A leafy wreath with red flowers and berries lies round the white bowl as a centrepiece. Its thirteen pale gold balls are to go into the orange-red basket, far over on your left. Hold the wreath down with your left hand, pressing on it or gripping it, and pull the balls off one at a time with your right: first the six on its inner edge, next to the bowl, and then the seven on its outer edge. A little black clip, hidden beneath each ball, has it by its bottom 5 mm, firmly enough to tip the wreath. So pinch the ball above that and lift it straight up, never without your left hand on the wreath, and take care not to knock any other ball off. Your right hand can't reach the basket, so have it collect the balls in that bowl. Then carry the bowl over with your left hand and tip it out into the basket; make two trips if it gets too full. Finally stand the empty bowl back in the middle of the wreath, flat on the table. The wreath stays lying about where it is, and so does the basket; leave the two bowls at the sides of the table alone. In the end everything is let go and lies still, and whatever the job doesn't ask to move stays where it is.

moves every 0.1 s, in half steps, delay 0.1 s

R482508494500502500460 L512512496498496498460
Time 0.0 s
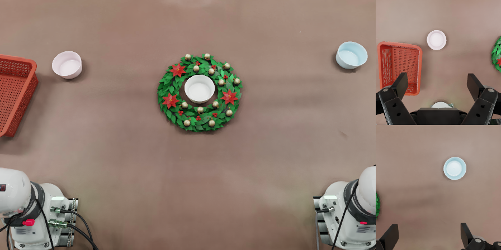C569 R649643403496600495600503495088e637588290 L375635409502600502600498493087e371589290

R464516490500504500460 L526522494496490496460
R424534478500510500460 L554546488492480494460
R392546468502516498474 L580564482490472490460
R358558452504520498489 L606586478486462486460
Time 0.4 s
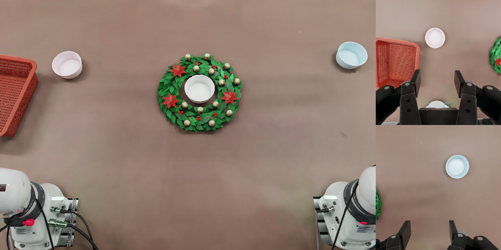C569 R642647402497600493600503492047e635588288 L380640407504600499600497501047e372589290

R340562438506522498500 L622602474484456484460
R336566430506524500500 L626610470484452484468
R336566426506524500500 L628612470484450484484
R340568428506526502500 L626610468484450484493
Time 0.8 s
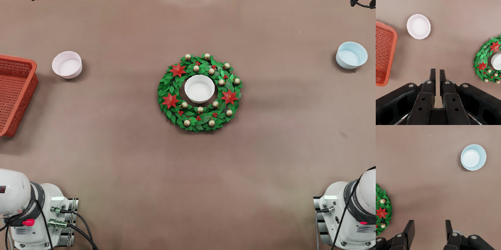C569 R619657397498600494599500483047e633587283 L396654404511599492597491521004e373589291

R342568432506526502500 L626608466482450482500
R342568436506526502500 L624606466482450482500
R342568438506526502500 L624606468482450484500
R342568438506526502500 L624606468482448484500
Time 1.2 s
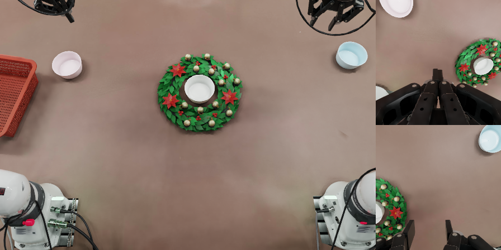C569 R594668388499600495596499472047e630587277 L415671399522597487588486546000e375589292

R342566440504526502500 L626606468482448484500
R342566442504526502500 L626608468482448484500
R340568448502526504500 L626608470482448484500
R338574454502526504500 L626606470482450484500
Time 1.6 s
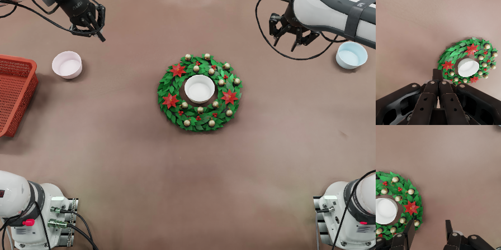C569 R569679379500600498592499461047e627587277 L435688394533593485572485568000e377590295

R336576456500526504500 L624606472480450484500
R334578460500526502500 L620606474480450484500
R334578462500526500500 L616606478482450484500
R334578472500526498500 L608604484482452486500
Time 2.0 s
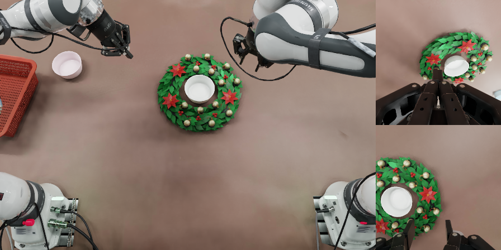C569 R545691369499600499587500450047e622589283 L454704389545588485551488585000e381592300

R330580478500524500500 L602602486482454486500
R330586488500524500500 L596600492484456488500
R330592492500524500500 L592598496484458488500
R342592500500522500500 L586594500484462488500
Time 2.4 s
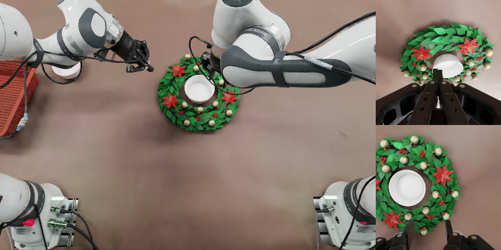C569 R519705362500600500579500439047e612595298 L471722386555583490527493596000e387598310

R354590506500520500500 L580588502486464490500
R386570514500518500500 L566568510488470490500
R414552520502514500500 L556550514492476492500
R448526524504510500500 L538526518496484494500
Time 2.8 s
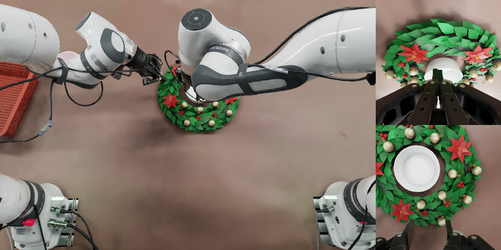C569 R502717360500600498575499434047e602603309 L479734385559580493514499599000e392603317

R470506522504506500500 L524508518500490496500
R484492520506504500500 L516496516500494496500
R490488518506504500500 L514492512
R492490514506504498500 L512492510
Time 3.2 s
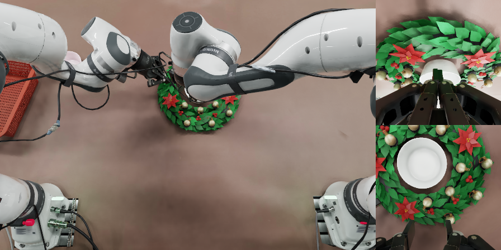C569 R498720361499600497573499432047e598607312 L481737386560580494510500600000e393605320

R494492512506504498500 L512494508
R496494508 L510496506
R498496504 L508498502
L504500502
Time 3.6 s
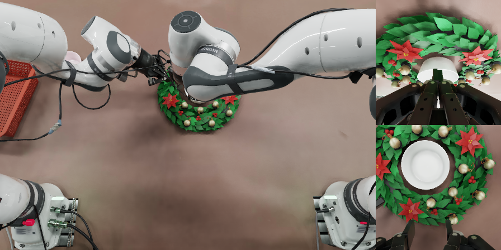C569 R497719362500600500572500431047e598607312 L483736387561579495508500600000e393605320

hold
hold
hold
hold
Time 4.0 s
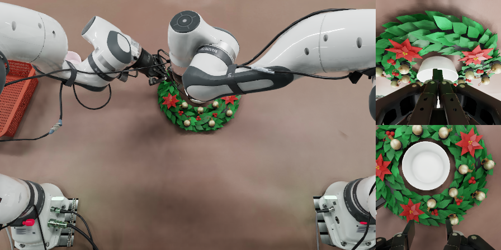C569 R497719363500600500572500431047e597607312 L483736387561579495508500600000e393606321

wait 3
R498502502 L498516502
R498502504 L496534506
R496506508 L496554510
R494510512498498500500 L496566512
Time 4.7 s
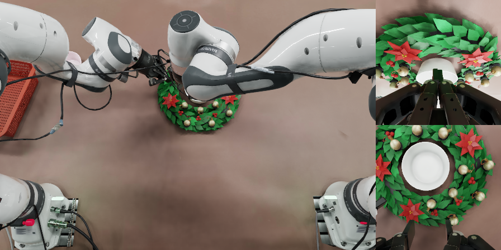C569 R497719363500600500572500431047e597607312 L483738387561579495507501600000e394607322

R494536512 L498564512
R494562510 L498556510
R494592506 L500540510
R490612504 L500526508
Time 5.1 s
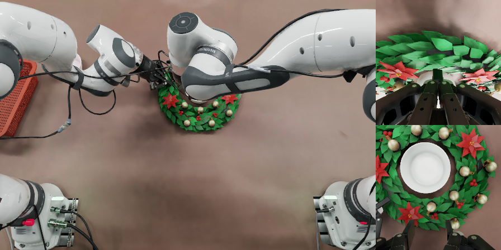C569 R498725364502600499572498431047e595611315 L482749388561579495507502600000e395612327

R488618504 L500516506
R490618502 L496516502
R492592502 L494516500
R492568502 L494516500
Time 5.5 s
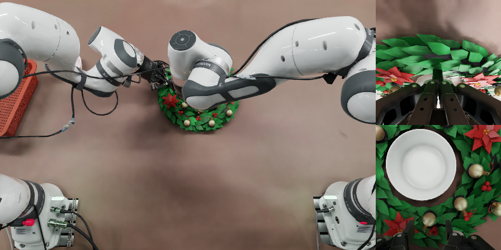C569 R498744364502600498573497431047e591617319 L483749389561579495507501600000e396613329

R490534504 L494514500
R490508506504500506500 L494514500
R490496506504500506500 L494514500
R492492504 L492514500
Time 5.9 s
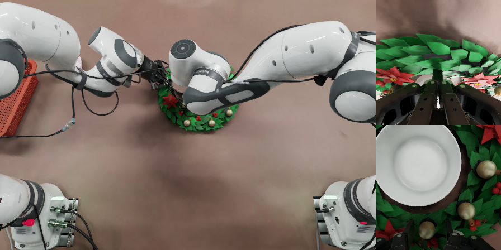C569 R497749364502600498573498432047e589620321 L483749389561579495507501600000e396614329

R494494502 L492514500
R496494502 L492514500
R498496502 L492514500
R502496500 L492514500
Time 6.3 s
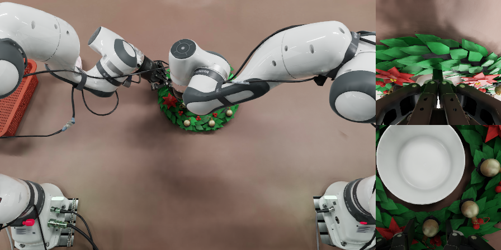C569 R496748365500600499573499432047e589620321 L483749389562579495508500600000e396614329

R506498498 L492514500
R506498496 L492514500
R508498496 L492514500
R508498496 L492514500
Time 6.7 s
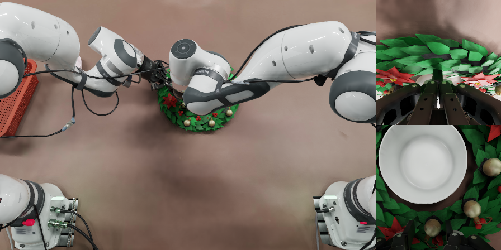C569 R496748365500600500573500431047e589620321 L483749389562579495508500600000e396614329

R508496498 L492514500
R506494498 L492514500
R504494498 L492514500
R502496498 L492514500
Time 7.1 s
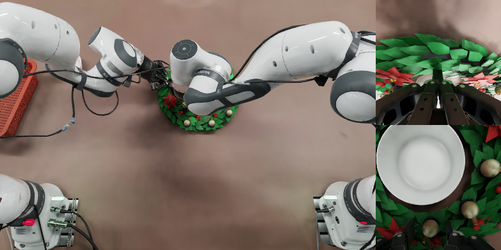C569 R496748365500600500573500431047e589620320 L483749389562579495508500600000e396614329

L492514500
L492514500
L492514500
L492514500
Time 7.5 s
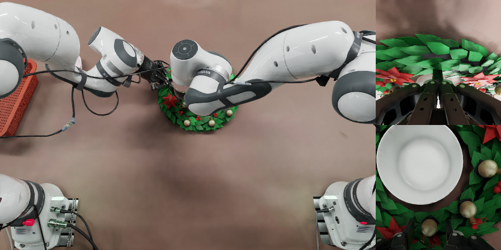C569 R497748364500600500573500432047e590619320 L483749389562579495508500600000e396614329

L492514500
L492514500
L492514500
L492514500
L492514500
R496502502500500500460 L492512500
R496500502500500500460 L492510500
R496500502500500500460 L492510498
R496498502500500500470 L492510500
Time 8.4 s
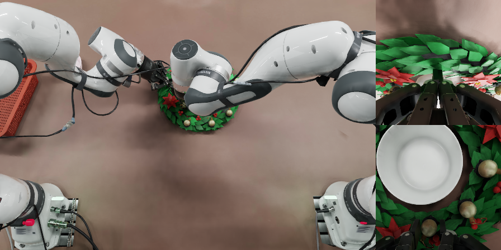C569 R497748364500600500573500431026e590619320 L483749389562579495508500600000e396614329

R498486500498500498480 L492510498
R498470498498500498480 L492510498
R498444500498498498480 L492510498
R498418500498494498490 L492510498
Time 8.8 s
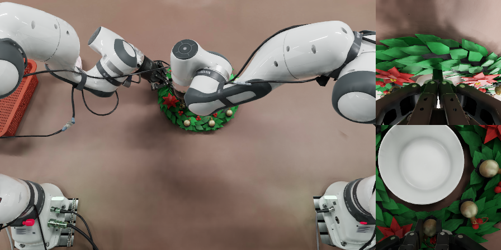C569 R497747365500600500573501431021e590619320 L483749389562579495508500600000e396614329

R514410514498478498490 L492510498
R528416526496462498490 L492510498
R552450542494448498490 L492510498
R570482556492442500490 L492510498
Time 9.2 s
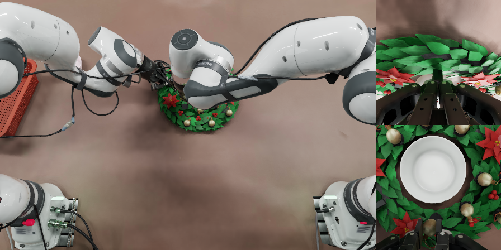C569 R499735370501600503582501443017e593615318 L483749389562578495508500600000e395614329

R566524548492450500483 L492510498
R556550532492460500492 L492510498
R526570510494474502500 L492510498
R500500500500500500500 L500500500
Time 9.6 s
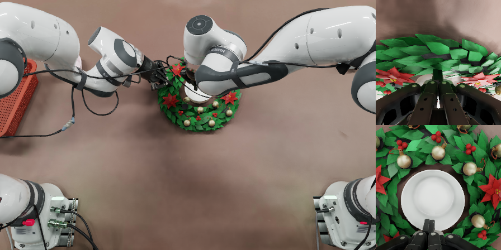C569 R508738377501600502591499459000e598614321 L483749389562578495508500600000e395614329

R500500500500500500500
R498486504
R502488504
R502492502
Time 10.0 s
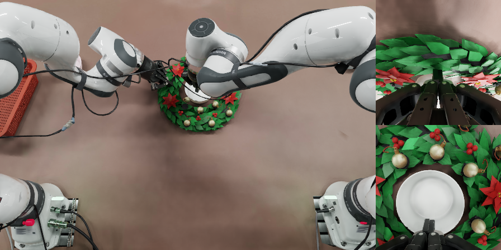C569 R509740377501600501591500460000e598615322 L483749389562578495508500600000e395614329

R502492502
R502484502500492500540
R502478500500488500540
R506466478498468500540
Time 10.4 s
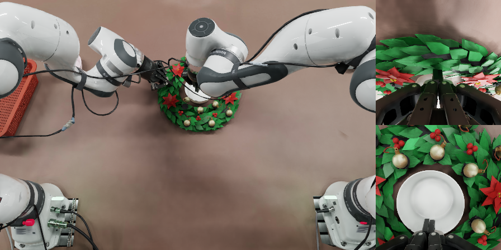C569 R509740377501600502592500461014e598614321 L483749389562578495508500600000e395614329

R510458452498452500533
R518462420496442498521
R528470396496436498509
R532492404496446498500
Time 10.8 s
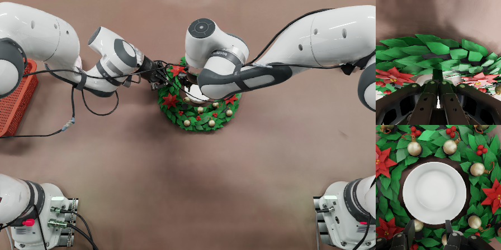C569 R508736372500600501598500481047e599611319 L483749389562578495508500600000e395614329

R532510422498456500500
R524530454498472500500
R516544478500484502500
R510548494500490502500
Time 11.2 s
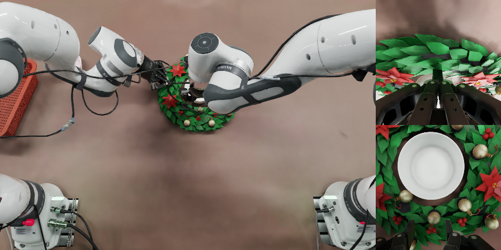C569 R511738360501600500600499500047e601607316 L483749389562579495508500600000e395614329

R502552500500494502500
R498548504
R492542504
R490530502
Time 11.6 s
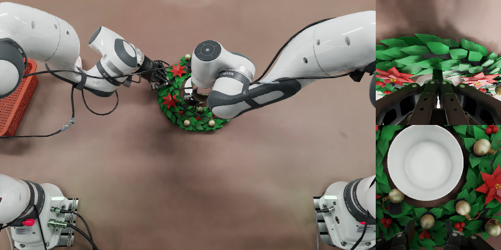C569 R513744360501600500600499503047e601609317 L483749389561579495508500600000e396614329

R488518502
R488510502
R488508502
R488508502
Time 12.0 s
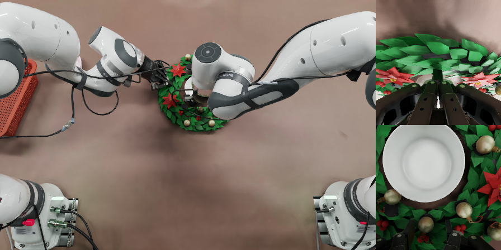C569 R513746359501600500600499503047e600610318 L483749389561579495508500600000e396614329

R488508502
R490506504
R492504504
R494502504
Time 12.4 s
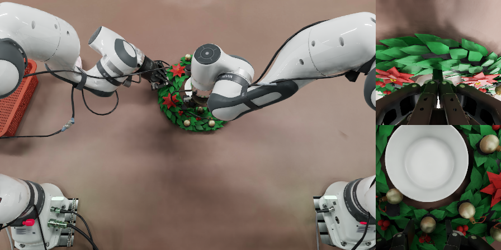C569 R512746359501600500600499504047e600610319 L483749389561579495508500600000e396614329

R496502504
hold
hold
hold
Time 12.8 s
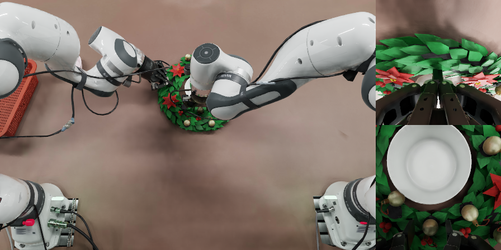C569 R512747360500600500600500504047e600611319 L483749389561579495508500600000e396614329

hold
R502498498
R504498498
R504498498
R504498500
R504498500
R504498498500500500460
R504498498500500500460
R504496496500500500460
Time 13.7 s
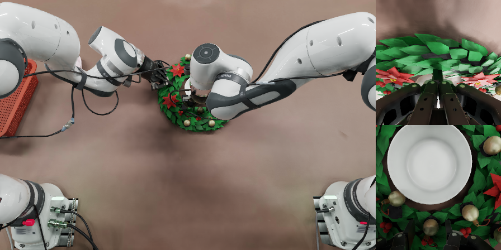C569 R511747360500600500600500504038e599611319 L483749389561579495508500600000e396614329

R504496496500500500470
R504484496500500500480
R504470496500500500480
R504446496500498500480
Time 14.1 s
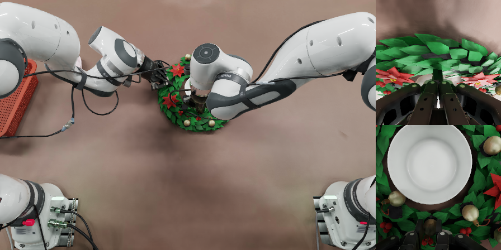C569 R511747360500600500600500504021e600611319 L483749389561579495508500600000e396614329

R504422496
R502410516498486500490
R502408534498474500490
R498434576494462500490
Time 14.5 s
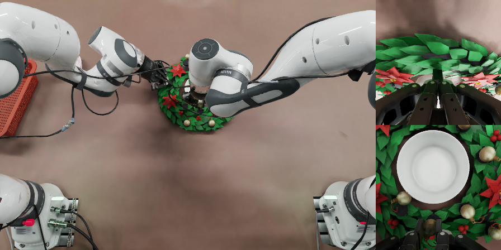C569 R511738363501600503600499509021e601609318 L483749389561579495508500600000e396614329

R492462610492454500490
R484496630490452502490
R474524640490452504490
R472558610490464504490
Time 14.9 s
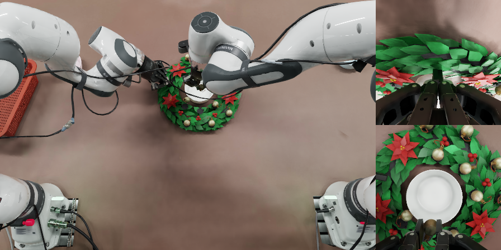C569 R512731378502600504596497528021e602611320 L483749389561579495508500600000e396614329

R474580578490474502490
R478590540492484502490
R480586516494488500490
R482566506496492502490
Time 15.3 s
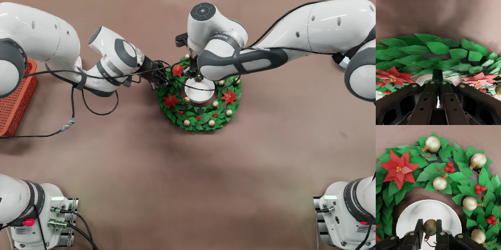C569 R510742390501600501592499539021e600621330 L483749389561579495508500600000e396614329

R482548506500492502490
R484526506500494504490
R486510508500494504490
R488502508500496504490
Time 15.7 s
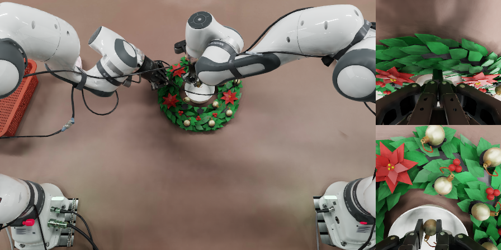C569 R510750389502600500592498540021e597626332 L483749389561579495508500600000e396614329

R488500508500496504490
R490502508500496504490
R490502506500496504490
R492502504
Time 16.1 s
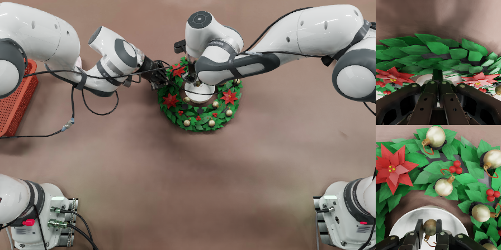C569 R509749390502600500592499540021e597627332 L483749389561579495508500600000e396614329

R494504502
R496504502
R496502500
hold
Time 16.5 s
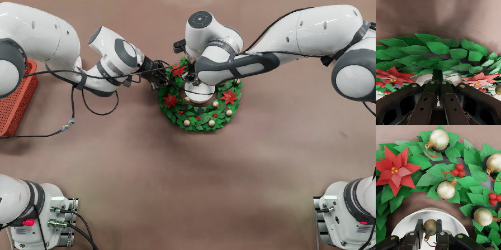C569 R509750391500600501591499542021e597627332 L483749389561579495508500600000e396614329

hold
hold
hold
R502480496498494500526
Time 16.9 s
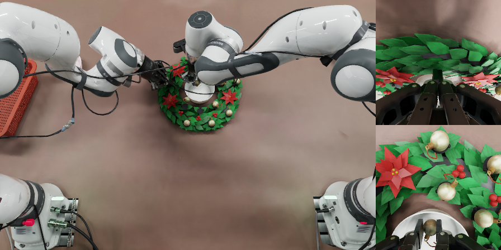C569 R508750391500600501591500542021e597627333 L483749389561579495508500600000e396614329

R502462494498490500526
R526430462498476500526
R552402428498466498517
R592404384498456496505
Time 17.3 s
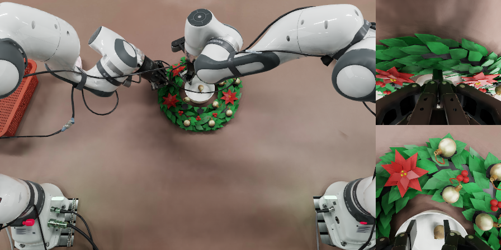C569 R507746391498600501587501549044e598625331 L483749389561579495508500600000e396614329

R628418352498450494500
R636458354500456494500
R630494368500464494500
R600524408500480496500
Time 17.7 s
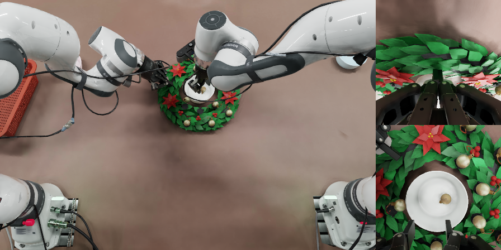C569 R518736373499600500571501570046e607611324 L483749389561579495508500600000e396614329

R568540442500490496500
R542544468
R530546484
R522540492
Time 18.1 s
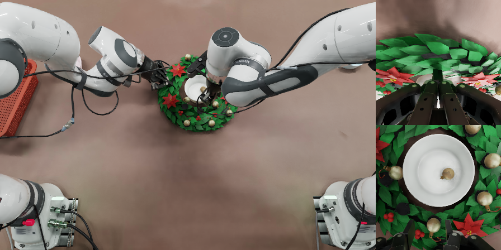C569 R524741367499600499568501573046e610607320 L483749389561579495508500600000e396614329

R516538494
R514526492
R512516492
R512508494
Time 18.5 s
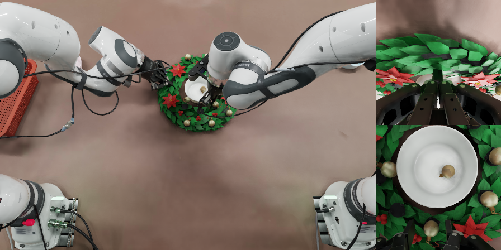C569 R525746366499600499568502573046e609608322 L483749389561579495508500600000e396614329

R514504496
R514504496
R514504496
R510502494
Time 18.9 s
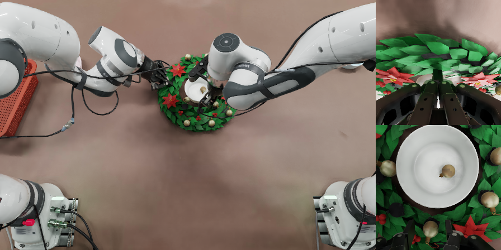C569 R526746366500600499567501574046e609609322 L483749389561579495508500600000e396614329

R508500496
R506496498
R504494500
R504494500
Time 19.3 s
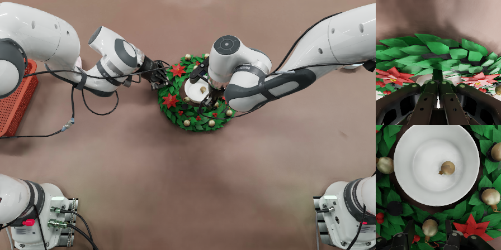C569 R526747366500600500568500574046e609609322 L483749389561579495508500600000e396614329

R504494502
R504494500
R504494500
R502496500
hold
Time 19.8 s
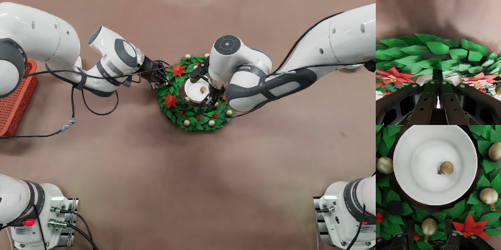C569 R527746366500600500568500573046e609608322 L483749389561579495508500600000e396614329

hold
hold
hold
hold
R500502500
hold
hold
hold
hold
hold
hold
hold
hold
hold
hold
hold
hold
hold
R498502498
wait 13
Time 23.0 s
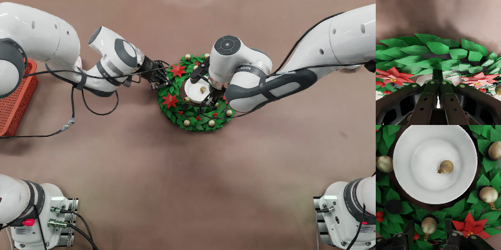C569 R527747366501600500568499574046e609608321 L483749389561579495508500600000e396614329

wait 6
R498500502500500502460
R498502500500500502460
R496500500500500502460
R496500500500500500470
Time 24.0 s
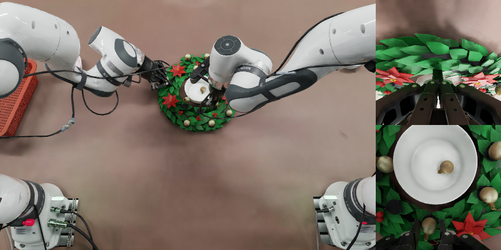C569 R527747366500600500568500574026e609608321 L483749389561579495508500600000e396614329

R500486500500500500480
R500470500500500500480
R500444500500498500480
R500418500500494500490
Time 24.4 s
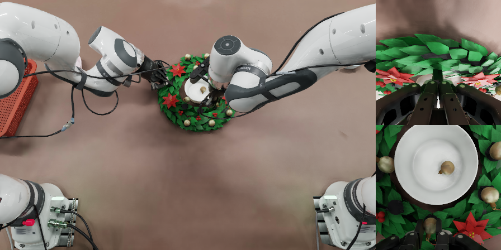C569 R526746366500600500568500573021e609608321 L483749389561579495508500600000e396614329

R492408520500476500490
R484406538502460498490
R474434566502448498490 L504502496
R468468580500442498490 L504500496
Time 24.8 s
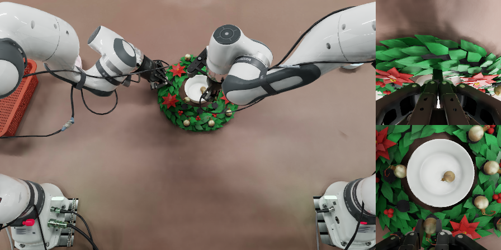C569 R523737369499600501559500580021e611606320 L482749389561579495508500600000e395614329

R470516574498450498490 L504500496
R472554564496460498490 L504500496
R482584544498474496490 L504500496
R490596528498482496490 L504500496
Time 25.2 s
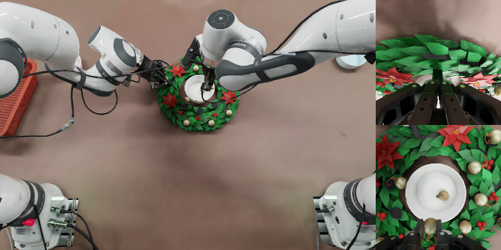C569 R520736378498600501541500591021e610610325 L482749389561579495508500600000e395614329

R492580516500488496490 L504500496
R490560512502490498490 L504500496
R492530514504492498490 L504500496
R494508516506494498490 L504500496
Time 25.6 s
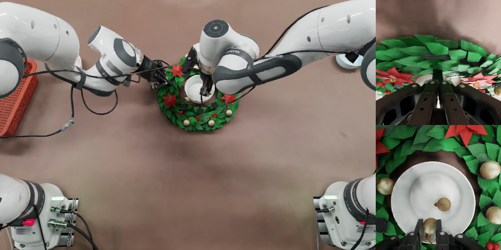C569 R519749379499600497537503593021e607618331 L482749389561579495508500600000e395614329

R496496518506494498490 L504500496
R498492516506494498490 L504500496
R500494514506494498490 L504500496
R502496512506494498490 L504500496
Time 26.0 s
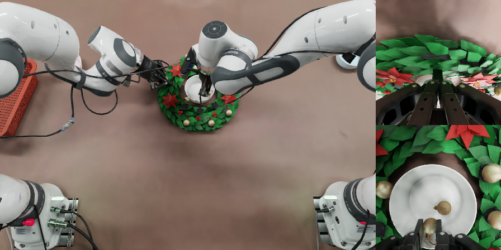C569 R518750380499600498537502593021e606619332 L482749389561579495508500600000e395614329

R502498510504496498490 L504500496
R502498506 L504500496
R502498504 L504500496
L504500496
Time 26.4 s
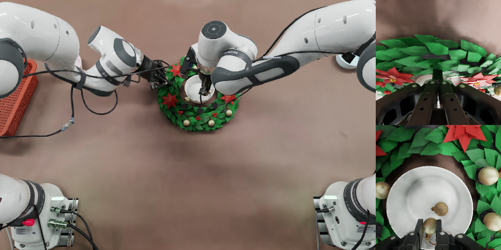C569 R518750381500600500535500594021e606620332 L482749389561579495508500600000e395614329

L504500496
L504500496
L504500496
R504482500500494500526 L504500496
R504464500500490500526 L504500496
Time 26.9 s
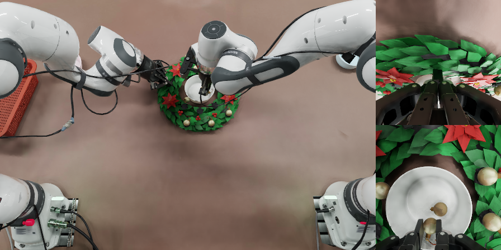C569 R518750381500600500534500594021e606619331 L482749389561579495508500600000e395614329

R524434512500474500526 L504500496
R544406520500462498517 L504500496
R572408530498454498505 L504500496
R590422536496450500500 L504500496
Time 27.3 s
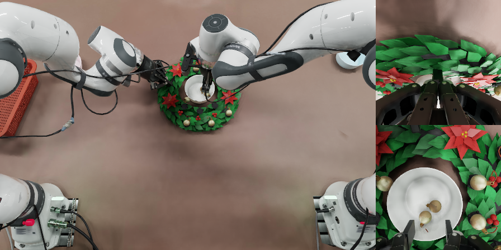C569 R520743385500600502520498598046e608617331 L482749389561579495508500600000e395614329

R586464522494460500500 L504500496
R572502506492468502500 L504500496
R544532484492482502500 L504500496
R520544474494492502500 L504500496
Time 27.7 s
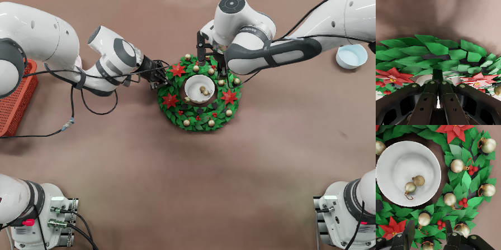C569 R532737393501600502499498600046e615613330 L482749389561579495508500600000e395614329

R500548474496496504500 L504500496
R496552482 L504500496
R496548488 L504500496
R496540492 L504500496
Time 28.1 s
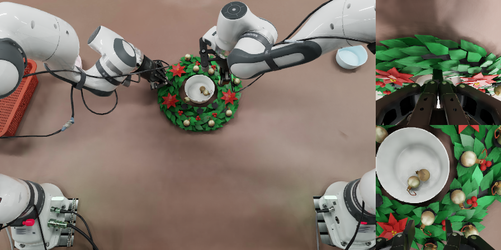C569 R534742391501600500496500600046e616615331 L482749389561579495508500600000e395614329

R496528492 L504500496
R496516494 L504500496
R494508494 L504500496
R494506496 L504500496
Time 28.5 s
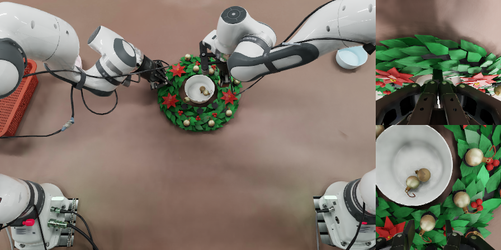C569 R534746391501600500495500600046e615616333 L482749389561579495508500600000e395614329

R496504496 L504500496
R498506494 L504500496
R500506494 L504500496
R500504494 L504500496
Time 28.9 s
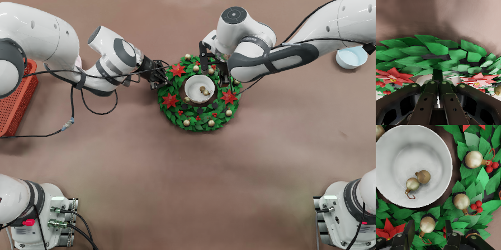C569 R533746391500600500495500600046e615616333 L482749389561579495508500600000e395614329

R502502498 L504500496
L504500496
L504500496
L504500496
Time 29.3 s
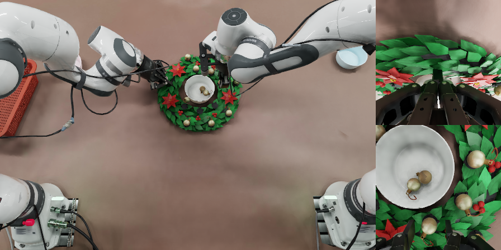C569 R533747390500600500496500600046e615616333 L482749389561579495508500600000e395614329

L504500496
R500500500500502500460 L504500496
R500500498500500500460 L504500496
R500500496500500500460 L504500496
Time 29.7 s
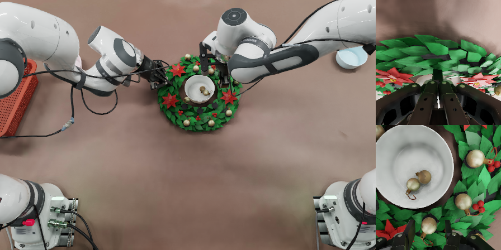C569 R533747390500600500496500600038e615616333 L482749389561579495508500600000e395614329

R500498496500500500470 L504500496
R500486498500500500480 L506500496
R500474498500500500480 L506500496
R502450498500500500480 L506500496
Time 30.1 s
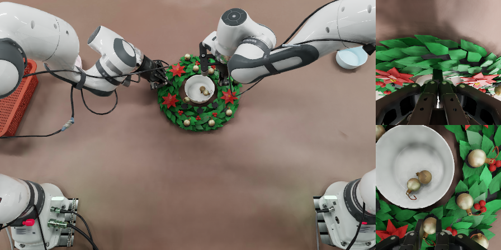C569 R533747390500600500496500600021e615616333 L482749389561579495508500600000e395614329

R502426498500498500490 L506500496
R484412490500486500490 L506500496
R468404482498474498490 L506500496
R428424462496460496490 L506500496
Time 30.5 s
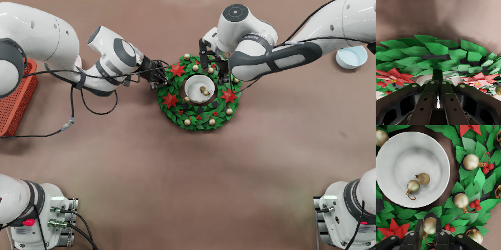C569 R531740391499600502492498600021e615615331 L482749389561579495508500600000e395614329

R392448450494452496490 L506500496
R368482446494450498490 L506500496
R356510448494450498490 L506500496
R386542464494462498490 L506500496
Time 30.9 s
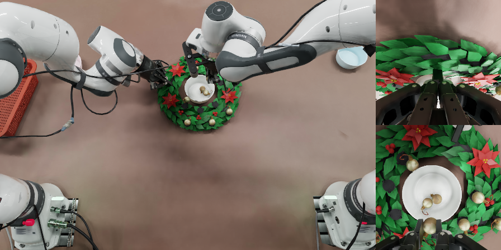C569 R518733384499600503472497596021e611614329 L482749389561579495508500600000e395614329

R422568486494474496490 L506500496
R460580504494484496490 L506500496
R482582514494490496490 L506500496
R490564516496492498490 L506500496
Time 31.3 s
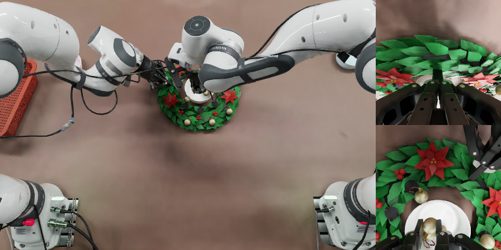C569 R506742379500600501461499592021e603622332 L482749389561579495508500600000e395614329

R488546514498494500490 L506500496
R484524510498494500490 L506500496
R484506508 L506500496
R484498506500494500490 L506500496
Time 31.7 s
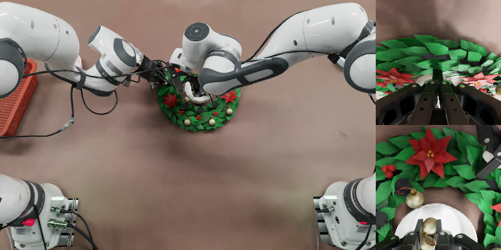C569 R507750380500600500461500592021e602627335 L482749389561579495508500600000e395614329

R486496506500494500490 L506500496
R488496506 L506500496
R488496506 L506500496
R490498504 L506500496
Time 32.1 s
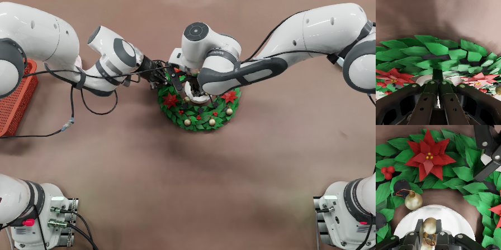C569 R506750380499600500460500592021e602628335 L482749389561579495508500600000e395614329

R494500502 L506500496
L506500496
R502502496 L506500496
R502502496 L506500496
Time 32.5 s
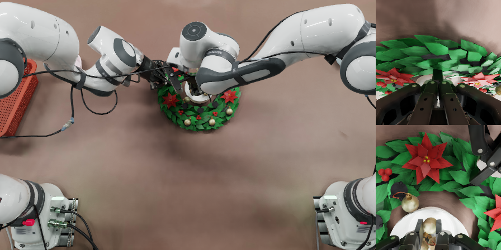C569 R505750381499600501458499591021e601628335 L482749389561579495508500600000e395614329

R502500496 L506500496
R502498496 L506500496
R500496496 L506500496
R500496496 L506500496
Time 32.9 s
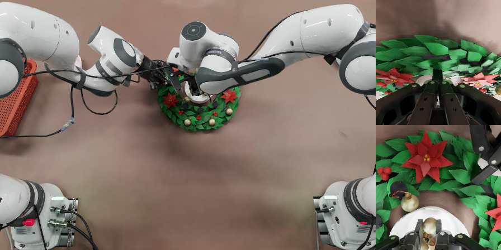C569 R505750381500600500458500591021e600629335 L482749389561579495508500600000e395614329

R500496496 L506500496
R500498496 L506500496
L506500496
L506500496
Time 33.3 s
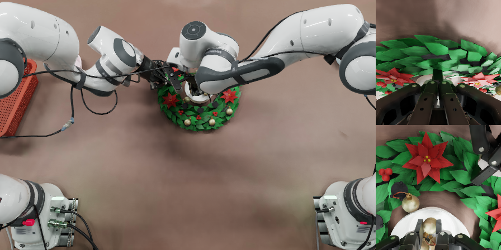C569 R505750381500600500458500591021e600629335 L482749389561579495508500600000e395614329

L506500496
R504480502500496500526 L506500496
R504462502500490500526 L506500496
R528430532500476500526 L506500496
R554404560502464500517 L506500496
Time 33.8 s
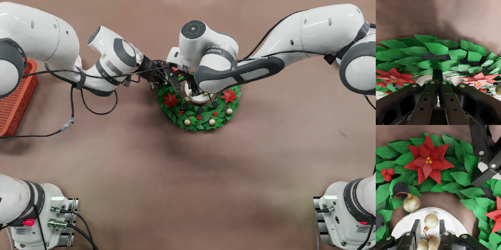C569 R504747382500600499453501588041e602627335 L482749389561579495508500600000e395614329

R586408596502454500505 L506500496
R608426620502450500500 L506500496
R600470606500458500500 L506500496
R580506584498466502500 L506500496
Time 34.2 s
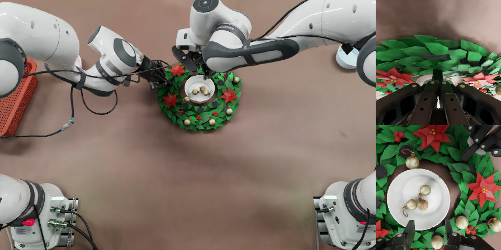C569 R516736396500600500435500576046e608624336 L482749389561579495508500600000e395614329

R542534542498480502500 L506500496
R512550514498488502500 L506500496
R492558502 L506500496
R488558504 L506500496
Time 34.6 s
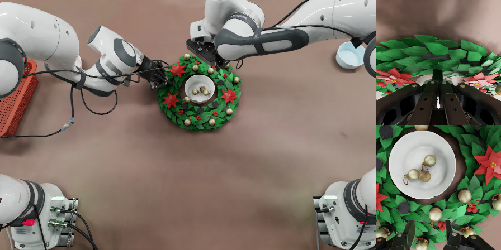C569 R525740402501600497427502568046e613626339 L482749389561579495508500600000e395614329

R488550512506498502500 L506500496
R492540518508498502500 L506500496
R494526522508498502500 L506500496
R494516522508500502500 L506500496
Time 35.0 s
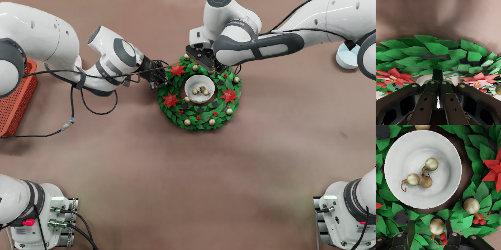C569 R524745401500600496427503568046e612628340 L482749389561579495508500600000e395614329

R494510524510500500500 L506500496
R496508522510500500500 L506500496
R496510520508498500500 L506500496
R496510520508500500500 L506500496
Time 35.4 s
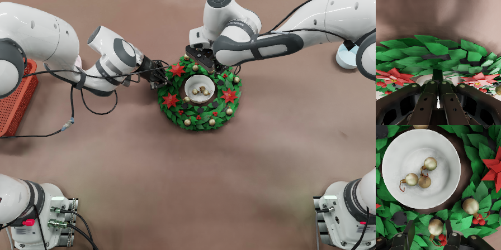C569 R524745401500600496427503568046e612629340 L482749389561579495508500600000e395614329

R496510516506500502500 L506500496
R496508510 L506500496
R498506506 L506500496
L506500496
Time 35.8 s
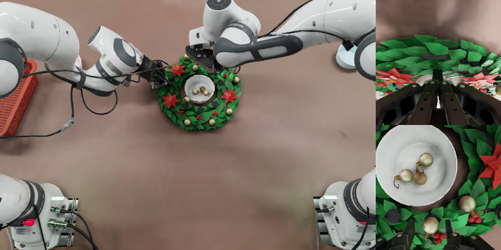C569 R523747404500600499426500567046e611630341 L482749389561579495508500600000e395614329

L506500496
L506500496
L506500496
L506500496
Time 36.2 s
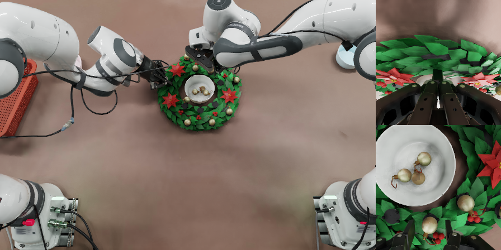C569 R523747404500600499427500568046e611630341 L482749389561579495508500600000e395614329

L506500496
L506500496
L506500496
L506500496
L506500496
R500498496500500500460 L506500496
R500498494500500500460 L506500496
R502496492500500500460 L506500496
R504496488500500500470 L506500496
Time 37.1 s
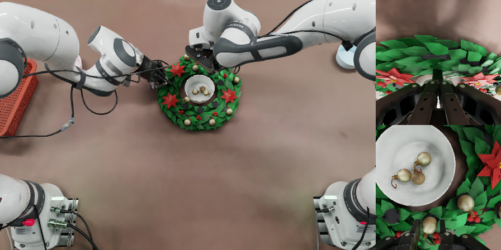C569 R523747404500600499427500568026e611630341 L482749389561579495508500600000e395614329

R502484488500500500480 L506500496
R502472488500500500480 L506500496
R502448488500500500480 L506500496
R504426488500498500490 L506500496
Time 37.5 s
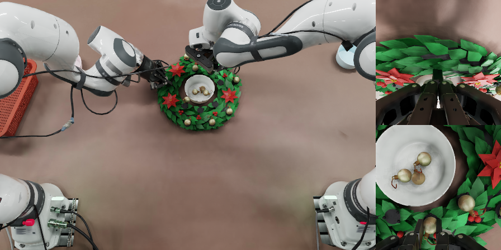C569 R523747404500600499427500568021e612630341 L482749389561579495508500600000e395614329

R494410472500490500490 L506500496
R488406456500480498490 L506502496
R472430414498468496490 L504500498
R460460378496460496490
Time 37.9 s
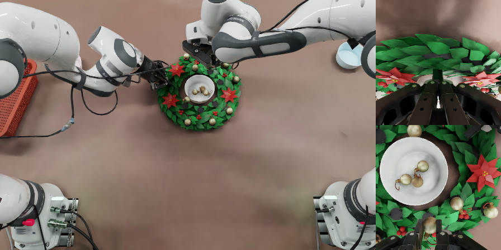C569 R519737403498600502424497565021e612626339 L483749388561579495508500600000e396614329

R454496358496458494490 L502500504
R452518356496460494490 L500498506
R470540394498468494490 L502496510
R486554432502478496490 L502494512
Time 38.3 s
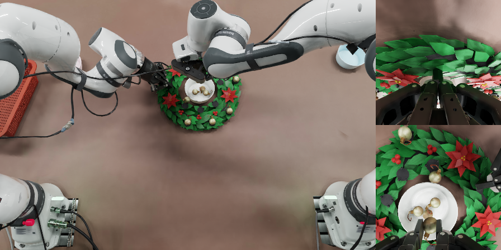C569 R509735383499600499413499550021e609623336 L483750387561579494509501600000e396614329

R504566472502486498490 L502494512
R512574494502492500490 L502494512
R512568502 L502494512
R508560500 L502494510
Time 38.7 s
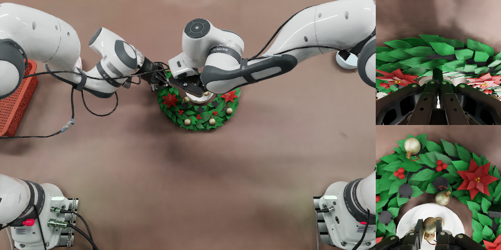C569 R507744378500600500410500544021e606624335 L483750387561579494509501600000e396614329

R504538498 L502494510
R502520496 L502496506
R500508498 L502498502
hold
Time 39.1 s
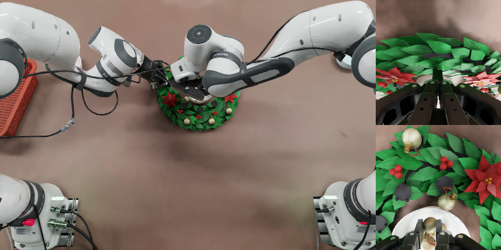C569 R508749377499600499410500543021e605627337 L483749389561579495508500600000e396614329

L504500494
L506500494
R504502502 L504500494
R504502502 L502500496
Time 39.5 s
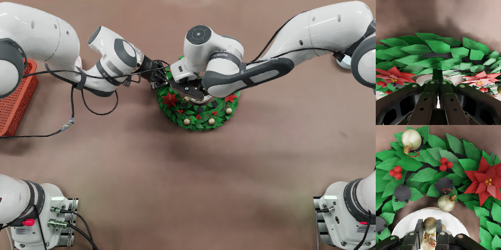C569 R508750377499600499410500543021e605627337 L483749389561579495508500600000e396614329

hold
hold
hold
R502496500
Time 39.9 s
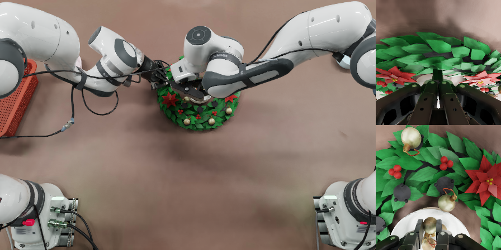C569 R508750377499600500410500543021e605627337 L483749389561579495508500600000e396614329

R502496500
R502478502500496500526
R502458504500492500526
R502428540500480498526
R502404574498470498517
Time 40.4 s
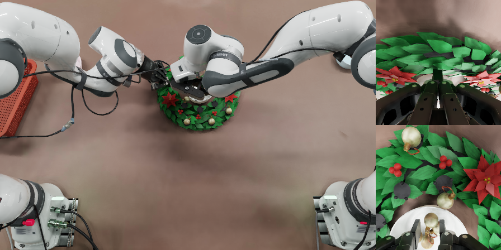C569 R508748379499600501409499541035e605626336 L483749389561579495508500600000e396614329

R502412618494464498505
R498432644492462500500
R494478630488468502500
R486524608484474502500
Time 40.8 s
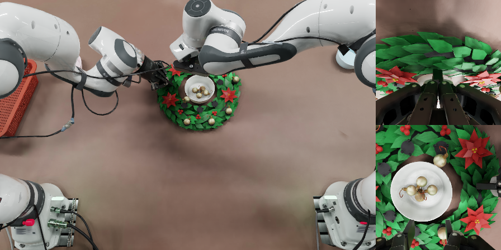C569 R509733397502600507403500523047e605626336 L483749389561579495508500600000e396614329

R482564560482484504500
R480580526484492502500
R482580502486498502500
R486568496490498502500
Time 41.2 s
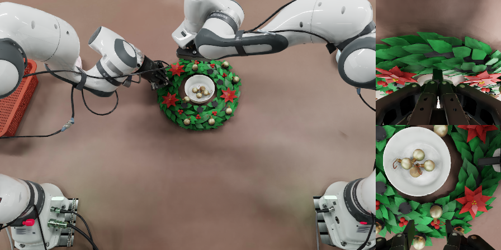C569 R509738408501600504401500514047e603635341 L483749389561579495508500600000e396614329

R490550498492498502500
R492538502494498502500
R492526506
R492520506
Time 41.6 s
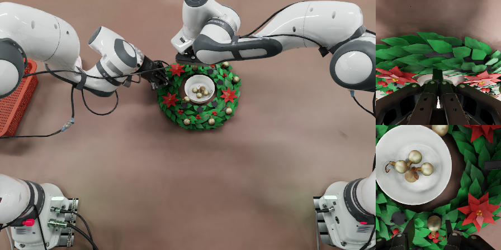C569 R508745407501600501401501514047e601640342 L483749389561579495508500600000e396614329

R492516506
R492516506
R494516506
R494516504
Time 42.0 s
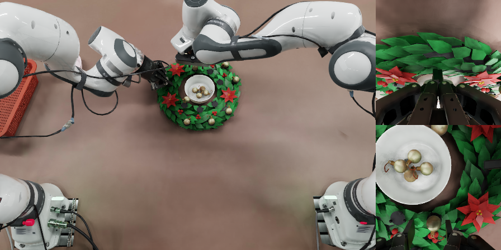C569 R508745407501600501401501514047e601640342 L483749389561579495508500600000e396614329

R494516502
R494512500
R496504498
R498498498
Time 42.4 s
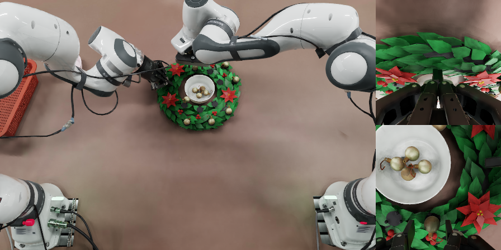C569 R507748408500600500401500513047e600643342 L483749389561579495508500600000e396614329

R500494496
R500492494
R502494494
R504496494
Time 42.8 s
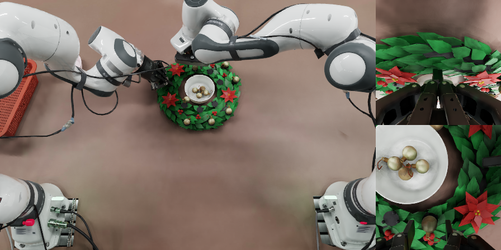C569 R507747408500600500401500513047e600643342 L483749389561579495508500600000e396614329

R506498496
R506498498
R504498498
R504498498
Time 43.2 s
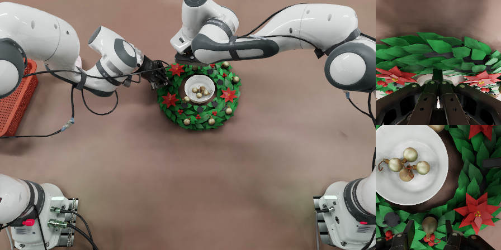C569 R507747408500600500401500513047e600643342 L483749389561579495508500600000e396614329

R504498498
R504498498500502500460
R502498496500502500460
R504496492500500500460
R506496488500500500470
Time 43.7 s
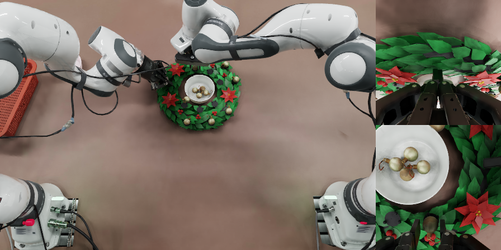C569 R507747408500600500401500513020e600643343 L483749389561579495508500600000e396614329

R506482488500500500481
R506466488500500500481
R506442488500500500481
R506420490
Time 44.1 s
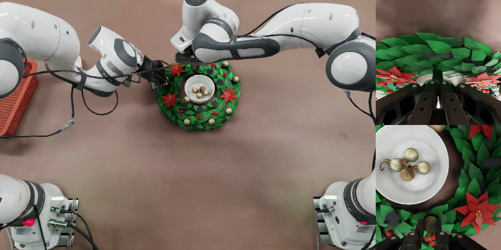C569 R507746408500600499401500513020e601642342 L483749389561579495508500600000e396614329

R504418458
R504428424
R502462374
R502490340
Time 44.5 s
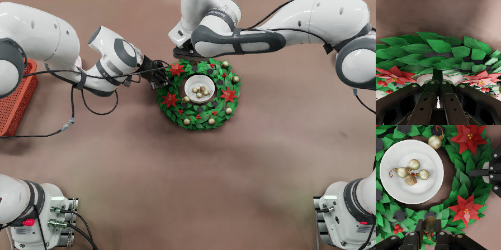C569 R505735403499600499401499512020e602636340 L483749389561579495508500600000e396614329

R506522354
R512542382
R518556432
R516562472504506502490
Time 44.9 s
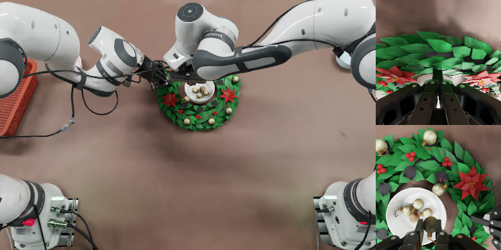C569 R503738380501600497401501511020e604627336 L483749389561579495508500600000e396614329

R514556498504506502490
R510548510506504502490
R500532508506504502490
R494522506506504502490
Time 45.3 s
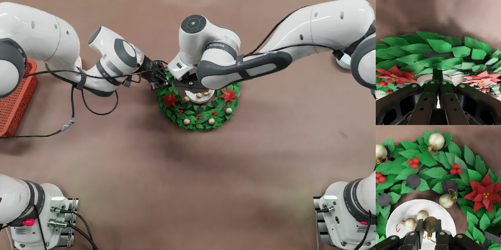C569 R506743379501600497401502512020e604627336 L483749389561579495508500600000e396614329

R492516506506502502490
R490514508506502502490
R490514508508502502490
R490514508508502502490
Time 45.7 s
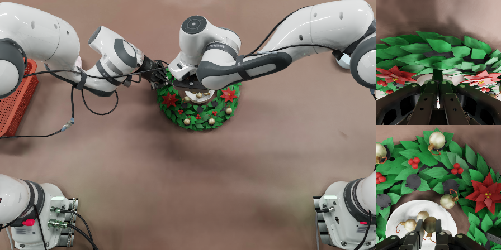C569 R506744379501600497401502513020e604627337 L483749389561579495508500600000e396614329

R492514506506502502490
R496510502
R498506502
hold
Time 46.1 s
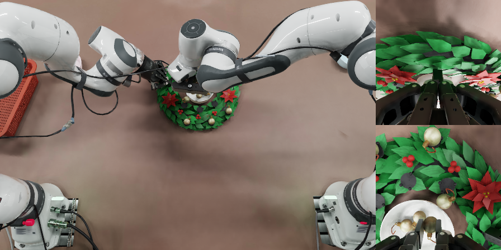C569 R505746380500600499401500513020e603628337 L483749389561579495508500600000e396614329

hold
hold
hold
R502486502500500500527
R502472502500500502527
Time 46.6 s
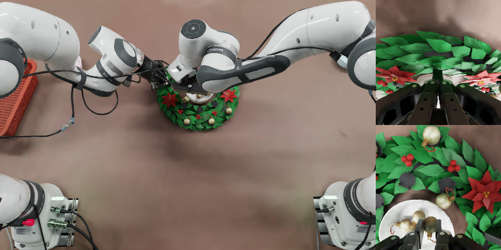C569 R505746380500600500401500514020e603628337 L483749389561579495508500600000e396614329

R498450526502500504527
R494426548504500504518
R490420590506500506506
R488426618506498506500
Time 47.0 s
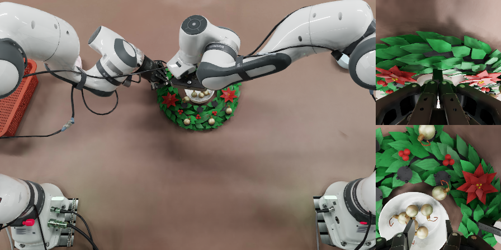C569 R503742384498600502401497515047e604627336 L483749389561579495508500600000e396614329

R486448640504496506500
R480474652502496506500
R472502646500496506500
R466524634498498506500
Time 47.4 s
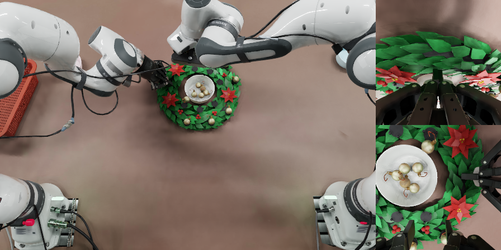C569 R503732406494599510401493514047e603630338 L483749389561579495508500600000e396614329

R466540596496498504500
R470548566494496502500
R478550534494496500500
R486548518494496500500
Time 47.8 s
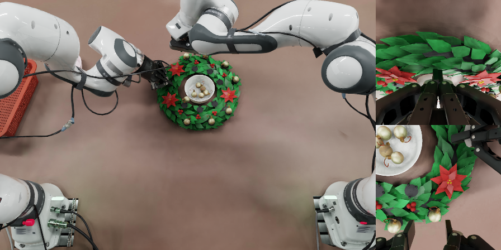C569 R500737420492599511402490515047e597643341 L483749389561579495508500600000e396614329

R494542508
R498538506
R498528508
R496520510
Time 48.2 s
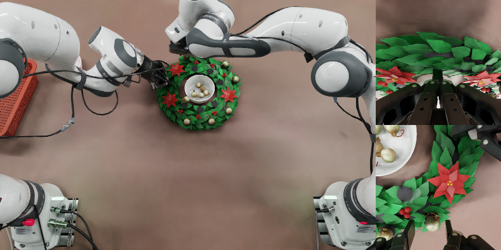C569 R499745421492599509402491515047e595649342 L483749389561579495508500600000e396614329

R494510510
R492504510
R492500510
R494500510
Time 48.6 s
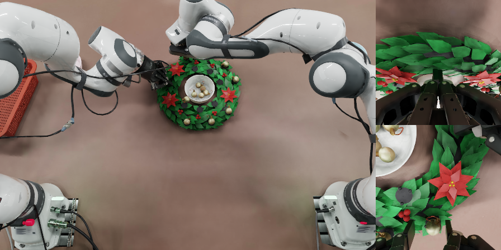C569 R499746421492599509402491515047e595651342 L483749389561579495508500600000e396614329

R494500508
R496502508
R496502506
R496502504
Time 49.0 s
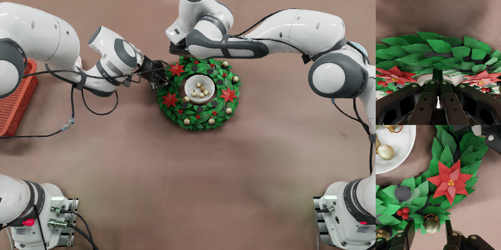C569 R499746422492599509401491514047e594651342 L483749389561579495508500600000e396614329

hold
hold
R502498494
R504496494
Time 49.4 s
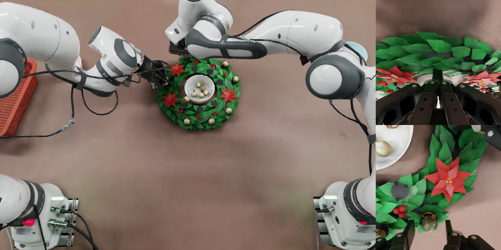C569 R498747422491599509401490513047e593653342 L483749389561579495508500600000e396614329

R504496494
R502496496
R502496496
R502496496
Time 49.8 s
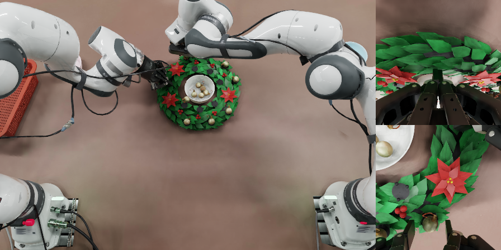C569 R498747422492599509401491513047e593653342 L483749389561579495508500600000e396614329

R500496496
R502498496
R502498498
R502496496500500500460
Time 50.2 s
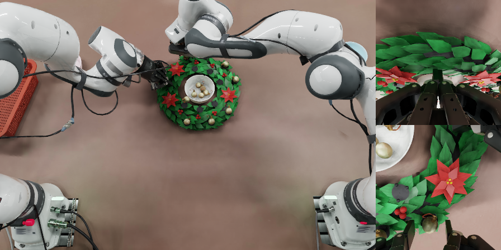C569 R498747422492599508401490513047e593653342 L483749389561579495508500600000e396614329

R502496494502500500460
R504496492502500500460
R508496490502500500470
R508484490500500500480
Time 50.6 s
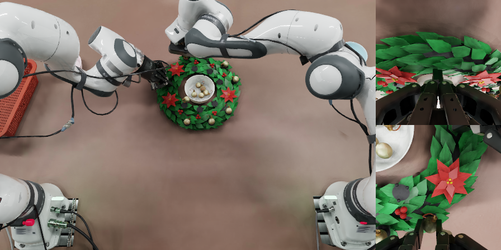C569 R498747422491599508401490513022e593653342 L483749389561579495508500600000e396614329

R508472490500500500480
R508448490500500500480
R510428492
R514422470498502496490
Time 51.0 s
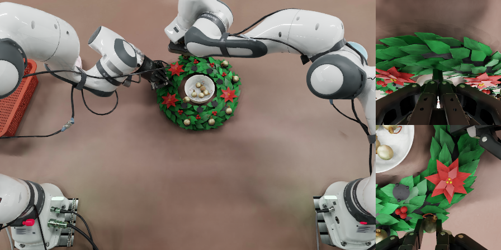C569 R498744422491599508401490513022e594651341 L483749389561579495508500600000e396614329

R518424448496502494490 L498504500
R528448400492504490490 L498506500
R538476360488506488490 L500504502
R548502336488508488490
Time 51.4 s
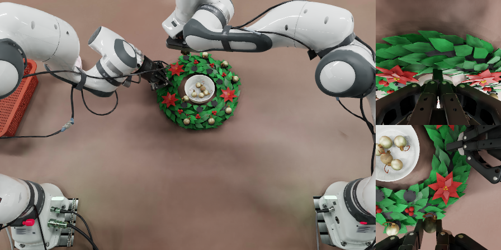C569 R497733412494600505401493514022e596641339 L483749388561579495508500600000e396613329

R556516328490508488490
R552530364494508492490
R546542402498506494490
R534552444500506498490
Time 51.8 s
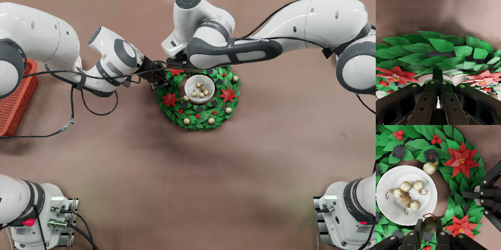C569 R501736393500600499401500515022e600631337 L483749388561579495508500600000e396613329

R522560472
R514552492502506504490
R506544498504504504490
R500530500504504504490
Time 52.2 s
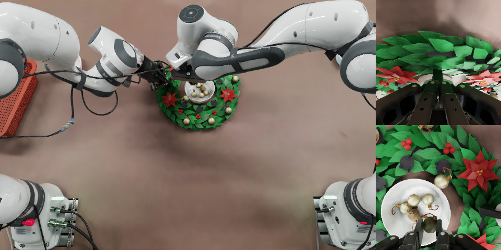C569 R505743388502600498401502516022e601630336 L483749388561579495508500600000e396613329

R494520498504504504490
R494514500504504504490
R492512500504504504490
R492512500506504504490
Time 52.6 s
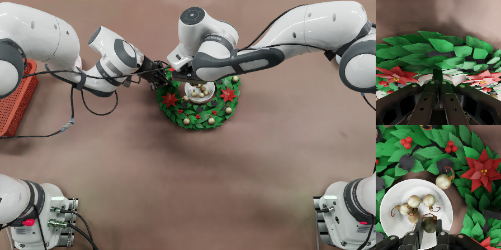C569 R506744388502600497401502516021e601630337 L483749388561579495508500600000e396613329

R492512500506504504490
R496512500504502504490
R500510502
R502506504
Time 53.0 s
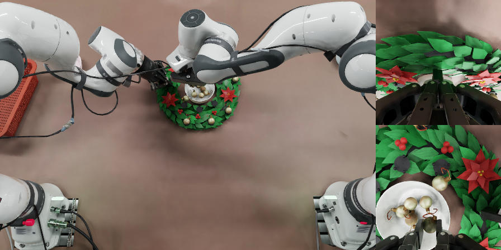C569 R504746387500600499402500518021e601630337 L483749389561579495508500600000e396614329

R502500504
hold
hold
R498496498
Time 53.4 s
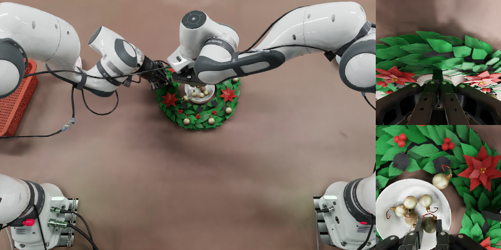C569 R505746388500600500402500518021e601630337 L483749389561579495508500600000e396614329

R498498496
hold
hold
hold
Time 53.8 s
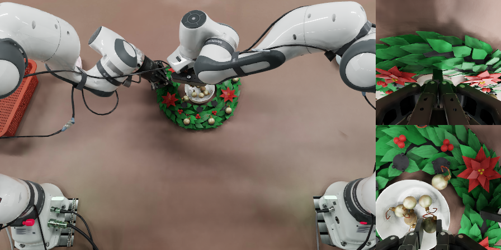C569 R505746388499600499402500518021e602630337 L483749389561579495508500600000e396614329

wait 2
R502486502500500498526
R502472502500500498526
R514448532500502498526
R526428560500504498517
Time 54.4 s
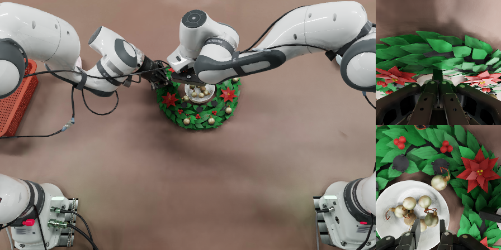C569 R504745388499600499402499518042e603630337 L483749389561579495508500600000e396614329

R544426606500504496505
R556432634500502498500
R556456646498502498500
R550482646
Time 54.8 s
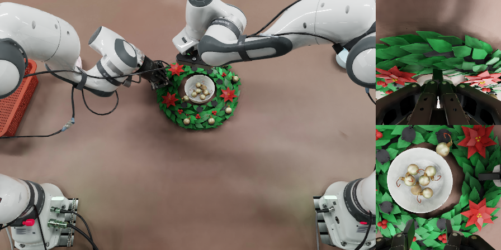C569 R513734407500600503402500522047e605631339 L483749389561579495508500600000e396614329

R530514614492500502500
R512536582490500502500
R494552542490498504500
R482554518492496502500
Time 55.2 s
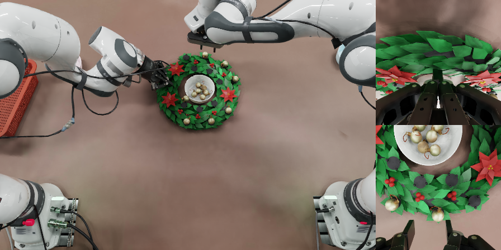C569 R520736422501600503403500524047e606637342 L483749389561579495508500600000e396614329

R478548504494496500500
R476542500
R478528504
R482520506
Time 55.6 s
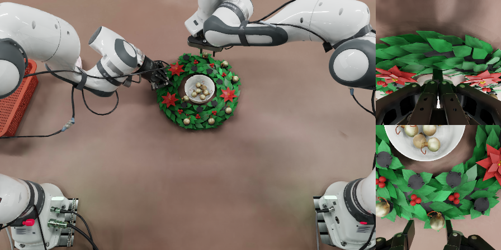C569 R520745422501600500403501524047e604643344 L483749389561579495508500600000e396614329

R484510510
R486502510
R484498510
R484498510
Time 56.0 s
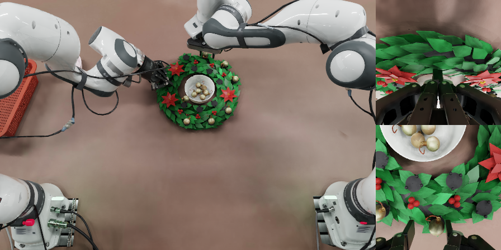C569 R520747422501600499403501524047e603644344 L483749389561579495508500600000e396614329

R484498508
R484498508
R484498506
R488500502
R494500500
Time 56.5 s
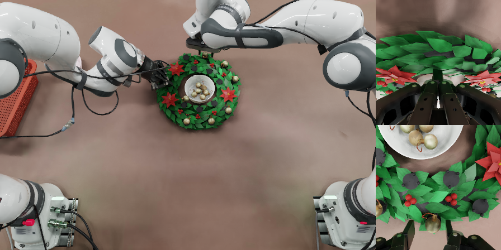C569 R518747423501600501403501523047e602645344 L483749389561579495508500600000e396614329

hold
hold
R504500498
R504498498
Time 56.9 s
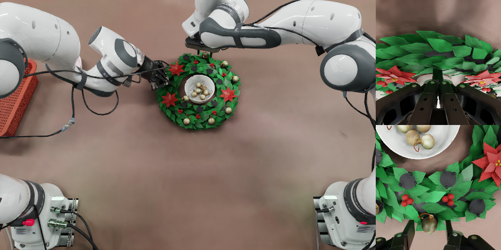C569 R517747423500600500402500522047e601646344 L483749389561579495508500600000e396614329

R502498498
R502498498
R504498498
R504500498
R504500498
R504500496
R502500496498500500460
R502500494498500500460
R504498492500500500460
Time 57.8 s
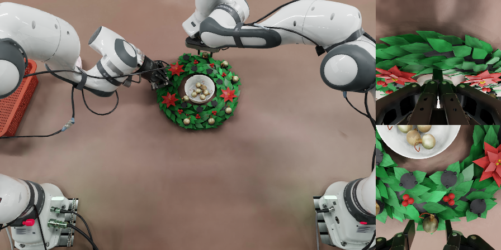C569 R518747423500600500403500522039e601646344 L483749389561579495508500600000e396614329

R504498490500500500470
R504482490500500500481
R504468490500500500481
R504442488500500500481
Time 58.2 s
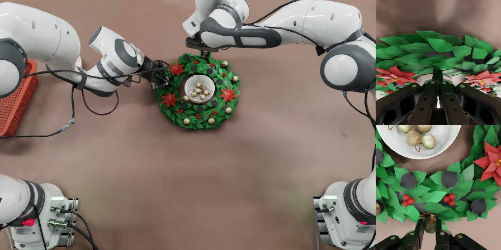C569 R518747423500600500403500522020e601646344 L483749389561579495508500600000e396614329

R506418488
R500414468500508500490
R498418448502514500490
R490444402502524498490
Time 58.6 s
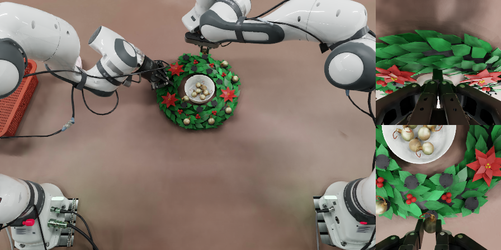C569 R516739422498600499403499524020e602642343 L483749389561579495508500600000e396614329

R486470362502532496490
R480488330502536496490
R480496314504538496490
R488500320504536496490
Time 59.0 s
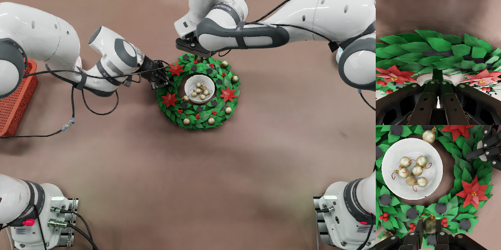C569 R509734401498600497408499540020e603630337 L483749389561579495508500600000e396614329

R494502332506534494490
R504514374506526496490
R508528410506520498490
R514542452506514498490
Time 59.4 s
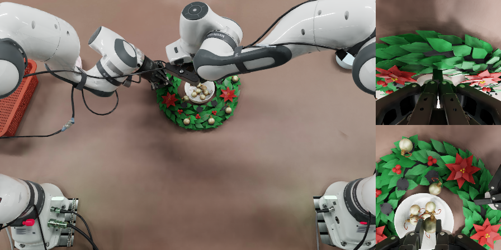C569 R505736381500600497413501550020e603622332 L483749389561579495508500600000e396614329

R518552482506510500490
R516546498508506500490
R510540502508504500490
R504528500508504500490
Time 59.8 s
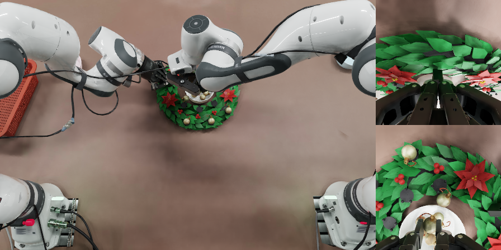C569 R507742377500600497415502553020e602621331 L483749389561579495508500600000e396614329

R500518500508504500490
R498510500508504500490
R498508502508502500490
R500506504508502500490
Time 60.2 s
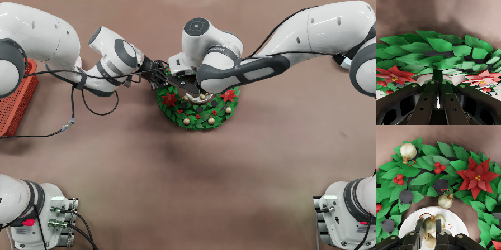C569 R507744376500600496415502553020e602622331 L483749389561579495508500600000e396614329

R500506504508502500490
R502506504508502500490
R502506500
R504502500
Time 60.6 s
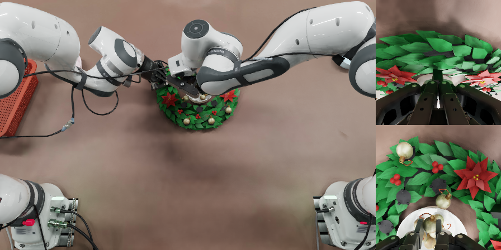C569 R507745377500600499416501554020e601622331 L483749389561579495508500600000e396614329

R504498500
R504494502
R504494502
R504494502
R504482502500502500527
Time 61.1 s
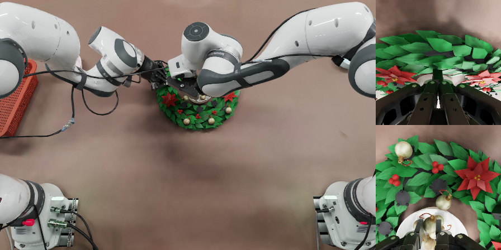C569 R507745377500600500416500554020e601622331 L483749389561579495508500600000e396614329

R504470502500504500527
R522450520500510500527
R540436536498518500517
R572440564496526498506
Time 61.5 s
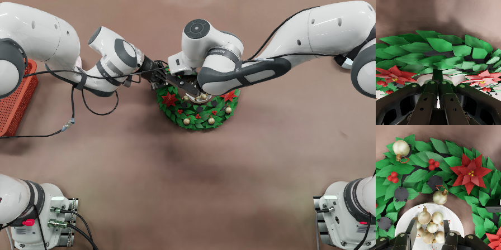C569 R507741379499600502417498556044e602620330 L483749389561579495508500600000e396614329

R596448582494530498500
R614468598492534500500
R618486604490534500500
R612500598490532502500
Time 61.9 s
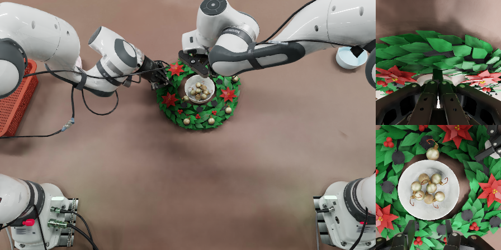C569 R520734395500600504427497568047e608617330 L483749389561579495508500600000e396614329

R598506590490528502500
R564516566490520504500
R536524546490514504500
R504538522490508506500
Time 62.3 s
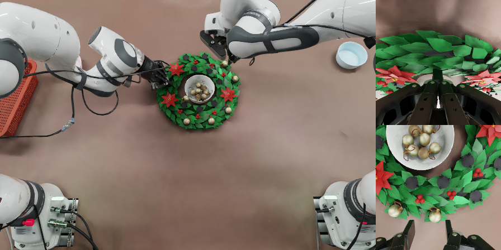C569 R540735411502600505438498579047e615617333 L483749389561579495508500600000e396614329

R486552506488504506500
R476560500490502508500
R474564502490502508500
R474554504492500506500
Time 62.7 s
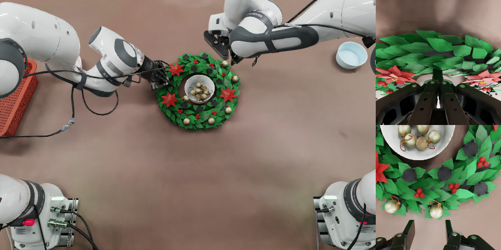C569 R541740411502600503439499579047e615619335 L483749389561579495508500600000e396614329

R476544506494500504500
R476530508494500504500
R478520510496500504500
R480514510
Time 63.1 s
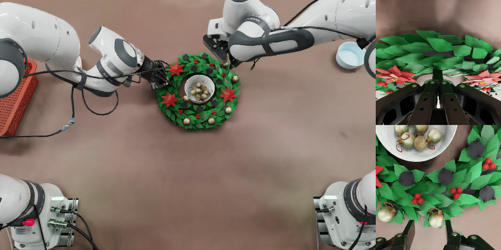C569 R540745410502600502439500579047e614621336 L483749389561579495508500600000e396614329

R482514510
R482514508
R482514508
R484514506
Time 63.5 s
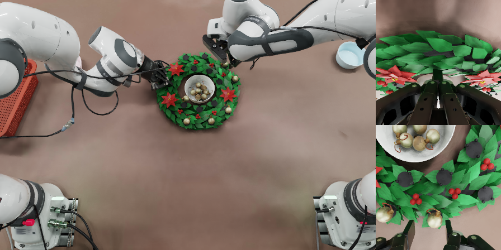C569 R540745411501600502439499580047e614622337 L483749389561579495508500600000e396614329

R488512504
R494506502
hold
R500496496
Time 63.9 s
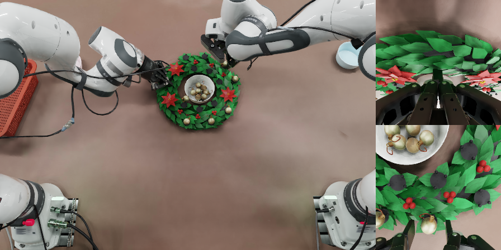C569 R538747412500600501440499580047e613624338 L483749389561579495508500600000e396614329

R502494494
R502494492
R504494494
R504494494
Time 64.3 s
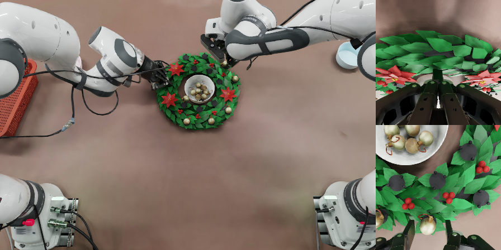C569 R537747412500600500440500580047e613625338 L483749389561579495508500600000e396614329

R504494496
R504494496
R504494498
R504494498
R504494496500500500460
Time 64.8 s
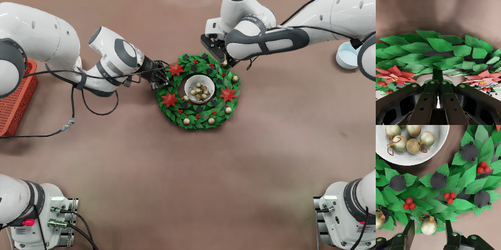C569 R537747412500600500439500580047e613625338 L483749389561579495508500600000e396614329

R504496494500500500460
R506498492500500500460
R508498488500500500470
R508486488500500500480
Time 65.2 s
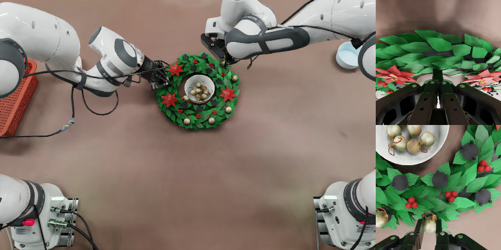C569 R538746412500600500440500580021e613624338 L483749389561579495508500600000e396614329

R508474488500500500480
R506450488500502500480
R506428490
R496426476500508500490
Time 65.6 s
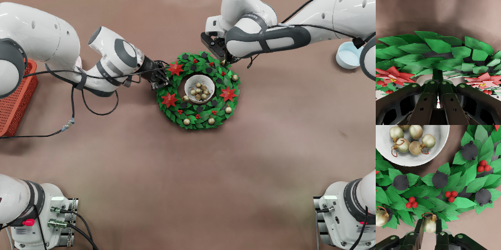C569 R537743411500600499440501580021e613622337 L483749389561579495508500600000e396614329

R486430462502512500490
R460454428502520500490
R438478398502528500490
R420498370500532498490
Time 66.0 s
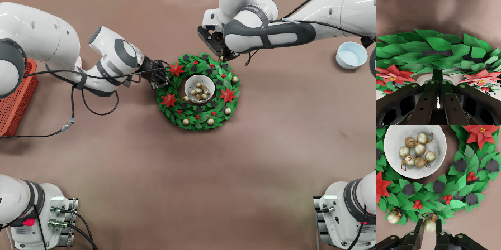C569 R533733406499600499444500583021e612617332 L483749389561579495508500600000e396614329

R410506358502534498490
R412512366504534500490
R418514378504532502490
R444526416504524504490
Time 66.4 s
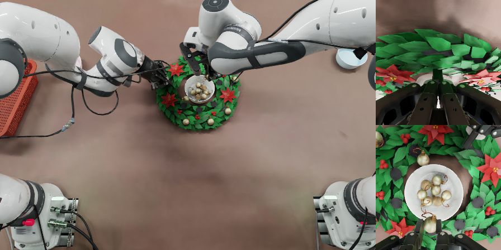C569 R518733385501600498457502590021e607614327 L483749389561579495508500600000e396614329

R468538448504518504490
R490550482504514504490
R500558502504510502490
R500556510504508502490
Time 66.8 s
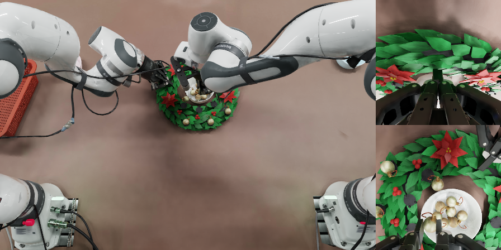C569 R513736375501600498464502593021e603613324 L483749389561579495508500600000e396614329

R494552510504506504490
R490542508504504504490
R488532508506504504490
R490524508506504504490
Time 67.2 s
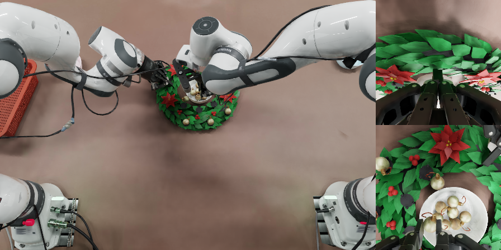C569 R514741375501600497465503594021e602615325 L483749389561579495508500600000e396614329

R490520510506504502490
R492518510506504502490
R492518510506504502490
R492518508506502502490
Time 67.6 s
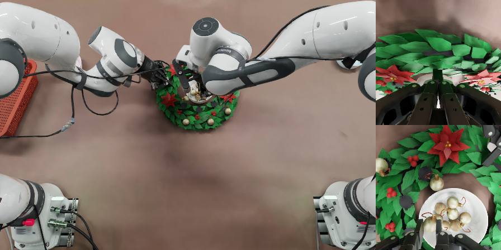C569 R513742375501600498466502594021e602615325 L483749389561579495508500600000e396614329

R496514506
R498510502
hold
hold
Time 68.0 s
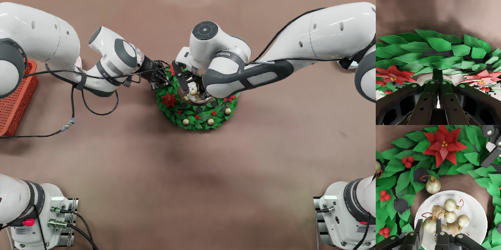C569 R512744376500600500466500594021e601616326 L483749389561579495508500600000e396614329

R500494502
R500494502
R502496502
R502496502
R502496502
R502496500
R502496500
R502496502
R502484502500502500526
R504472502500504500526
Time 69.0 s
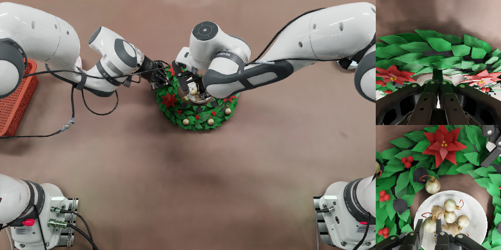C569 R512744376500600500466500594021e602616326 L483749389561579495508500600000e396614329

R532454516500512500526
R562440526500520500517
R608444542496530498505
R646454546494534498500
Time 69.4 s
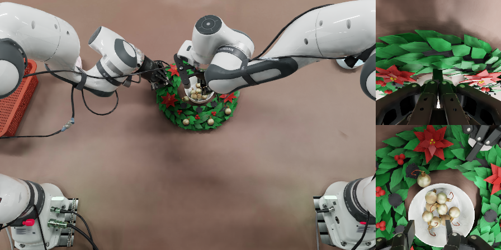C569 R515739381499600503472497596046e604613325 L483749389561579495508500600000e396614329

R662472546492536498500
R666488544494534500500
R632510528494526500500
R596524516494520502500
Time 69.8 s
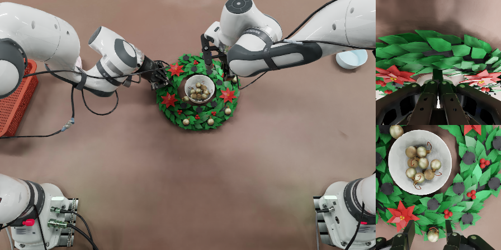C569 R538734392501600503490498599046e613607323 L483749389561579495508500600000e396614329

R550538496494510504500
R516546486494504506500
R498550480494502506500
R492554482494500504500
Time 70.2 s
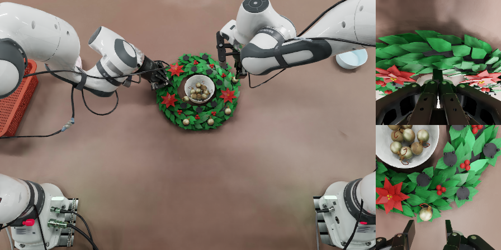C569 R548739395502600502496498600046e616607323 L483749389561579495508500600000e396614329

R490552488494500504500
R490546492
R490534494
R492524496
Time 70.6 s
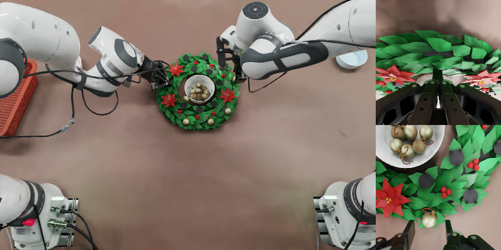C569 R548744393501600501496499600046e616608325 L483749389561579495508500600000e396614329

R492516498
R492512500
R492512500
R492512500
R492512500
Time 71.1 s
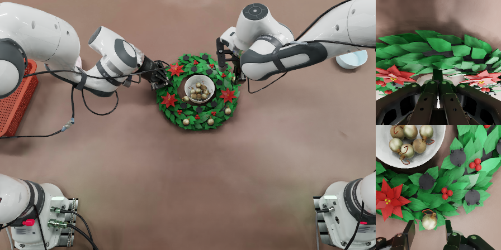C569 R548745393500600501496499600046e616609326 L483749389561579495508500600000e396614329

R494510500
R494506502
R496502504
R496498504
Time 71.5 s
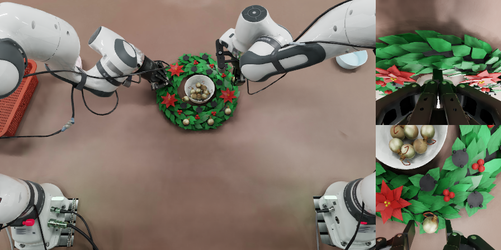C569 R548747393500600500496500600046e615610326 L483749389561579495508500600000e396614329

hold
hold
hold
R502500496
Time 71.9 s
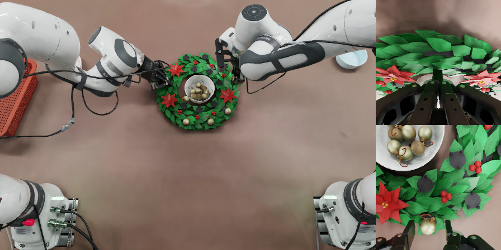C569 R547746394500600500496500600046e615610327 L483749389561579495508500600000e396614329

R502500496
R502500496
R502500496
R502500496
R502500494500500500460
R502500492500500500460
R504500490500500500460
R508498486500500500470
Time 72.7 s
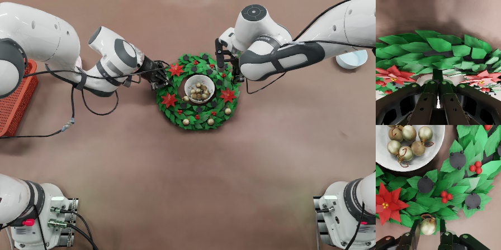C569 R547746393500600500496500600026e615610327 L483749389561579495508500600000e396614329

R508484488500500500480
R508472488500500500480
R508446488500504500480
R510422488
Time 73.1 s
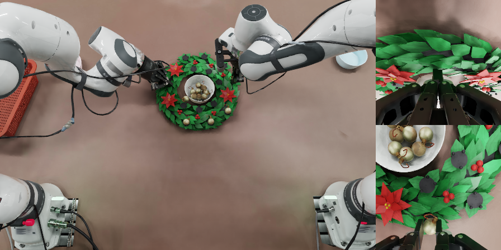C569 R547746393499600500496500600021e615610326 L483749389561579495508500600000e396614329

R488410480500518498490
R468410470502530498490
R424430452502548498490
R384454436502560498490
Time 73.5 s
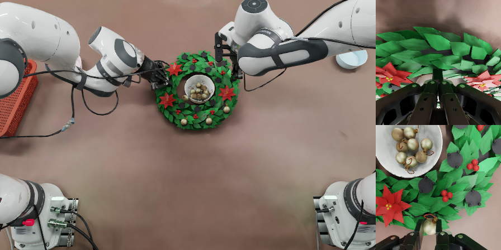C569 R544738391499600499506501600021e614606322 L483749389561579495508500600000e396614329

R358478428502564498490
R356496428500562498490
R392520452500548498490
R426542478500536498490
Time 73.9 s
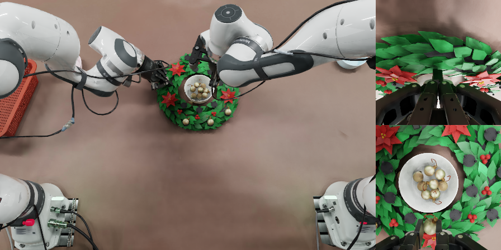C569 R523733379500600500535500594021e607606318 L483749389561579495508500600000e396614329

R466556502500522498490
R490560516500514500490
R498550522502508500490
R498538522504506502490
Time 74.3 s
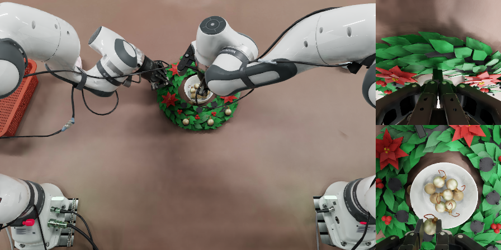C569 R517740375500600498545502589021e601611320 L483749389561579495508500600000e396614329

R494522520506504500490
R492508518506502500490
R494500518508502500490
R494498516508502500490
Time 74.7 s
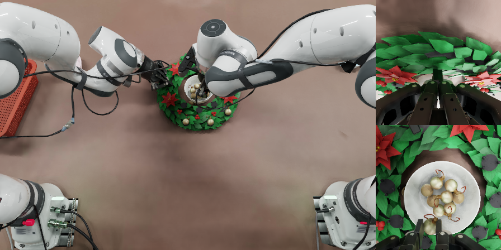C569 R517744375500600497546503589021e600613322 L483749389561579495508500600000e396614329

R496498516508502500490
R496500516508502500490
R498500512506502500490
R498502508
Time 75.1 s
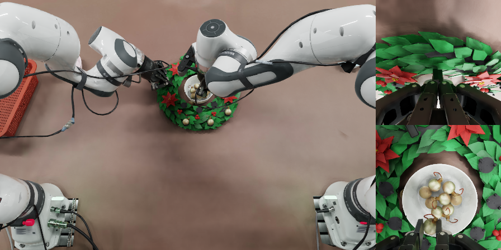C569 R517744377500600499546501589021e600613322 L483749389561579495508500600000e396614329

R500502504
hold
hold
hold
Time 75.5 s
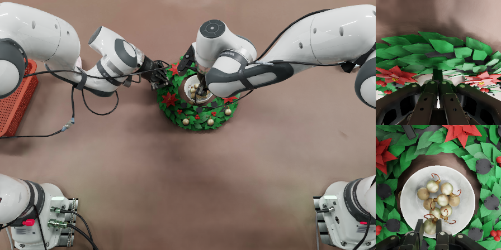C569 R517744377500600500547500588021e600613322 L483749389561579495508500600000e396614329

R502488500500506500526
R502476498500512500526
R530456474500532500526
R560438446500550500517
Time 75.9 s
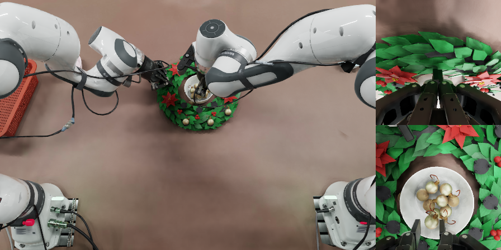C569 R516744378500600501550500586035e601612321 L483749389561579495508500600000e396614329

R602436408498564500505
R636440380498570500500
R640466384498560498500
R632490396500550498500
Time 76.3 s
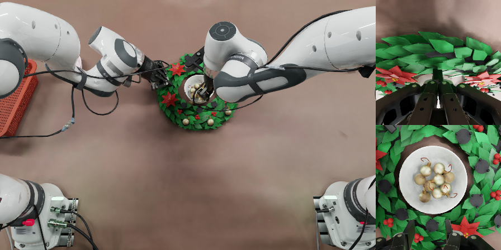C569 R526738367500600500576500565046e605604313 L483749389561579495508500600000e396614329

R596514428500532500500
R562530454500520502500
R536538474498510502500
R524540484498506502500
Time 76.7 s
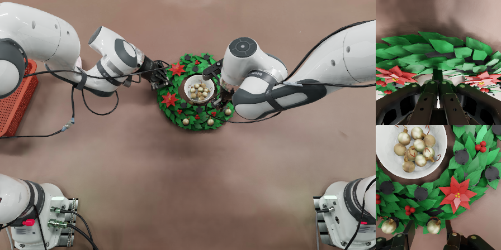C569 R536741360501600501583499555046e609599307 L483749389561579495508500600000e396614329

R516536488
R512532488
R510522490
R510512490
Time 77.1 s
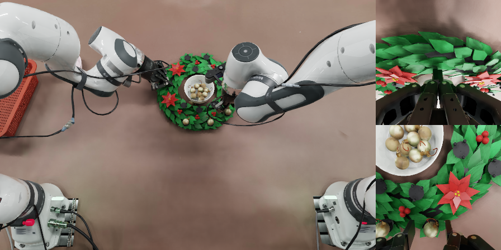C569 R537745359499600500584500554046e608600309 L483749389561579495508500600000e396614329

R512504492
R512502494
R512500494
R512500494
R510500492
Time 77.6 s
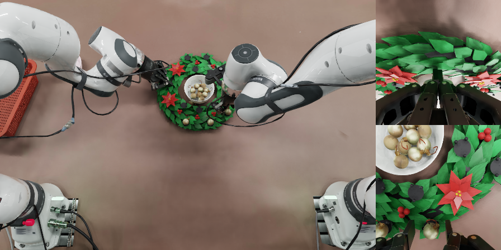C569 R537747359500600500584500553046e608600309 L483749389561579495508500600000e396614329

R510500494
R508498494
R506496498
R504494498
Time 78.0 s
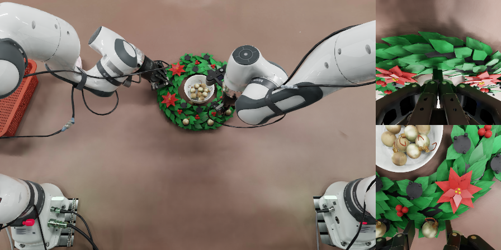C569 R538747358500600500585500553046e608600309 L483749389561579495508500600000e396614329

R504492500
R504492500
R504492500
R502494500
hold
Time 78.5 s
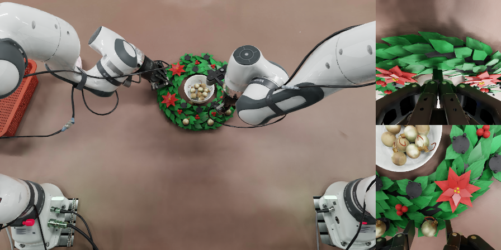C569 R538747358500600500585500553046e608600309 L483749389561579495508500600000e396614329

hold
hold
hold
R500502498
R500502496
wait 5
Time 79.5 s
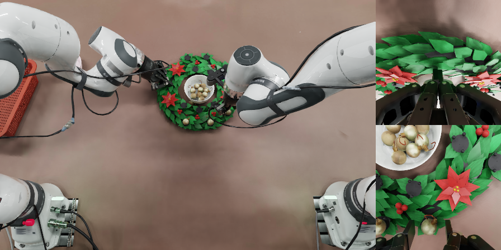C569 R538746358500600501584500553046e608600308 L483749389561579495508500600000e396614329

R500500498498500500460
R498500498498500500460
R500500494498500500460
R502500490498500500470
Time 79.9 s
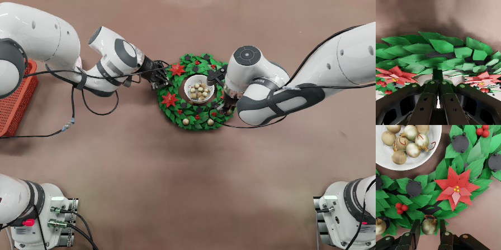C569 R538746358500600501584500554025e608600308 L483749389561579495508500600000e396614329

R504486492498500500481
R504474492498500500481
R504448492498500500481
R504428490
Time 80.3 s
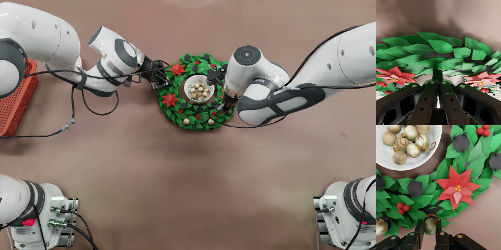C569 R538746358500600501585500553020e608599307 L483749389561579495508500600000e396614329

R488420500498504500490
R476420510
R440442536498508500490
R406466558496512502490
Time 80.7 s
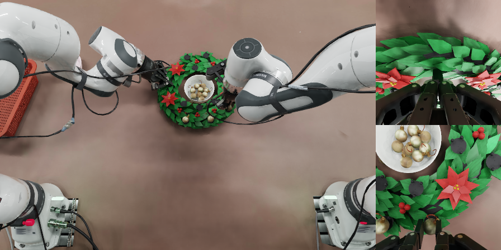C569 R537736358501600502585498552020e610596303 L483749389561579495508500600000e396614329

R370486578494514502490
R348508592494514502490
R346532598494512500490
R354550600494512500490
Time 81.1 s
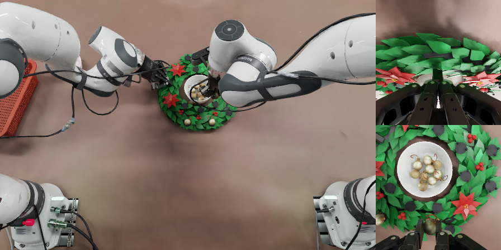C569 R522728367500600503589499546020e606600307 L483749389561579495508500600000e396614329

R390566580494508498490
R422574564496506498490
R454574544
R474568530
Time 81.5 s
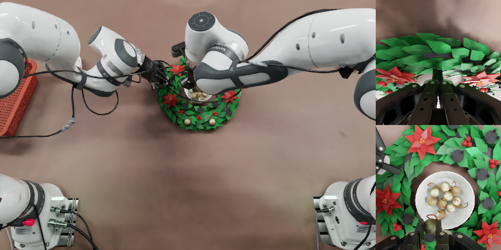C569 R507735376500600501591500542020e596611317 L483749389561579495508500600000e396614329

R484554522
R486544520
R486530520
R484524520
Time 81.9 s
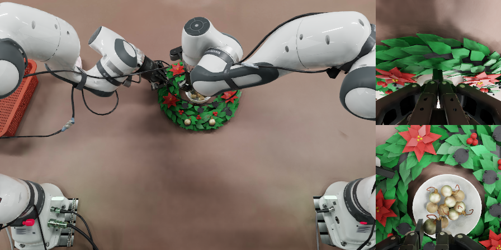C569 R507741377502600500591499542020e593616320 L483749389561579495508500600000e396614329

R484520520
R484518520
R484518518
R484520518
R486518516
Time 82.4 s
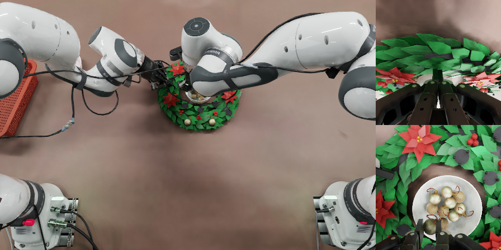C569 R506742377501600500591499542020e593617320 L483749389561579495508500600000e396614329

R490516512
R494508508
R496502504
R500496500
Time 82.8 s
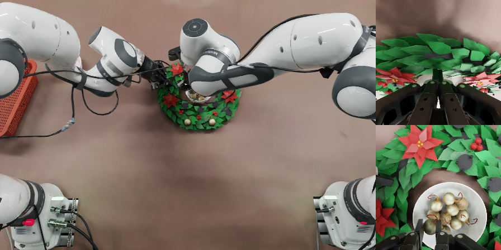C569 R505745379501600500591499542020e592619322 L483749389561579495508500600000e396614329

R502494498
R504494496
R504494496
R504494496
R504496496
R506496496
R506494496
R506496496
R506484496498500500527
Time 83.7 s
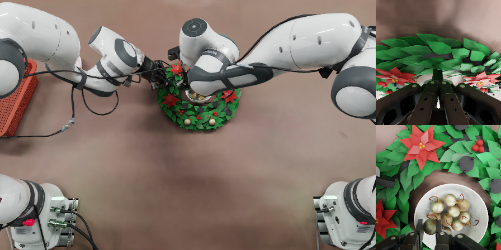C569 R504744379500600501591500542020e592619322 L483749389561579495508500600000e396614329

R508474494498502500527
R522458468498506500527
R538446440498510500518
R564448394496514498506
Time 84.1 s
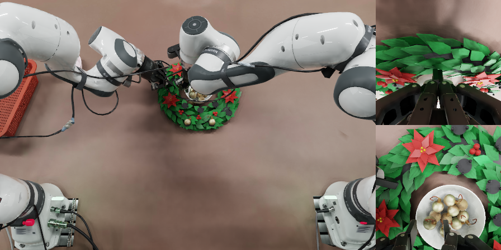C569 R504741379500600502591499541044e593617320 L483749389561579495508500600000e396614329

R582452358496516500500
R592470342496516502500
R598486340496516504500
R586506370496514504500
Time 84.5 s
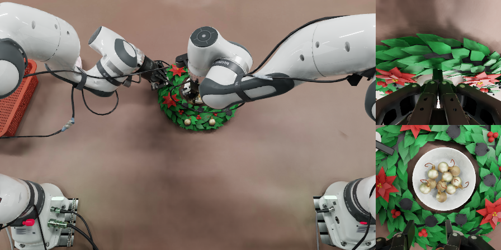C569 R513735363502600502594498535047e599606311 L483749389561579495508500600000e396614329

R568522402496510504500
R542534440496508504500
R518544466496506504500
R502548482496504504500
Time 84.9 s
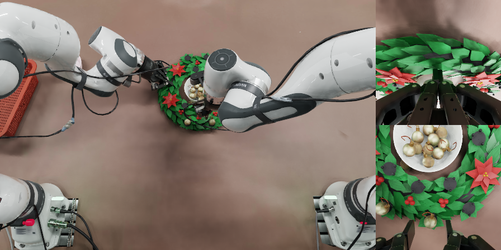C569 R523738349502600502595498531047e604599303 L483749389561579495508500600000e396614329

R496550492496504504500
R492548496
R492544498
R490534500
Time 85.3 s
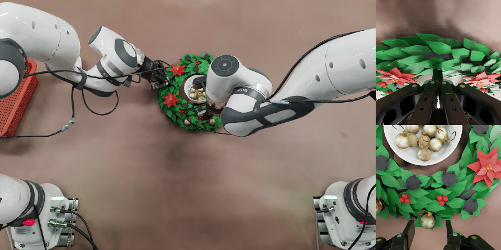C569 R524743347501600500595499530047e603600304 L483749389561579495508500600000e396614329

R490524500
R490516502
R490512502
R490512502
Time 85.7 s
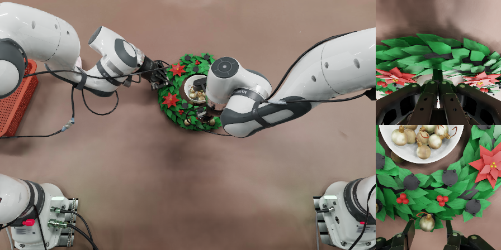C569 R524745347501600500595499530047e602601306 L483749389561579495508500600000e396614329

R490512504
R492512502
R494510502
R494506502
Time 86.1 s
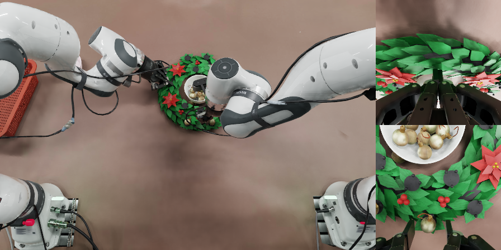C569 R523746347500600500596500529047e601602306 L483749389561579495508500600000e396614329

R494502504
R496498504
R498498502
R500498500
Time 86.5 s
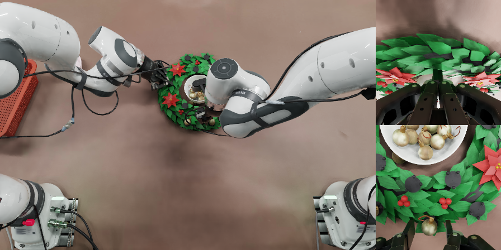C569 R523747347500600500596500529047e601602307 L483749389561579495508500600000e396614329

hold
hold
R502498498500500500460
R502500496500500500460
R500498494500500500460
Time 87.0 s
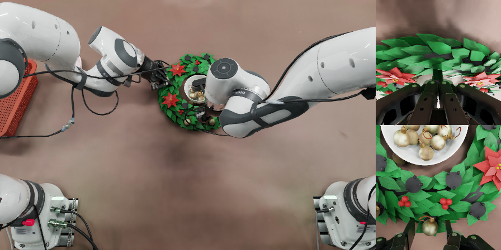C569 R522747347500600500596500529039e601602307 L483749389561579495508500600000e396614329

R498498490500500500470
R500486490500500498480
R500472490500500498480
R500448490500500498480
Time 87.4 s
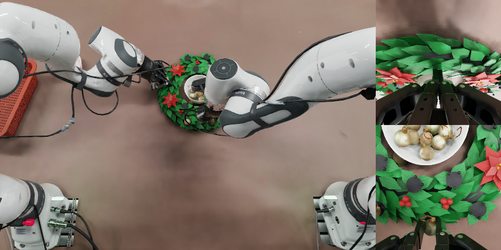C569 R522746347500600500596500529021e601602306 L483749389561579495508500600000e396614329

R502424490500502500490
R494412510500510500490
R486406528500520500490
R470426572498530502490
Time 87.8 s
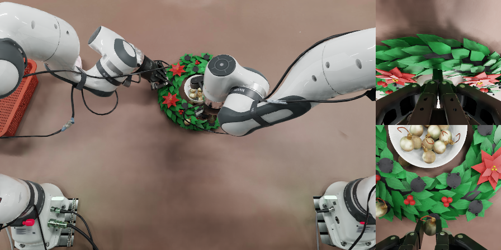C569 R521741349501600501596499528021e602601305 L483749389561579495508500600000e396614329

R458454602496538502490
R450488624494540502490
R440514632492538502490
R444542600490528502490
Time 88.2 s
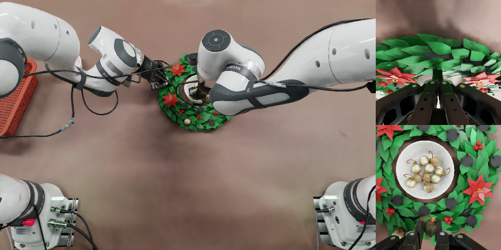C569 R516731364501600504599499511021e601602307 L483749389561579495508500600000e396614329

R452560568490520500490
R466564530492512500490
R478560508494506500490
R484542498
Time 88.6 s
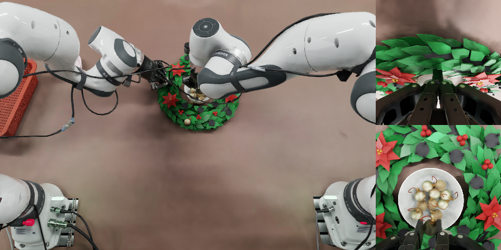C569 R511740376501600501600499500021e595611316 L483749389561579495508500600000e396614329

R488526500
R490510502
R492502504
R494498504
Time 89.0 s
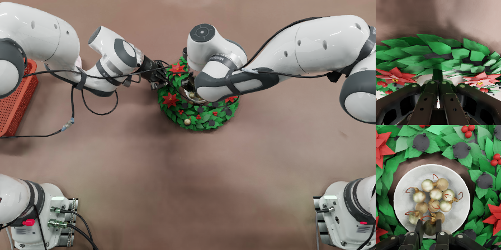C569 R510745375501600500600499500021e593614318 L483749389561579495508500600000e396614329

R494498504
R496498502
hold
hold
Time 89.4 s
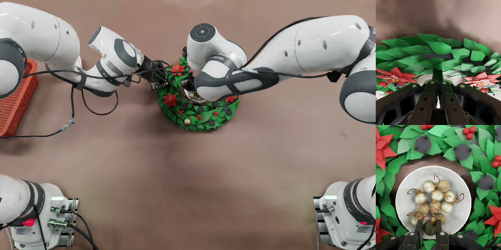C569 R510745376501600501600499500021e593615318 L483749389561579495508500600000e396614329

hold
hold
R498488498498504500526
R498476496498508500526
R486456460498520500526 L498498504
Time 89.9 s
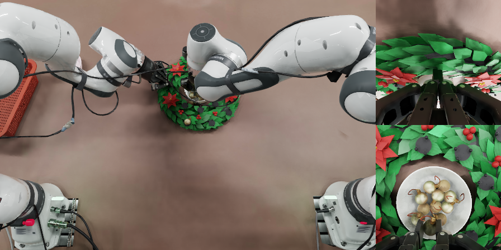C569 R509744376500600501600500499025e593614317 L483750388561579494508501600000e396614329

R476438420498530500517 L498496506
R466436370496536498505 L498496506
R464442334496540498500 L498496506
R478470340496534496500 L498496506
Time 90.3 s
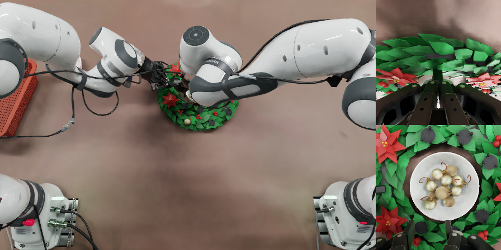C569 R502739368499600502599501484046e591612314 L483750388561579494508501600000e396614329

R494496364496528496500 L498496506
R514520416496518498500 L498496506
R524536462496512500500 L498496506
R528542490498506500500 L498496506
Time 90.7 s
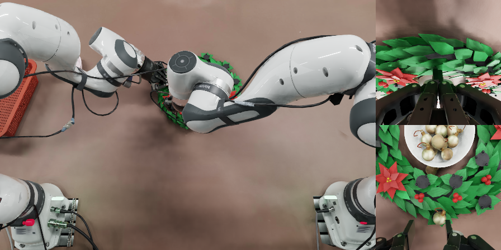C569 R496739348500600501596500472046e589609306 L483750388561579494508501600000e396614329

R524544498 L498496506
R516540496 L498496506
R510534492 L498496504
R508520490 L498498502
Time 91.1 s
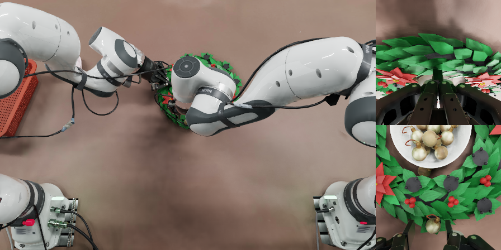C569 R498745349500600501595500470046e588611307 L483750388561579495508500600000e396614329

R508510492
R508502492
R508498494
R508498494
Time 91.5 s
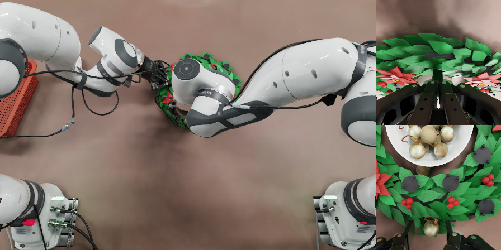C569 R498747348500600500595500470046e587612308 L483749389561579495508500600000e396614329

R508498494
R508498494
R508498494
R508498496
R506496496
R506494498
R504494498
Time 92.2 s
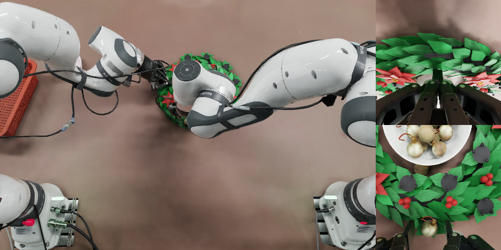C569 R499748348501600500595500470046e587612308 L483749389561579495508500600000e396614329

R504492498 L502500496
R502494498 L502500494
R502496498 L502500494
L502500496
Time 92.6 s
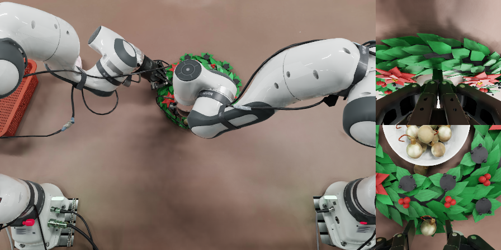C569 R499747348500600501595500470046e588611307 L483749389561579495508500600000e396614329

L502500496
L502500496
L502500496
R496502502 L502500496
R492502502 L502500496
R492500502 L502500496
R492500502 L502500496
R492500502 L502500496
R494500502
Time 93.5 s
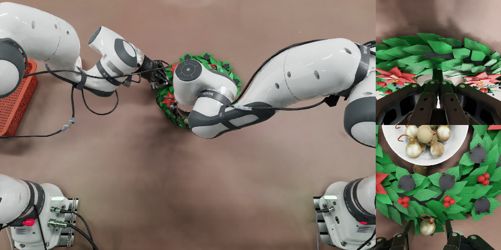C569 R500746347501600501595500470046e588611307 L483749389561579495508500600000e396614329

R494500502
R494500504
R494500504
R494502504
R496502502
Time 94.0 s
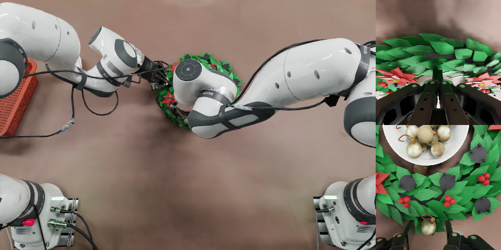C569 R499746347500600501595500470046e588611307 L483750388561579495508500600000e396614329

R496504500
R498504500
R498506500
R500506500
R500506500
R500504500
hold
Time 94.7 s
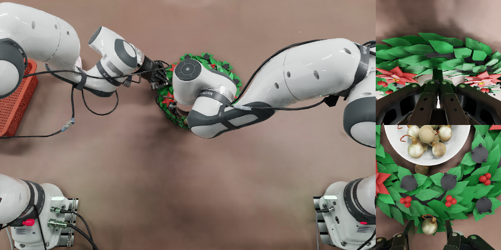C569 R499746348500600501595500470046e588611307 L483749389561579495508500600000e396614329

hold
hold
hold
hold
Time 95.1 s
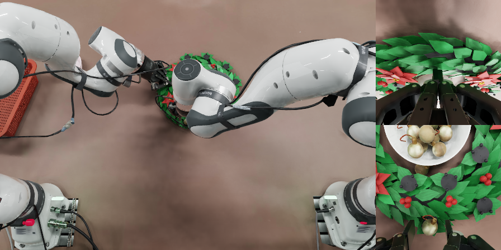C569 R499747348501600500595500469046e587611307 L483749389561579495508500600000e396614329

hold
R500500500498500500460
R500500498498500500460
R500500496500500500460
R500500492500500500470
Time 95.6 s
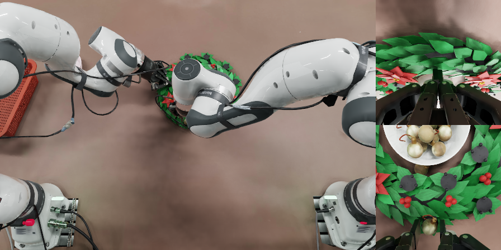C569 R499746348501600500595499469021e587611307 L483749389561579495508500600000e396614329

R500488492500500500480
R500474492500500500480
R500450492500500500480
R500426492
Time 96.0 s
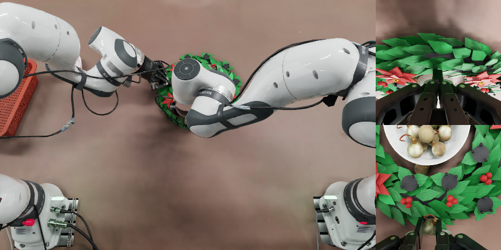C569 R499746348501600500595499469021e588611307 L483749389561579495508500600000e396614329

R510414506
R522412518
R546430556
R570454590
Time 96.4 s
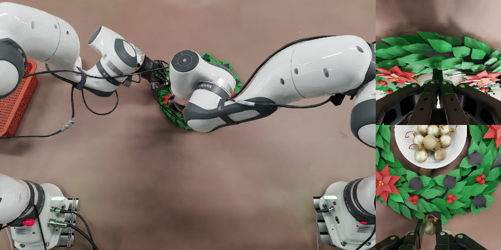C569 R498737349501600500595499468021e590608306 L483749389561579495508500600000e396614329

R590478622
R600492638
R594502630
R582506618
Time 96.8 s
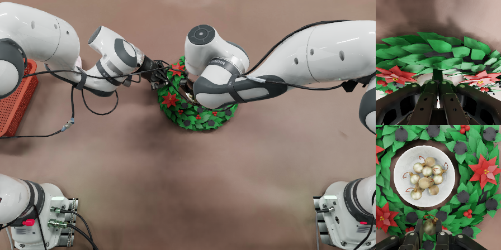C569 R510734368501600500595499468021e595607309 L483749389561579495508500600000e396614329

R552522580
R528536550
R508548522
R496554510
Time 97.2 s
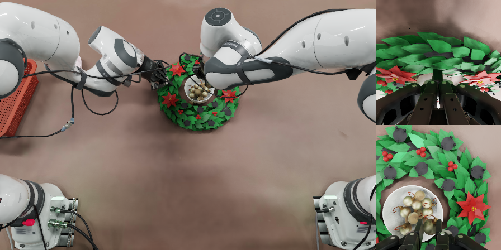C569 R520736380502600500595498468021e598608314 L483749389561579495508500600000e396614329

R492546508
R492536510
R494522510502496504490
R494510510504496504490
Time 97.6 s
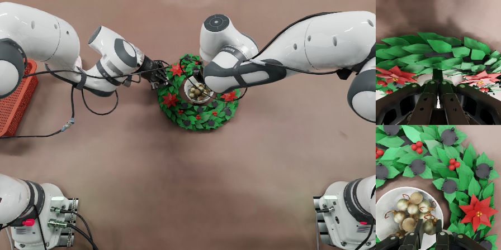C569 R520743380502600498595497468021e596611316 L483749389561579495508500600000e396614329

R496502510504496504490
R496500510
R498500510
R498500510
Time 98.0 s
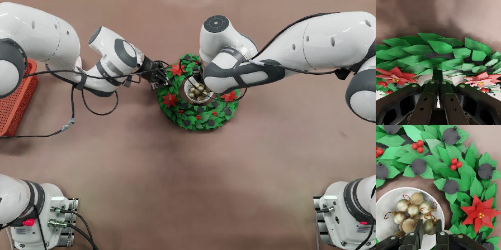C569 R520744380502600498595498469021e595612317 L483749389561579495508500600000e396614329

R500500508
R502502506
R504502502
R506502500
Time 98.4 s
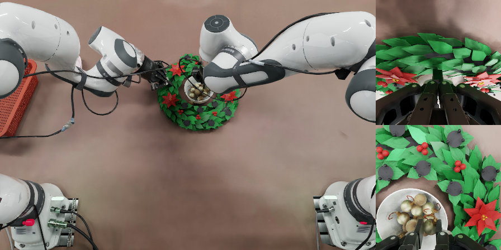C569 R519743381500600500595500470021e595612317 L483749389561579495508500600000e396614329

R506502500
R504502498
R504500498
hold
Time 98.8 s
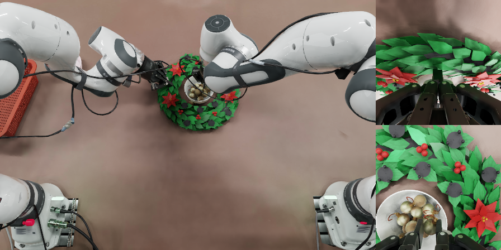C569 R519744382500600500595500470021e596612317 L483749389561579495508500600000e396614329

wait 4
R502476500500500500526 L508482498500500498535
R502454500500500500526 L514466494500500498535
R504412496500500500526 L514438494494482496534
R510374492500500498517 L512412492486464494520
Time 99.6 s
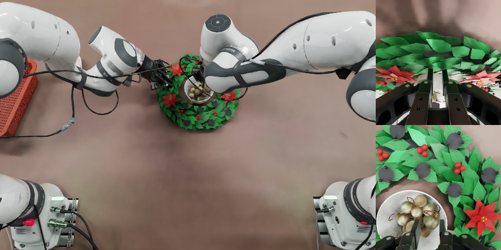C569 R519741383499600501595501470041e597610315 L484748389562578495507501600028e395613328

R532350474498500498505 L518398498482450494507
R550340460 L520398502480442494500
R578350438 L536426512480438496500
R600364418 L552456520480438496500
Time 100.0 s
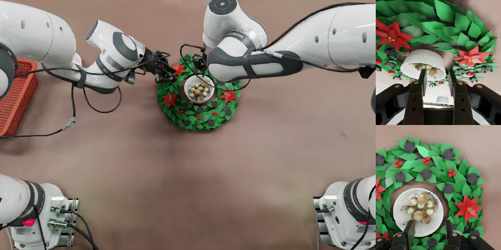C569 R522723382500600503596500470046e603603309 L488736392566575503484510598035e395609324

R612378408494500500500 L566482528478436496500
R614388404494500500500 L576496540478436494500
R594410416494502502500 L574518540482448494500
R572428430494502502500 L566538536488458496500
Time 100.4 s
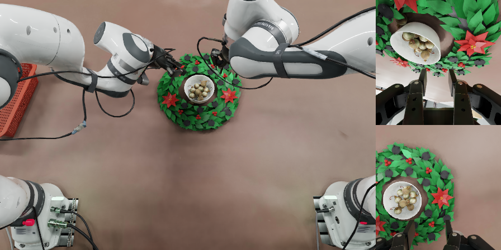C569 R536705374502600503596499471046e615592295 L497731396565575514456521587035e399609322

R542458448494502502500 L544554524492472498500
R520478464494502502500 L528560514496482498500
R504492474492502504500 L518542508498490498500
R498496480492502504500 L510522508
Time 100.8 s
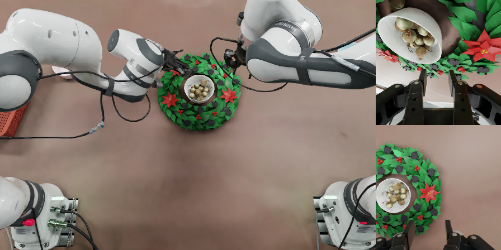C569 R544699368502600504596499471046e621589285 L503737398563575519445527579035e405615325

R496494484492502504500 L508506508
R494492486492502504500 L504496506
R496490488494500504500 L502496504
R498490492
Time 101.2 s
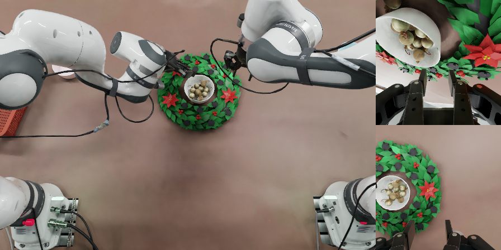C569 R544699367501600501596500470046e622589285 L504740399564575519444527578035e406618327

R500490496
R500492498
R500494500
hold
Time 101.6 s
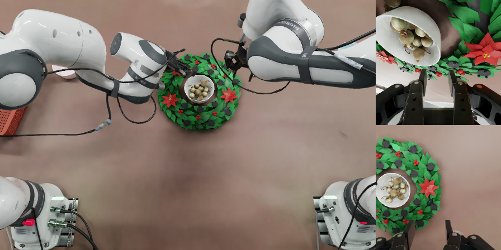C569 R544698366500600500596500471046e622588284 L504739399563575520444526579035e406618327

hold
hold
hold
hold
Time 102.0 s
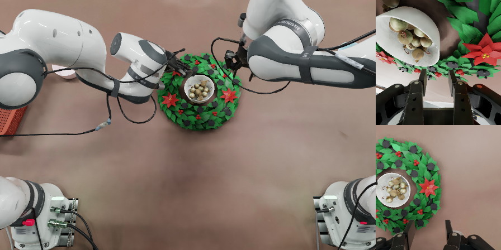C569 R544698366500600500596500471046e622588284 L504739399563575520444526578035e406618328

hold
L502504498
L502510496
L506522494
L506532492
L508538492
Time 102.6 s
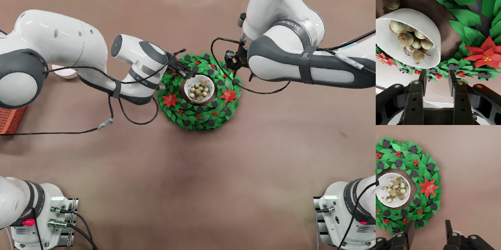C569 R544698366500600500596500471046e622588284 L504741398563575521444526578035e406619328

L510540494
L508534496
L508526500
L506516502
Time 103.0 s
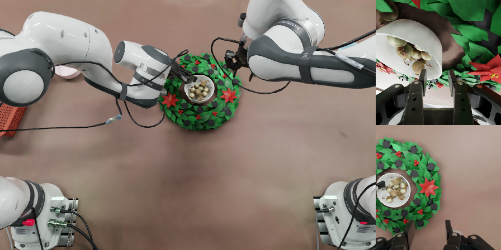C569 R544698366500600500596500471046e622588284 L505747396563575520444526578035e407622330

L504506504
hold
hold
hold
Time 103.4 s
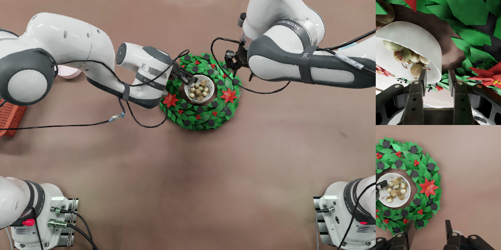C569 R544698366500600500596500471046e622588284 L506748397563575520444526578035e408624331

hold
hold
L496504496500500502465
L494510494500500500465
L494508494500500500466
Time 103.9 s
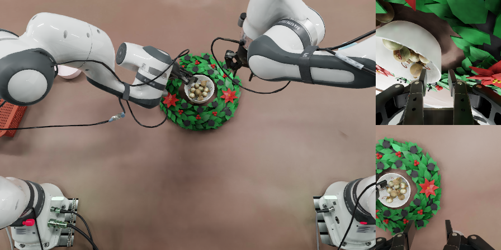C569 R544698366500600500596500471046e622588284 L506748397563575521444526578025e408624332

L496504496500500500483
L498486498500500500494
L498470500500500500494
L498446498500500500494
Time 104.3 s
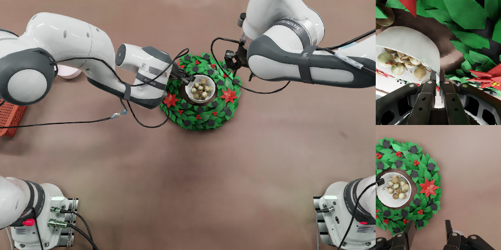C569 R543698366500600500596500471046e622588284 L505749396563575521443526578006e408624331

L498426498
L484398496
L468380486
R486512502498504500500 L418398478
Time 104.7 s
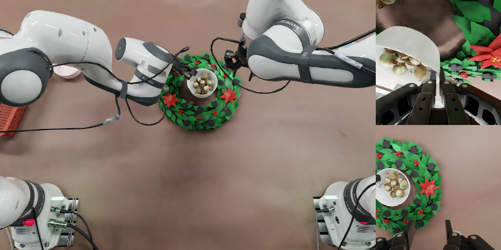C569 R543698366500600500596500471046e622589285 L507740399564573523443525578006e406620329

R474522506496506500500 L372424472494504504494
R444546512492512502500 L334460470494504504494
R418568518488518504500 L314486472492504504494
R390590522486524506500 L310496470494504502494
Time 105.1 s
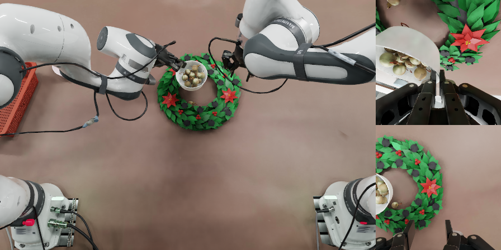C569 R540702367499600496595499468046e618591290 L489730400563574524442524578006e397609322

R372604528486526508500 L318498470494504500494
R368614530484528508500 L340494470496504498494
R370616530484528508500 L360488468
R380614526488524508500 L396484468
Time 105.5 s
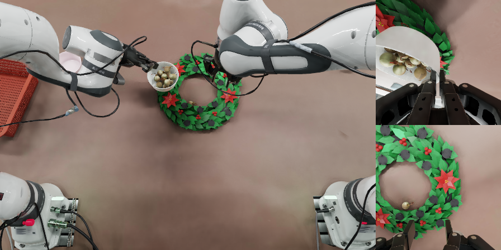C569 R524718370496599487590499457046e607599304 L464732401562575522443524579006e388603318

R390610524494520506500 L424482468
R404604516498514504500 L456482470
R414598510500510504500 L476482470
R432576506502508504500 L488484472
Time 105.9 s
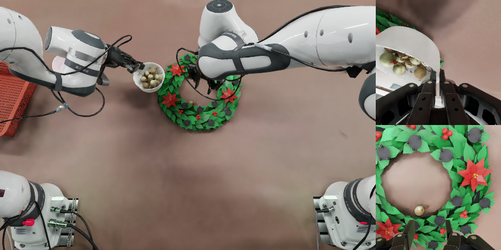C569 R511735372493598483588498452046e597610315 L456732400562575522443524579006e384600316

R448558508504506502500 L490484474
R466528508504506502500 L490484476
R476508508506506502500 L490484476
R484496508506506502500 L490484480
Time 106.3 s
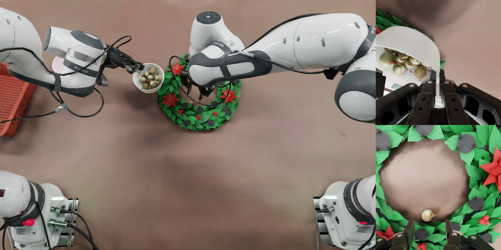C569 R506743372492598482587498452046e592616319 L456732399563575522444525579006e384600315

R488492504506504500500 L492488484
R490492502506504500500 L496492490
R492494502506504500500 L500498496
R494496502506504500500 L504502500
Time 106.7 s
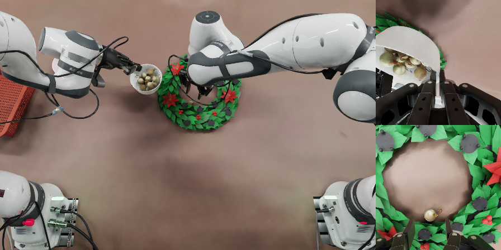C569 R504743373491598483587499450046e592617319 L454730397564574521445525579006e384598312

L504506502
R504498500 L504506504
R506498500 L502506506
R508498500 L500506506
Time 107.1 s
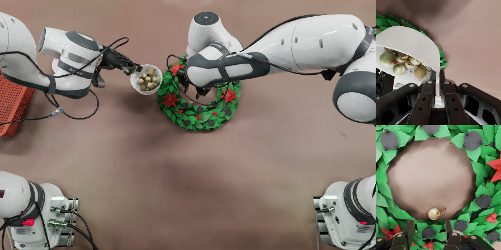C569 R503742373491598485586500449046e591617319 L455730396564574521444526579006e384597311

R508498498 L500506506
R506498498 L502506506
R506498498 L502506504
R506498498 L502506504
R506498498 L502506504
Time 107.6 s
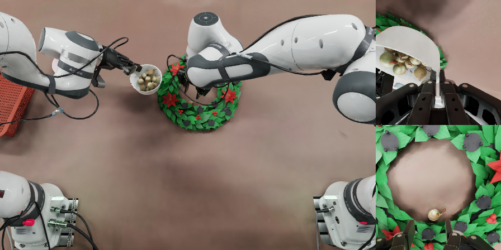C569 R504743373491599485586500450046e591617319 L454730396564574521444526579006e384597311

R506498498 L502504506
R504498498 L502502506
L502502506
L502500504
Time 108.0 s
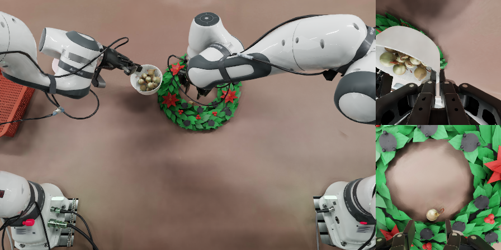C569 R504742373492599485586500450046e592616319 L455730397564574521444526579006e384598312

hold
hold
hold
hold
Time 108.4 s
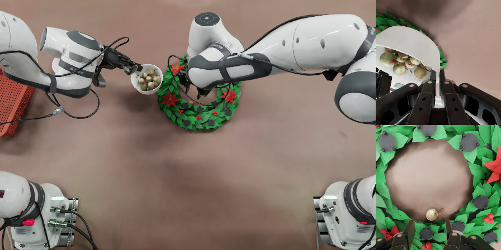C569 R504742373492599485586500450046e592616318 L455730397564574521444526579006e384598312

R498518498
R496534496
R494554492
R490572490
R486574492
R484570494
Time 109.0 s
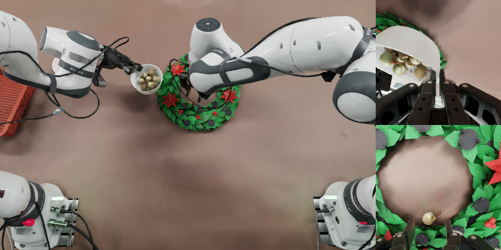C569 R505748371491599486586500449046e591617319 L455730397564574521444526579006e384598312

R482558498
R484548500
R484534500
R484524502
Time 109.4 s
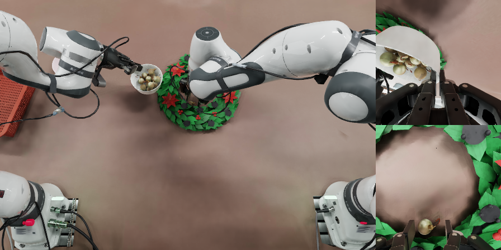C569 R505755370491599485586500449046e589620321 L455730397564574521444526579006e384598312

R484516504
R484514506
R484514506
R484514506
R484512506
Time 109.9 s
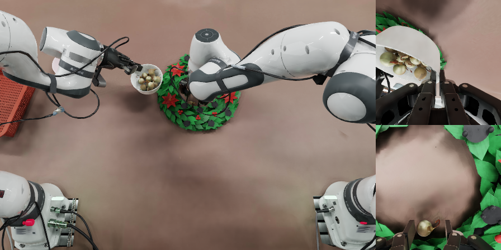C569 R505756370491599485586500449046e589621321 L455730397563574521444526579006e384598312

R486512506
R490508504
R496504502
hold
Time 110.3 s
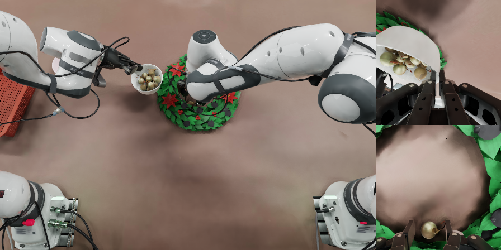C569 R503757370491599486586500450046e587623322 L455730397563574521444526579006e384598312

R504496500
R506494500
R506494498
R506494498
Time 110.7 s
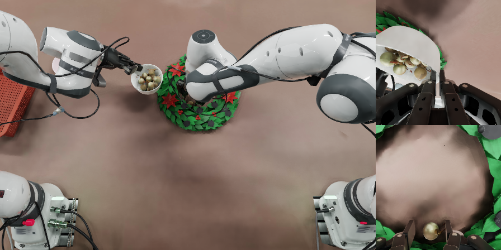C569 R502758371491599486586500449046e587624322 L455730397563574521444526579006e384598312

R506494496
R506494496
R506494498
R504494498
R504494498
R504494498500500500460
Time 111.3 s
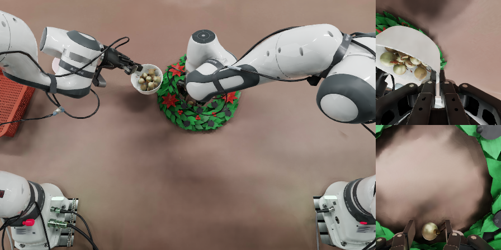C569 R503758371491599485586500450046e587624322 L455730397563574521444526579006e384598312

R504494498500500500460
R504496498500500500460
R504496498498500500470
R506478500498500500480
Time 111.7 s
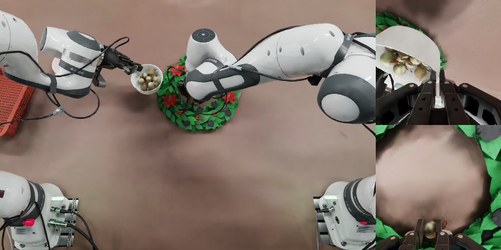C569 R503757371492599485586500450021e587623321 L455730397563574521444526579006e384598312

R508458504500500500480
R506422510500508502480
R504396514500514504490
R500368514500534510490
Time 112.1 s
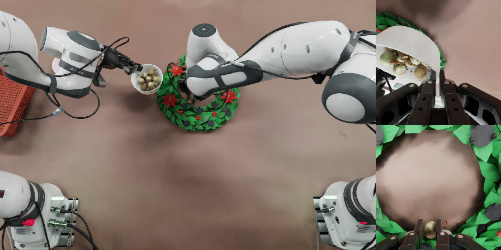C569 R503750372492599486586500448021e589620320 L455730397563574521444526579006e384598312

R496352512498552516490
R480350508496562520490
R466356508496566522490
R430390512496566522490
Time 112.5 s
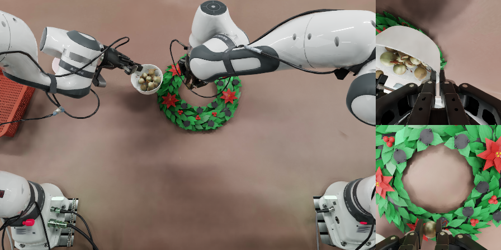C569 R500725378481598491567506426021e595610314 L455730397563574521444526579006e384598312

R400426516496566524490
R370472520498566524490
R348502528498564524490
R352534530498554522490
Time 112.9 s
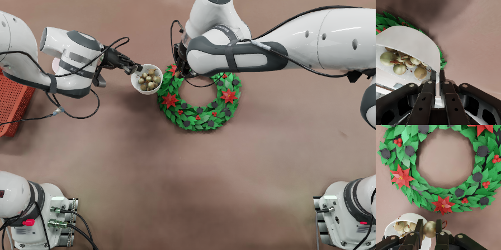C569 R490714379472596499541511409021e595607310 L455730397563574521444526579006e384598312

R360556534498544520490
R388570534498528514490
R412574534500516510490
R434566530500508508490
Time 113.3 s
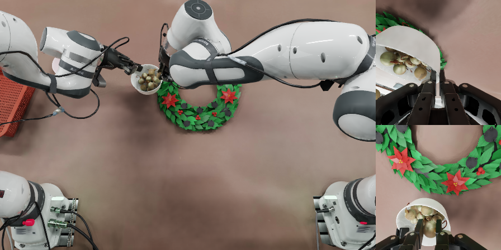C569 R474719380467594505521512403020e587614311 L455730397563574521444526579006e384598312

R446556526500506508490
R458538522500504508490
R464522516500504508490
R468512514500502508490
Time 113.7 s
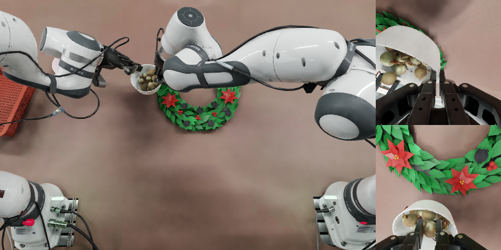C569 R470726382466594505519512402020e582621313 L455730397563574521444526579006e384598312

R470508510500502508490
R472510510500502506490
R474512508500502506490
R476514508500502506490
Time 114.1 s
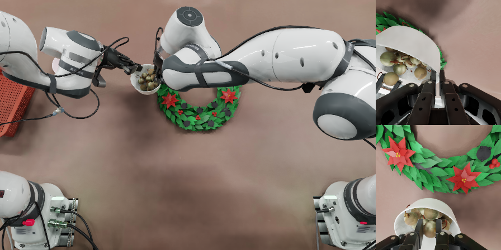C569 R469726383465594505518512402020e582622314 L455730397563574521444526579006e384598312

R482512506
R490508504
R498504502
R504502500 L504496502
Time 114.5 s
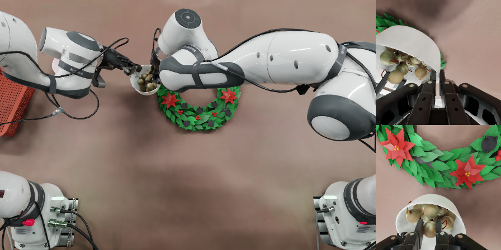C569 R466727384463593506516512402020e580624314 L454731397563575521444526579006e384598312

R506502500 L504496502
R506502500 L504496502
R506502500 L504496502
R506502500 L504496502
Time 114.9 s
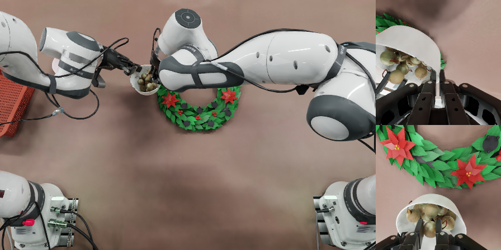C569 R466727384463593506517513402020e580624314 L454731397563575521444526579006e384598312

R504502498 L504496504
R504502498 L504496504
R504502498 L504496504
R504502498 L504496504
R504500498500500498520 L504498504
R506500498500500498520 L502498502
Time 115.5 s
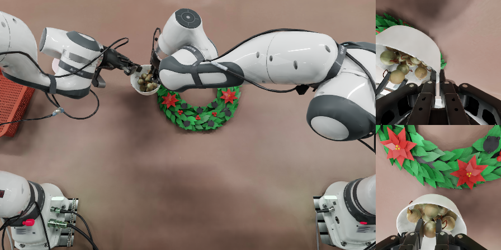C569 R466727384463593506517513402020e580624314 L454731397563575521444526579006e384598312

R512480496500500498520 L502498502
R520458494500500500512
R536418490 L496506498
R556382482 L494510496
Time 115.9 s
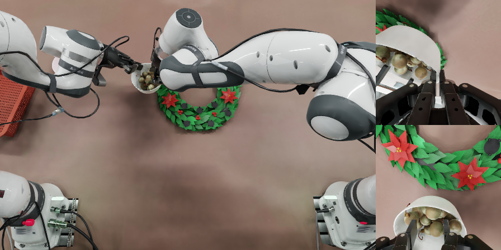C569 R467727385463593506517513402040e581623314 L455729398564574521444525579006e384598312

R600370468500482492500 L478504496496498502494
R638372454502466486500 L464498494
R676398442504444478500 L432486492496498504494
R698426434506430474500 L406472490498496504494
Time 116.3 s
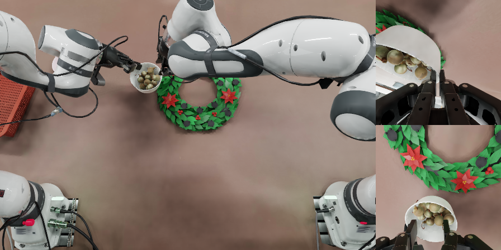C569 R481710384467594504531515406040e591611309 L452729398563575521443526578006e382597310

R708448426508422470500 L368456484498494504494
R710460426510418470500 L344444476498494506494
R710462426514418468500 L326440468498494506494
R708462428516416468500 L318438464498492506494
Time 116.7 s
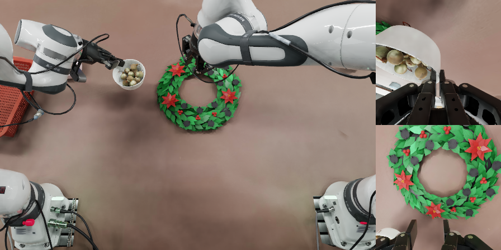C569 R506705377479598496564511424040e603599303 L435724399561576522441526577006e378593304

R694460434516422470500 L316442460498492506494
R680460438516428472500 L318446458498492506494
R644466452514444476500 L320452458498492506494
R614472462512458482500 L322458458498492506494
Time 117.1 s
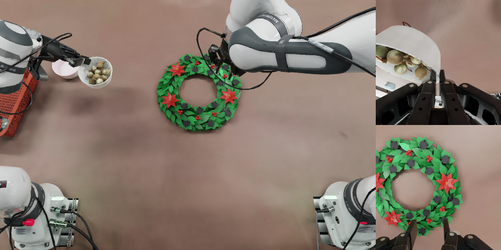C569 R534701369494600496591504459040e616591292 L403715395558578523437525573006e372589289

R574478474510474486500 L324464458498492506494
R546484486508486490500 L324468460498492504494
R530486494506492492500 L324474460498492504494
R522486498506496494500 L324478460498494504494
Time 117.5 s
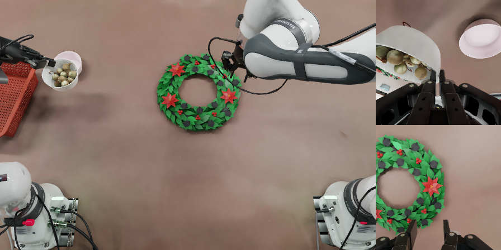C569 R541700366498600497595501468040e621589287 L378711390555580524433524570006e369588282

R520486498506496494500 L324482462500494506494
R520486500506498494500 L324484466502496506494
R516486498504498496500 L322488468502498506494
R512488496 L320494468502500506494
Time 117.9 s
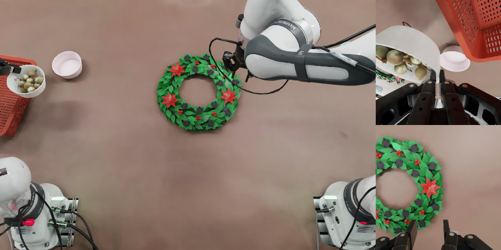C569 R542700366499600499595500470040e621589286 L350709382551582525428524565006e366587279

R508492496 L318502468502500506494
R504496496 L314512470500500506494
L318520474500500506494
L322522476498502506494
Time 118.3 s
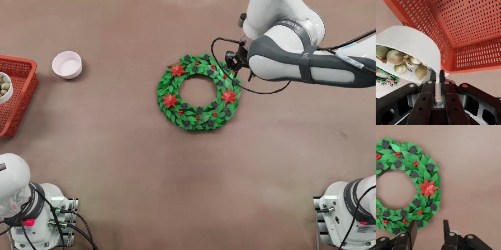C569 R544698365500600500596500470040e622588284 L321707373547584528424522562006e361588281

R496502502 L344524482498502504494
R496502502 L362522488498504504494
R496502504 L394520496498506504494
R496502504 L418518500500506504494
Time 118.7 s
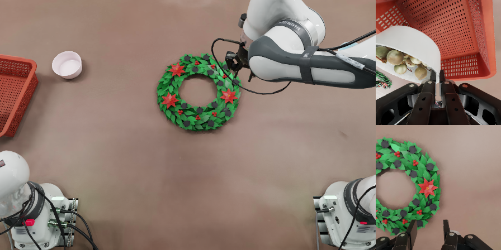C569 R544698365500600500596500470040e623588284 L302708369545584529422522559006e355590286

R496502504 L448514504500508504494
R496502504 L468510506500508504494
R496502504 L480508508502508504494
R496502504 L482508506502508502494
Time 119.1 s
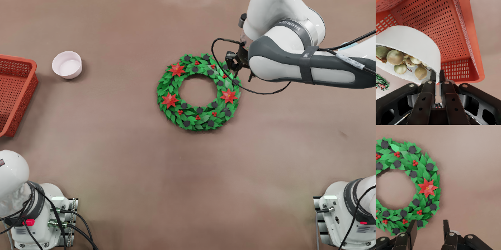C569 R544698365500600500595500470040e623588284 L296709368545585528422522559006e352591290

R496502504 L484508506502508502494
R496502504 L484508506502508502494
R496502504 L484508506500506502494
R496502504 L488508506
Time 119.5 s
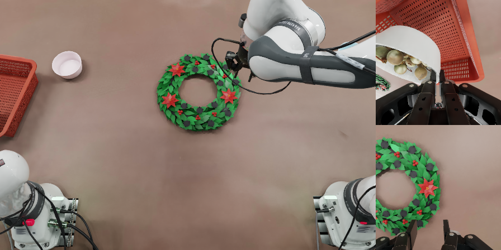C569 R544698365500600500595500470040e623588284 L295709368545585528423521560006e351592291

R496502504 L494506506
R496502504 L498502504
R496500504
R496500502 L504498500
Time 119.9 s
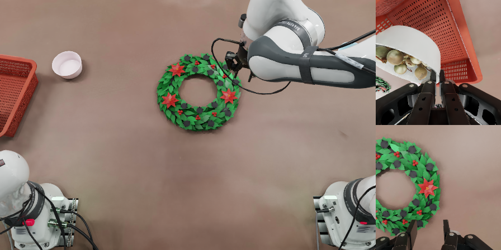C569 R544698365500600500595500470040e622588284 L294710369545585527424521561006e350592293

L504496498
L504496498
L504496498
L504496498
L504498498
L504496498
L504498498
L504498498494500512494
L504498498486500524494
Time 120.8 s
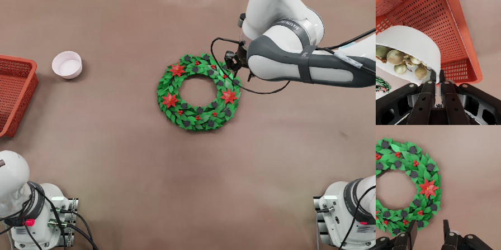C569 R543698366500600500595500470040e622589285 L294710369545585526424521562006e350592293

L508508504476498544494
L514518510470496558494
L528532516466496566494
L536542518466496570494
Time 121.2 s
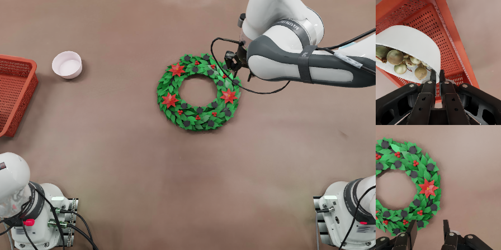C569 R543698366500600500595500470040e622589285 L292713368525596511422513561006e354591291

L538552520466498570494
L538560522468498570494
L536564524468498568494
L536568530470498566494
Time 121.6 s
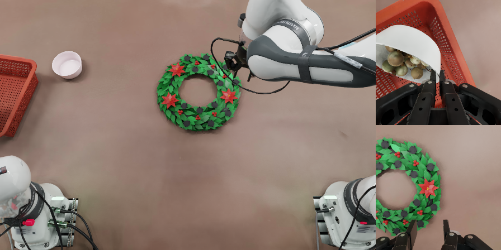C569 R543698366500600500595500470040e622589285 L298720370481597486420493560006e359590293

L534572534470500562494
L534576534466500560494
L530556536466498558494
L528536544466498556494
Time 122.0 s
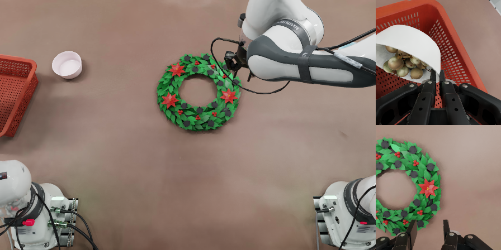C569 R543698366500600500595500470040e622589285 L303727371454584472425479562006e362593302

L528514546468498556494
L524498544466500558494e666588634
L524474540466500562494e680594618
L532458538464498566494e684606606
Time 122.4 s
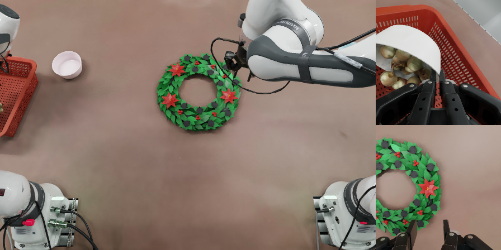C569 R543698366500600500595500470040e622589285 L307729374436566461431472567006e371600317

L538452542466498566494e672614594
L538462544470498562494
L528480536474496552494
L516490524476494546494
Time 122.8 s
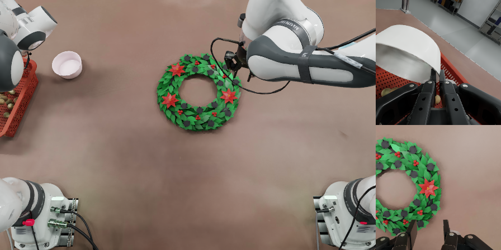C569 R543698366500600500595500470040e622589285 L313718379418535454443464574006e393611327

L502504510484492528494e574596546
L500516504492492514494e554570530
L500518500494494506494
L502518498496496500494
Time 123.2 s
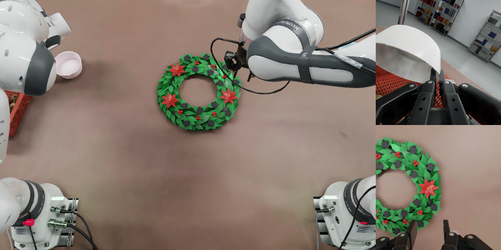C569 R543698366500600500595500470040e622589285 L314715382414516451449459576006e403622333

L500500492502496484494
L494480486510496470494
L500442486526498446494
L514412480538498424494e394324350
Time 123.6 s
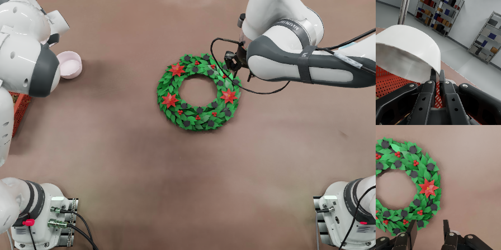C569 R543698366500600500595500470040e622589285 L312712383415519451448459575006e403620330

L572414480540500416494e382320328
L628434482536504416494
L684482498532508422494
L714512510528510430494
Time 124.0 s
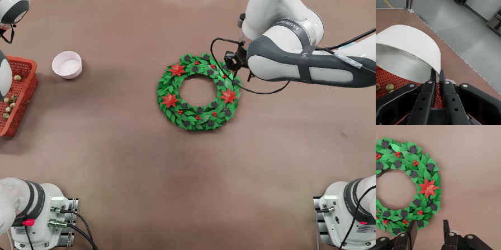C569 R543698366500600500595500470040e622589285 L322695384430559458433467566006e390599311

L720524520524510438494
L718526526522510444494
L714524528522508446494
L710522534526506446494
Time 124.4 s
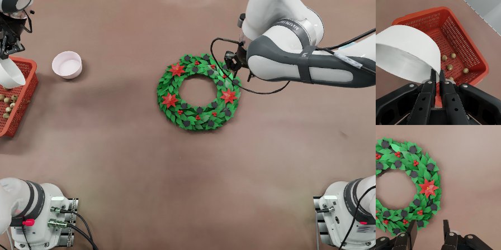C569 R543698366500600500595500470040e622589285 L351697388448579468428480567006e382592301

L710518536528504444494
L710514534528502442494
L710512530528502442494
L710514524528502442494
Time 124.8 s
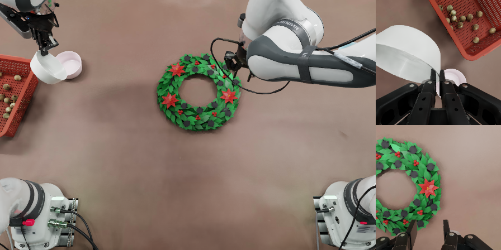C569 R543698366500600500595500470040e622589285 L382700393470593480427491568006e381591298

L712520518528504442494
L712524510526504442494
L710528504526504442494
L706530502526506444494
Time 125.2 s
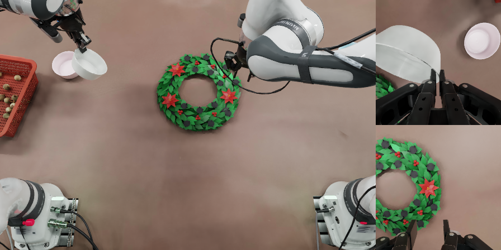C569 R543698366500600500595500470040e622589285 L413703398498600494427503569006e382591296

L702534496526506444494
L698540494524506446494
L694548494526504448494
L688558498526504452494
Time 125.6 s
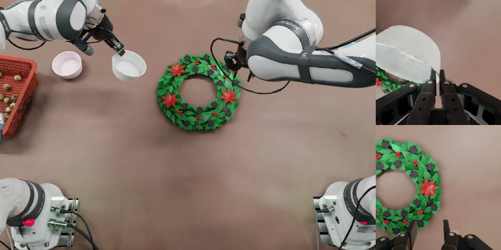C569 R543698366500600500595500470040e622589285 L446707397529596505433517572006e386591295

L682566502526502456494
L672570504526502460494
L616556512518500474494
L608558522516498478494e570546550
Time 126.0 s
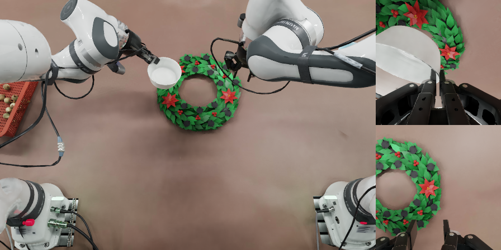C569 R543698366500600500595500470040e622589285 L475714393553583514441524577006e398595297

L612558528514498476494e568556558
L620568528512498480494
L620584524506496490494
L596584524504494498494
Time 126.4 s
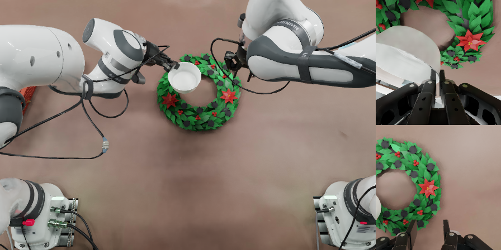C569 R543698366500600500595500470040e622589285 L493722393564575518446527580006e408602303

L576576524502494502494
L544554524502494502494
L520530522502492500494
L506514518502492500494
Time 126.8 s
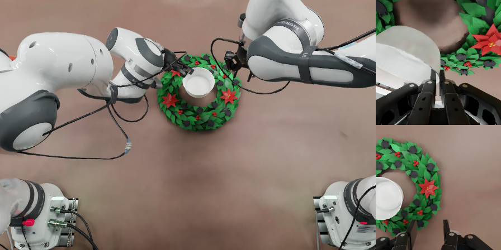C569 R543698366500600500595500470040e622589285 L504732395563575518446526580006e417610307

L500506512502492500494
L498504508500492500494
L498506506500494500494
L498508502
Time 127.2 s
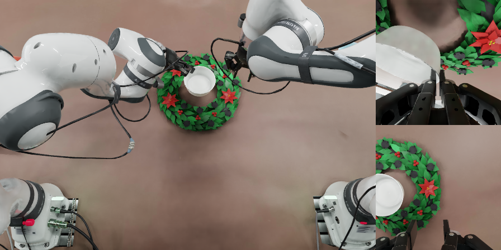C569 R543698366500600500595500470040e622589285 L504732396563575519445525580006e418611308

L500508502
L498506502
L498504504
L500502504
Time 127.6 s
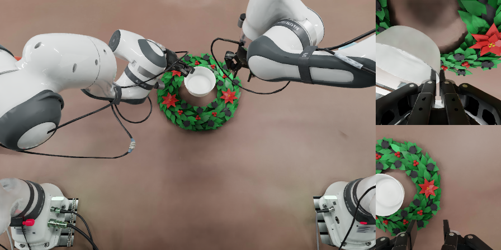C569 R543698366500600500595500470040e622589285 L504732395563575520444526579006e418611308

hold
hold
hold
hold
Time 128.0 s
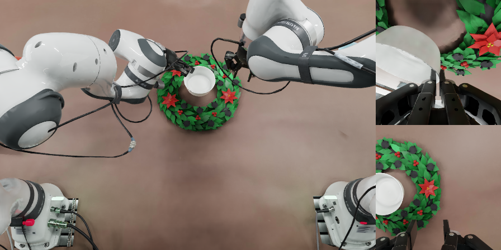C569 R543698366500600500595500470040e622589285 L504733396563575520444526579006e418611308

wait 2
L496520500
L494540500
L492560500
L496574500
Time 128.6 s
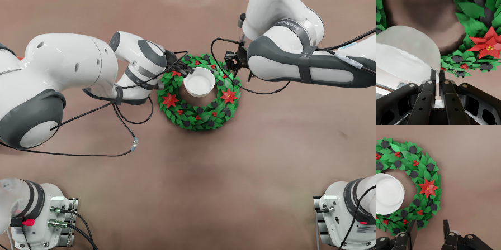C569 R543698366500600500595500470040e622589285 L503736396563575521444525579006e419613309

L500568502
L504556504
L506540504
L506528504
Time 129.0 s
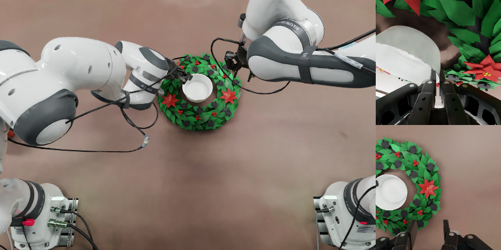C569 R543698366500600500595500470040e622589285 L502746395562576521443525579006e422617312

L506514502
L506504502
L504500498
L504500498
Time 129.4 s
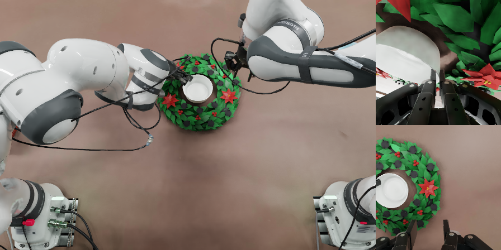C569 R543698366500600500595500470040e622589285 L503748396562576521443525578006e423620313

L504500498
L504500498
hold
hold
hold
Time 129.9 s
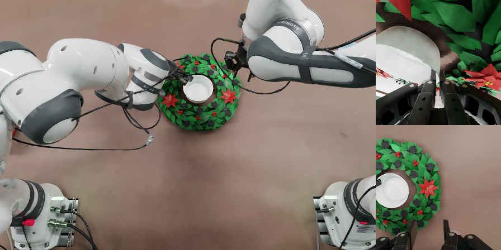C569 R543698366500600500595500470040e622589285 L503749396563575521444525579006e423620313

L500496498500500498516
L500494500500500500516
L496480502500500500516
L494468506500500500505
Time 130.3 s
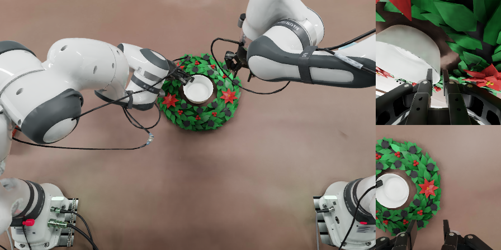C569 R543698366500600500595500470040e622589285 L503748396563575520444526579019e423620313

L488440510
L480416512
L458388512
L434370508
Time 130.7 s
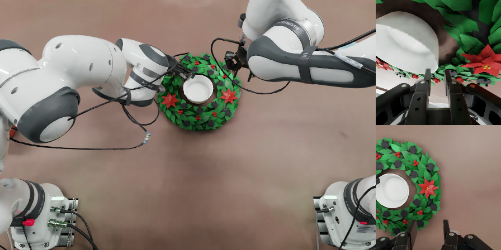C569 R543698366500600500595500470040e622589285 L504742400564574521445525579021e421617313

L402368496
L378372482494498502500
L382394472492500502500
L398416464490500502500
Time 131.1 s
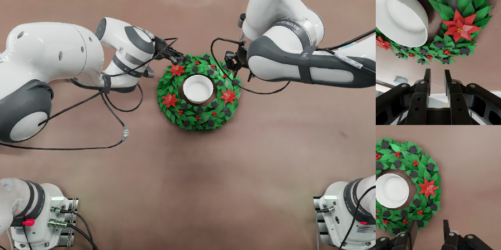C569 R543698366500600500595500470040e622589285 L494724405564573524444523580021e412608309

L430450460490500502500
L458476462492500504500
L476494464492500504500
L484500470492500504500
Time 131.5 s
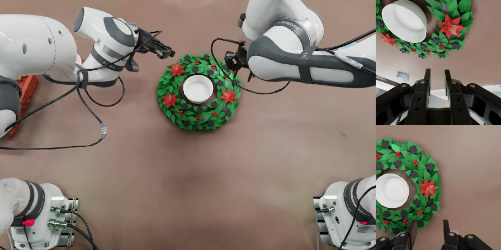C569 R543698366500600500595500470040e622589285 L485716404565573523444525579021e404601305

L486500474494500504500
L488498476494500504500
L490494478494498504500
L492490484
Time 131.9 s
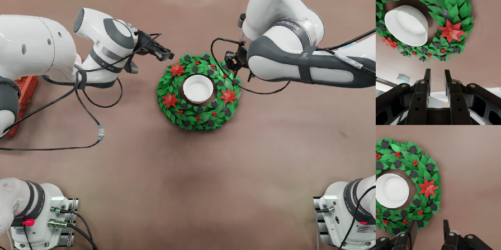C569 R543698366500600500595500470040e622589285 L484717402564574521444525579021e404600305

L492490490
L494494496
L496500502
L498504504
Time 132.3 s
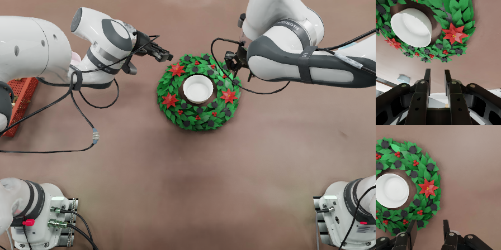C569 R543698366500600500595500470040e622589285 L483715400563575520444526578021e402599303

L500504506
L502504506
L502504504
L502504504
L502504504
L502504504
L502504506
L502504506
L502504506
L502504506
L502504506
L502502506
L504502506
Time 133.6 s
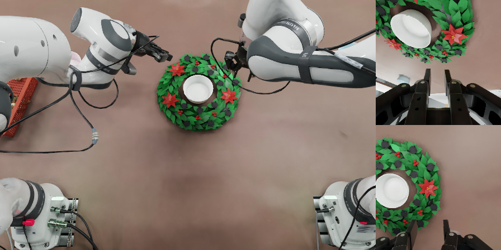C569 R543698366500600500595500470040e622589285 L483716400563575520443526578021e402599303

L504500504
L504500504
hold
hold
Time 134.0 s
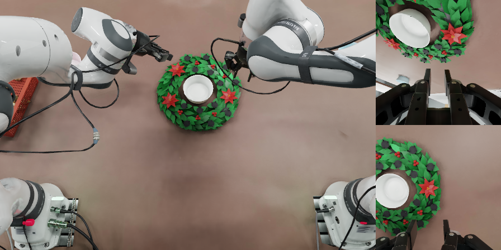C569 R543698366500600500595500470040e622589285 L483716401563575521443526578021e402599303

hold
hold
hold
hold
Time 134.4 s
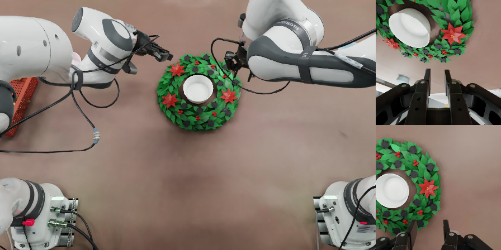C569 R543698366500600500595500470040e622589285 L483716401563575521443526578021e403599303

done
